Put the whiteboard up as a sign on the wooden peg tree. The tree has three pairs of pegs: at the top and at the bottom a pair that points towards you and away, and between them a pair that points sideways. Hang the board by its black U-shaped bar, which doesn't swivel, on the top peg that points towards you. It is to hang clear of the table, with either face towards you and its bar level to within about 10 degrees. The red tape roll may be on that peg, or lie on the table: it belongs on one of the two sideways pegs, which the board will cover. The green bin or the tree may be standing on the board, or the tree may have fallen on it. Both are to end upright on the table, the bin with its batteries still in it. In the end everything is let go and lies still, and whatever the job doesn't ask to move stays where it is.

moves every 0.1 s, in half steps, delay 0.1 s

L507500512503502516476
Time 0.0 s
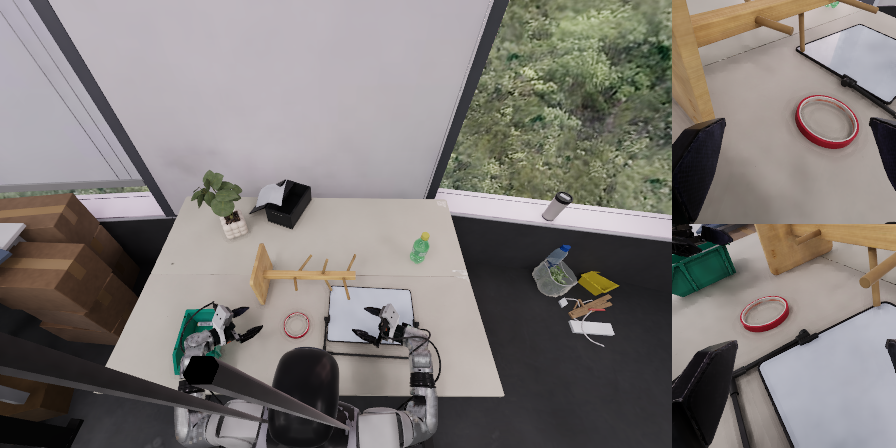C551 R521729344413522544548521585084e556721278 L441730346575532558566480427084e417718275

L515498521504502530476
L522498529507504542486
L524500527505504544500
L522502529505504544500
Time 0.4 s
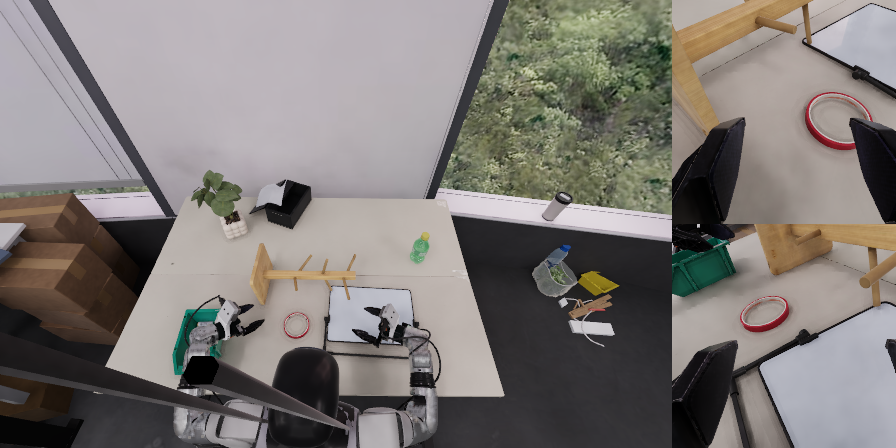C551 R521729344413522544548521585084e556721278 L444729350569544558566496425060e415716279

L522502529505502544500
L522504529505502544500
L520504527505502546500
L518504529505502546500
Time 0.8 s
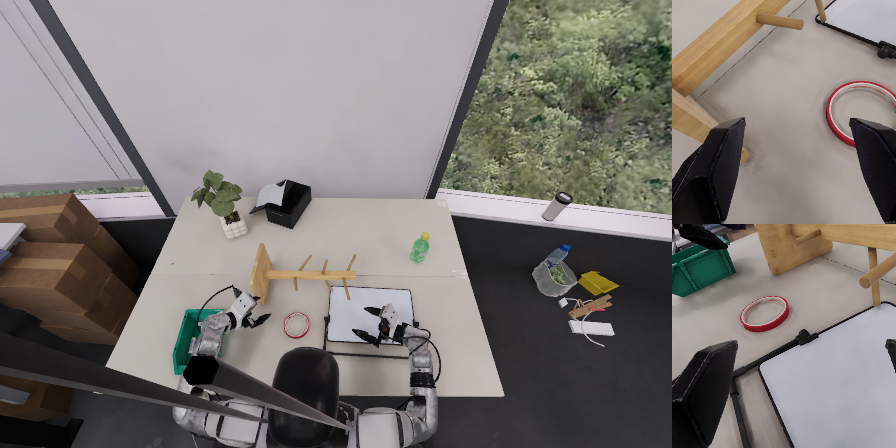C551 R521729344413522544548521585084e556721278 L448728355557558558563515424060e415712286

L518504529505502546500
L516504529505502544500
L516506527505502546500
L514504529505500546500
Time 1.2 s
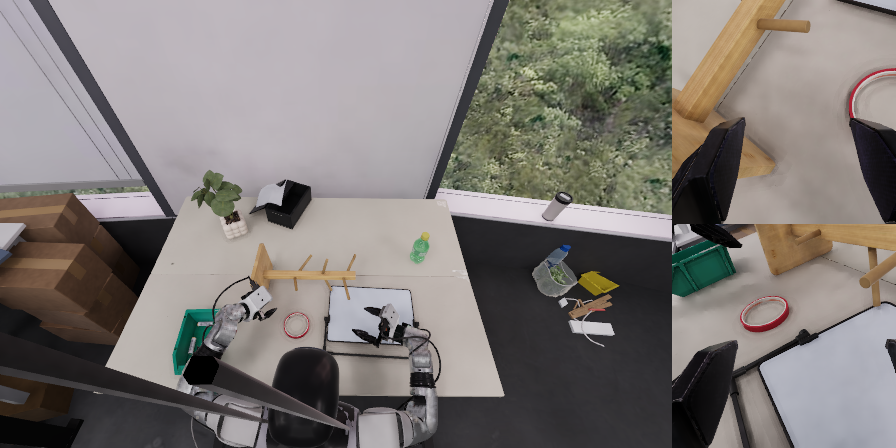C551 R521729344413522544548521585084e556721278 L452728360543568559554533423060e416707294

L514504529505500546500
L510504529505500546500
L512504529505500546500
L510504531507500546500
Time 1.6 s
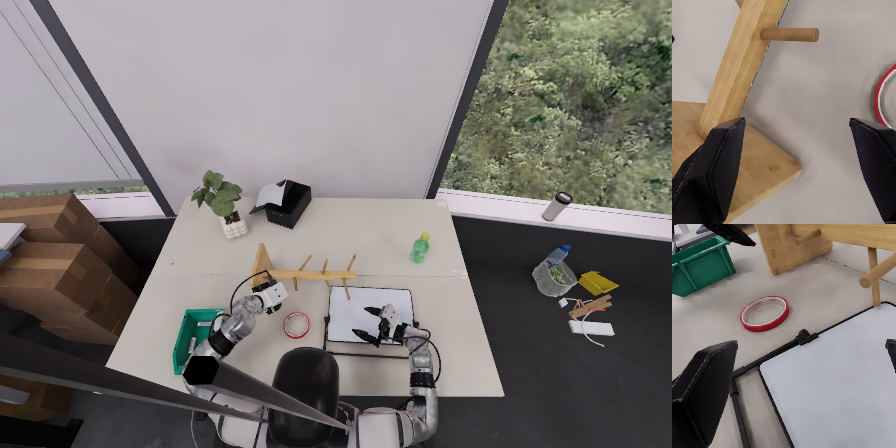C551 R521729344413522544548521585084e556721278 L456727365525575561541549423060e420703303

L510504531507500546500
L510502533507500546500
L510498533507498548500
L508498534507498544500
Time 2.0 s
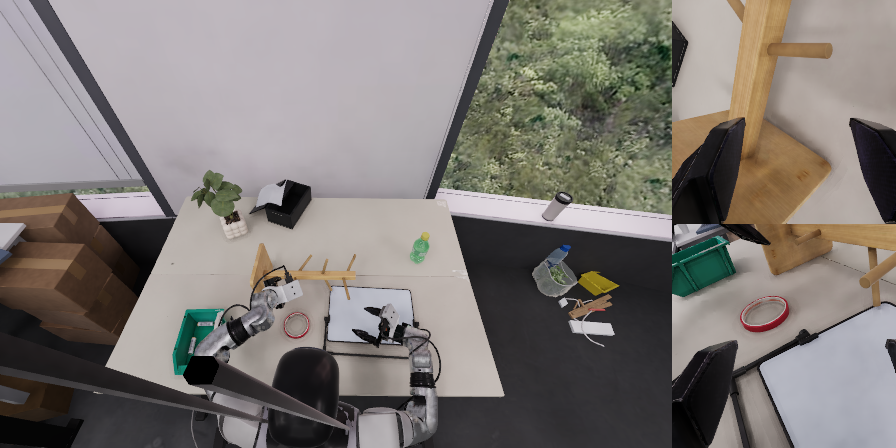C551 R521729344413522544548521585084e556721278 L460727370507577564525560424060e427698311

L504496530506498538500
L502494526508498532500
L499490518507498520500
L501490518507498518500
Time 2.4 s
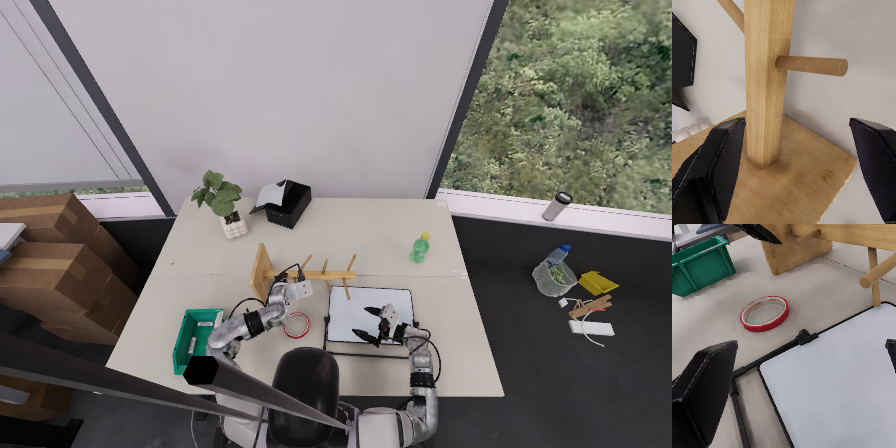C551 R521729344413522544548521585084e556721278 L462729373494576565512565425060e433695316

L503486520507500516500
L506482524509500519500
L507482522509500519500
L505482520509500517500
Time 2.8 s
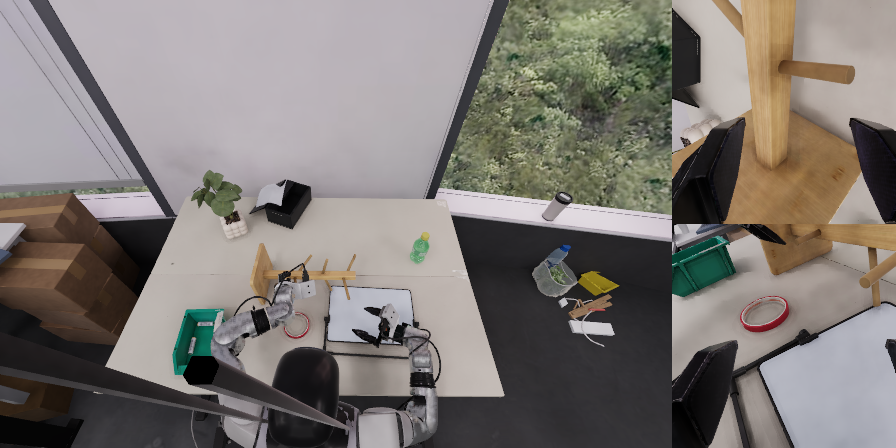C551 R521729344413522544548521585084e556721278 L462729375487574566505567426060e437694318

L503484516507500512500
L499484512506498506500
L501482510506500502500
L503480510508500499500
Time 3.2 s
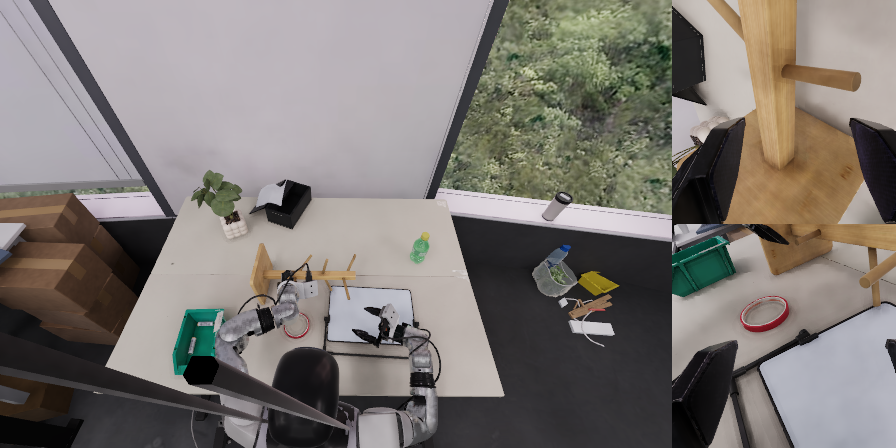C551 R521729344413522544548521585084e556721278 L463729376484573566501567426060e439693319

L503480510508500499500
L503484510
L502488506
L502492504
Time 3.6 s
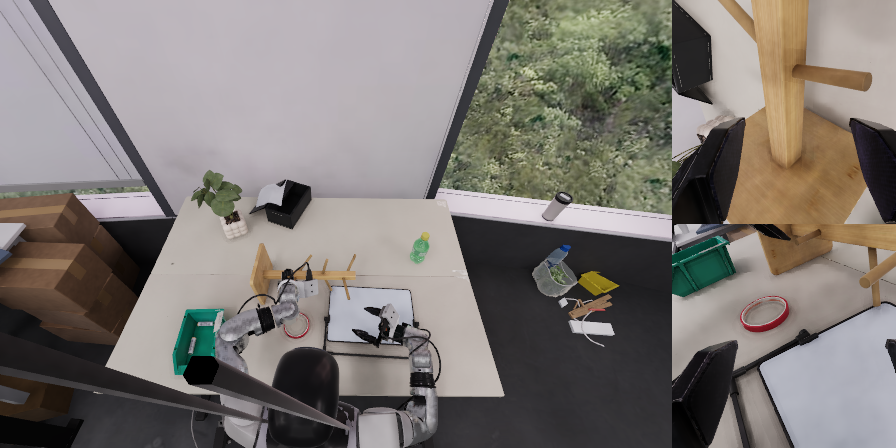C551 R521729344413522544548521585084e556721278 L463727377484571568501569428060e439693319

L500496502
hold
hold
hold
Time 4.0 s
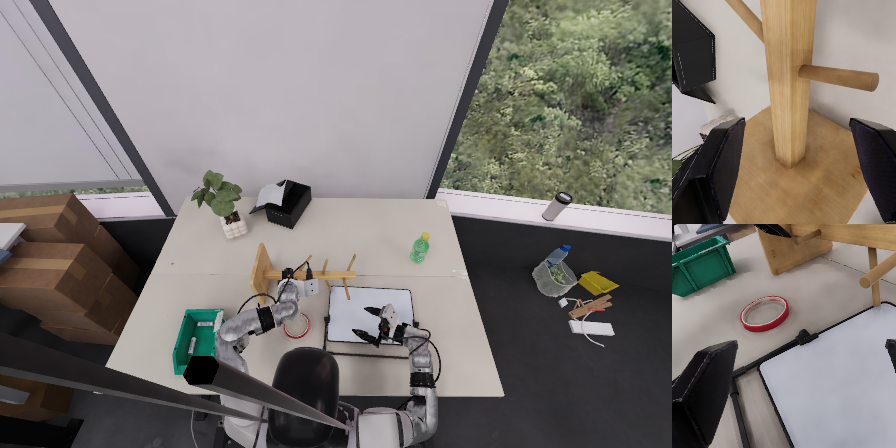C551 R521729344413522544548521585084e556721278 L463726377484571568501570428060e439693319

hold
L495514514
L490526529
L488534535502500498500
L490532533
L492526527
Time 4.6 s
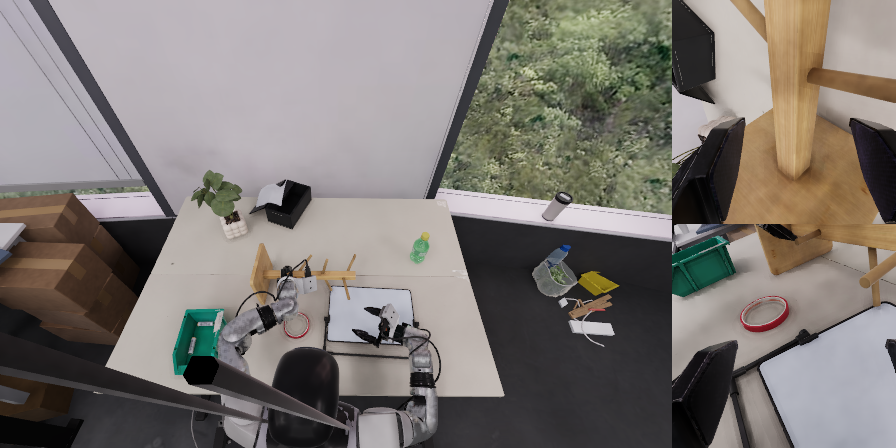C551 R521729344413522544548521585084e556721278 L461731383483570569503571429060e440695319

L495518516
L495518512
L497518510
L499520510498500498500
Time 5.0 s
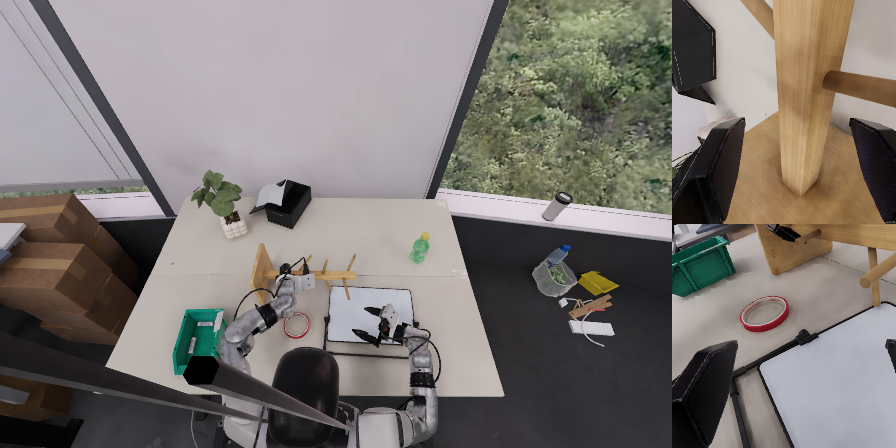C551 R521729344413522544548521585084e556721278 L459733386483569570503572430060e442697319

L499520508
L499520508
L499518508
L500516504498502498500
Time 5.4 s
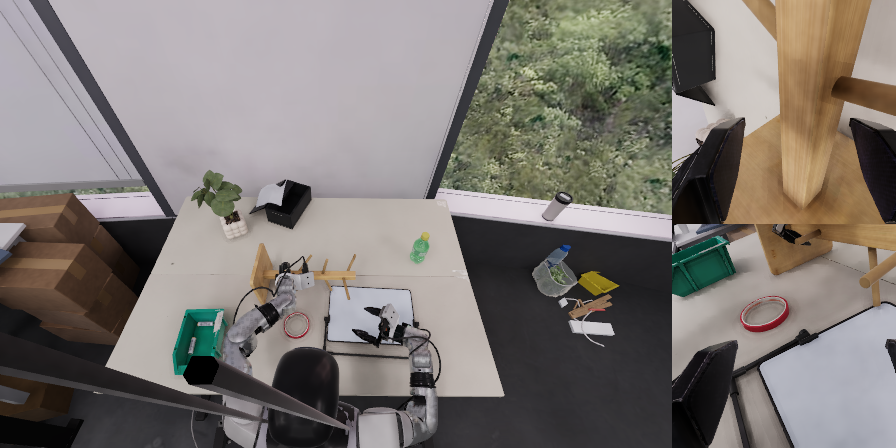C551 R521729344413522544548521585084e556721278 L459734388483569571503572431060e443698319

L502514500498502498460
L502510498498502498460
L502508498498500498460
L502502500500500498469
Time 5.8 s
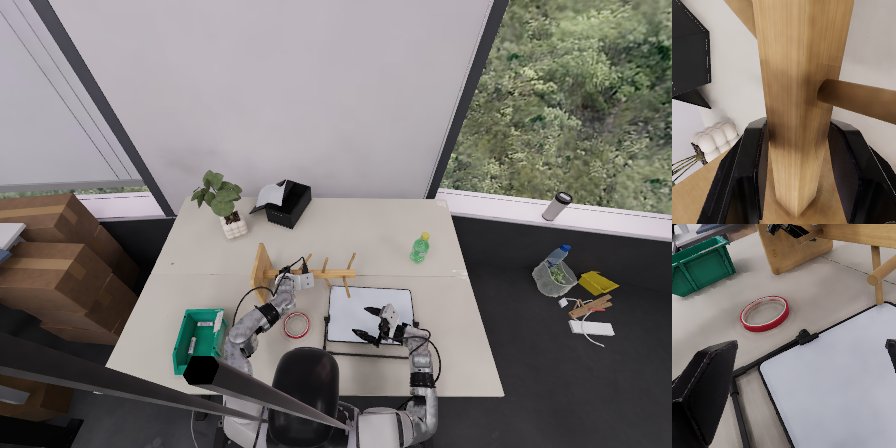C551 R521729344413522544548521585084e556721278 L459736388484570570503571430032e443699319

L502502500500500498469
L504502500500500498469
hold
hold
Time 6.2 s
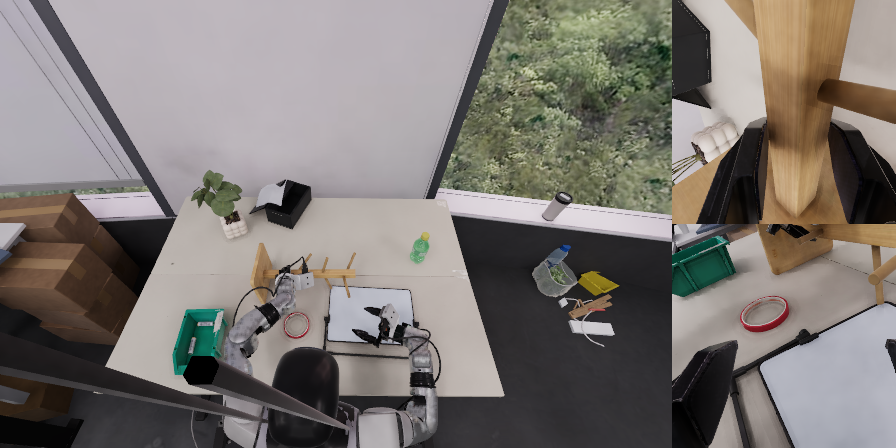C551 R521729344413522544548521585084e556721278 L459736388484569570504571430032e443699319

hold
hold
L502478500
L500458500500500498490
L500448500501498486490
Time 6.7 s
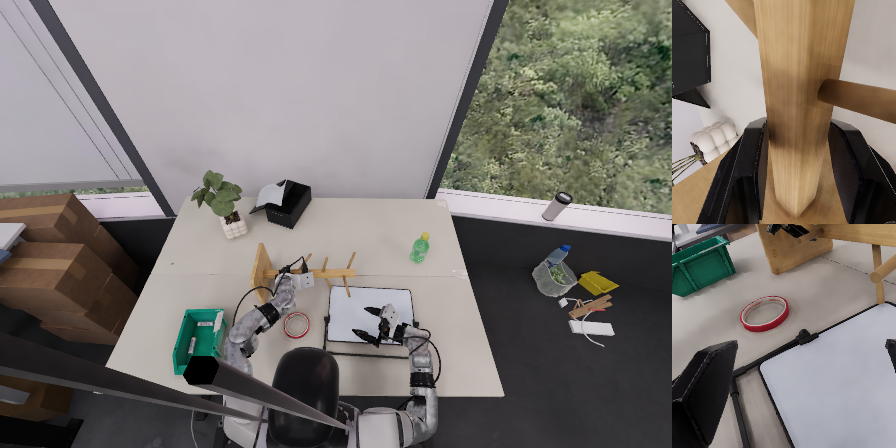C551 R521729344413522544548521585084e556721278 L459735388485572568505569428032e442698319

L494440506509496477490
L492444507510492465490
L495446508511492459490
L497454508511492455490
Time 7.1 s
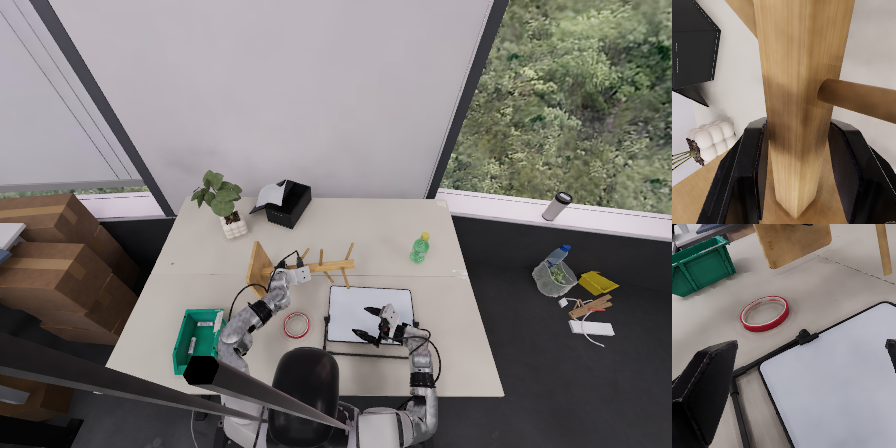C551 R521729344413522544548521585084e556721278 L458729388494572569519569430032e438696318

L495454510513492453490
L497454510513492453490
L499454510513494453490
L499458510515494453490
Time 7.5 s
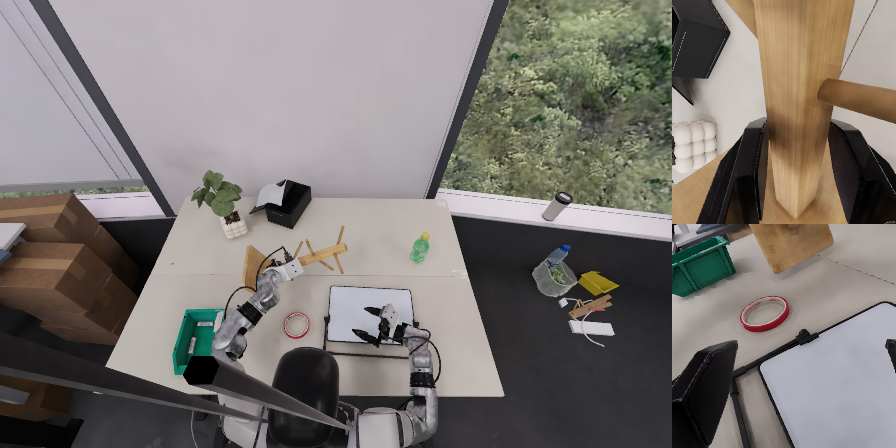C551 R521729344413522544548521585084e556721278 L456726388508570571542562434032e434698316

L497460510515492453490
L497462510515492453490
L497462512515494455490
L497466512517494455490
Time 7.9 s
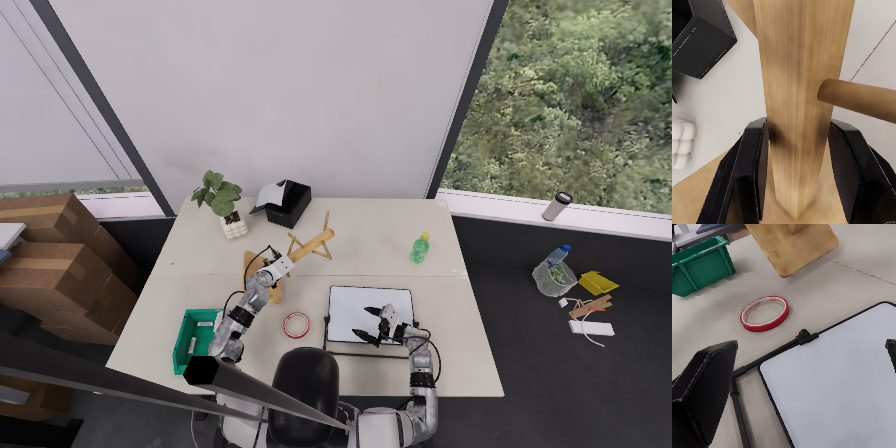C551 R521729344413522544548521585084e556721278 L455724389521564574562550439032e431702313

L497470510517494455490
L497476510515492453490
L499476510515494453490
L499478510517494453490
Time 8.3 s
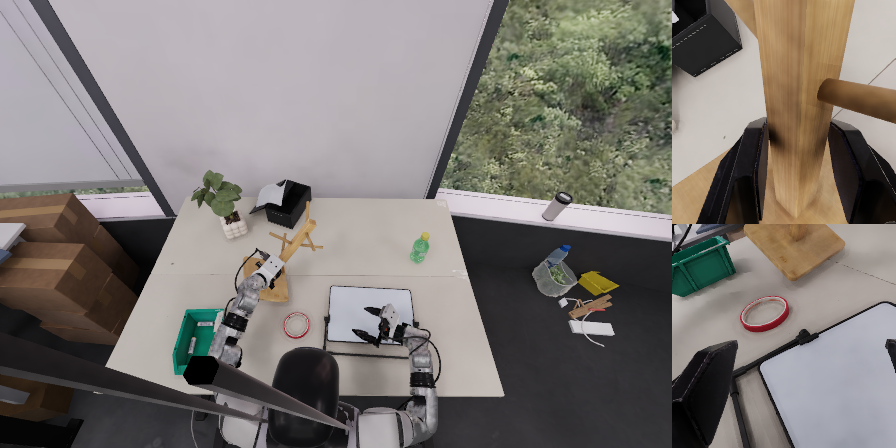C551 R521729344413522544548521585084e556721278 L453725389531555578577534446032e430707310

L497482510517494453490
L497484510517494455490
L499482510517496461490
L499480508516498469490
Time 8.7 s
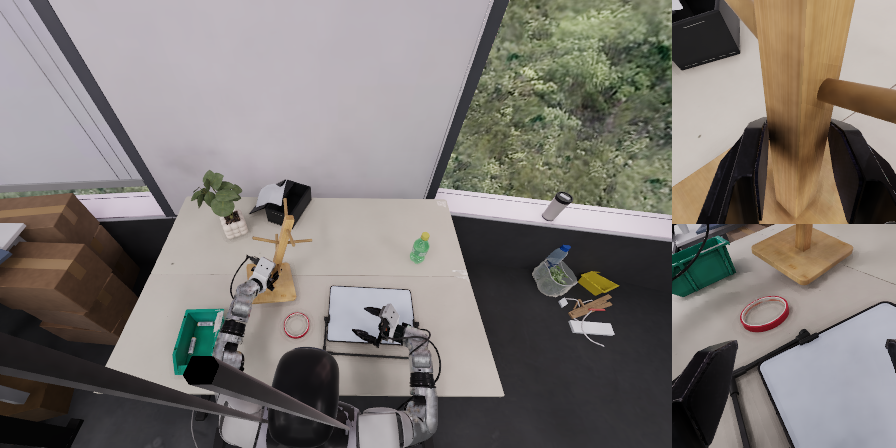C551 R521729344413522544548521585084e556721278 L452728390538543582587515452032e431712308

L501480508516498471490
L502480506516498471490
L502482506514498471490
L502478506515500479490
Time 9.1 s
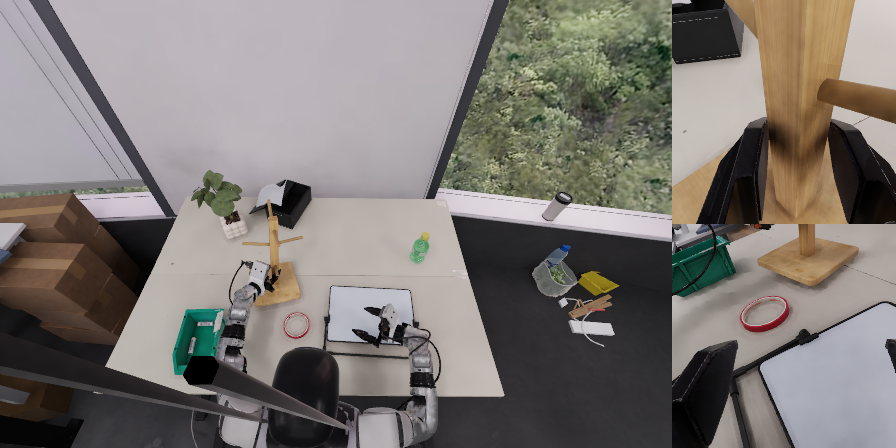C551 R521729344413522544548521585084e556721278 L451731390540535585590502456032e432715306

L504474506513502487490
L508470503512504495490
L508470503512504497490
L510472501510506497490
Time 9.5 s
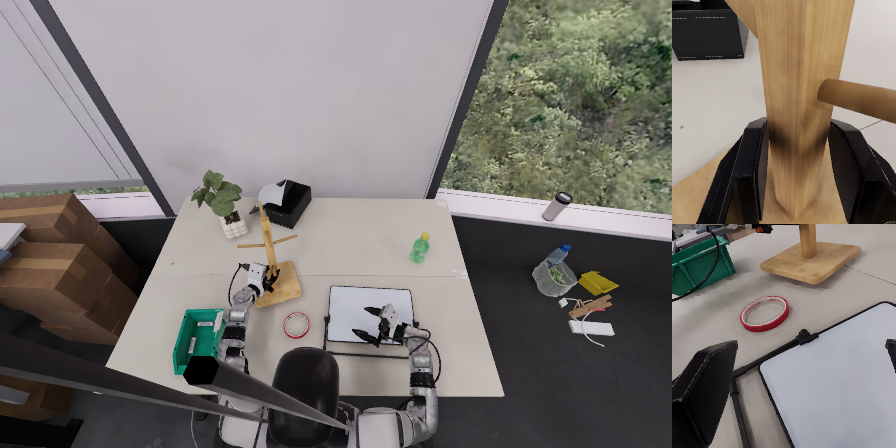C551 R521729344413522544548521585084e556721278 L450731391540532586591498458032e433716306

L510470501510506497490
L508474501510504499490
L506480502508504501490
L502488502
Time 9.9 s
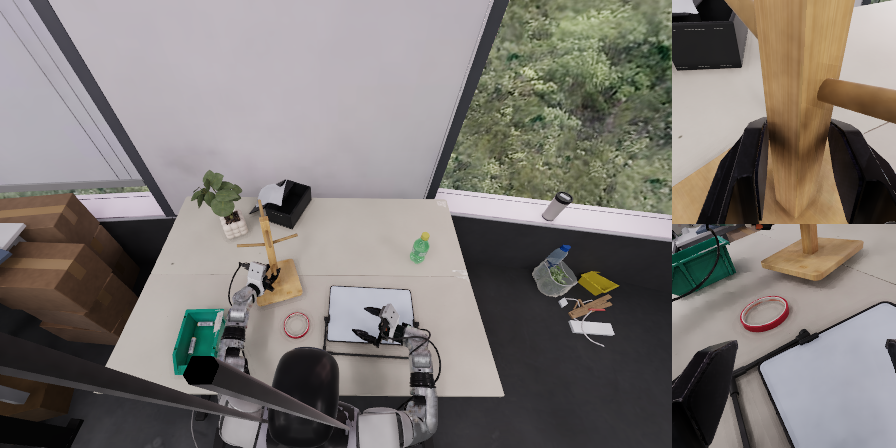C551 R521729344413522544548521585084e556721278 L451728391542528586590499456032e432716306

hold
hold
hold
hold
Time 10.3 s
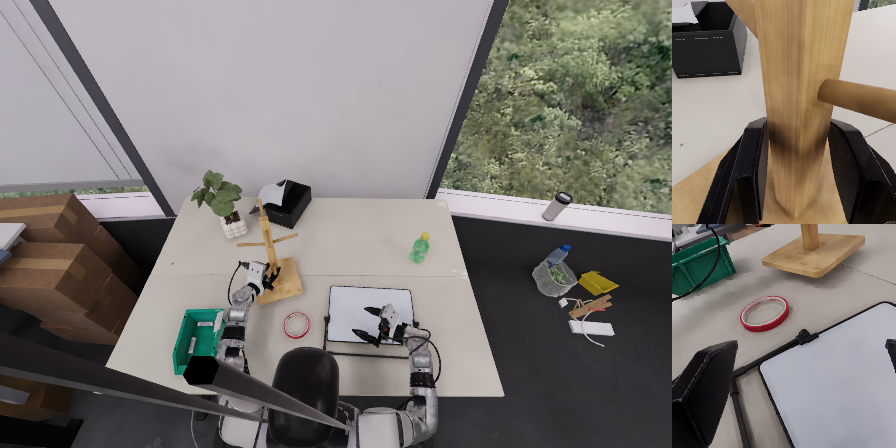C551 R521729344413522544548521585084e556721278 L451727391543527586590500456032e432716306

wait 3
L500512500
L500522498502498498490
L500528498
L502524496
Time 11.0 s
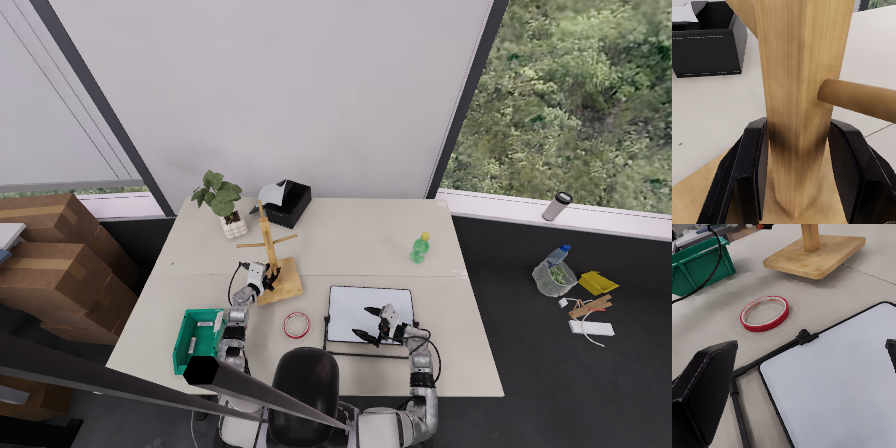C551 R521729344413522544548521585084e556721278 L451729391543526587590499456032e433716306

L498522496500500500490
L500520496
L500522496502500500490
L500524496
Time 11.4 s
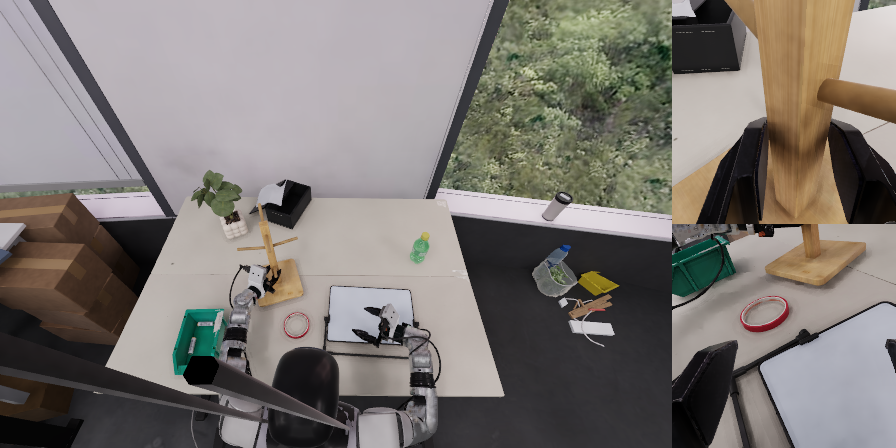C551 R521729344413522544548521585084e556721278 L451732391543525587590499456032e434717305

L500524496
L500518498
L500514498
L500514496
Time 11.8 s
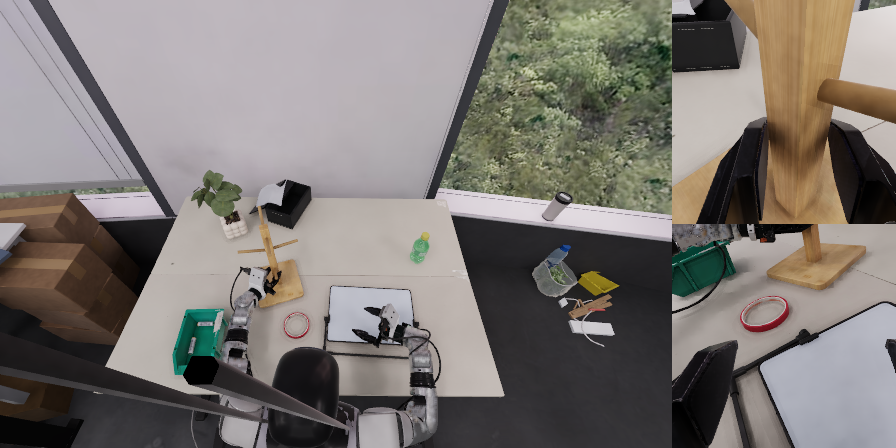C551 R521729344413522544548521585084e556721278 L451733391543523587590500456032e434718305

L500512496
L502512496
L502512496
L502512496
L502510498
L502510498
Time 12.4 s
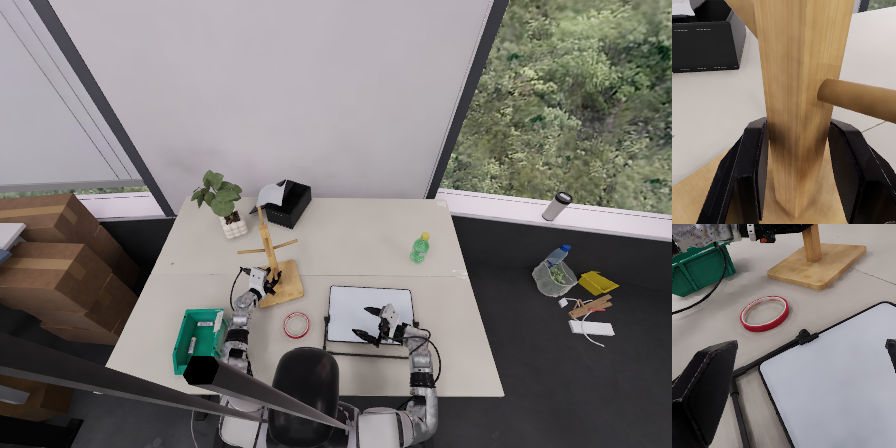C551 R521729344413522544548521585084e556721278 L451733391543523587590499456032e434718305

L500510498
L500508498
L500508498
L500508498
L500508498
L500506498
L500506498
L500506498
L500506498
L500506498
L500504498
L500504500
L500504500
L500504500
L500504500500500500529
L500504500500500500529
L500502500500500500525
L498488502504500500507
L498486504
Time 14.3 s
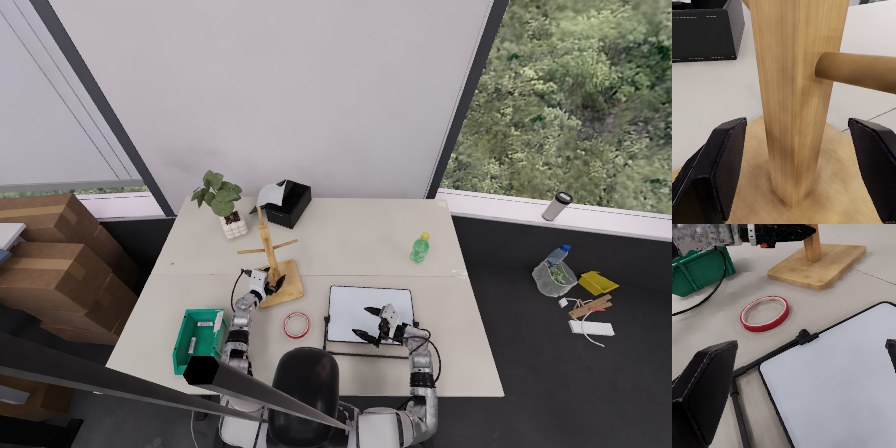C551 R521729344413522544548521585084e556721278 L451736390543525587590499456060e435719305

L500486504
L498490502
L489488481
L482486463
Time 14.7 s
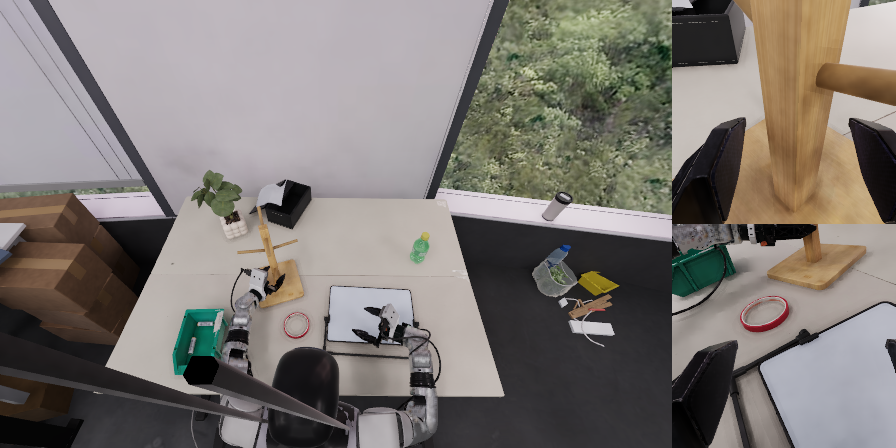C551 R521729344413522544548521585084e556721278 L451735390543524587590501456060e433719303

L479484455
L488482473
L489484479
L487490479
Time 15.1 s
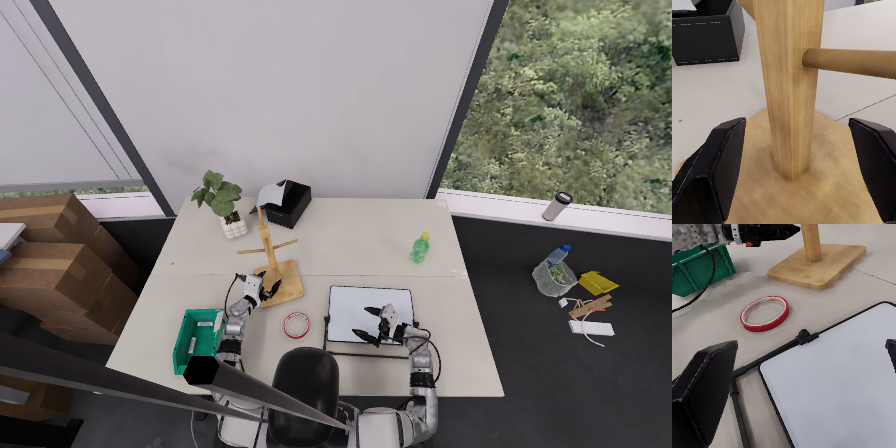C551 R521729344413522544548521585084e556721278 L449732384544524587589501455060e429721298

L484492477
L487492481
L487492485
L487494485
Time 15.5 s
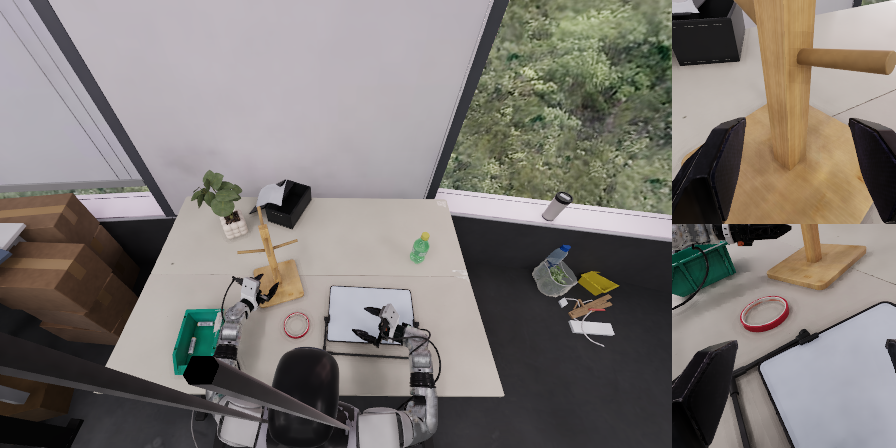C551 R521729344413522544548521585084e556721278 L447731380544524587589501454060e427722294

L487496485
L485496485
L487498489
L490498495
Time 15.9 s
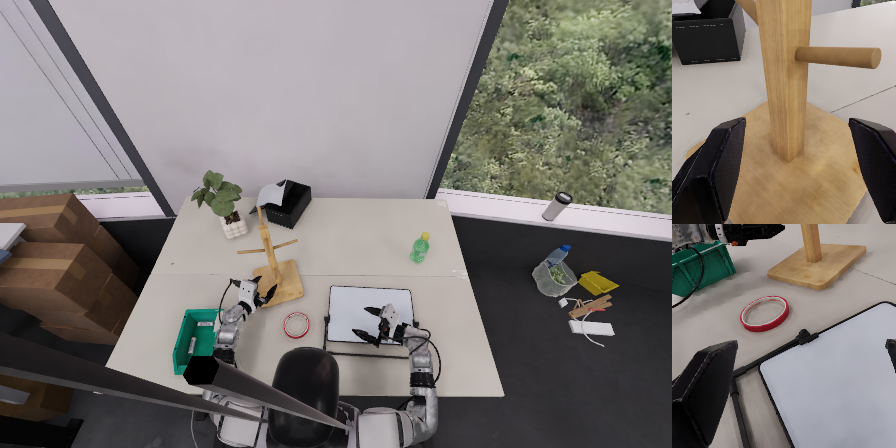C551 R521729344413522544548521585084e556721278 L446731378544523587589501454060e426722292

L492502499
L492502499
L492504499
L492502499
L494502498
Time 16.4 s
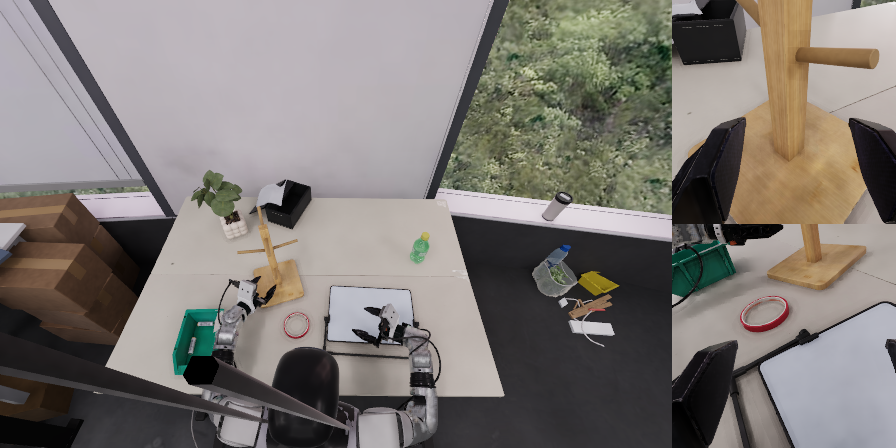C551 R521729344413522544548521585084e556721278 L446730378544523587589501455060e426722292

L496502498
hold
hold
hold
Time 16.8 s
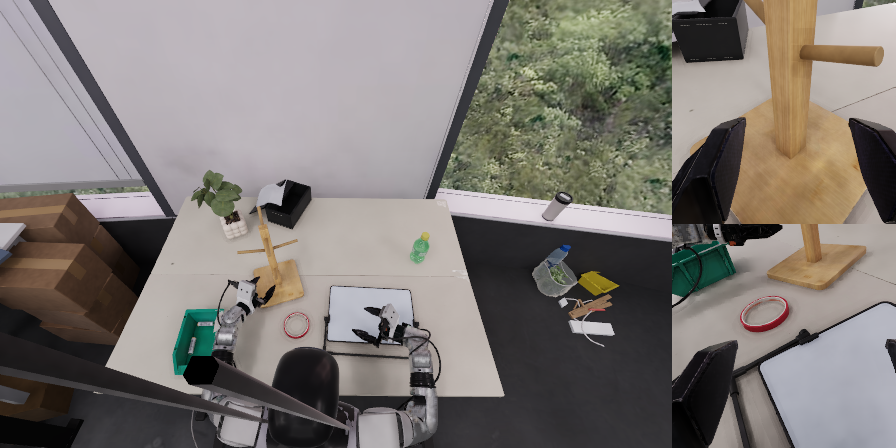C551 R521729344413522544548521585084e556721278 L445731377543523587590500456060e425722291

L511512481490508507476
L524522462481516515476
L537530448473522520486
L546532443469524520500
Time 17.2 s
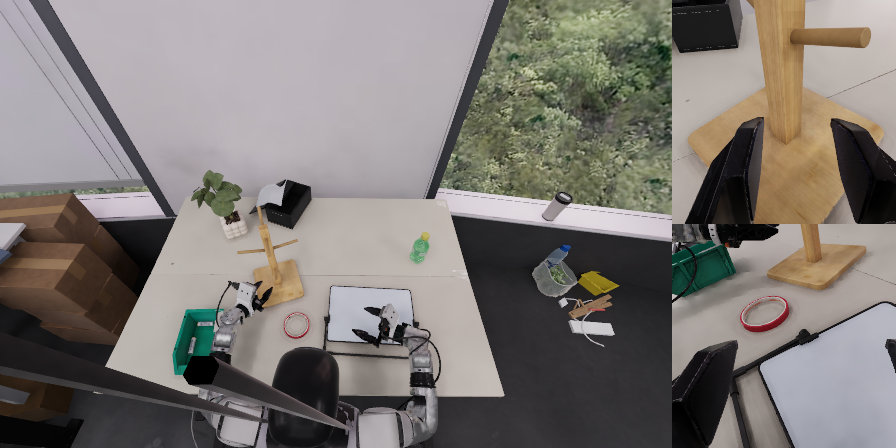C551 R521729344413522544548521585084e556721278 L447733373546534582587503451037e423721290

L546534441469524520500
L542536441467524520500
L538534443469522518500
L533532450473518516500
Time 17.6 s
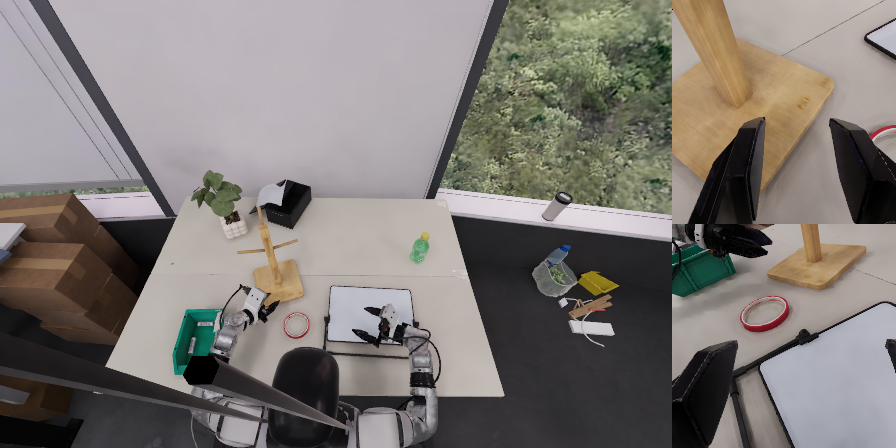C551 R521729344413522544548521585084e556721278 L453738363550553568579503439037e420718289

L527524460479516513500
L516516475487510509500
L513512481488508507500
L513512481490508505500
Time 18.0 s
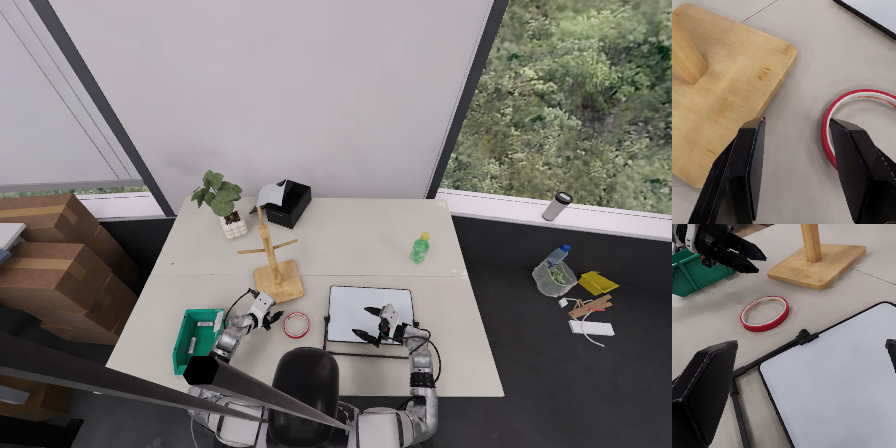C551 R521729344413522544548521585084e556721278 L457741358551562559575502433037e419716289

L511512481490508507500
L511510483492506505500
L509510485492506505500
L509508487492506505500
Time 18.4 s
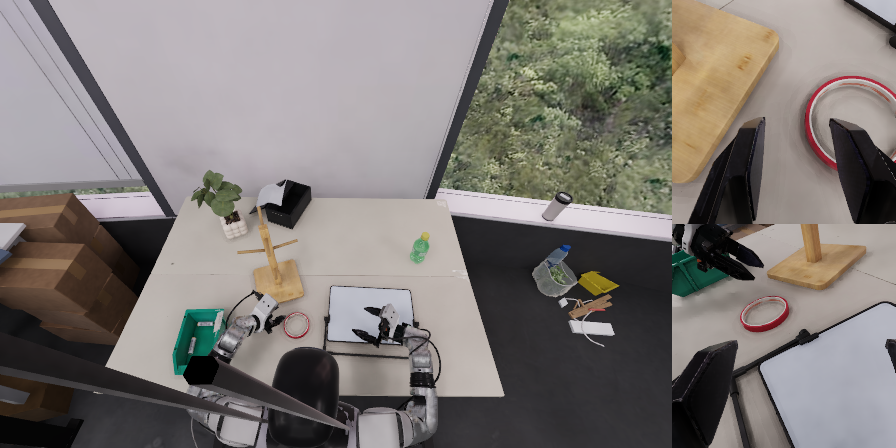C551 R521729344413522544548521585084e556721278 L459742355552567554572501430037e419716290

L509510485490506507500
L507508490492504505500
L504506494
hold
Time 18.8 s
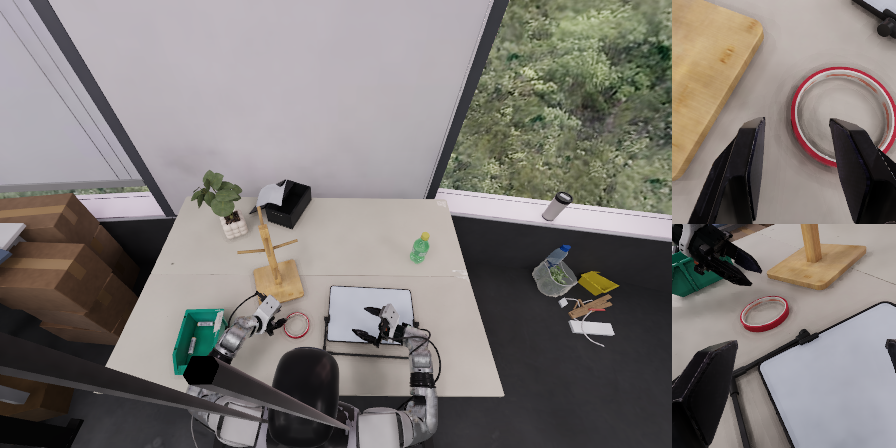C551 R521729344413522544548521585084e556721278 L460744353551570550570500428037e419715291

hold
hold
L504520506
L509534511
L511542515
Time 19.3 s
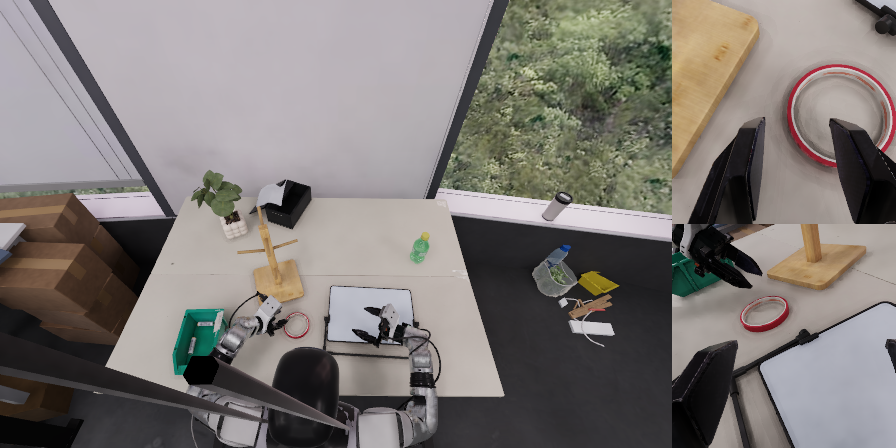C551 R521729344413522544548521585084e556721278 L461746353552570548569498428037e420716291

L505528512
L505524510
L505520510
L505522510
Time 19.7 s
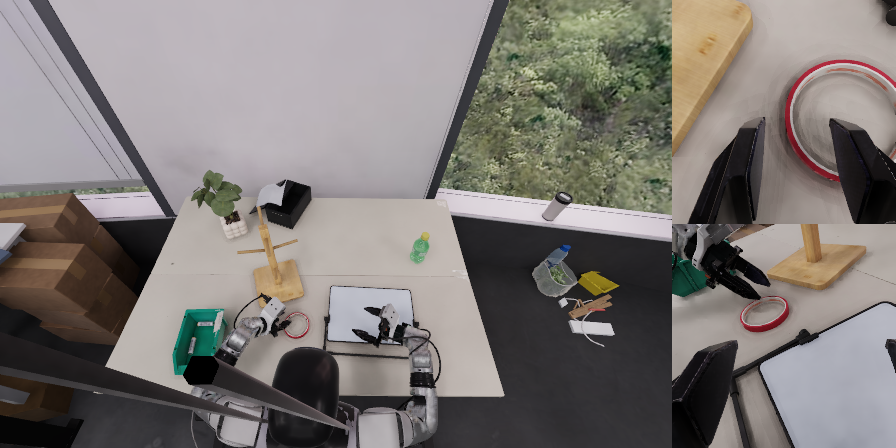C551 R521729344413522544548521585084e556721278 L463751354552570548569498428037e421718292

L503518510
L503516508
L505516508
L505518508
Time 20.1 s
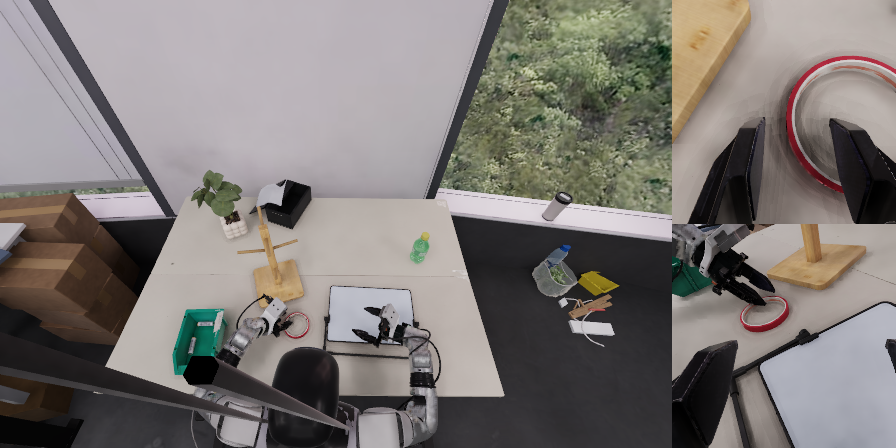C551 R521729344413522544548521585084e556721278 L463754355552570548569498428037e423719292

L503514508
L500508506502500504463
L500502504502500502463
L500502500502500502477
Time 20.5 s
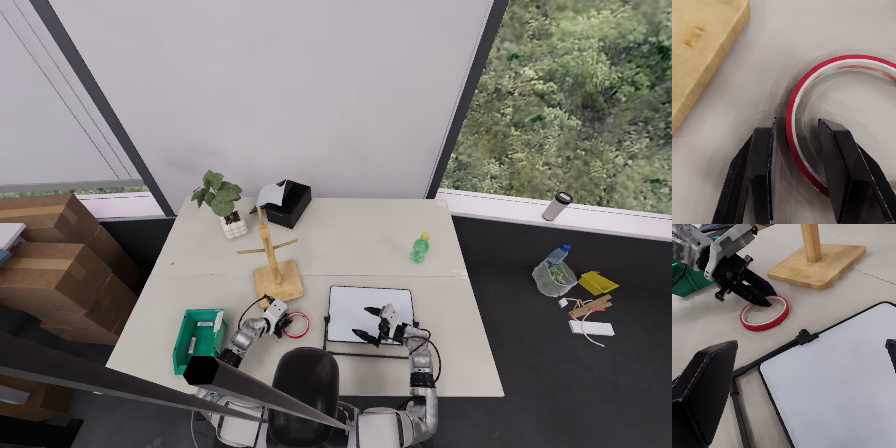C551 R521729344413522544548521585084e556721278 L464755356552570549569498428009e424719293

L500502500502500502492
L500502502502500502492
L500502500500500502492
hold
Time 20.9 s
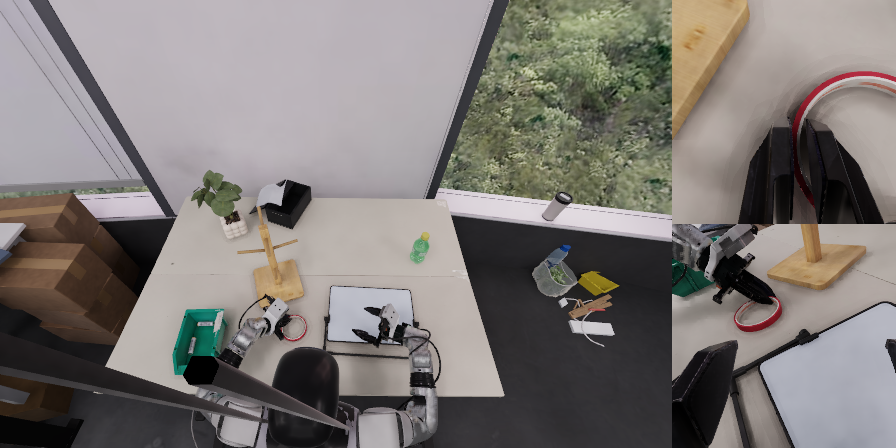C551 R521729344413522544548521585084e556721278 L464755356552570549569499428009e424719293

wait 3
L500474500
L500444500
L498420500500500496492
L494410500501498492492
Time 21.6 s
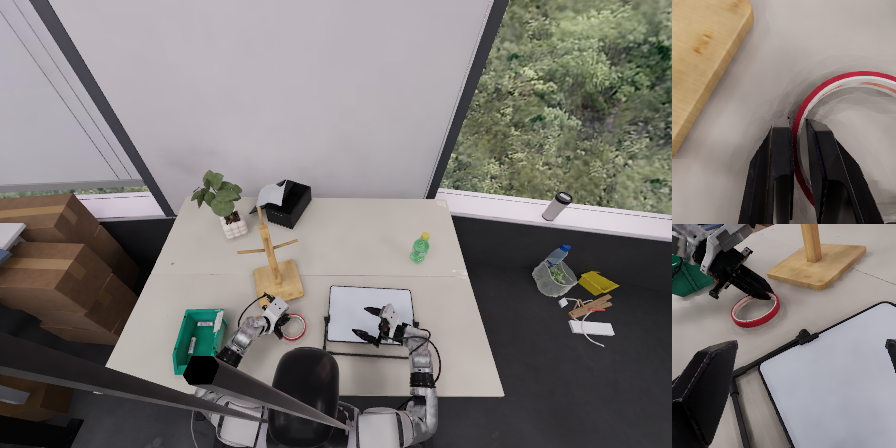C551 R521729344413522544548521585084e556721278 L463749356550572549570501428009e422718293

L467430492499496484492
L443448488500494476492
L437460490500494474492
L437460494504494472492
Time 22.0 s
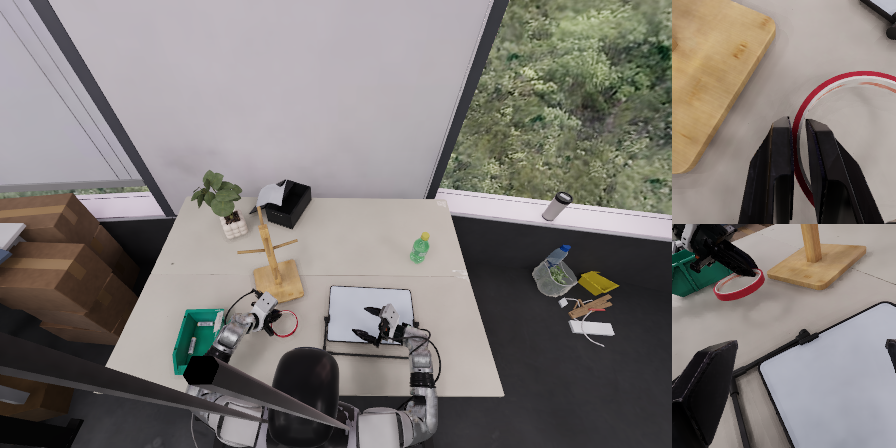C551 R521729344413522544548521585084e556721278 L455742354553569549572494431009e418714290

L431462494504494472492
L421464493504492470492
L446466500507494478492
L444466500505492478492
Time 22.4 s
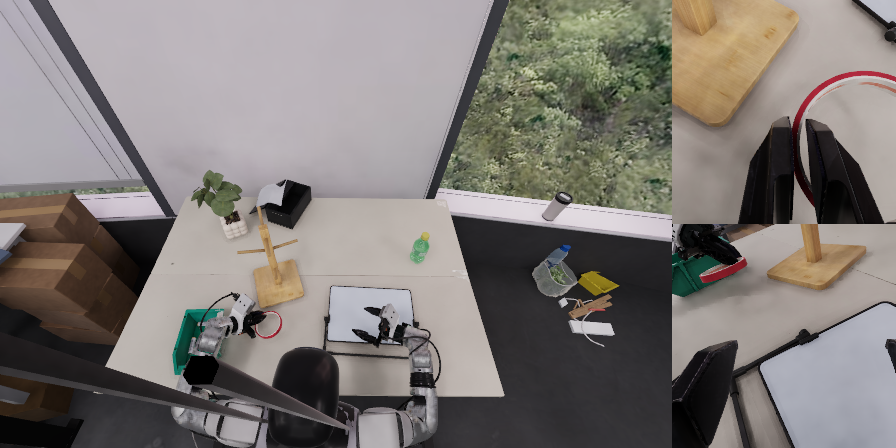C551 R521729344413522544548521585084e556721278 L443739352560561552574483435009e414712284

L437466494504492474492
L423468493502490472492
L428462501502488466492
L432458506500484462492
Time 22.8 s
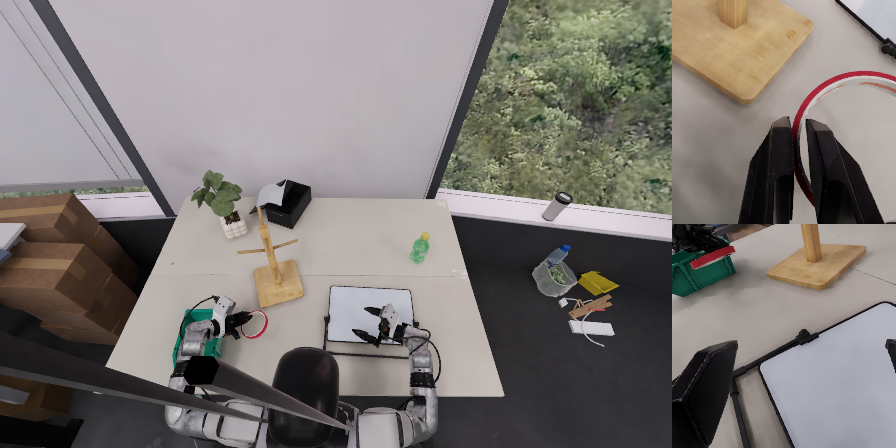C551 R521729344413522544548521585084e556721278 L432736350565553554574471439009e412710282

L443456512497482458492
L453456517497480458492
L465456520495480458492
L471460522491478458492
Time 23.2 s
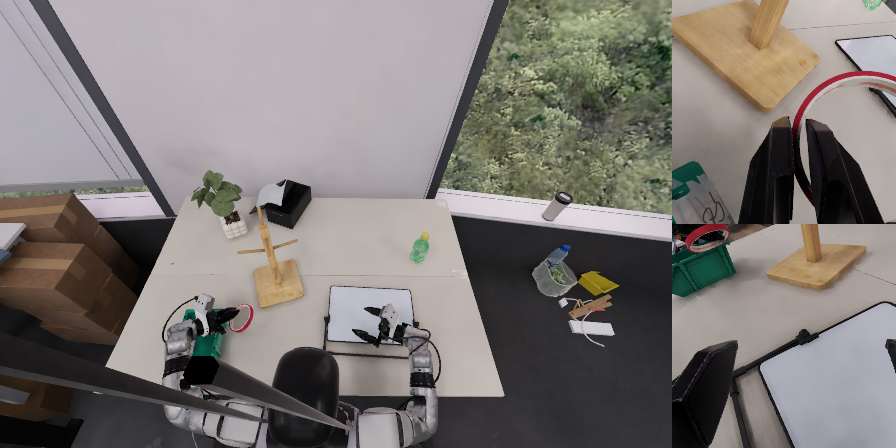C551 R521729344413522544548521585084e556721278 L425730353569540560572453449009e412708285

L477458524491478458492
L482458525491478456492
L486458527491478456492
L488460531489476457492
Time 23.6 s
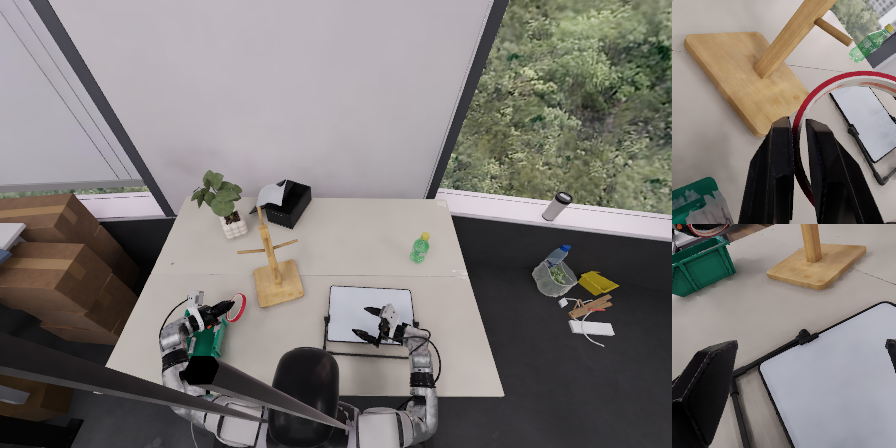C551 R521729344413522544548521585084e556721278 L422725358569528567564434461009e413707290

L494462532489478457492
L496462532489478457492
L498460532489478457492
L498460532491478458492
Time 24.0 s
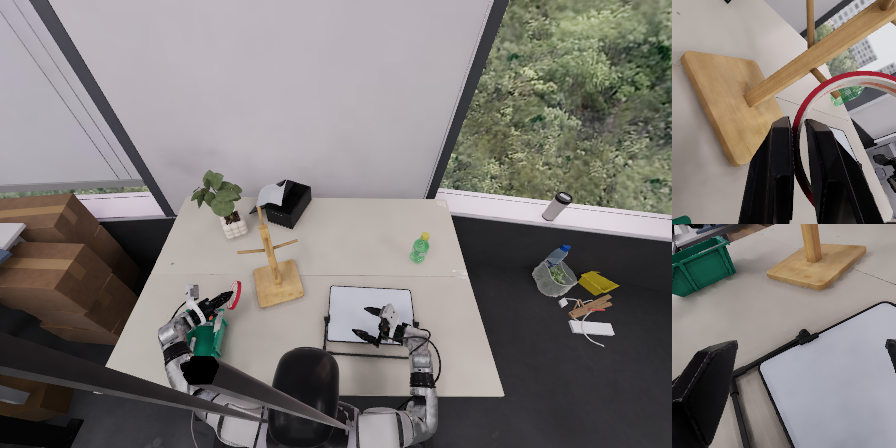C551 R521729344413522544548521585084e556721278 L421720364564519574552418476009e415706295

L498456534491478458492
L498456534491478458492
L498454534491478456492
L500454532493478456492
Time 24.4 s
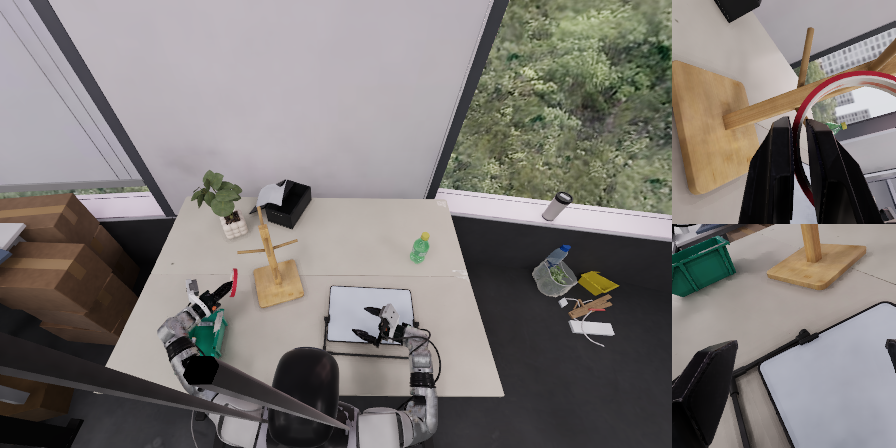C551 R521729344413522544548521585084e556721278 L422716370557512581534407490009e418707299

L498452532495478456492
L496450532495478458492
L494446532495476460492
L494446532495476458492
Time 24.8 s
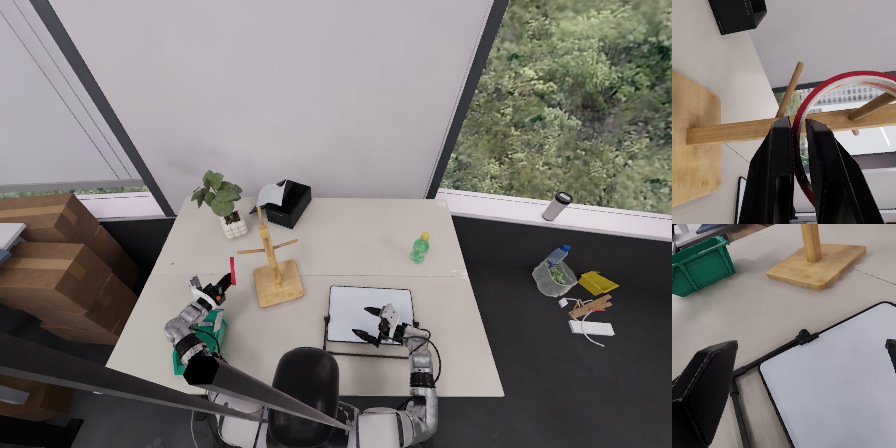C551 R521729344413522544548521585084e556721278 L423712376548507587512401502009e423710303

L491456521500484472492
L485466509505490486492
L490478501506496498492
L498480502
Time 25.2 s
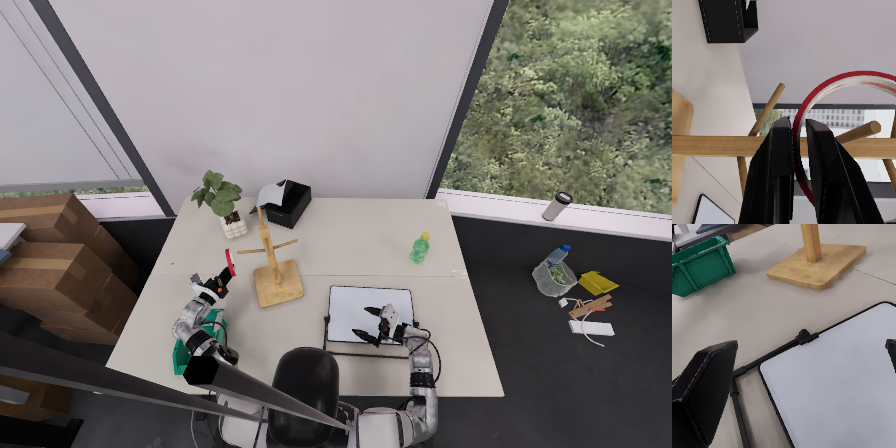C551 R521729344413522544548521585084e556721278 L422708379542504591500400504009e427711306

L498480502
L500482502
L500484502
L502490502
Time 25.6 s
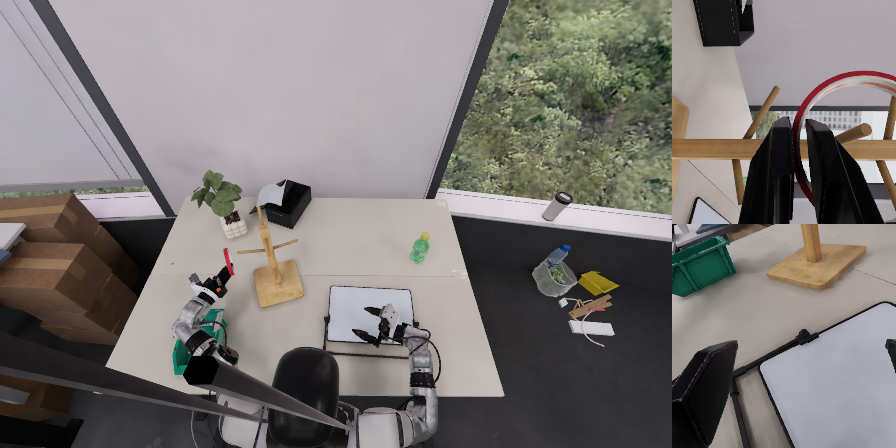C551 R521729344413522544548521585084e556721278 L422707379541502591499400502009e427711306

L502494500
hold
hold
hold
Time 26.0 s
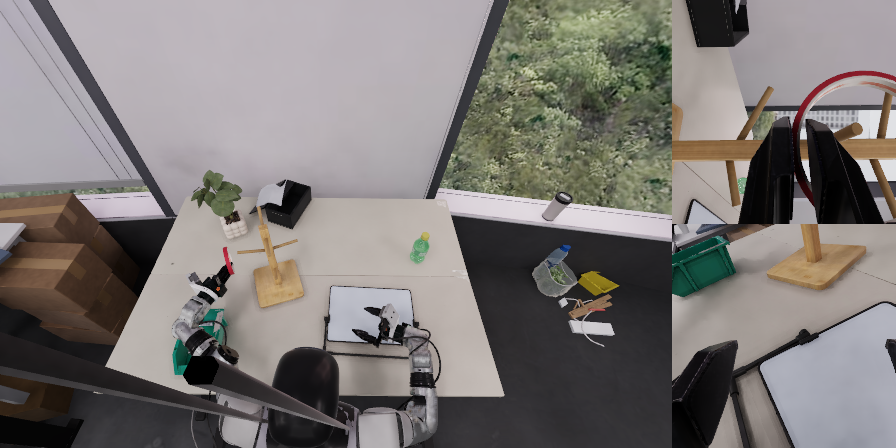C551 R521729344413522544548521585084e556721278 L422706379541501591500400501009e428711306

hold
L521508513
L544514525
L558518532
L552516533
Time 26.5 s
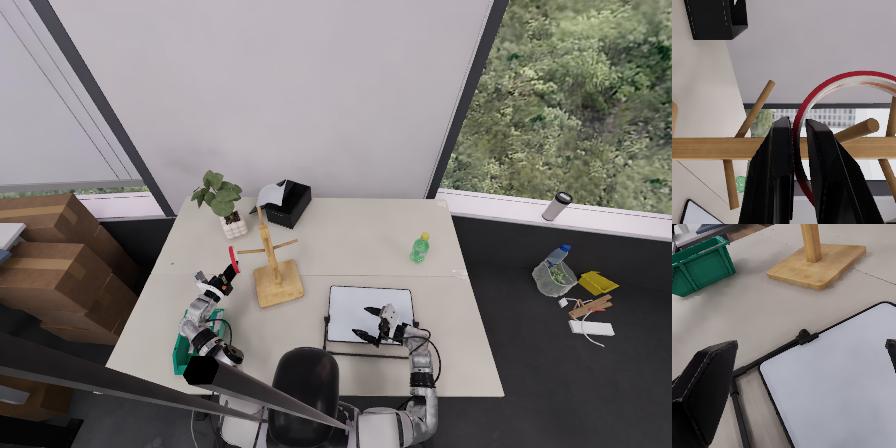C551 R521729344413522544548521585084e556721278 L428708382542500591498400501009e431713307

L534510524
L527512520
L527512516
L529514516
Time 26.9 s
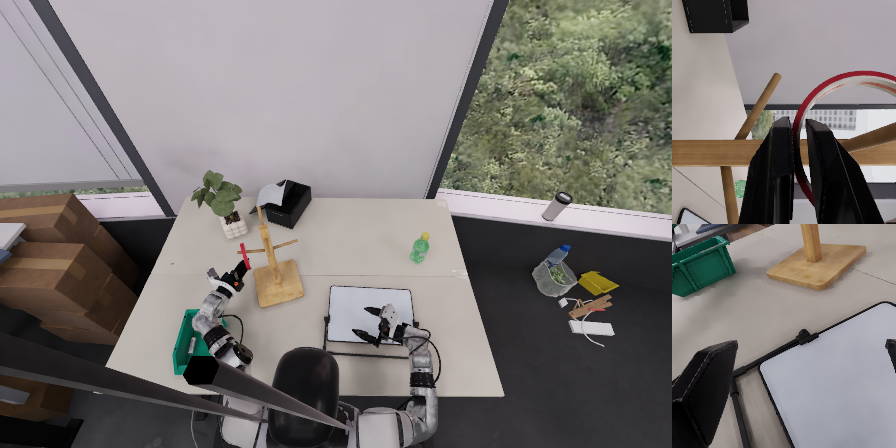C551 R521729344413522544548521585084e556721278 L434709386542500591498400501009e435715309

L523510515
L515506511
L510510507
L508516503
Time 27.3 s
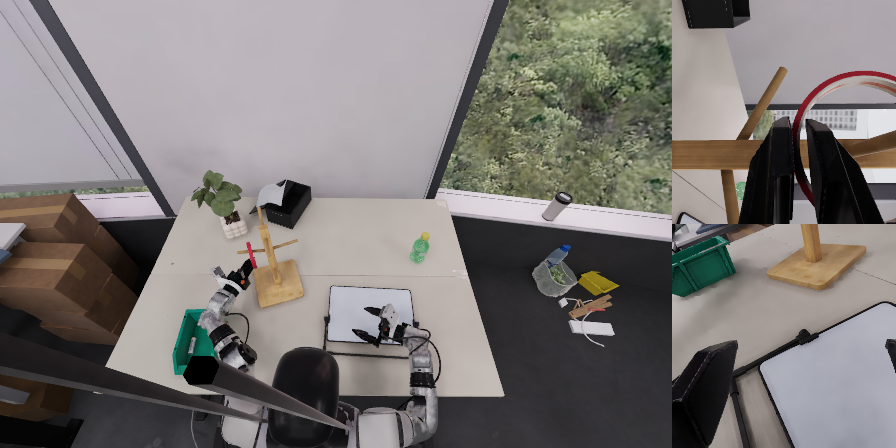C551 R521729344413522544548521585084e556721278 L437710387541500591499400501009e437716309

L506520504
L506526502
L506528502
L502520502
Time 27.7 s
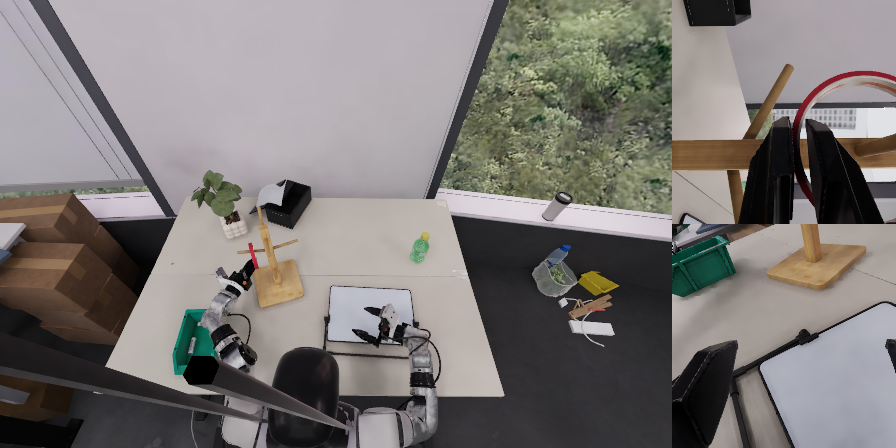C551 R521729344413522544548521585084e556721278 L437713388541499591499400500009e437716309

L504514502
L502510500
L500506500
L500506500
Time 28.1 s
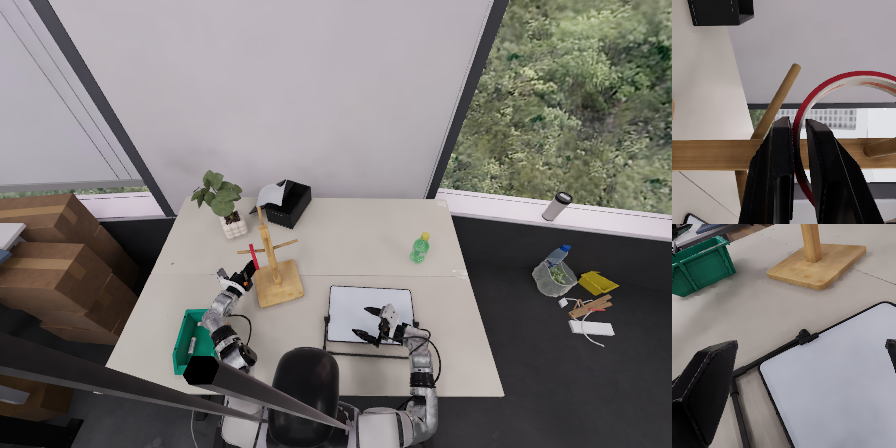C551 R521729344413522544548521585084e556721278 L438714388541500591499400500009e437716309

L500506500
L500506500
hold
hold
hold
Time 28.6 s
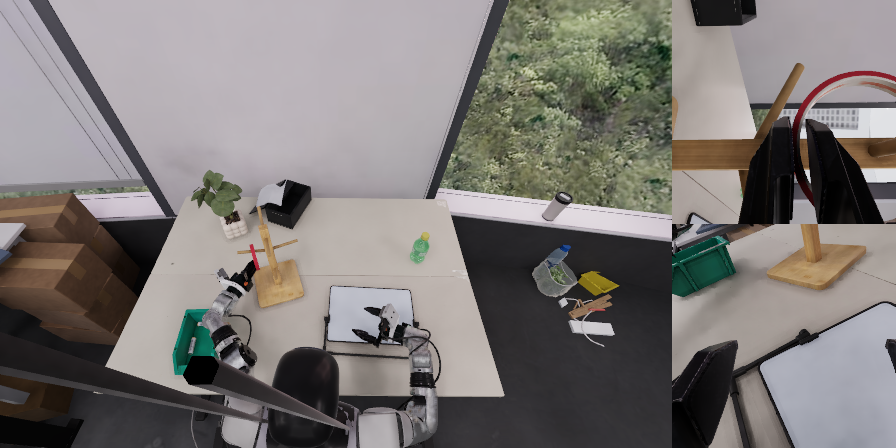C551 R521729344413522544548521585084e556721278 L438714388542501591500400501009e437716308

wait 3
L500500500500500500528
L500500500500500500528
L500500500500500500522
L500500500498500500505
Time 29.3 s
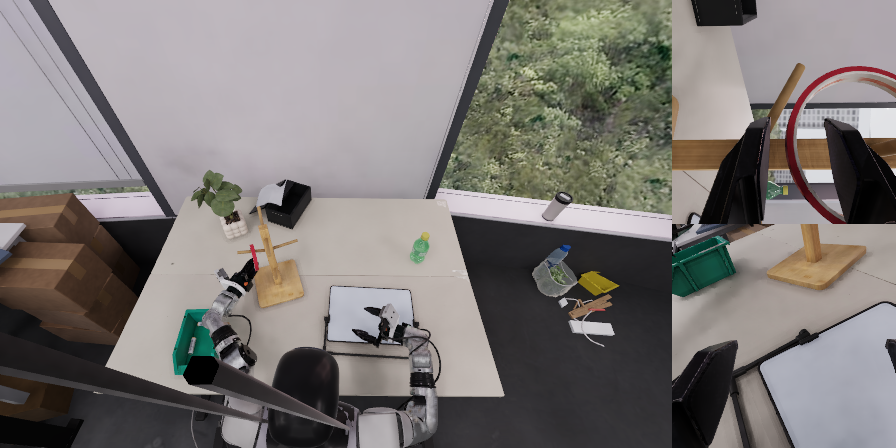C551 R521729344413522544548521585084e556721278 L438714388542501591500400501035e437716308

hold
hold
L500496500
L490496473504500500500
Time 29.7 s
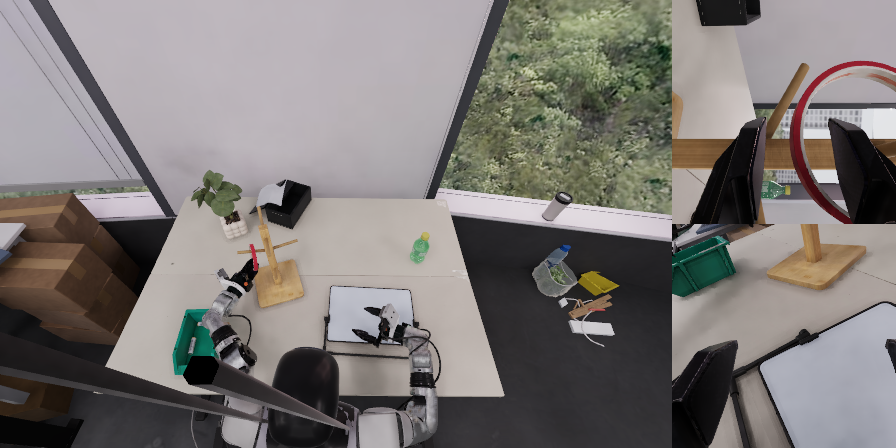C551 R521729344413522544548521585084e556721278 L438715388542502591500400503035e437717308

L478496445
L476492439506502502500
L488488439513504509500
L502492436519508519500
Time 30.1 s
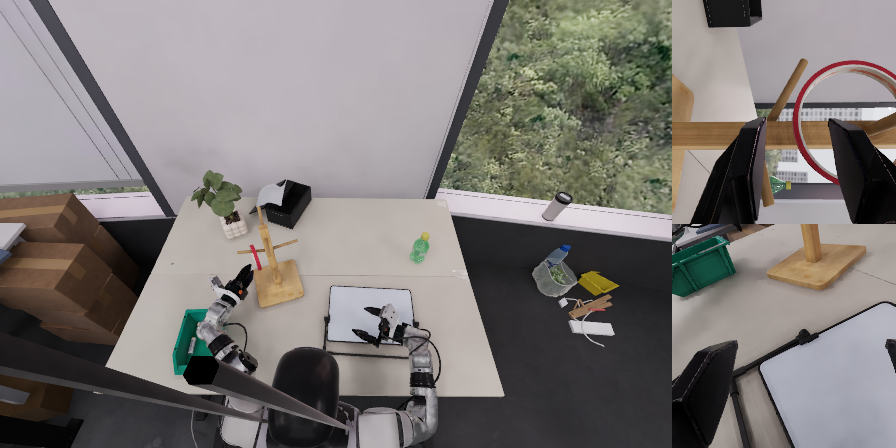C551 R521729344413522544548521585084e556721278 L434715379541501591502400501035e437722303

L514494433528510526500
L522490436532512530500
L528494440532512534500
L532498442530514536500
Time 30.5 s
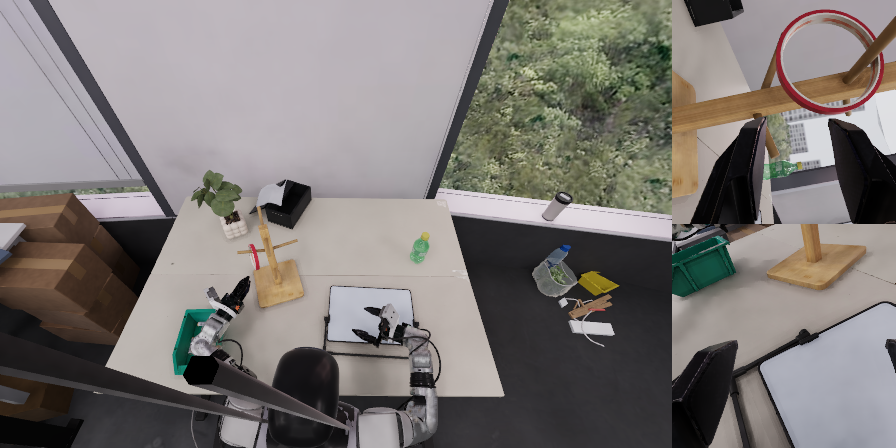C551 R521729344413522544548521585084e556721278 L436714368547493588517403483035e437727295

L532500444530514536500
L532500444530512534500
L531500448532510534500
L531500452532510534500
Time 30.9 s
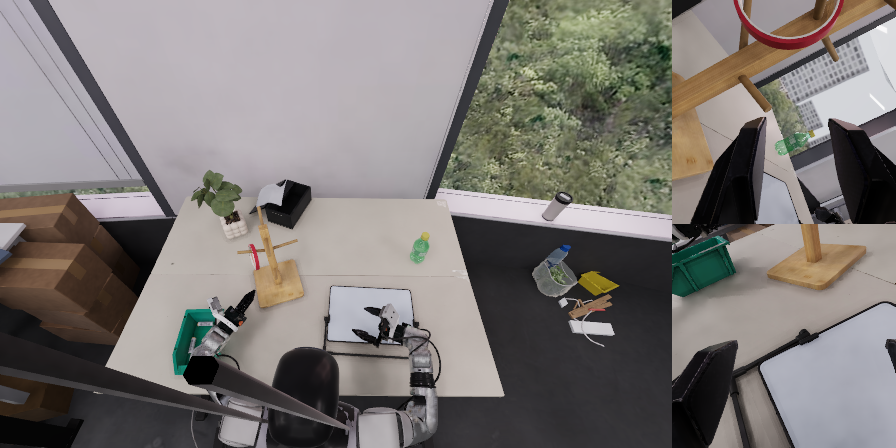C551 R521729344413522544548521585084e556721278 L442714358555488582534413464035e435730286

L533504458532510536500
L533504460532508536500
L534506464532508536500
L536506466534508534500
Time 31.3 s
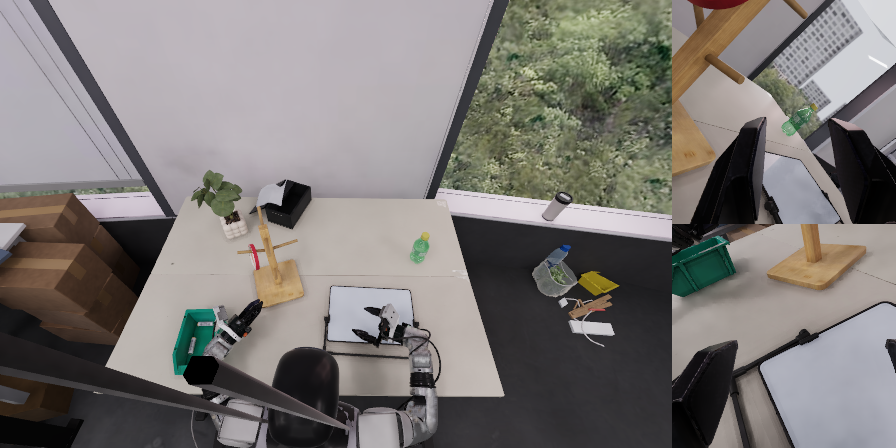C551 R521729344413522544548521585084e556721278 L448715351564484575547430446035e435732278

L536510468532508534500
L536512470532506534500
L538512473532506536500
L540514475534506534500
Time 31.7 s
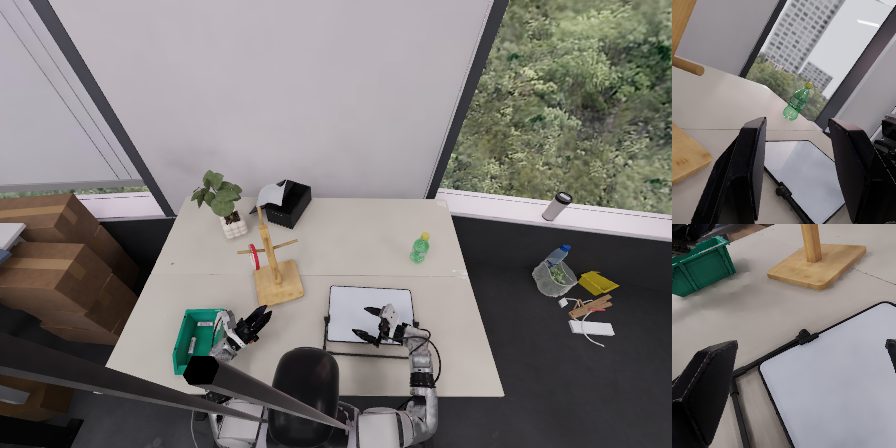C551 R521729344413522544548521585084e556721278 L455716345572483568554452431035e435733273

L541516479534506536500
L543518479532506534500
L543518481532506536500
L545518481532506534500
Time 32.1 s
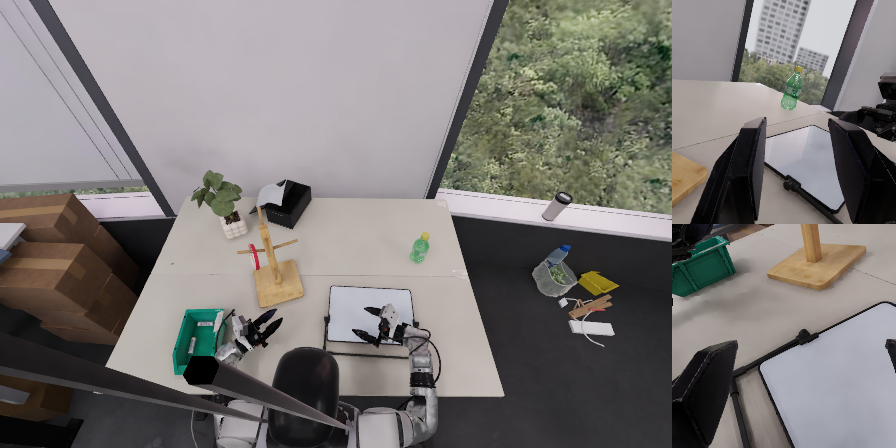C551 R521729344413522544548521585084e556721278 L463717342578484560556478420035e437733270

L545518483532506536500
L545520483532506534500
L545520483532506534500
L545520483532506534500
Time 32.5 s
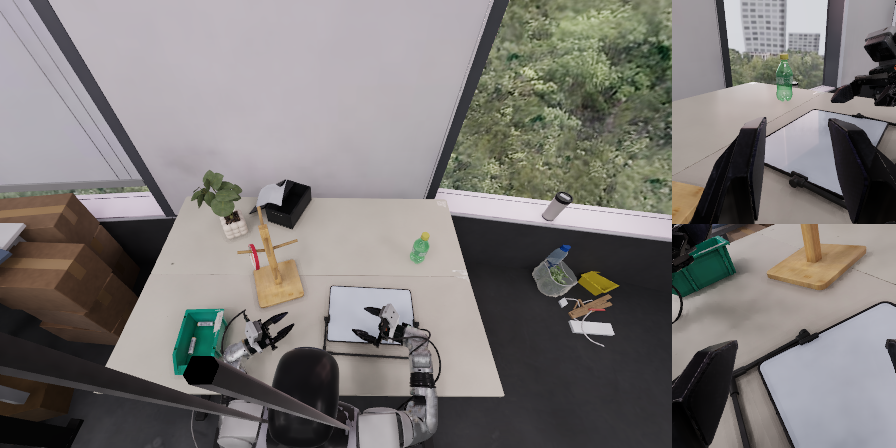C551 R521729344413522544548521585084e556721278 L472718339584487553554506416035e439734270

L545524483530506536500
L545524483530506534500
L545522483532506534500
L547522483532508534500
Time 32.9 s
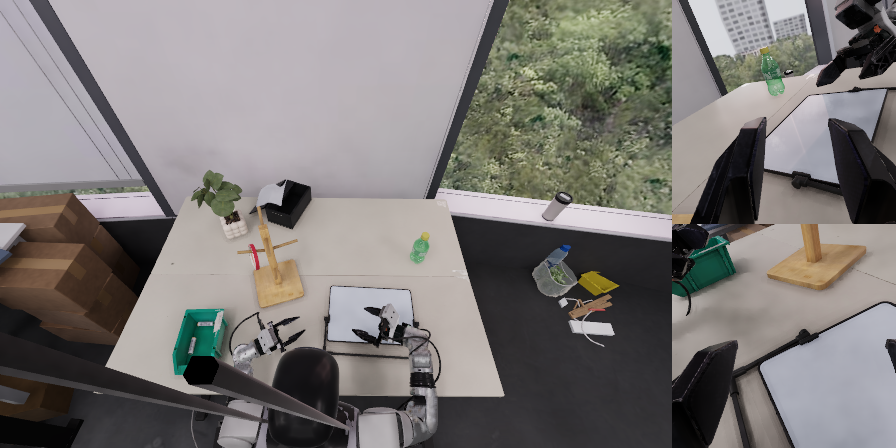C551 R521729344413522544548521585084e556721278 L480721336589495546545532417035e440734270

L545520485532506534500
L547520485532506534500
L547520485532506534500
L547518485532506532500
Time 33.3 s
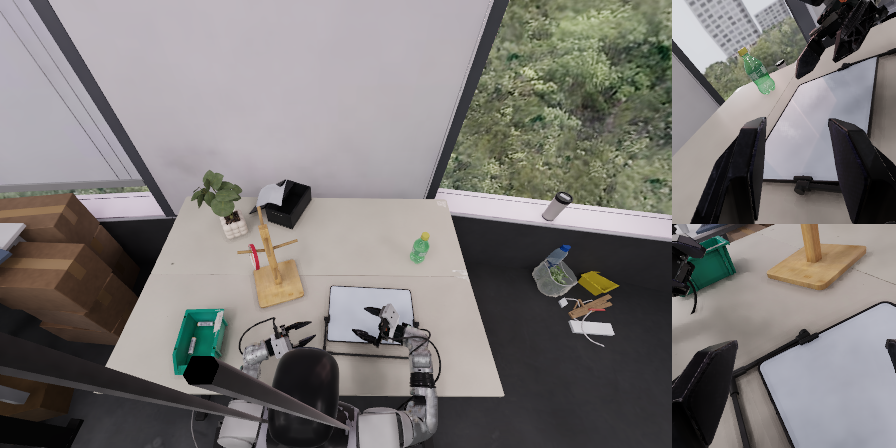C551 R521729344413522544548521585084e556721278 L488724334591504541532556424035e441735271

L547518485532506532500
L547516485534508532500
L547516485534508534500
L547516485534508532500
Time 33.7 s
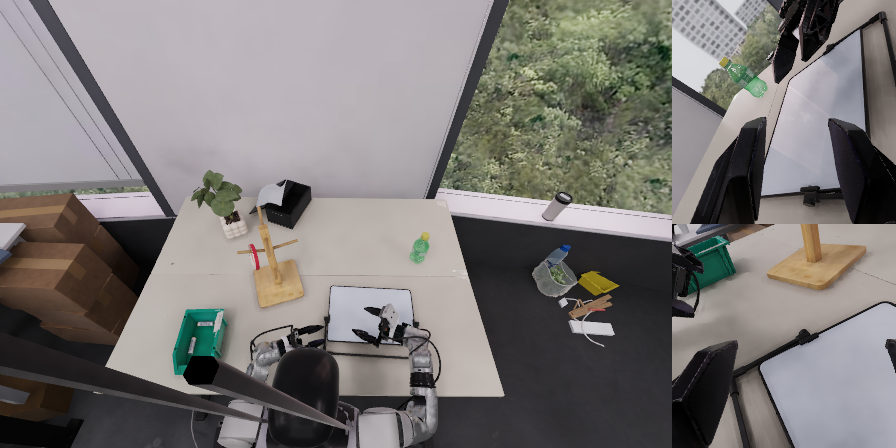C551 R521729344413522544548521585084e556721278 L496726332591514538515575436035e443735273

L543516485530506530500
L539514487526504526500
L531510490521504521500
L520508493513502513500
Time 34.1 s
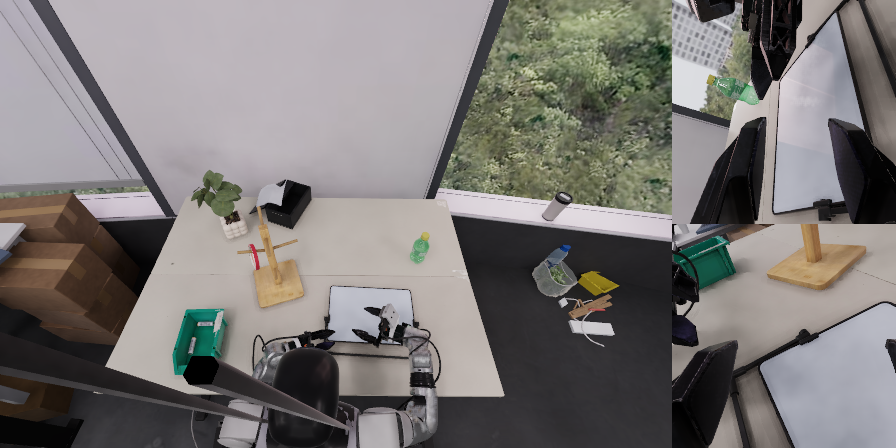C551 R521729344413522544548521585084e556721278 L503729330590523537499586449035e444735274

L514506495511502509500
L514506495511500509500
L516504495511500509500
L518504495511500509500
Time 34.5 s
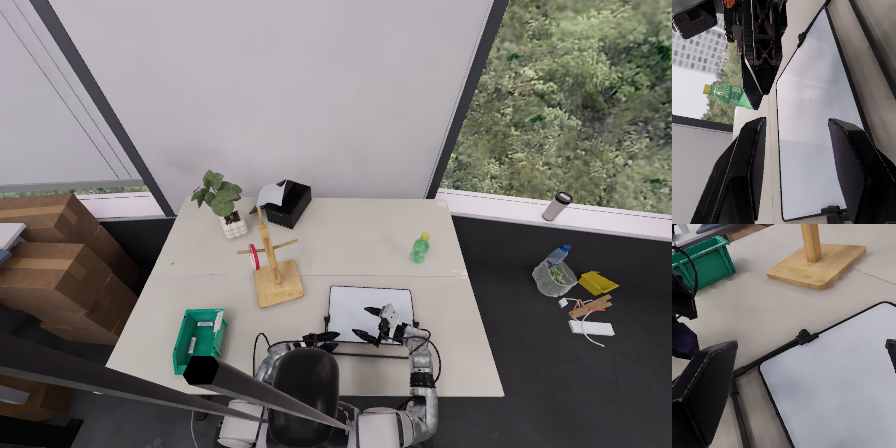C551 R521729344413522544548521585084e556721278 L506729329589527537492589455035e445735275

L516504495511502509500
L516504497511500509500
L510504497506500506500
L504502498
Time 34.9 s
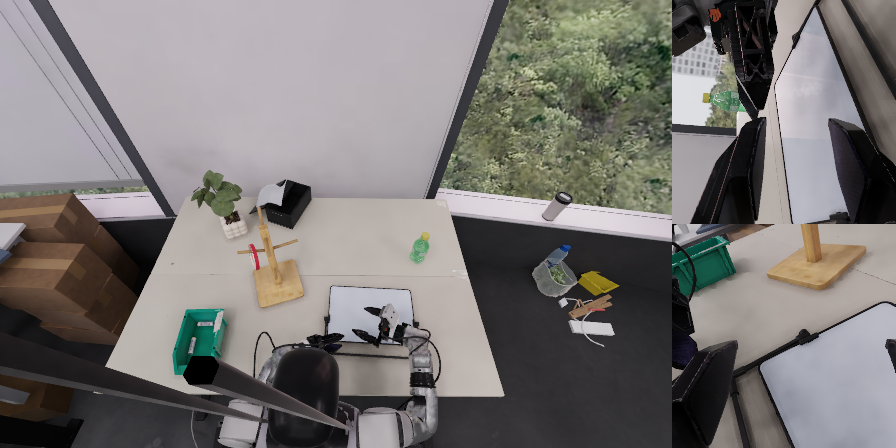C551 R521729344413522544548521585084e556721278 L508730328588530537486591461035e446735276

hold
hold
R515512487501490488460
R528526472500480476460
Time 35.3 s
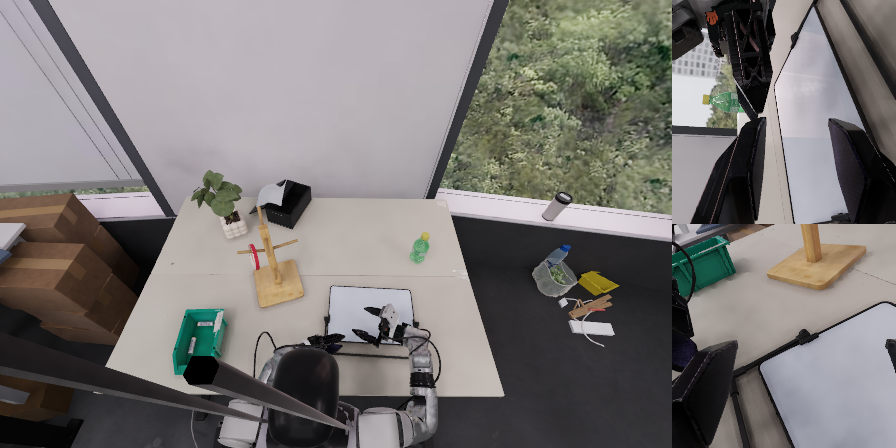C551 R521729344412522543547520586071e557720278 L508730328588530537486591461035e446735276

R542538463500474466465
R542540461500474464485
R544540461500472464495
R544540461502472464500
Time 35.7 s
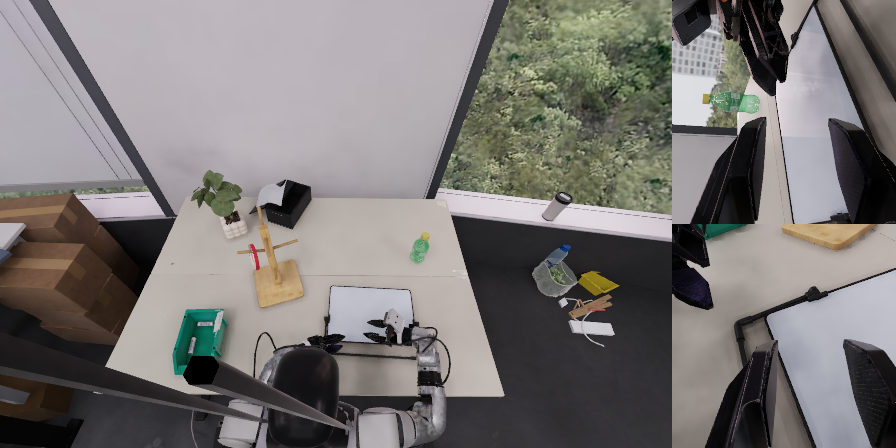C551 R528735337413540529536511593037e561716278 L508730328588530538486591461035e446735276

R546542461500472464500e526460498
R546540461502472464500e528456496
R542536463500474468500
R530528470500478476500
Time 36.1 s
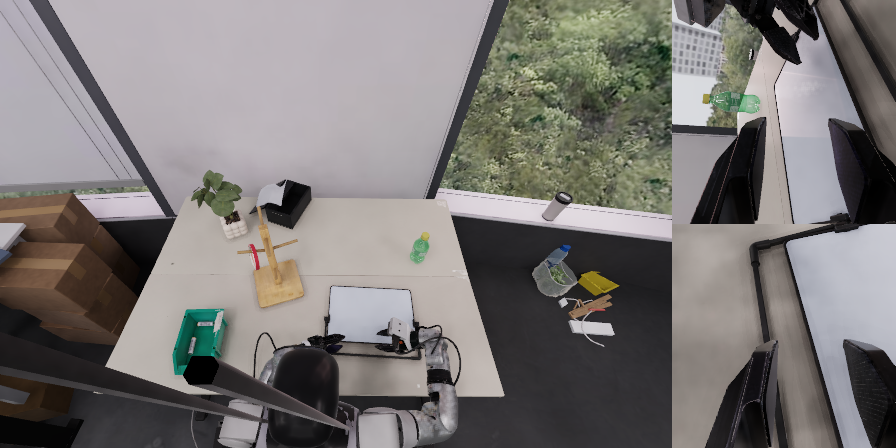C551 R536742330420558515521505598037e564711277 L508730328588530538486591461035e446735275

R529524476501482478500
R523516484501490484500
R519512489501492486500e512472501
R519512489501492486500e514468501
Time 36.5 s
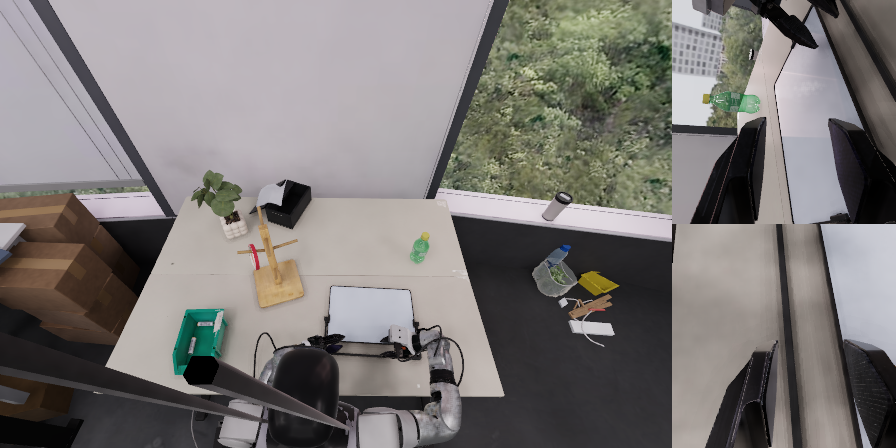C551 R539745327425566507512503599037e566708277 L508730328588530538486591461035e446735275

R517510489499492490500
R511512491500494494500
R516508493499496492500
R517508491501496490500e508478501
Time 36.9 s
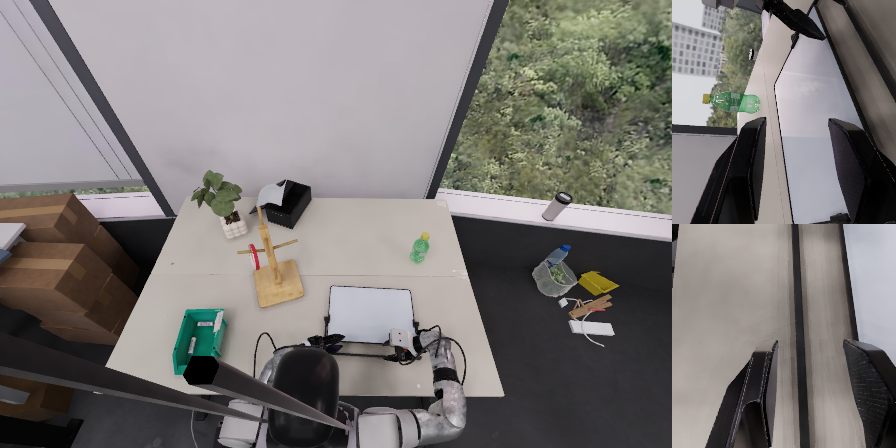C551 R541747325428569504508502600037e567705278 L508730328588530538486591461035e446735275

R519508491501494488500e508476501
R514504495500498494500
R506502500
R506498504
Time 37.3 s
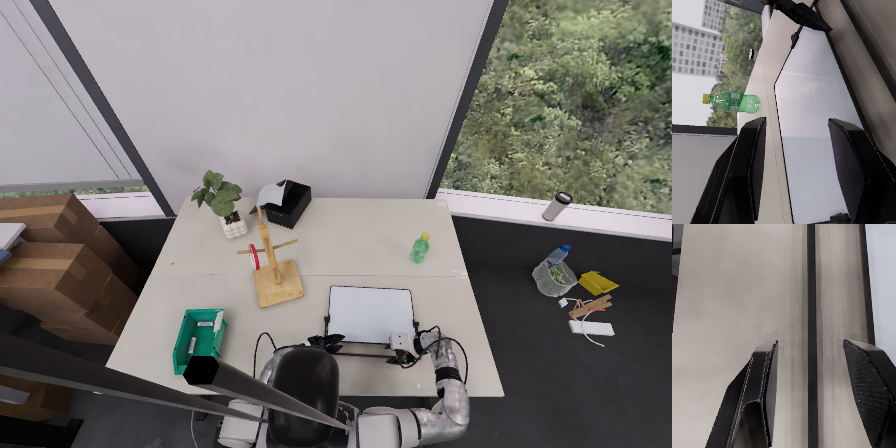C551 R542749323432573501504503600037e568703278 L508730328588530538486591461035e446735275

R506496506
R506496506
R506498504
R504498504
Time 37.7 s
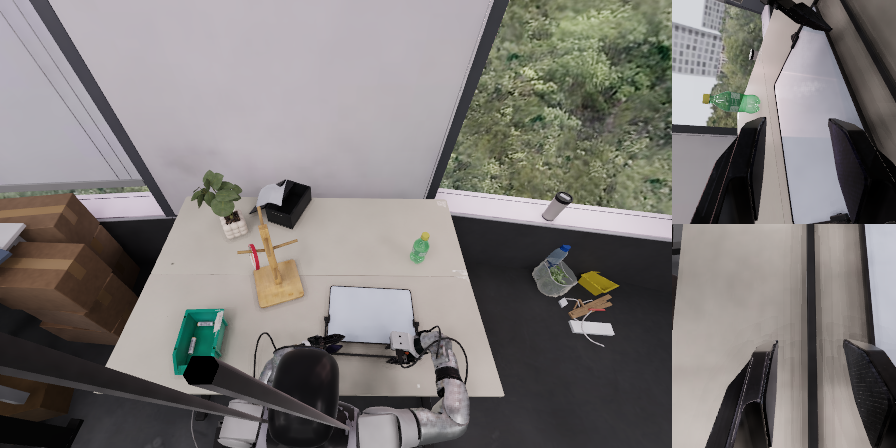C551 R543748323432573501505503600037e568703278 L508730328588530538486591461035e446735275

R502498502
hold
hold
hold
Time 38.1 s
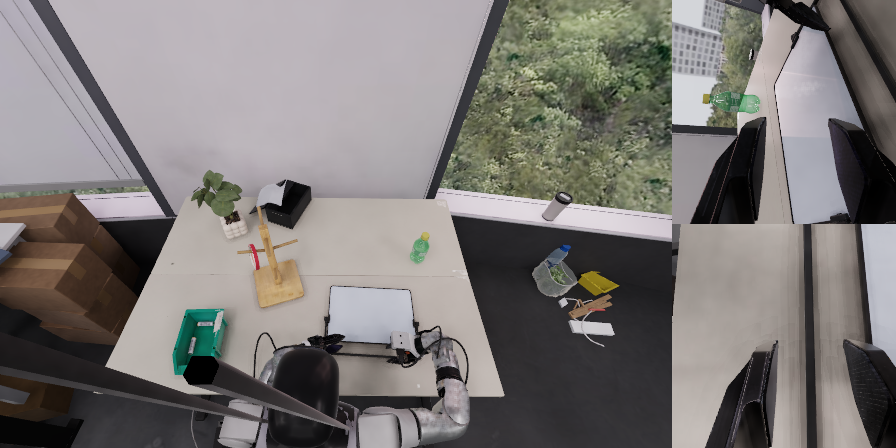C551 R543748324432573502506502600037e568703278 L508730328588530538486591461035e446735275

hold
R498506500
R494510500
R494512500
R494516498
R492520499
R494518498e500494506
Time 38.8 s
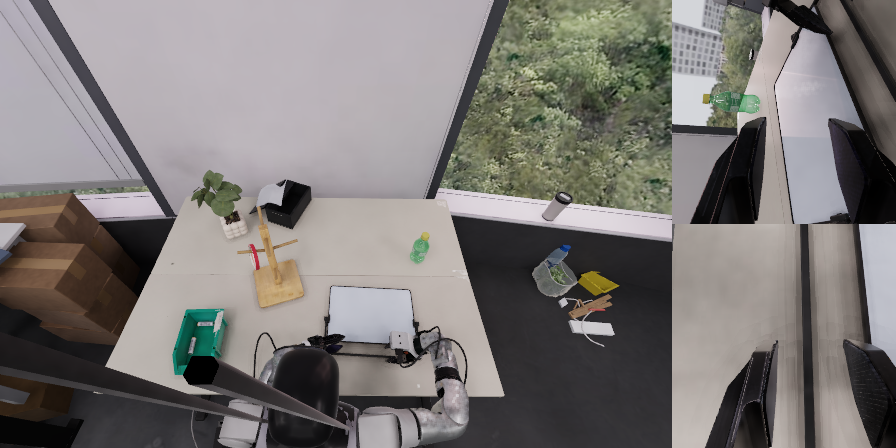C551 R542750324431573503506502600037e568703278 L508730328588530538486591461035e446736275

R494518498e501492508
R492518497
R490516497500500500500
R492516499
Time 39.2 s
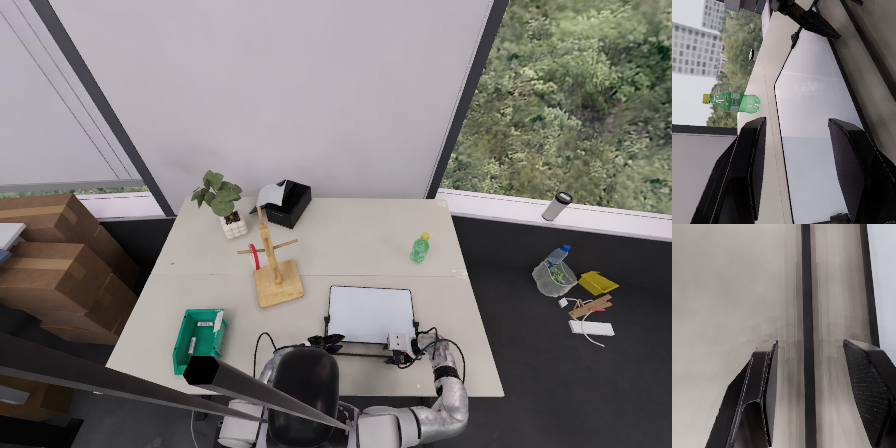C551 R541752324432573503506502600037e567703279 L508730328588530538486591461035e446736275

R494518498
R496516498
R498518496
R498518498
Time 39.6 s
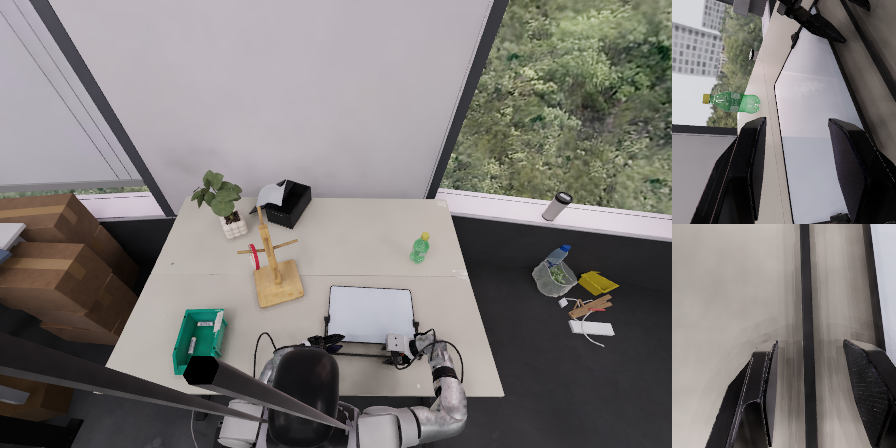C551 R540754324432573504507501600037e567704279 L508730328588530538486591461035e446736275

R498516498
R498518498
R498522494
R500500500500500500500
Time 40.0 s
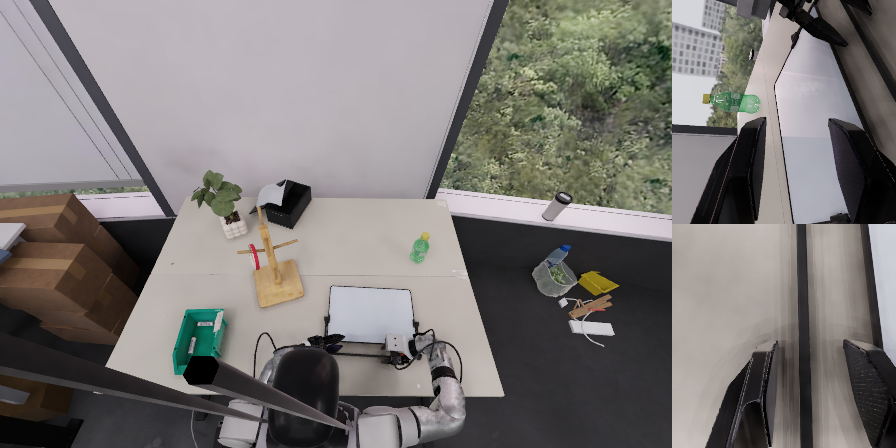C551 R540755326431572505506499600036e567705280 L508730328588530538486591461035e446736275

R500500500
hold
hold
R498504498500500502463
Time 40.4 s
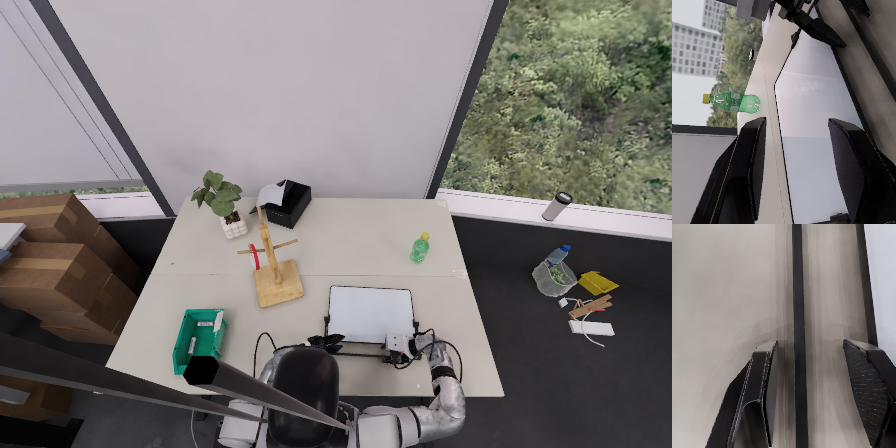C551 R540755326432573505507499600036e567705280 L508730328588530538486591461035e446736275

R498504498500500502463
R498502498500498500477
R500502498500500500494
R500502498500500500494
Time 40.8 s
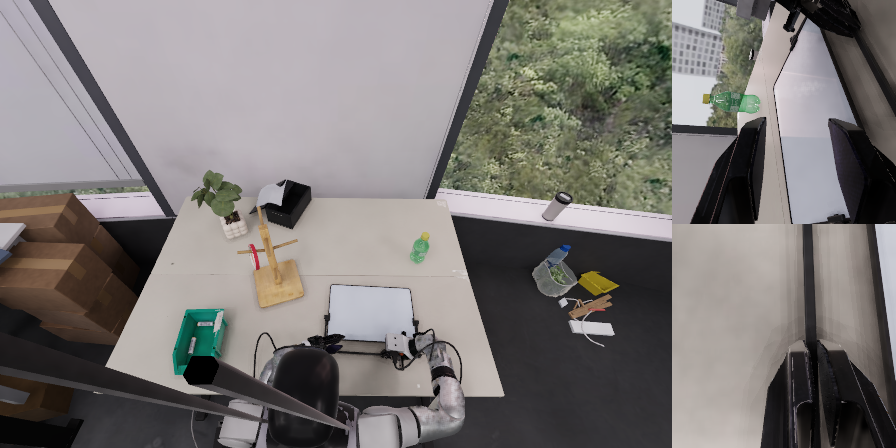C551 R540755326431572505506499600006e567704280 L508730328588530538486591461035e446736275

R500502500500500500494
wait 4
R490482499488506501494
R480460499476514502494
R470438500466522504495
R468430502466524506495
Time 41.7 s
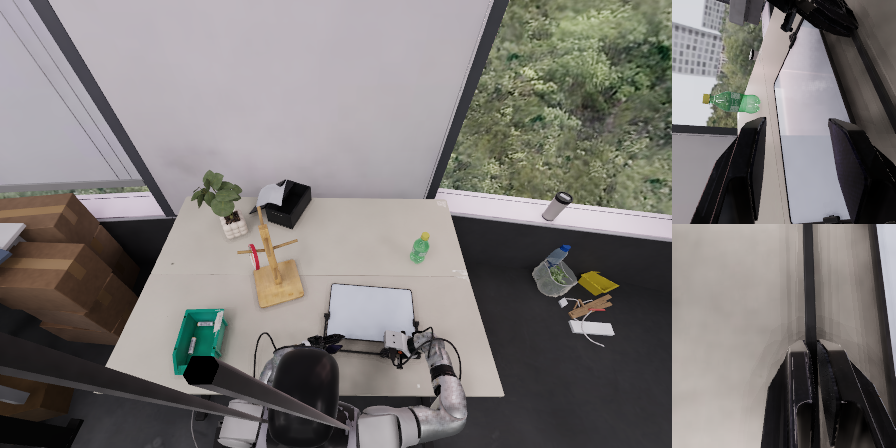C551 R538750325432573502513510599006e567702280 L508730328588530538486591461035e446736275

R468428500466524508495
R468428498467524510495
R468424498465524510495
R468422498465522512494
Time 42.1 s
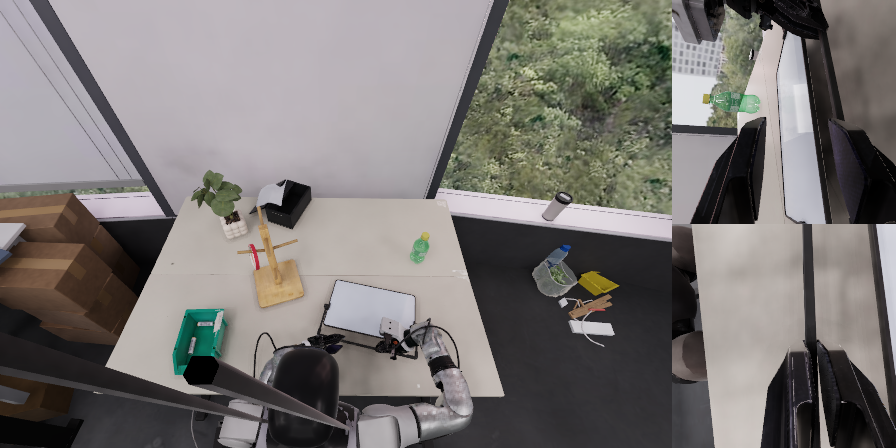C551 R533739326429570498526529592006e568696282 L508730328588530538486591461035e446736275

R480446497477514510494
R492472497488506505494
R498488498
R500490500
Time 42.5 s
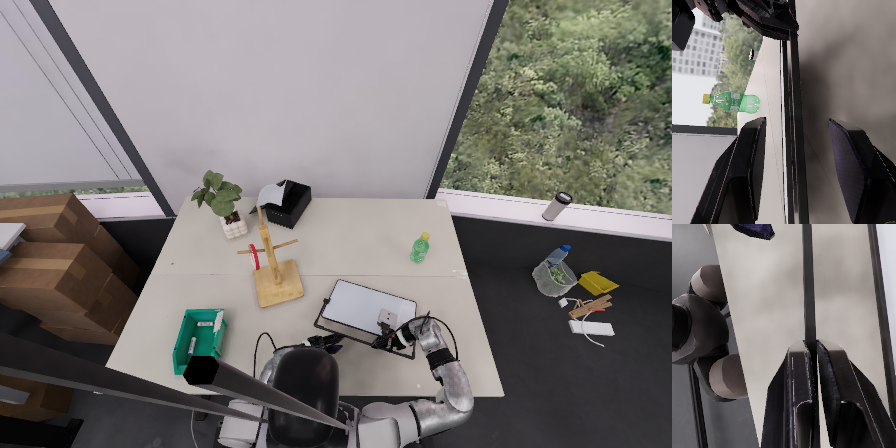C551 R530733326427568495530539587006e568693283 L508730328588530538486591461035e446736275

R500492500
R500492500
R500492500
R500494500
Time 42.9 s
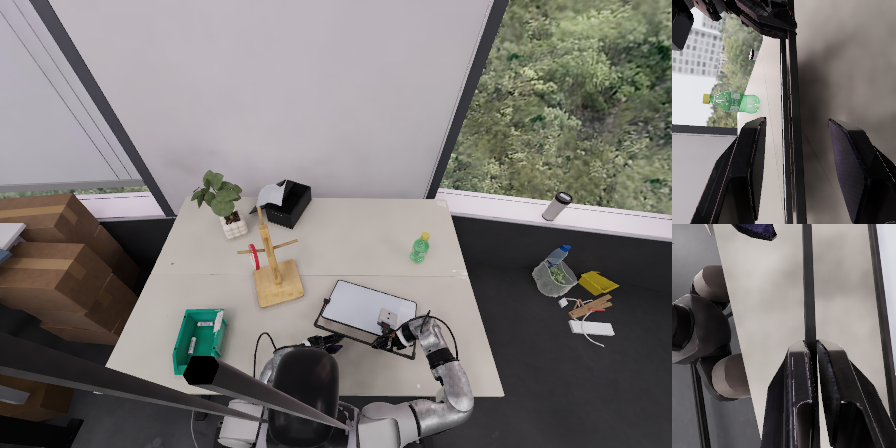C551 R530733325427568495530540587006e568693284 L508730328588530538486591461035e446736275

R498494502
R498496502
hold
hold
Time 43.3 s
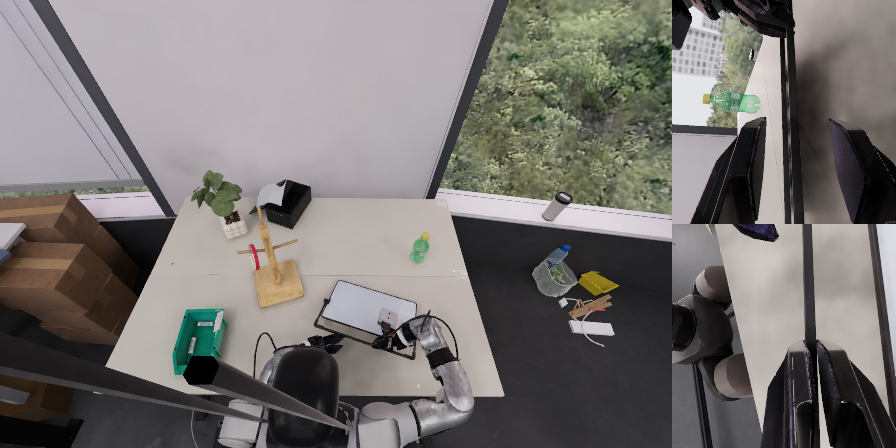C551 R530733325427568494530540587006e568693284 L508730328588530538486591461035e447736276

hold
L521504509500500498500
L537508514
L543514517500500498500
L527516512
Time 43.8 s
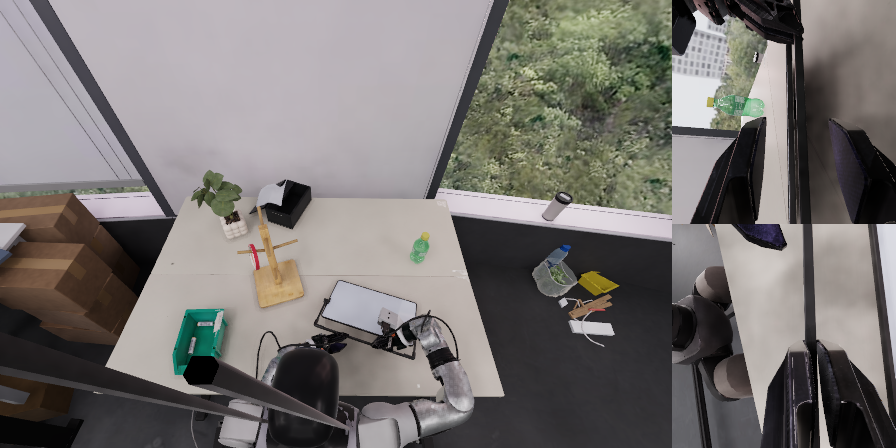C551 R530732325426567495530540587006e568693284 L513730330588527538488592462035e449736277

L523514511
L523510511500502500500
L523508511
L519510509
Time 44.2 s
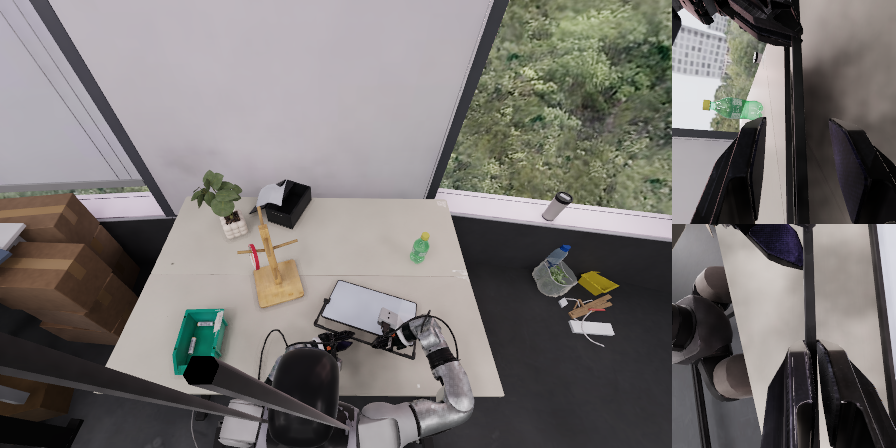C551 R530732326426567495530540587006e568693284 L517732332589527538488591461035e451736279

L518506505
L518506505502500498500
L518504507
L516506507
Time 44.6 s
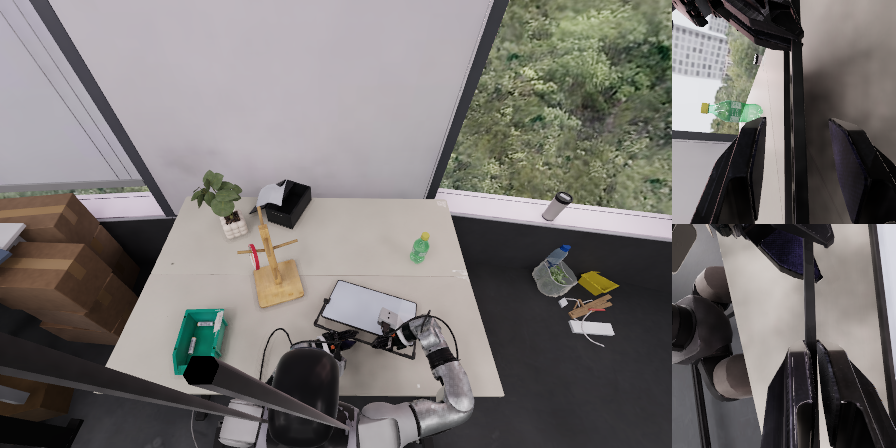C551 R530732326426567495530539587006e568693284 L519733333589526538489592462035e453735281

L510502503500502500464
L504502502500500500464
L502500502500500500477
L502500502500500500495
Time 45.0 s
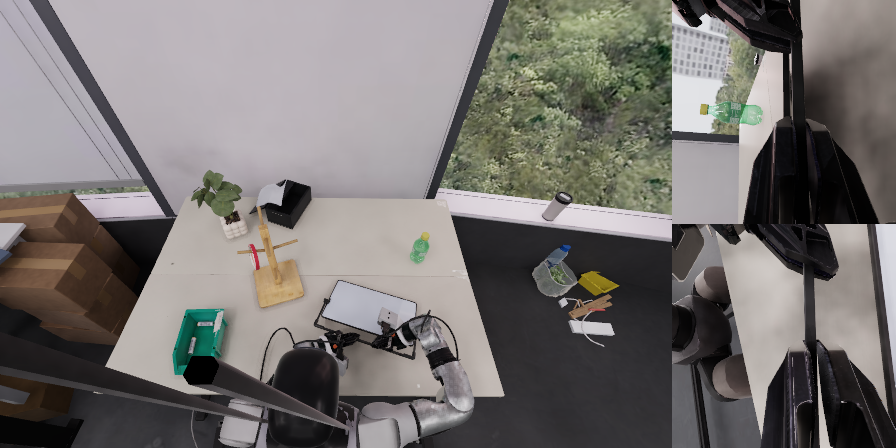C551 R530732326426567496530538588006e568693284 L521734333589527537488592462006e454735281

R502504496 L502498502500500500495
R502504496 L502496502500500500495
R502504496 L502494502
R502504498 L502494502
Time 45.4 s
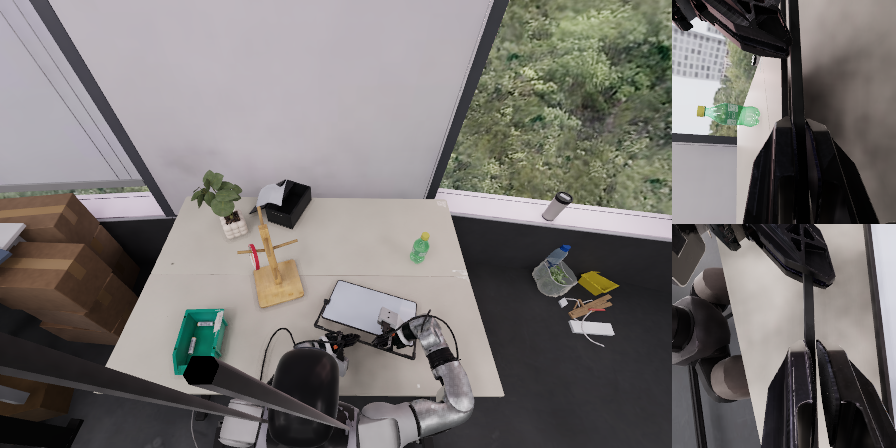C551 R530732326426567496530538587006e568692284 L521734332589528537487591462006e454735281

L502494502
R502502498 L502494502
L502494500
R500504498 L500496500
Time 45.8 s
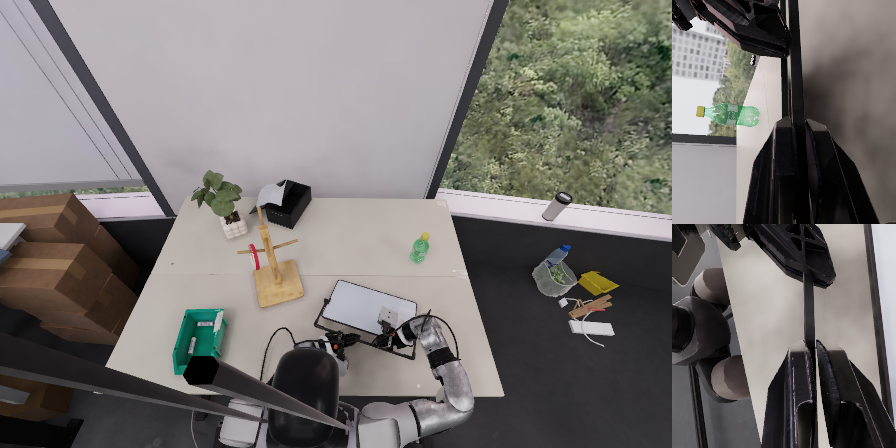C551 R530732326426567496530538587006e568692284 L521734333589528537487591461006e454735282

R500504498
hold
R500502498498500500525
R500502498498500500525
R500500502502500500518
R500498506
R500498506
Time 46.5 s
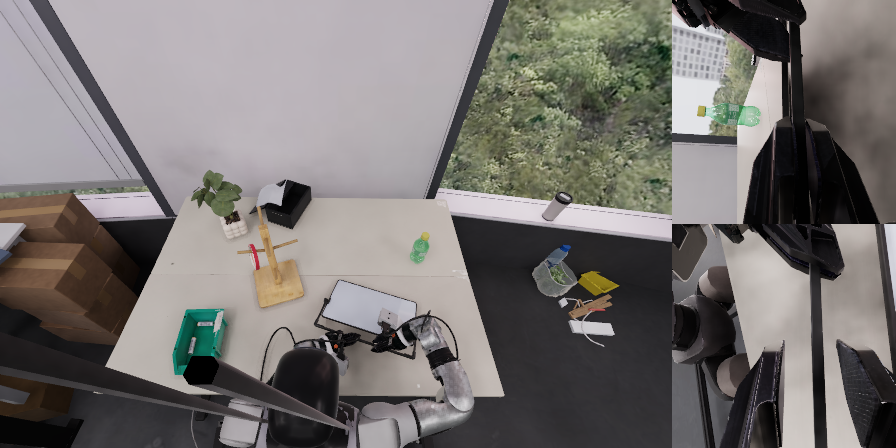C551 R530733325426567494530541586029e568693284 L521734333589528537487591462006e454735282

R498496504
R500496502
R513468509
R527440516
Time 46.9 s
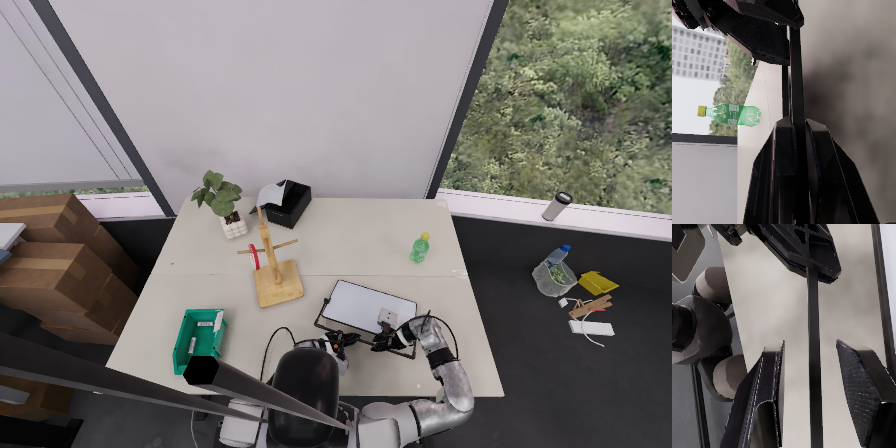C551 R530731326426567494528539588029e569691283 L521734333589528537488592462006e454735282

R539418511504510502500
R546416499506518502500
R543408483514526507500
R537400478521528511500
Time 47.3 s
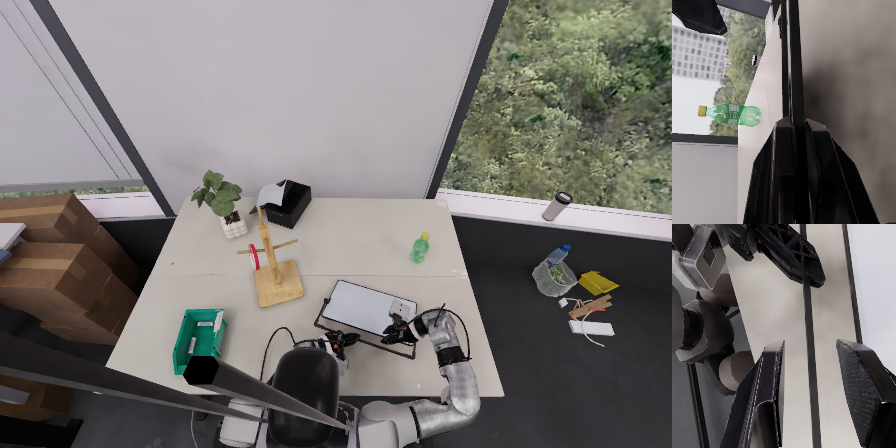C551 R539717326427568504538535586029e568681279 L521734333589527537488592462006e454735282

R532394474527528510500
R523382482533524512500
R523380488537526516500e450416437
R533396484533532522500e489500427
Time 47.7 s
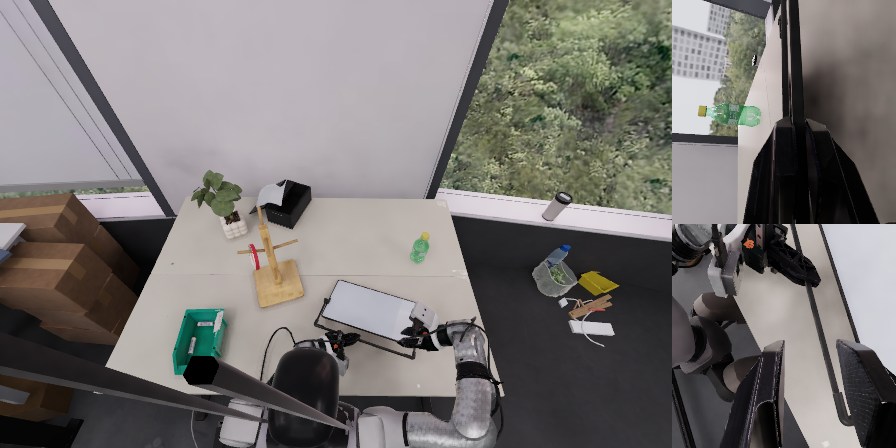C551 R545698322428564527550521584029e563664266 L521734333589527537488592462006e454735282

R533452480511526515500
R529506482488520507500
R517526491482510503500
R510510495494504500500
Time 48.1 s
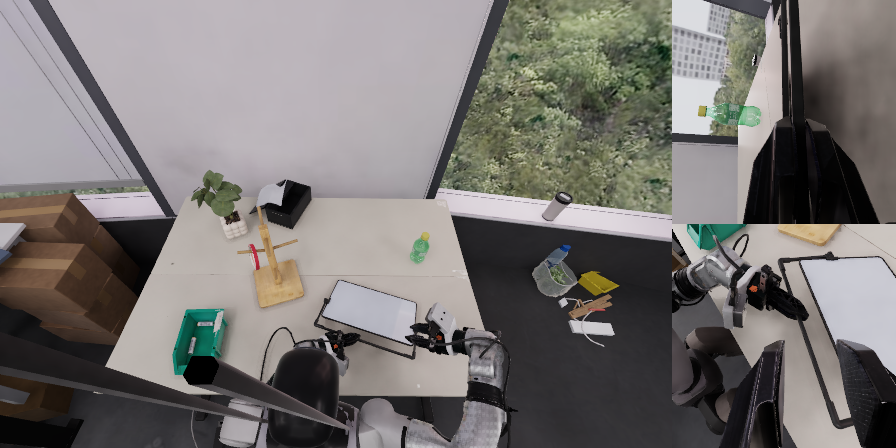C551 R548691319427557537556519581029e562664260 L521734333589527537488592462006e454735282

R508504497
R508504499
R506502500
R504500500
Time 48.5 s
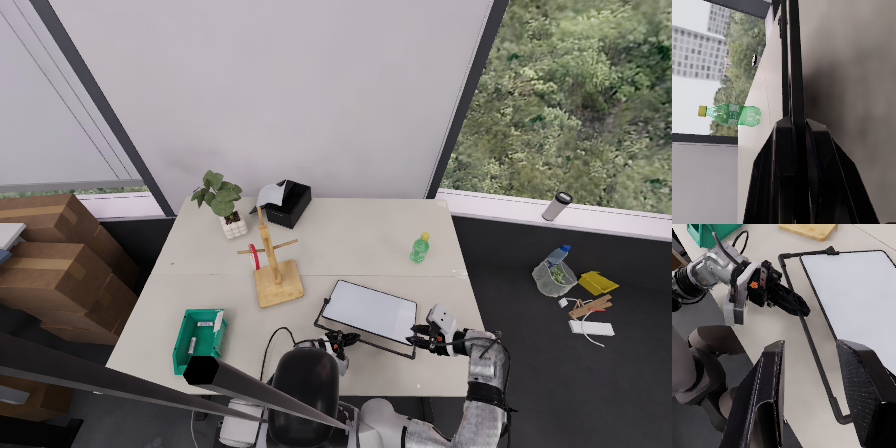C551 R548691319427558537557520580029e562663260 L521734333589527537488592462006e454735282

R502500500
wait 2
L497462510510496499495
L491426521520490499495
L488396533528486496495
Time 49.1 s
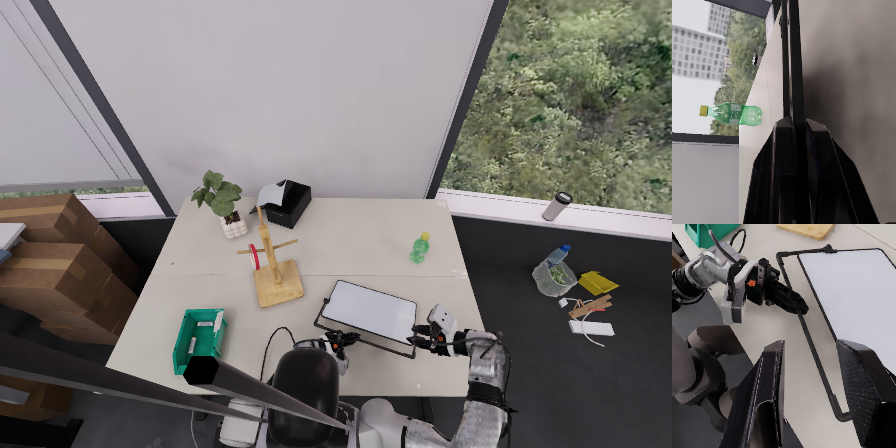C551 R549691319428558538557520580029e562663260 L520730334588527539488592463006e454735283

L487384539534484494495
L483388545534482496494
L481390547534478496494
L475396550534476496494
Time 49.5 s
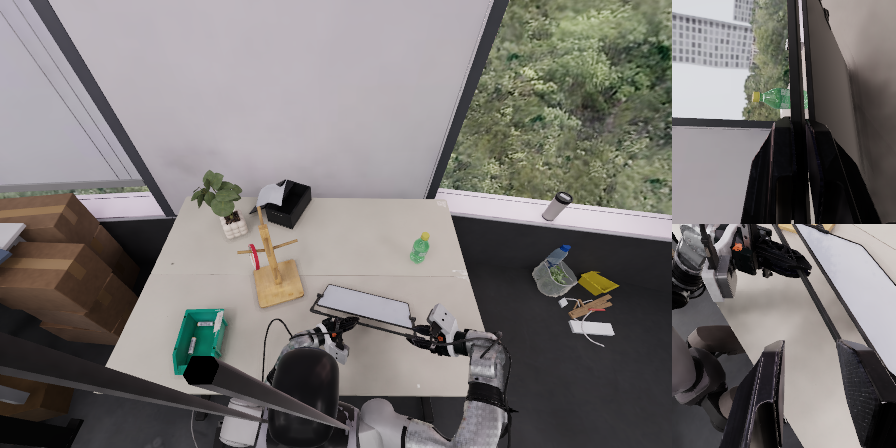C551 R549691319428558538557520580029e562663260 L518711341585515550494598480008e457733289

L473400550536476494493
L449416545526476496493
L428430539516474497493
L414444532504476500493
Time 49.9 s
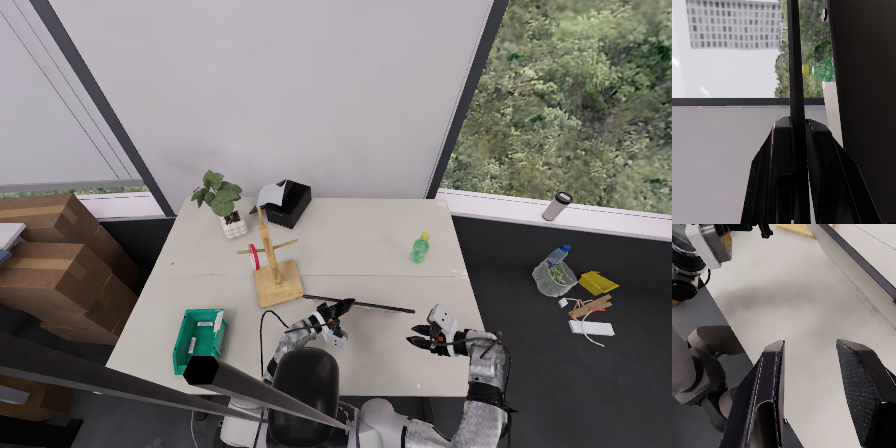C551 R549691319428558538557520580029e562663260 L511697348578505562498600494007e457730296

L416450528498478498494
L429454521498484496494
L431458521498482496494
L427458521498482498494
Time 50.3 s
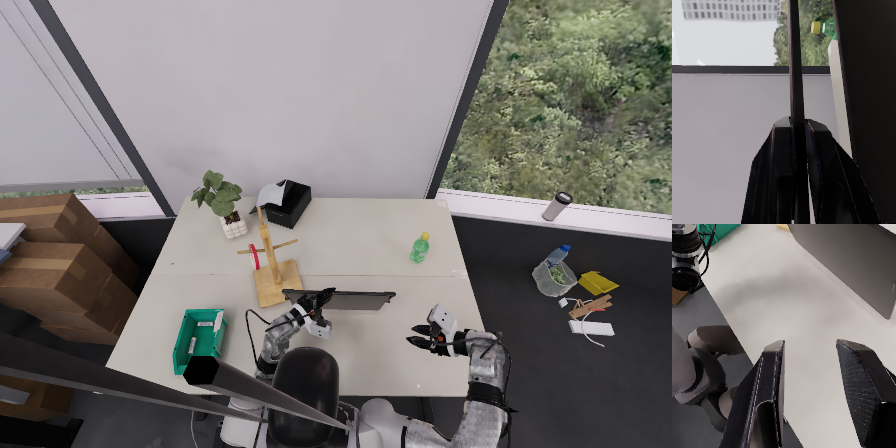C551 R549691319428558538557520580029e562663260 L499691351572507569499600491007e454728300

L429460521498482498494
L427460521498482498494
L423460521496482496494
L427462521496482498494
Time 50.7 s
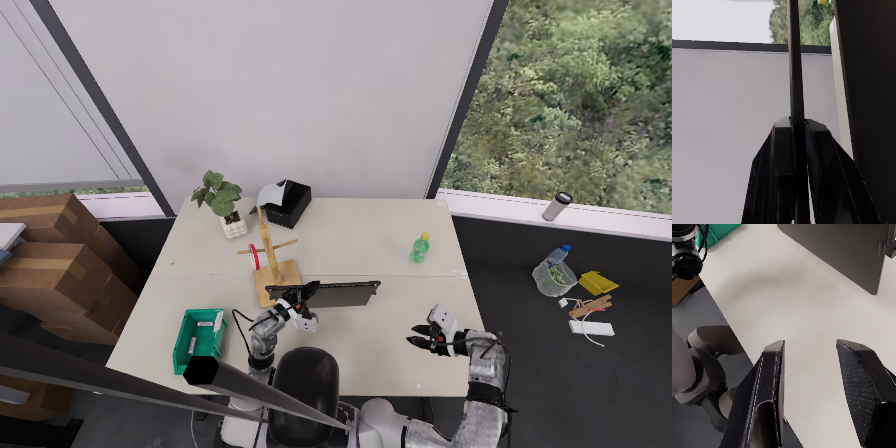C551 R549691319428558538557520580029e562663260 L487686354566509575500599488007e449725304

L427462521496482496494e450466525
L423462523496482498494e441462522
L427462523496482498494
L427458523496484494494
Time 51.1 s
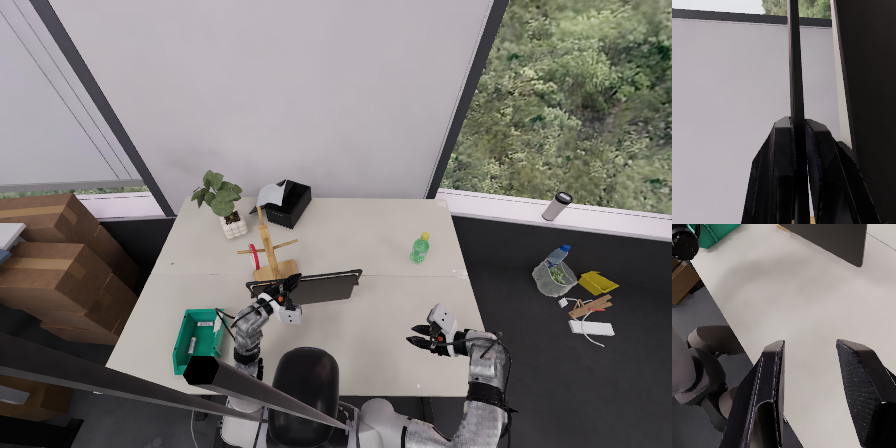C551 R549691319428558538557520580029e562663260 L476680356559512580500599485007e441720307

L425462523494482494494
L423464523496480496494e440458502
L447472517498486496494e444466496
L455474515500486498494
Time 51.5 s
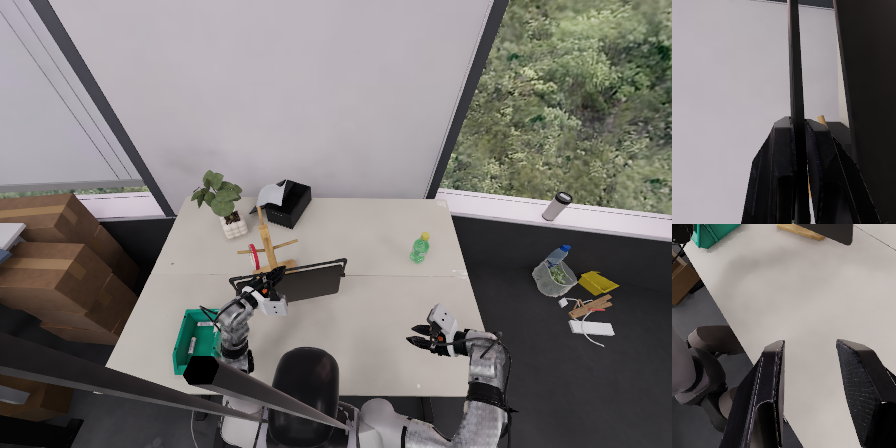C551 R549691319428558538557520580029e562663260 L465676359552515584501598482007e435715308

L467476514498492494494
L455474515500486496494
L455472513502488496494e463472492
L461476513502488496494e461472489
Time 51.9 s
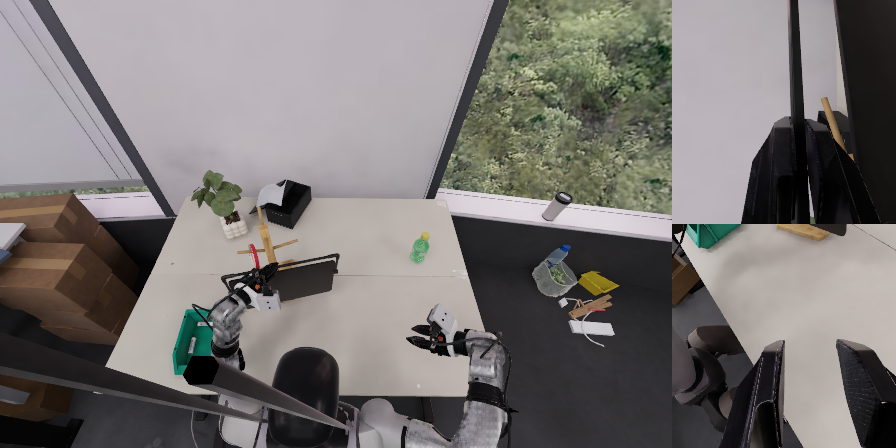C551 R549691319428558538557520580029e562663260 L462675360551517584503598479007e429711307

L465476512502488498494
L475480512502492494494
L467478512502490496494
L467474510504490498494e478478493
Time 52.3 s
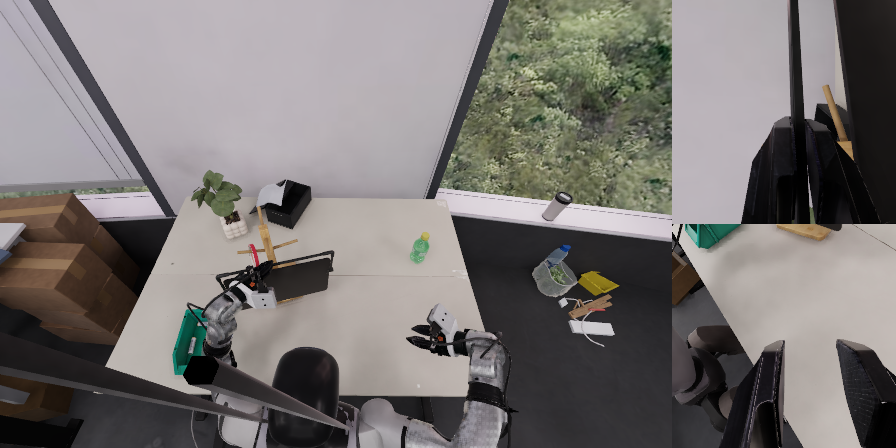C551 R549691319428558538557520580029e562663260 L459675361550519585504597476007e425708306

L466472508506488498494e475476492
L474476506506490498494
L482484507504494496494
L480482507504492498494
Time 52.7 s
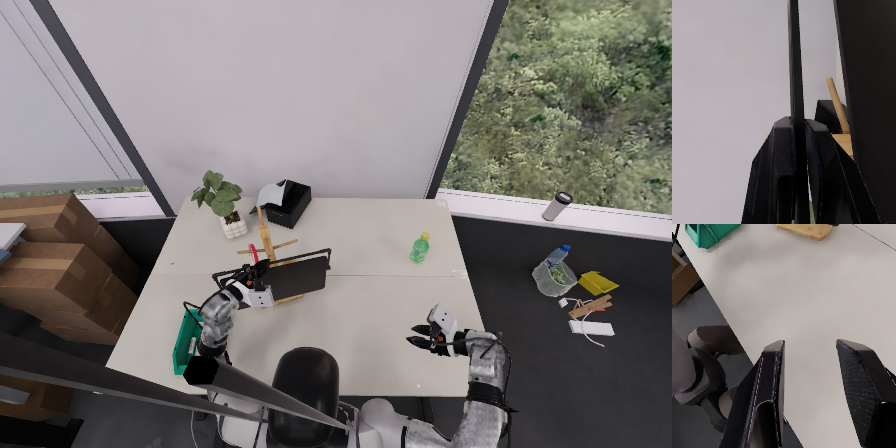C551 R549691319428558538557520580029e562663260 L458673361549519585504597477007e423707305

L478482507506490498494
L478480505506490498494
L484482505506492498494
L488486503504494498494
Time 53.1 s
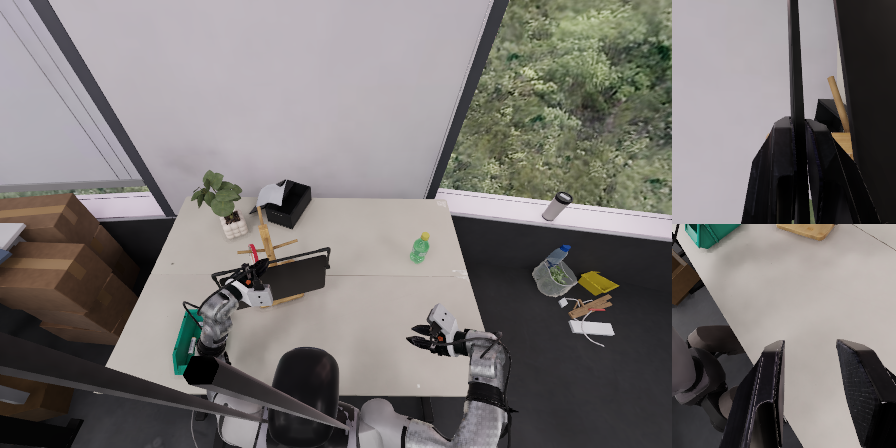C551 R549691319428558538557520580029e562663260 L457672361548517586505597477007e423706305

L490492503
L494496500
hold
hold
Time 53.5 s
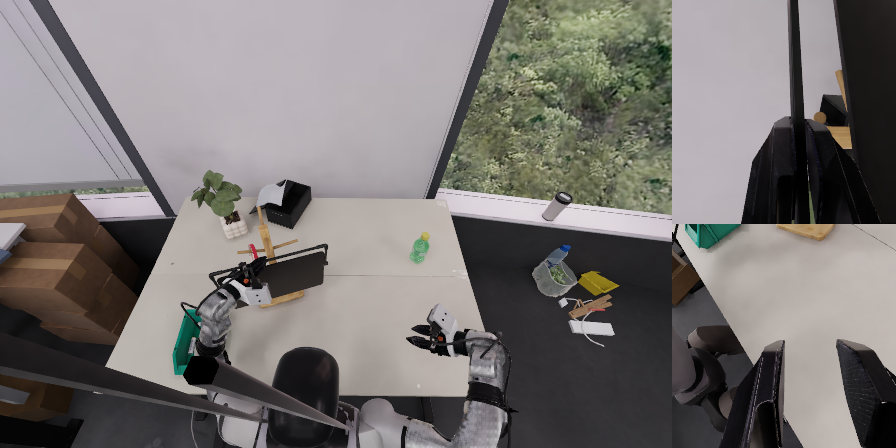C551 R549691319428558538557520580029e562663260 L455671362546516587506597479007e423706305

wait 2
L495504516498502500494
L488510533494502498494
L485514547492504499494
L489518545490506499494
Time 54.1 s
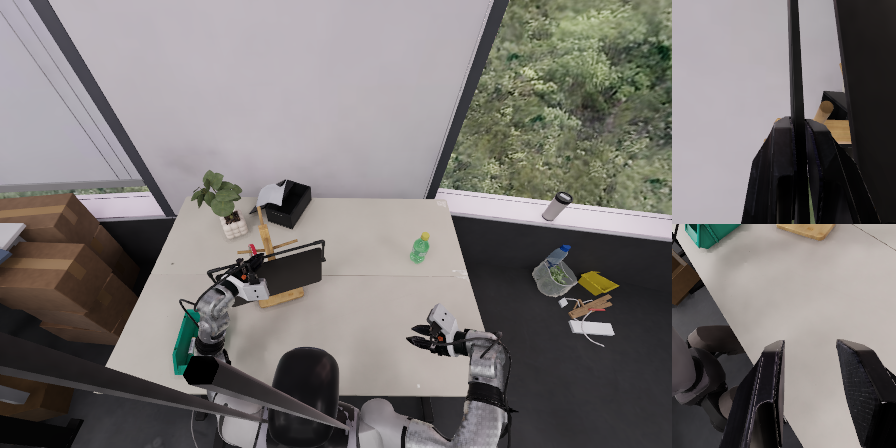C551 R549691319428558538557520580029e562663260 L452672366545517588508597477007e423705306

L494514530492506501494
L498512524494506500494
L499508520494506500494
L501506520494506498494
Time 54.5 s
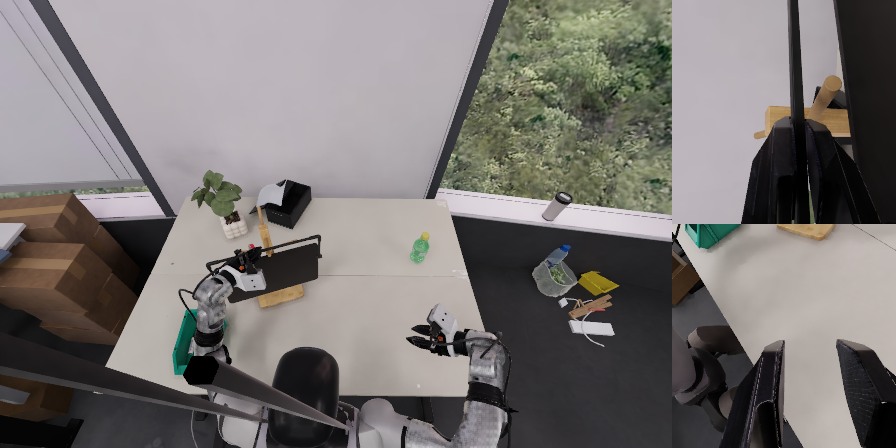C551 R549691319428558538557520580029e562663260 L450674372546521586508596473007e423703307

L503506516496506498494
L505506510498506498494
L506508506498506500494
L508508503498506500494
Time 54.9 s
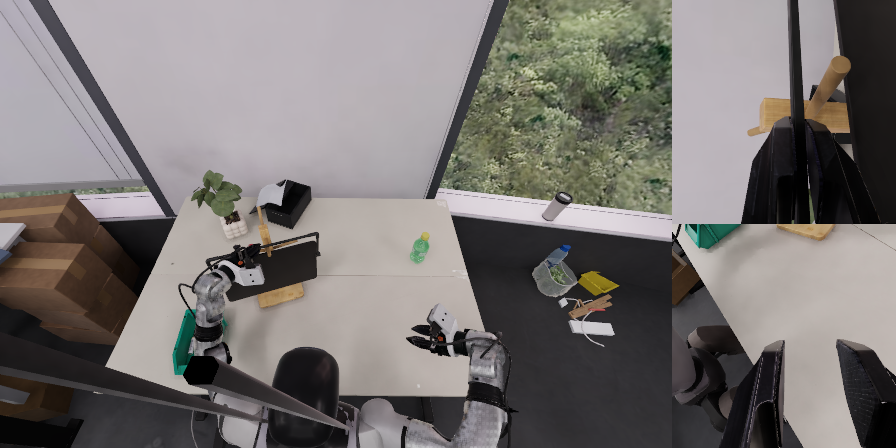C551 R549691319428558538557520580029e562663260 L449676375546523586508595470007e424702308

L508510505500506500494
L508510503500506498494
L510506501500506498494
L510504499
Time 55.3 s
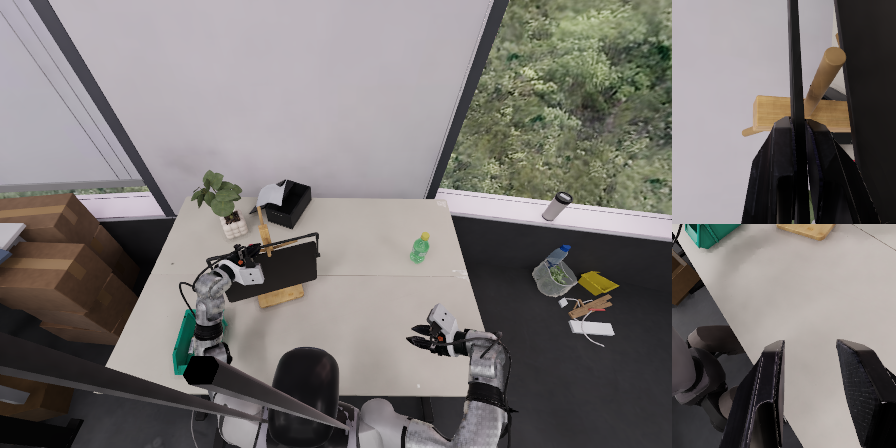C551 R549691319428558538557520580029e562663260 L448677376547524585508595469007e424703308

L510502497
L512500495
L512500495
L512500495
L510500495
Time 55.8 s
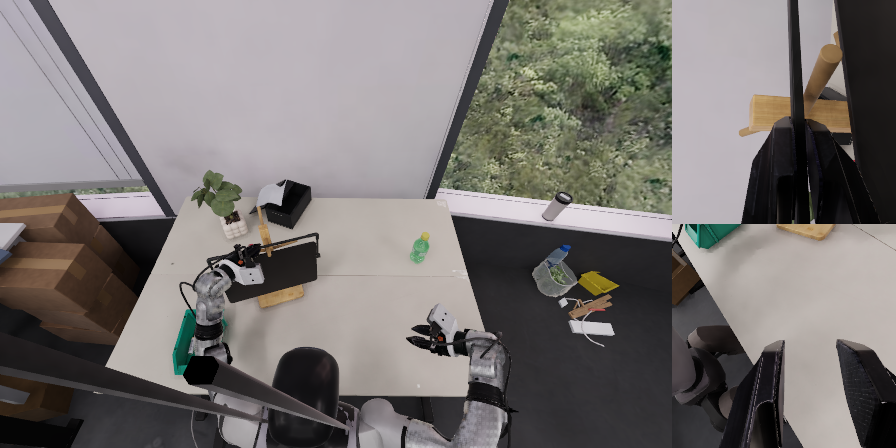C551 R549691319428558538557520580029e562663260 L449677376547524585508595469007e424703308

L508500497
hold
hold
hold
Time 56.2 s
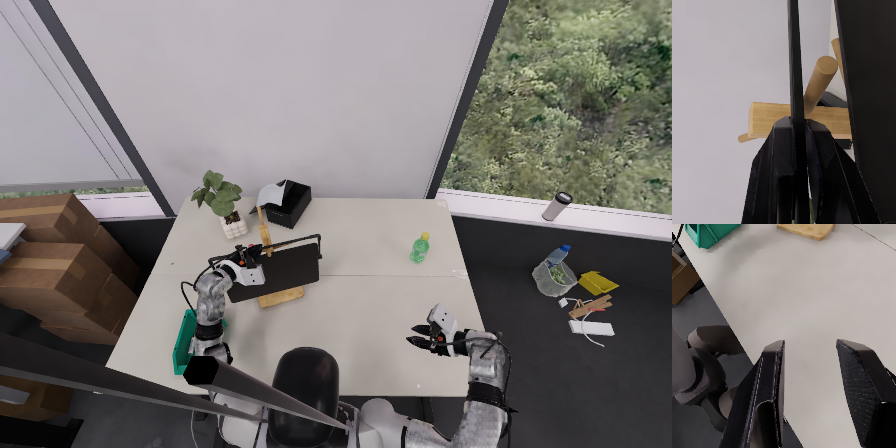C551 R549691319428558538557520580029e562663260 L450678376549524584508595469007e424703308

hold
L498498500500500500516
L500498500500500500516
L498500500500500500512
L496508500
L496510500
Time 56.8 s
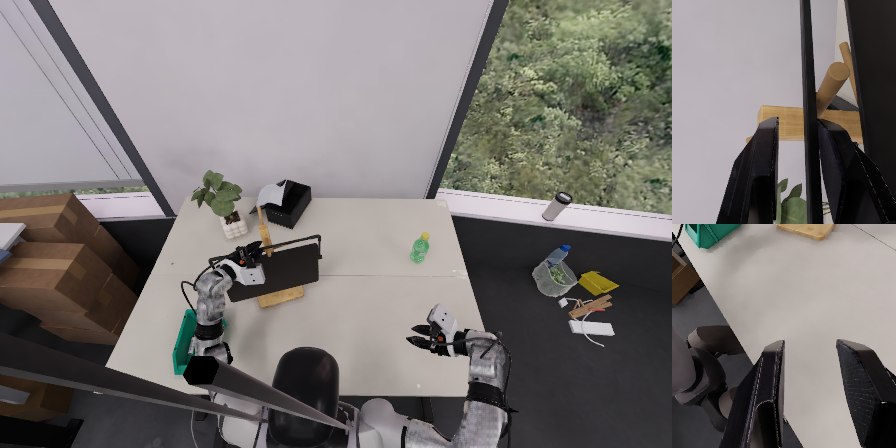C551 R549691319428558538557520580029e562663260 L450676376549521584508595471021e424703308

L496510500
L498508500
L486500477
L473492452
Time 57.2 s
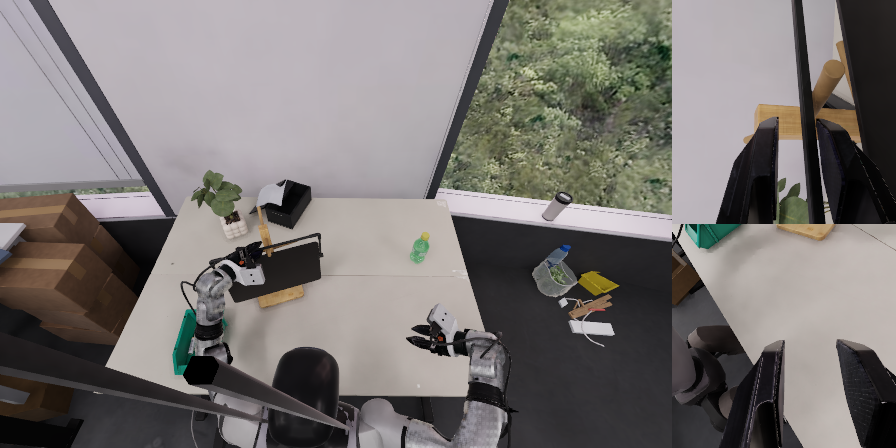C551 R549691319428558538557520580029e562663260 L449677375549523584507595470021e423703306

L469484430
L475480423
L481482427
L489486455e474496466
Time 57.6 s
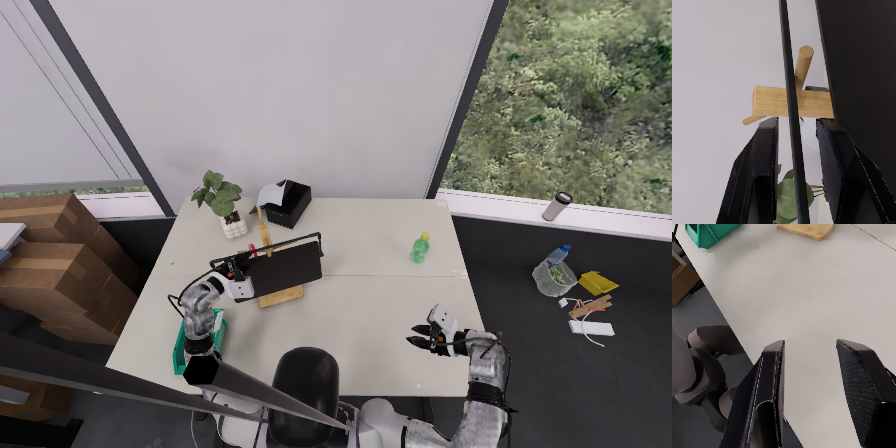C551 R549691319428558538557520580029e562663260 L444675363549523584507595470021e419704301

L492490462e474494466
L492492466
L494494464
L492494468
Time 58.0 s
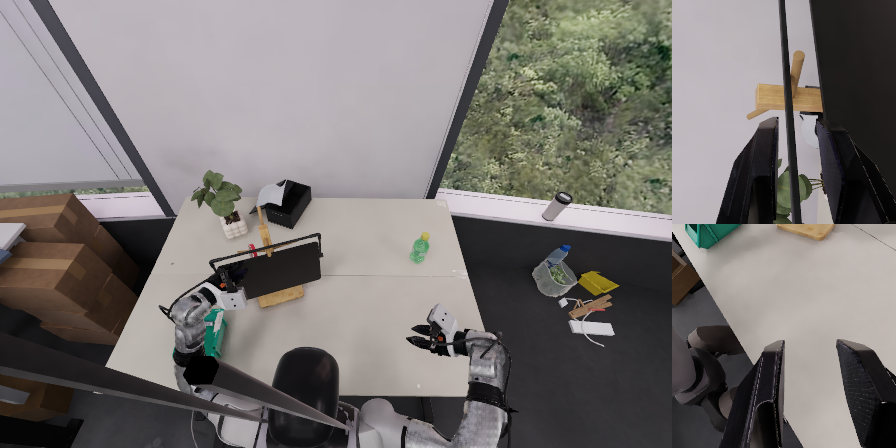C551 R549691319428558538557520580029e562663260 L442673356549522584508595470021e415704296

L492496474e484496473
L493498480e482492471
L493498482
L495496484
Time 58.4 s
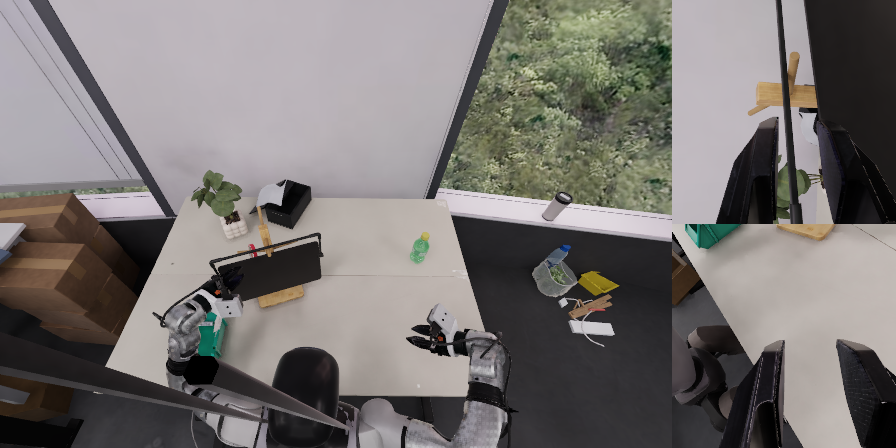C551 R549691319428558538557520580029e562663260 L441673352549523584507595470021e413704292

L493496484
L493502486
L495504492e491496483
L496504498e491494485
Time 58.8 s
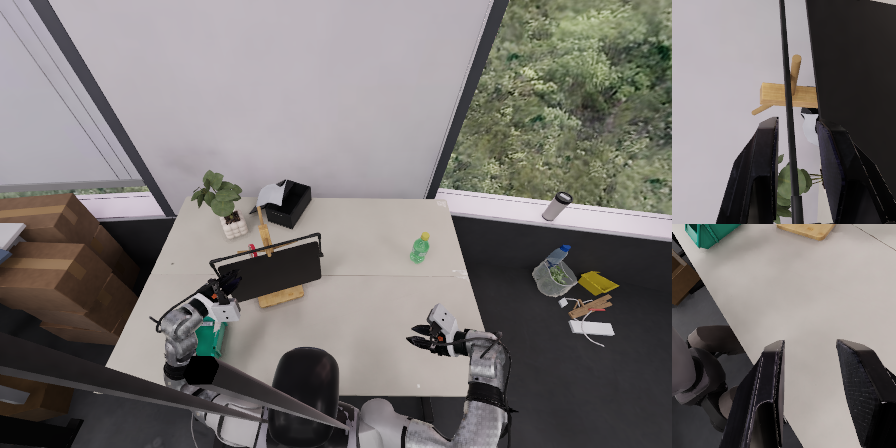C551 R549691319428558538557520580029e562663260 L441672350549522584507595471021e412704291

hold
hold
L496502502
L496504502
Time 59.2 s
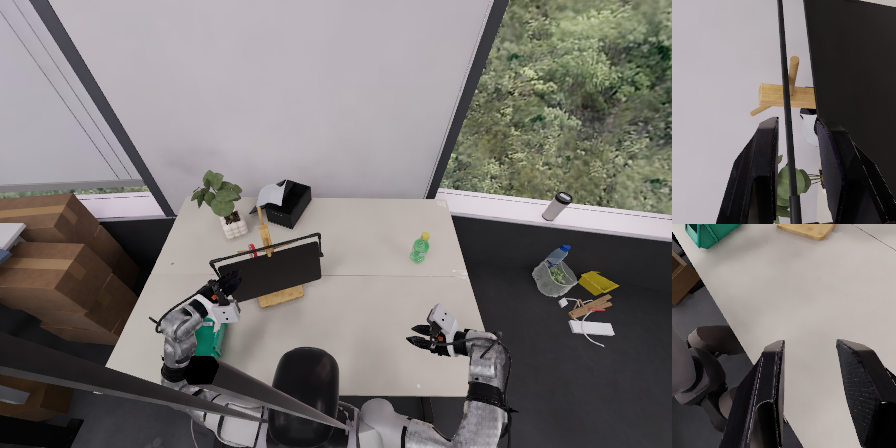C551 R549691319428558538557520580029e562663260 L441672350549522584507595471021e412703289

L496504502
hold
hold
hold
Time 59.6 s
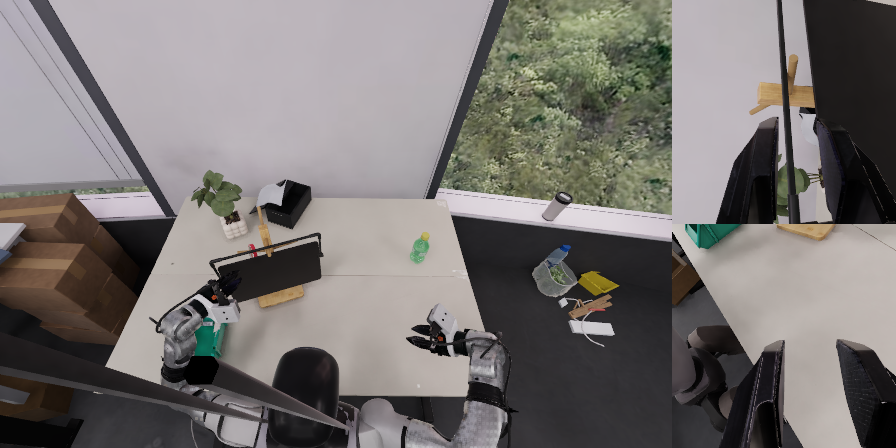C551 R549691319428558538557520580029e562663260 L441672350549522584507595470021e412703289

hold
hold
hold
hold
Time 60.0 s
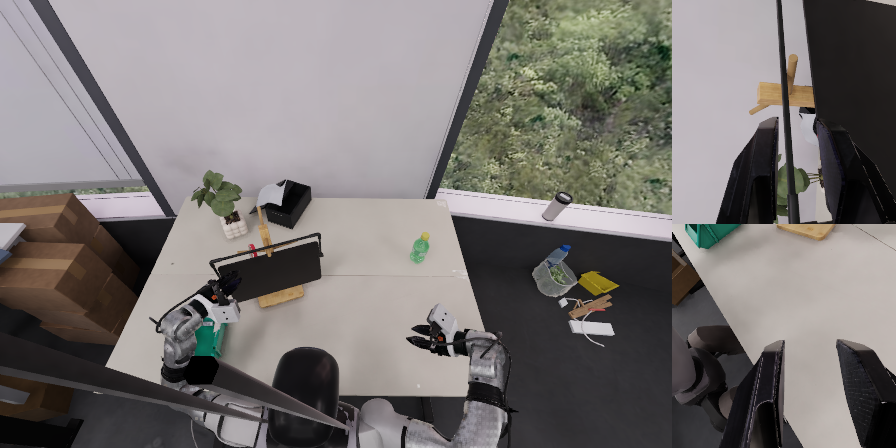C551 R549691319428558538557520580029e562663260 L441672350549522584507595470021e412703289

hold
hold
hold
hold
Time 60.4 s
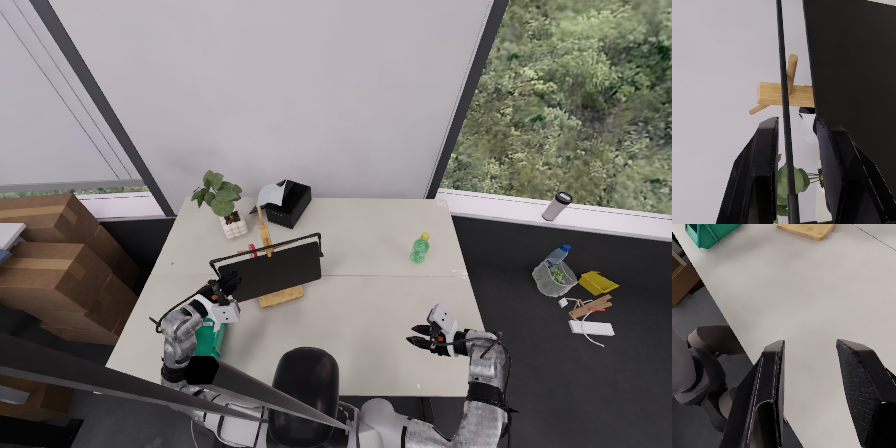C551 R549691319428558538557520580029e562663260 L441672350549522584507595470021e412703289

hold
hold
hold
hold
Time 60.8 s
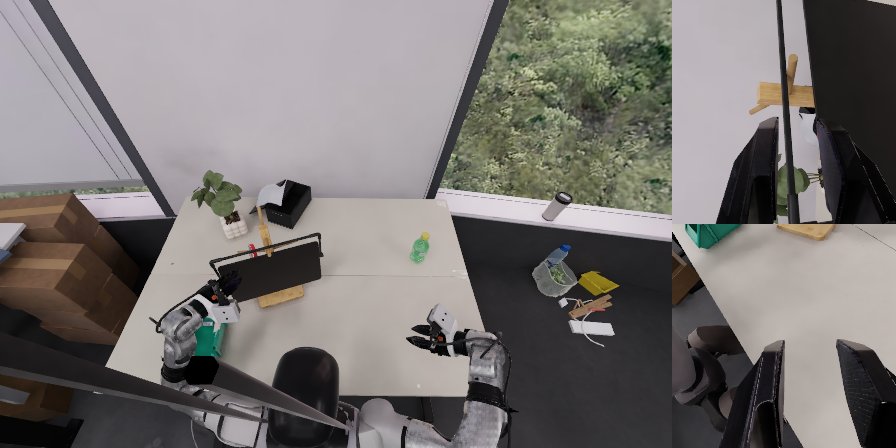C551 R549691319428558538557520580029e562663260 L441672350549522584508595470021e412703289

done
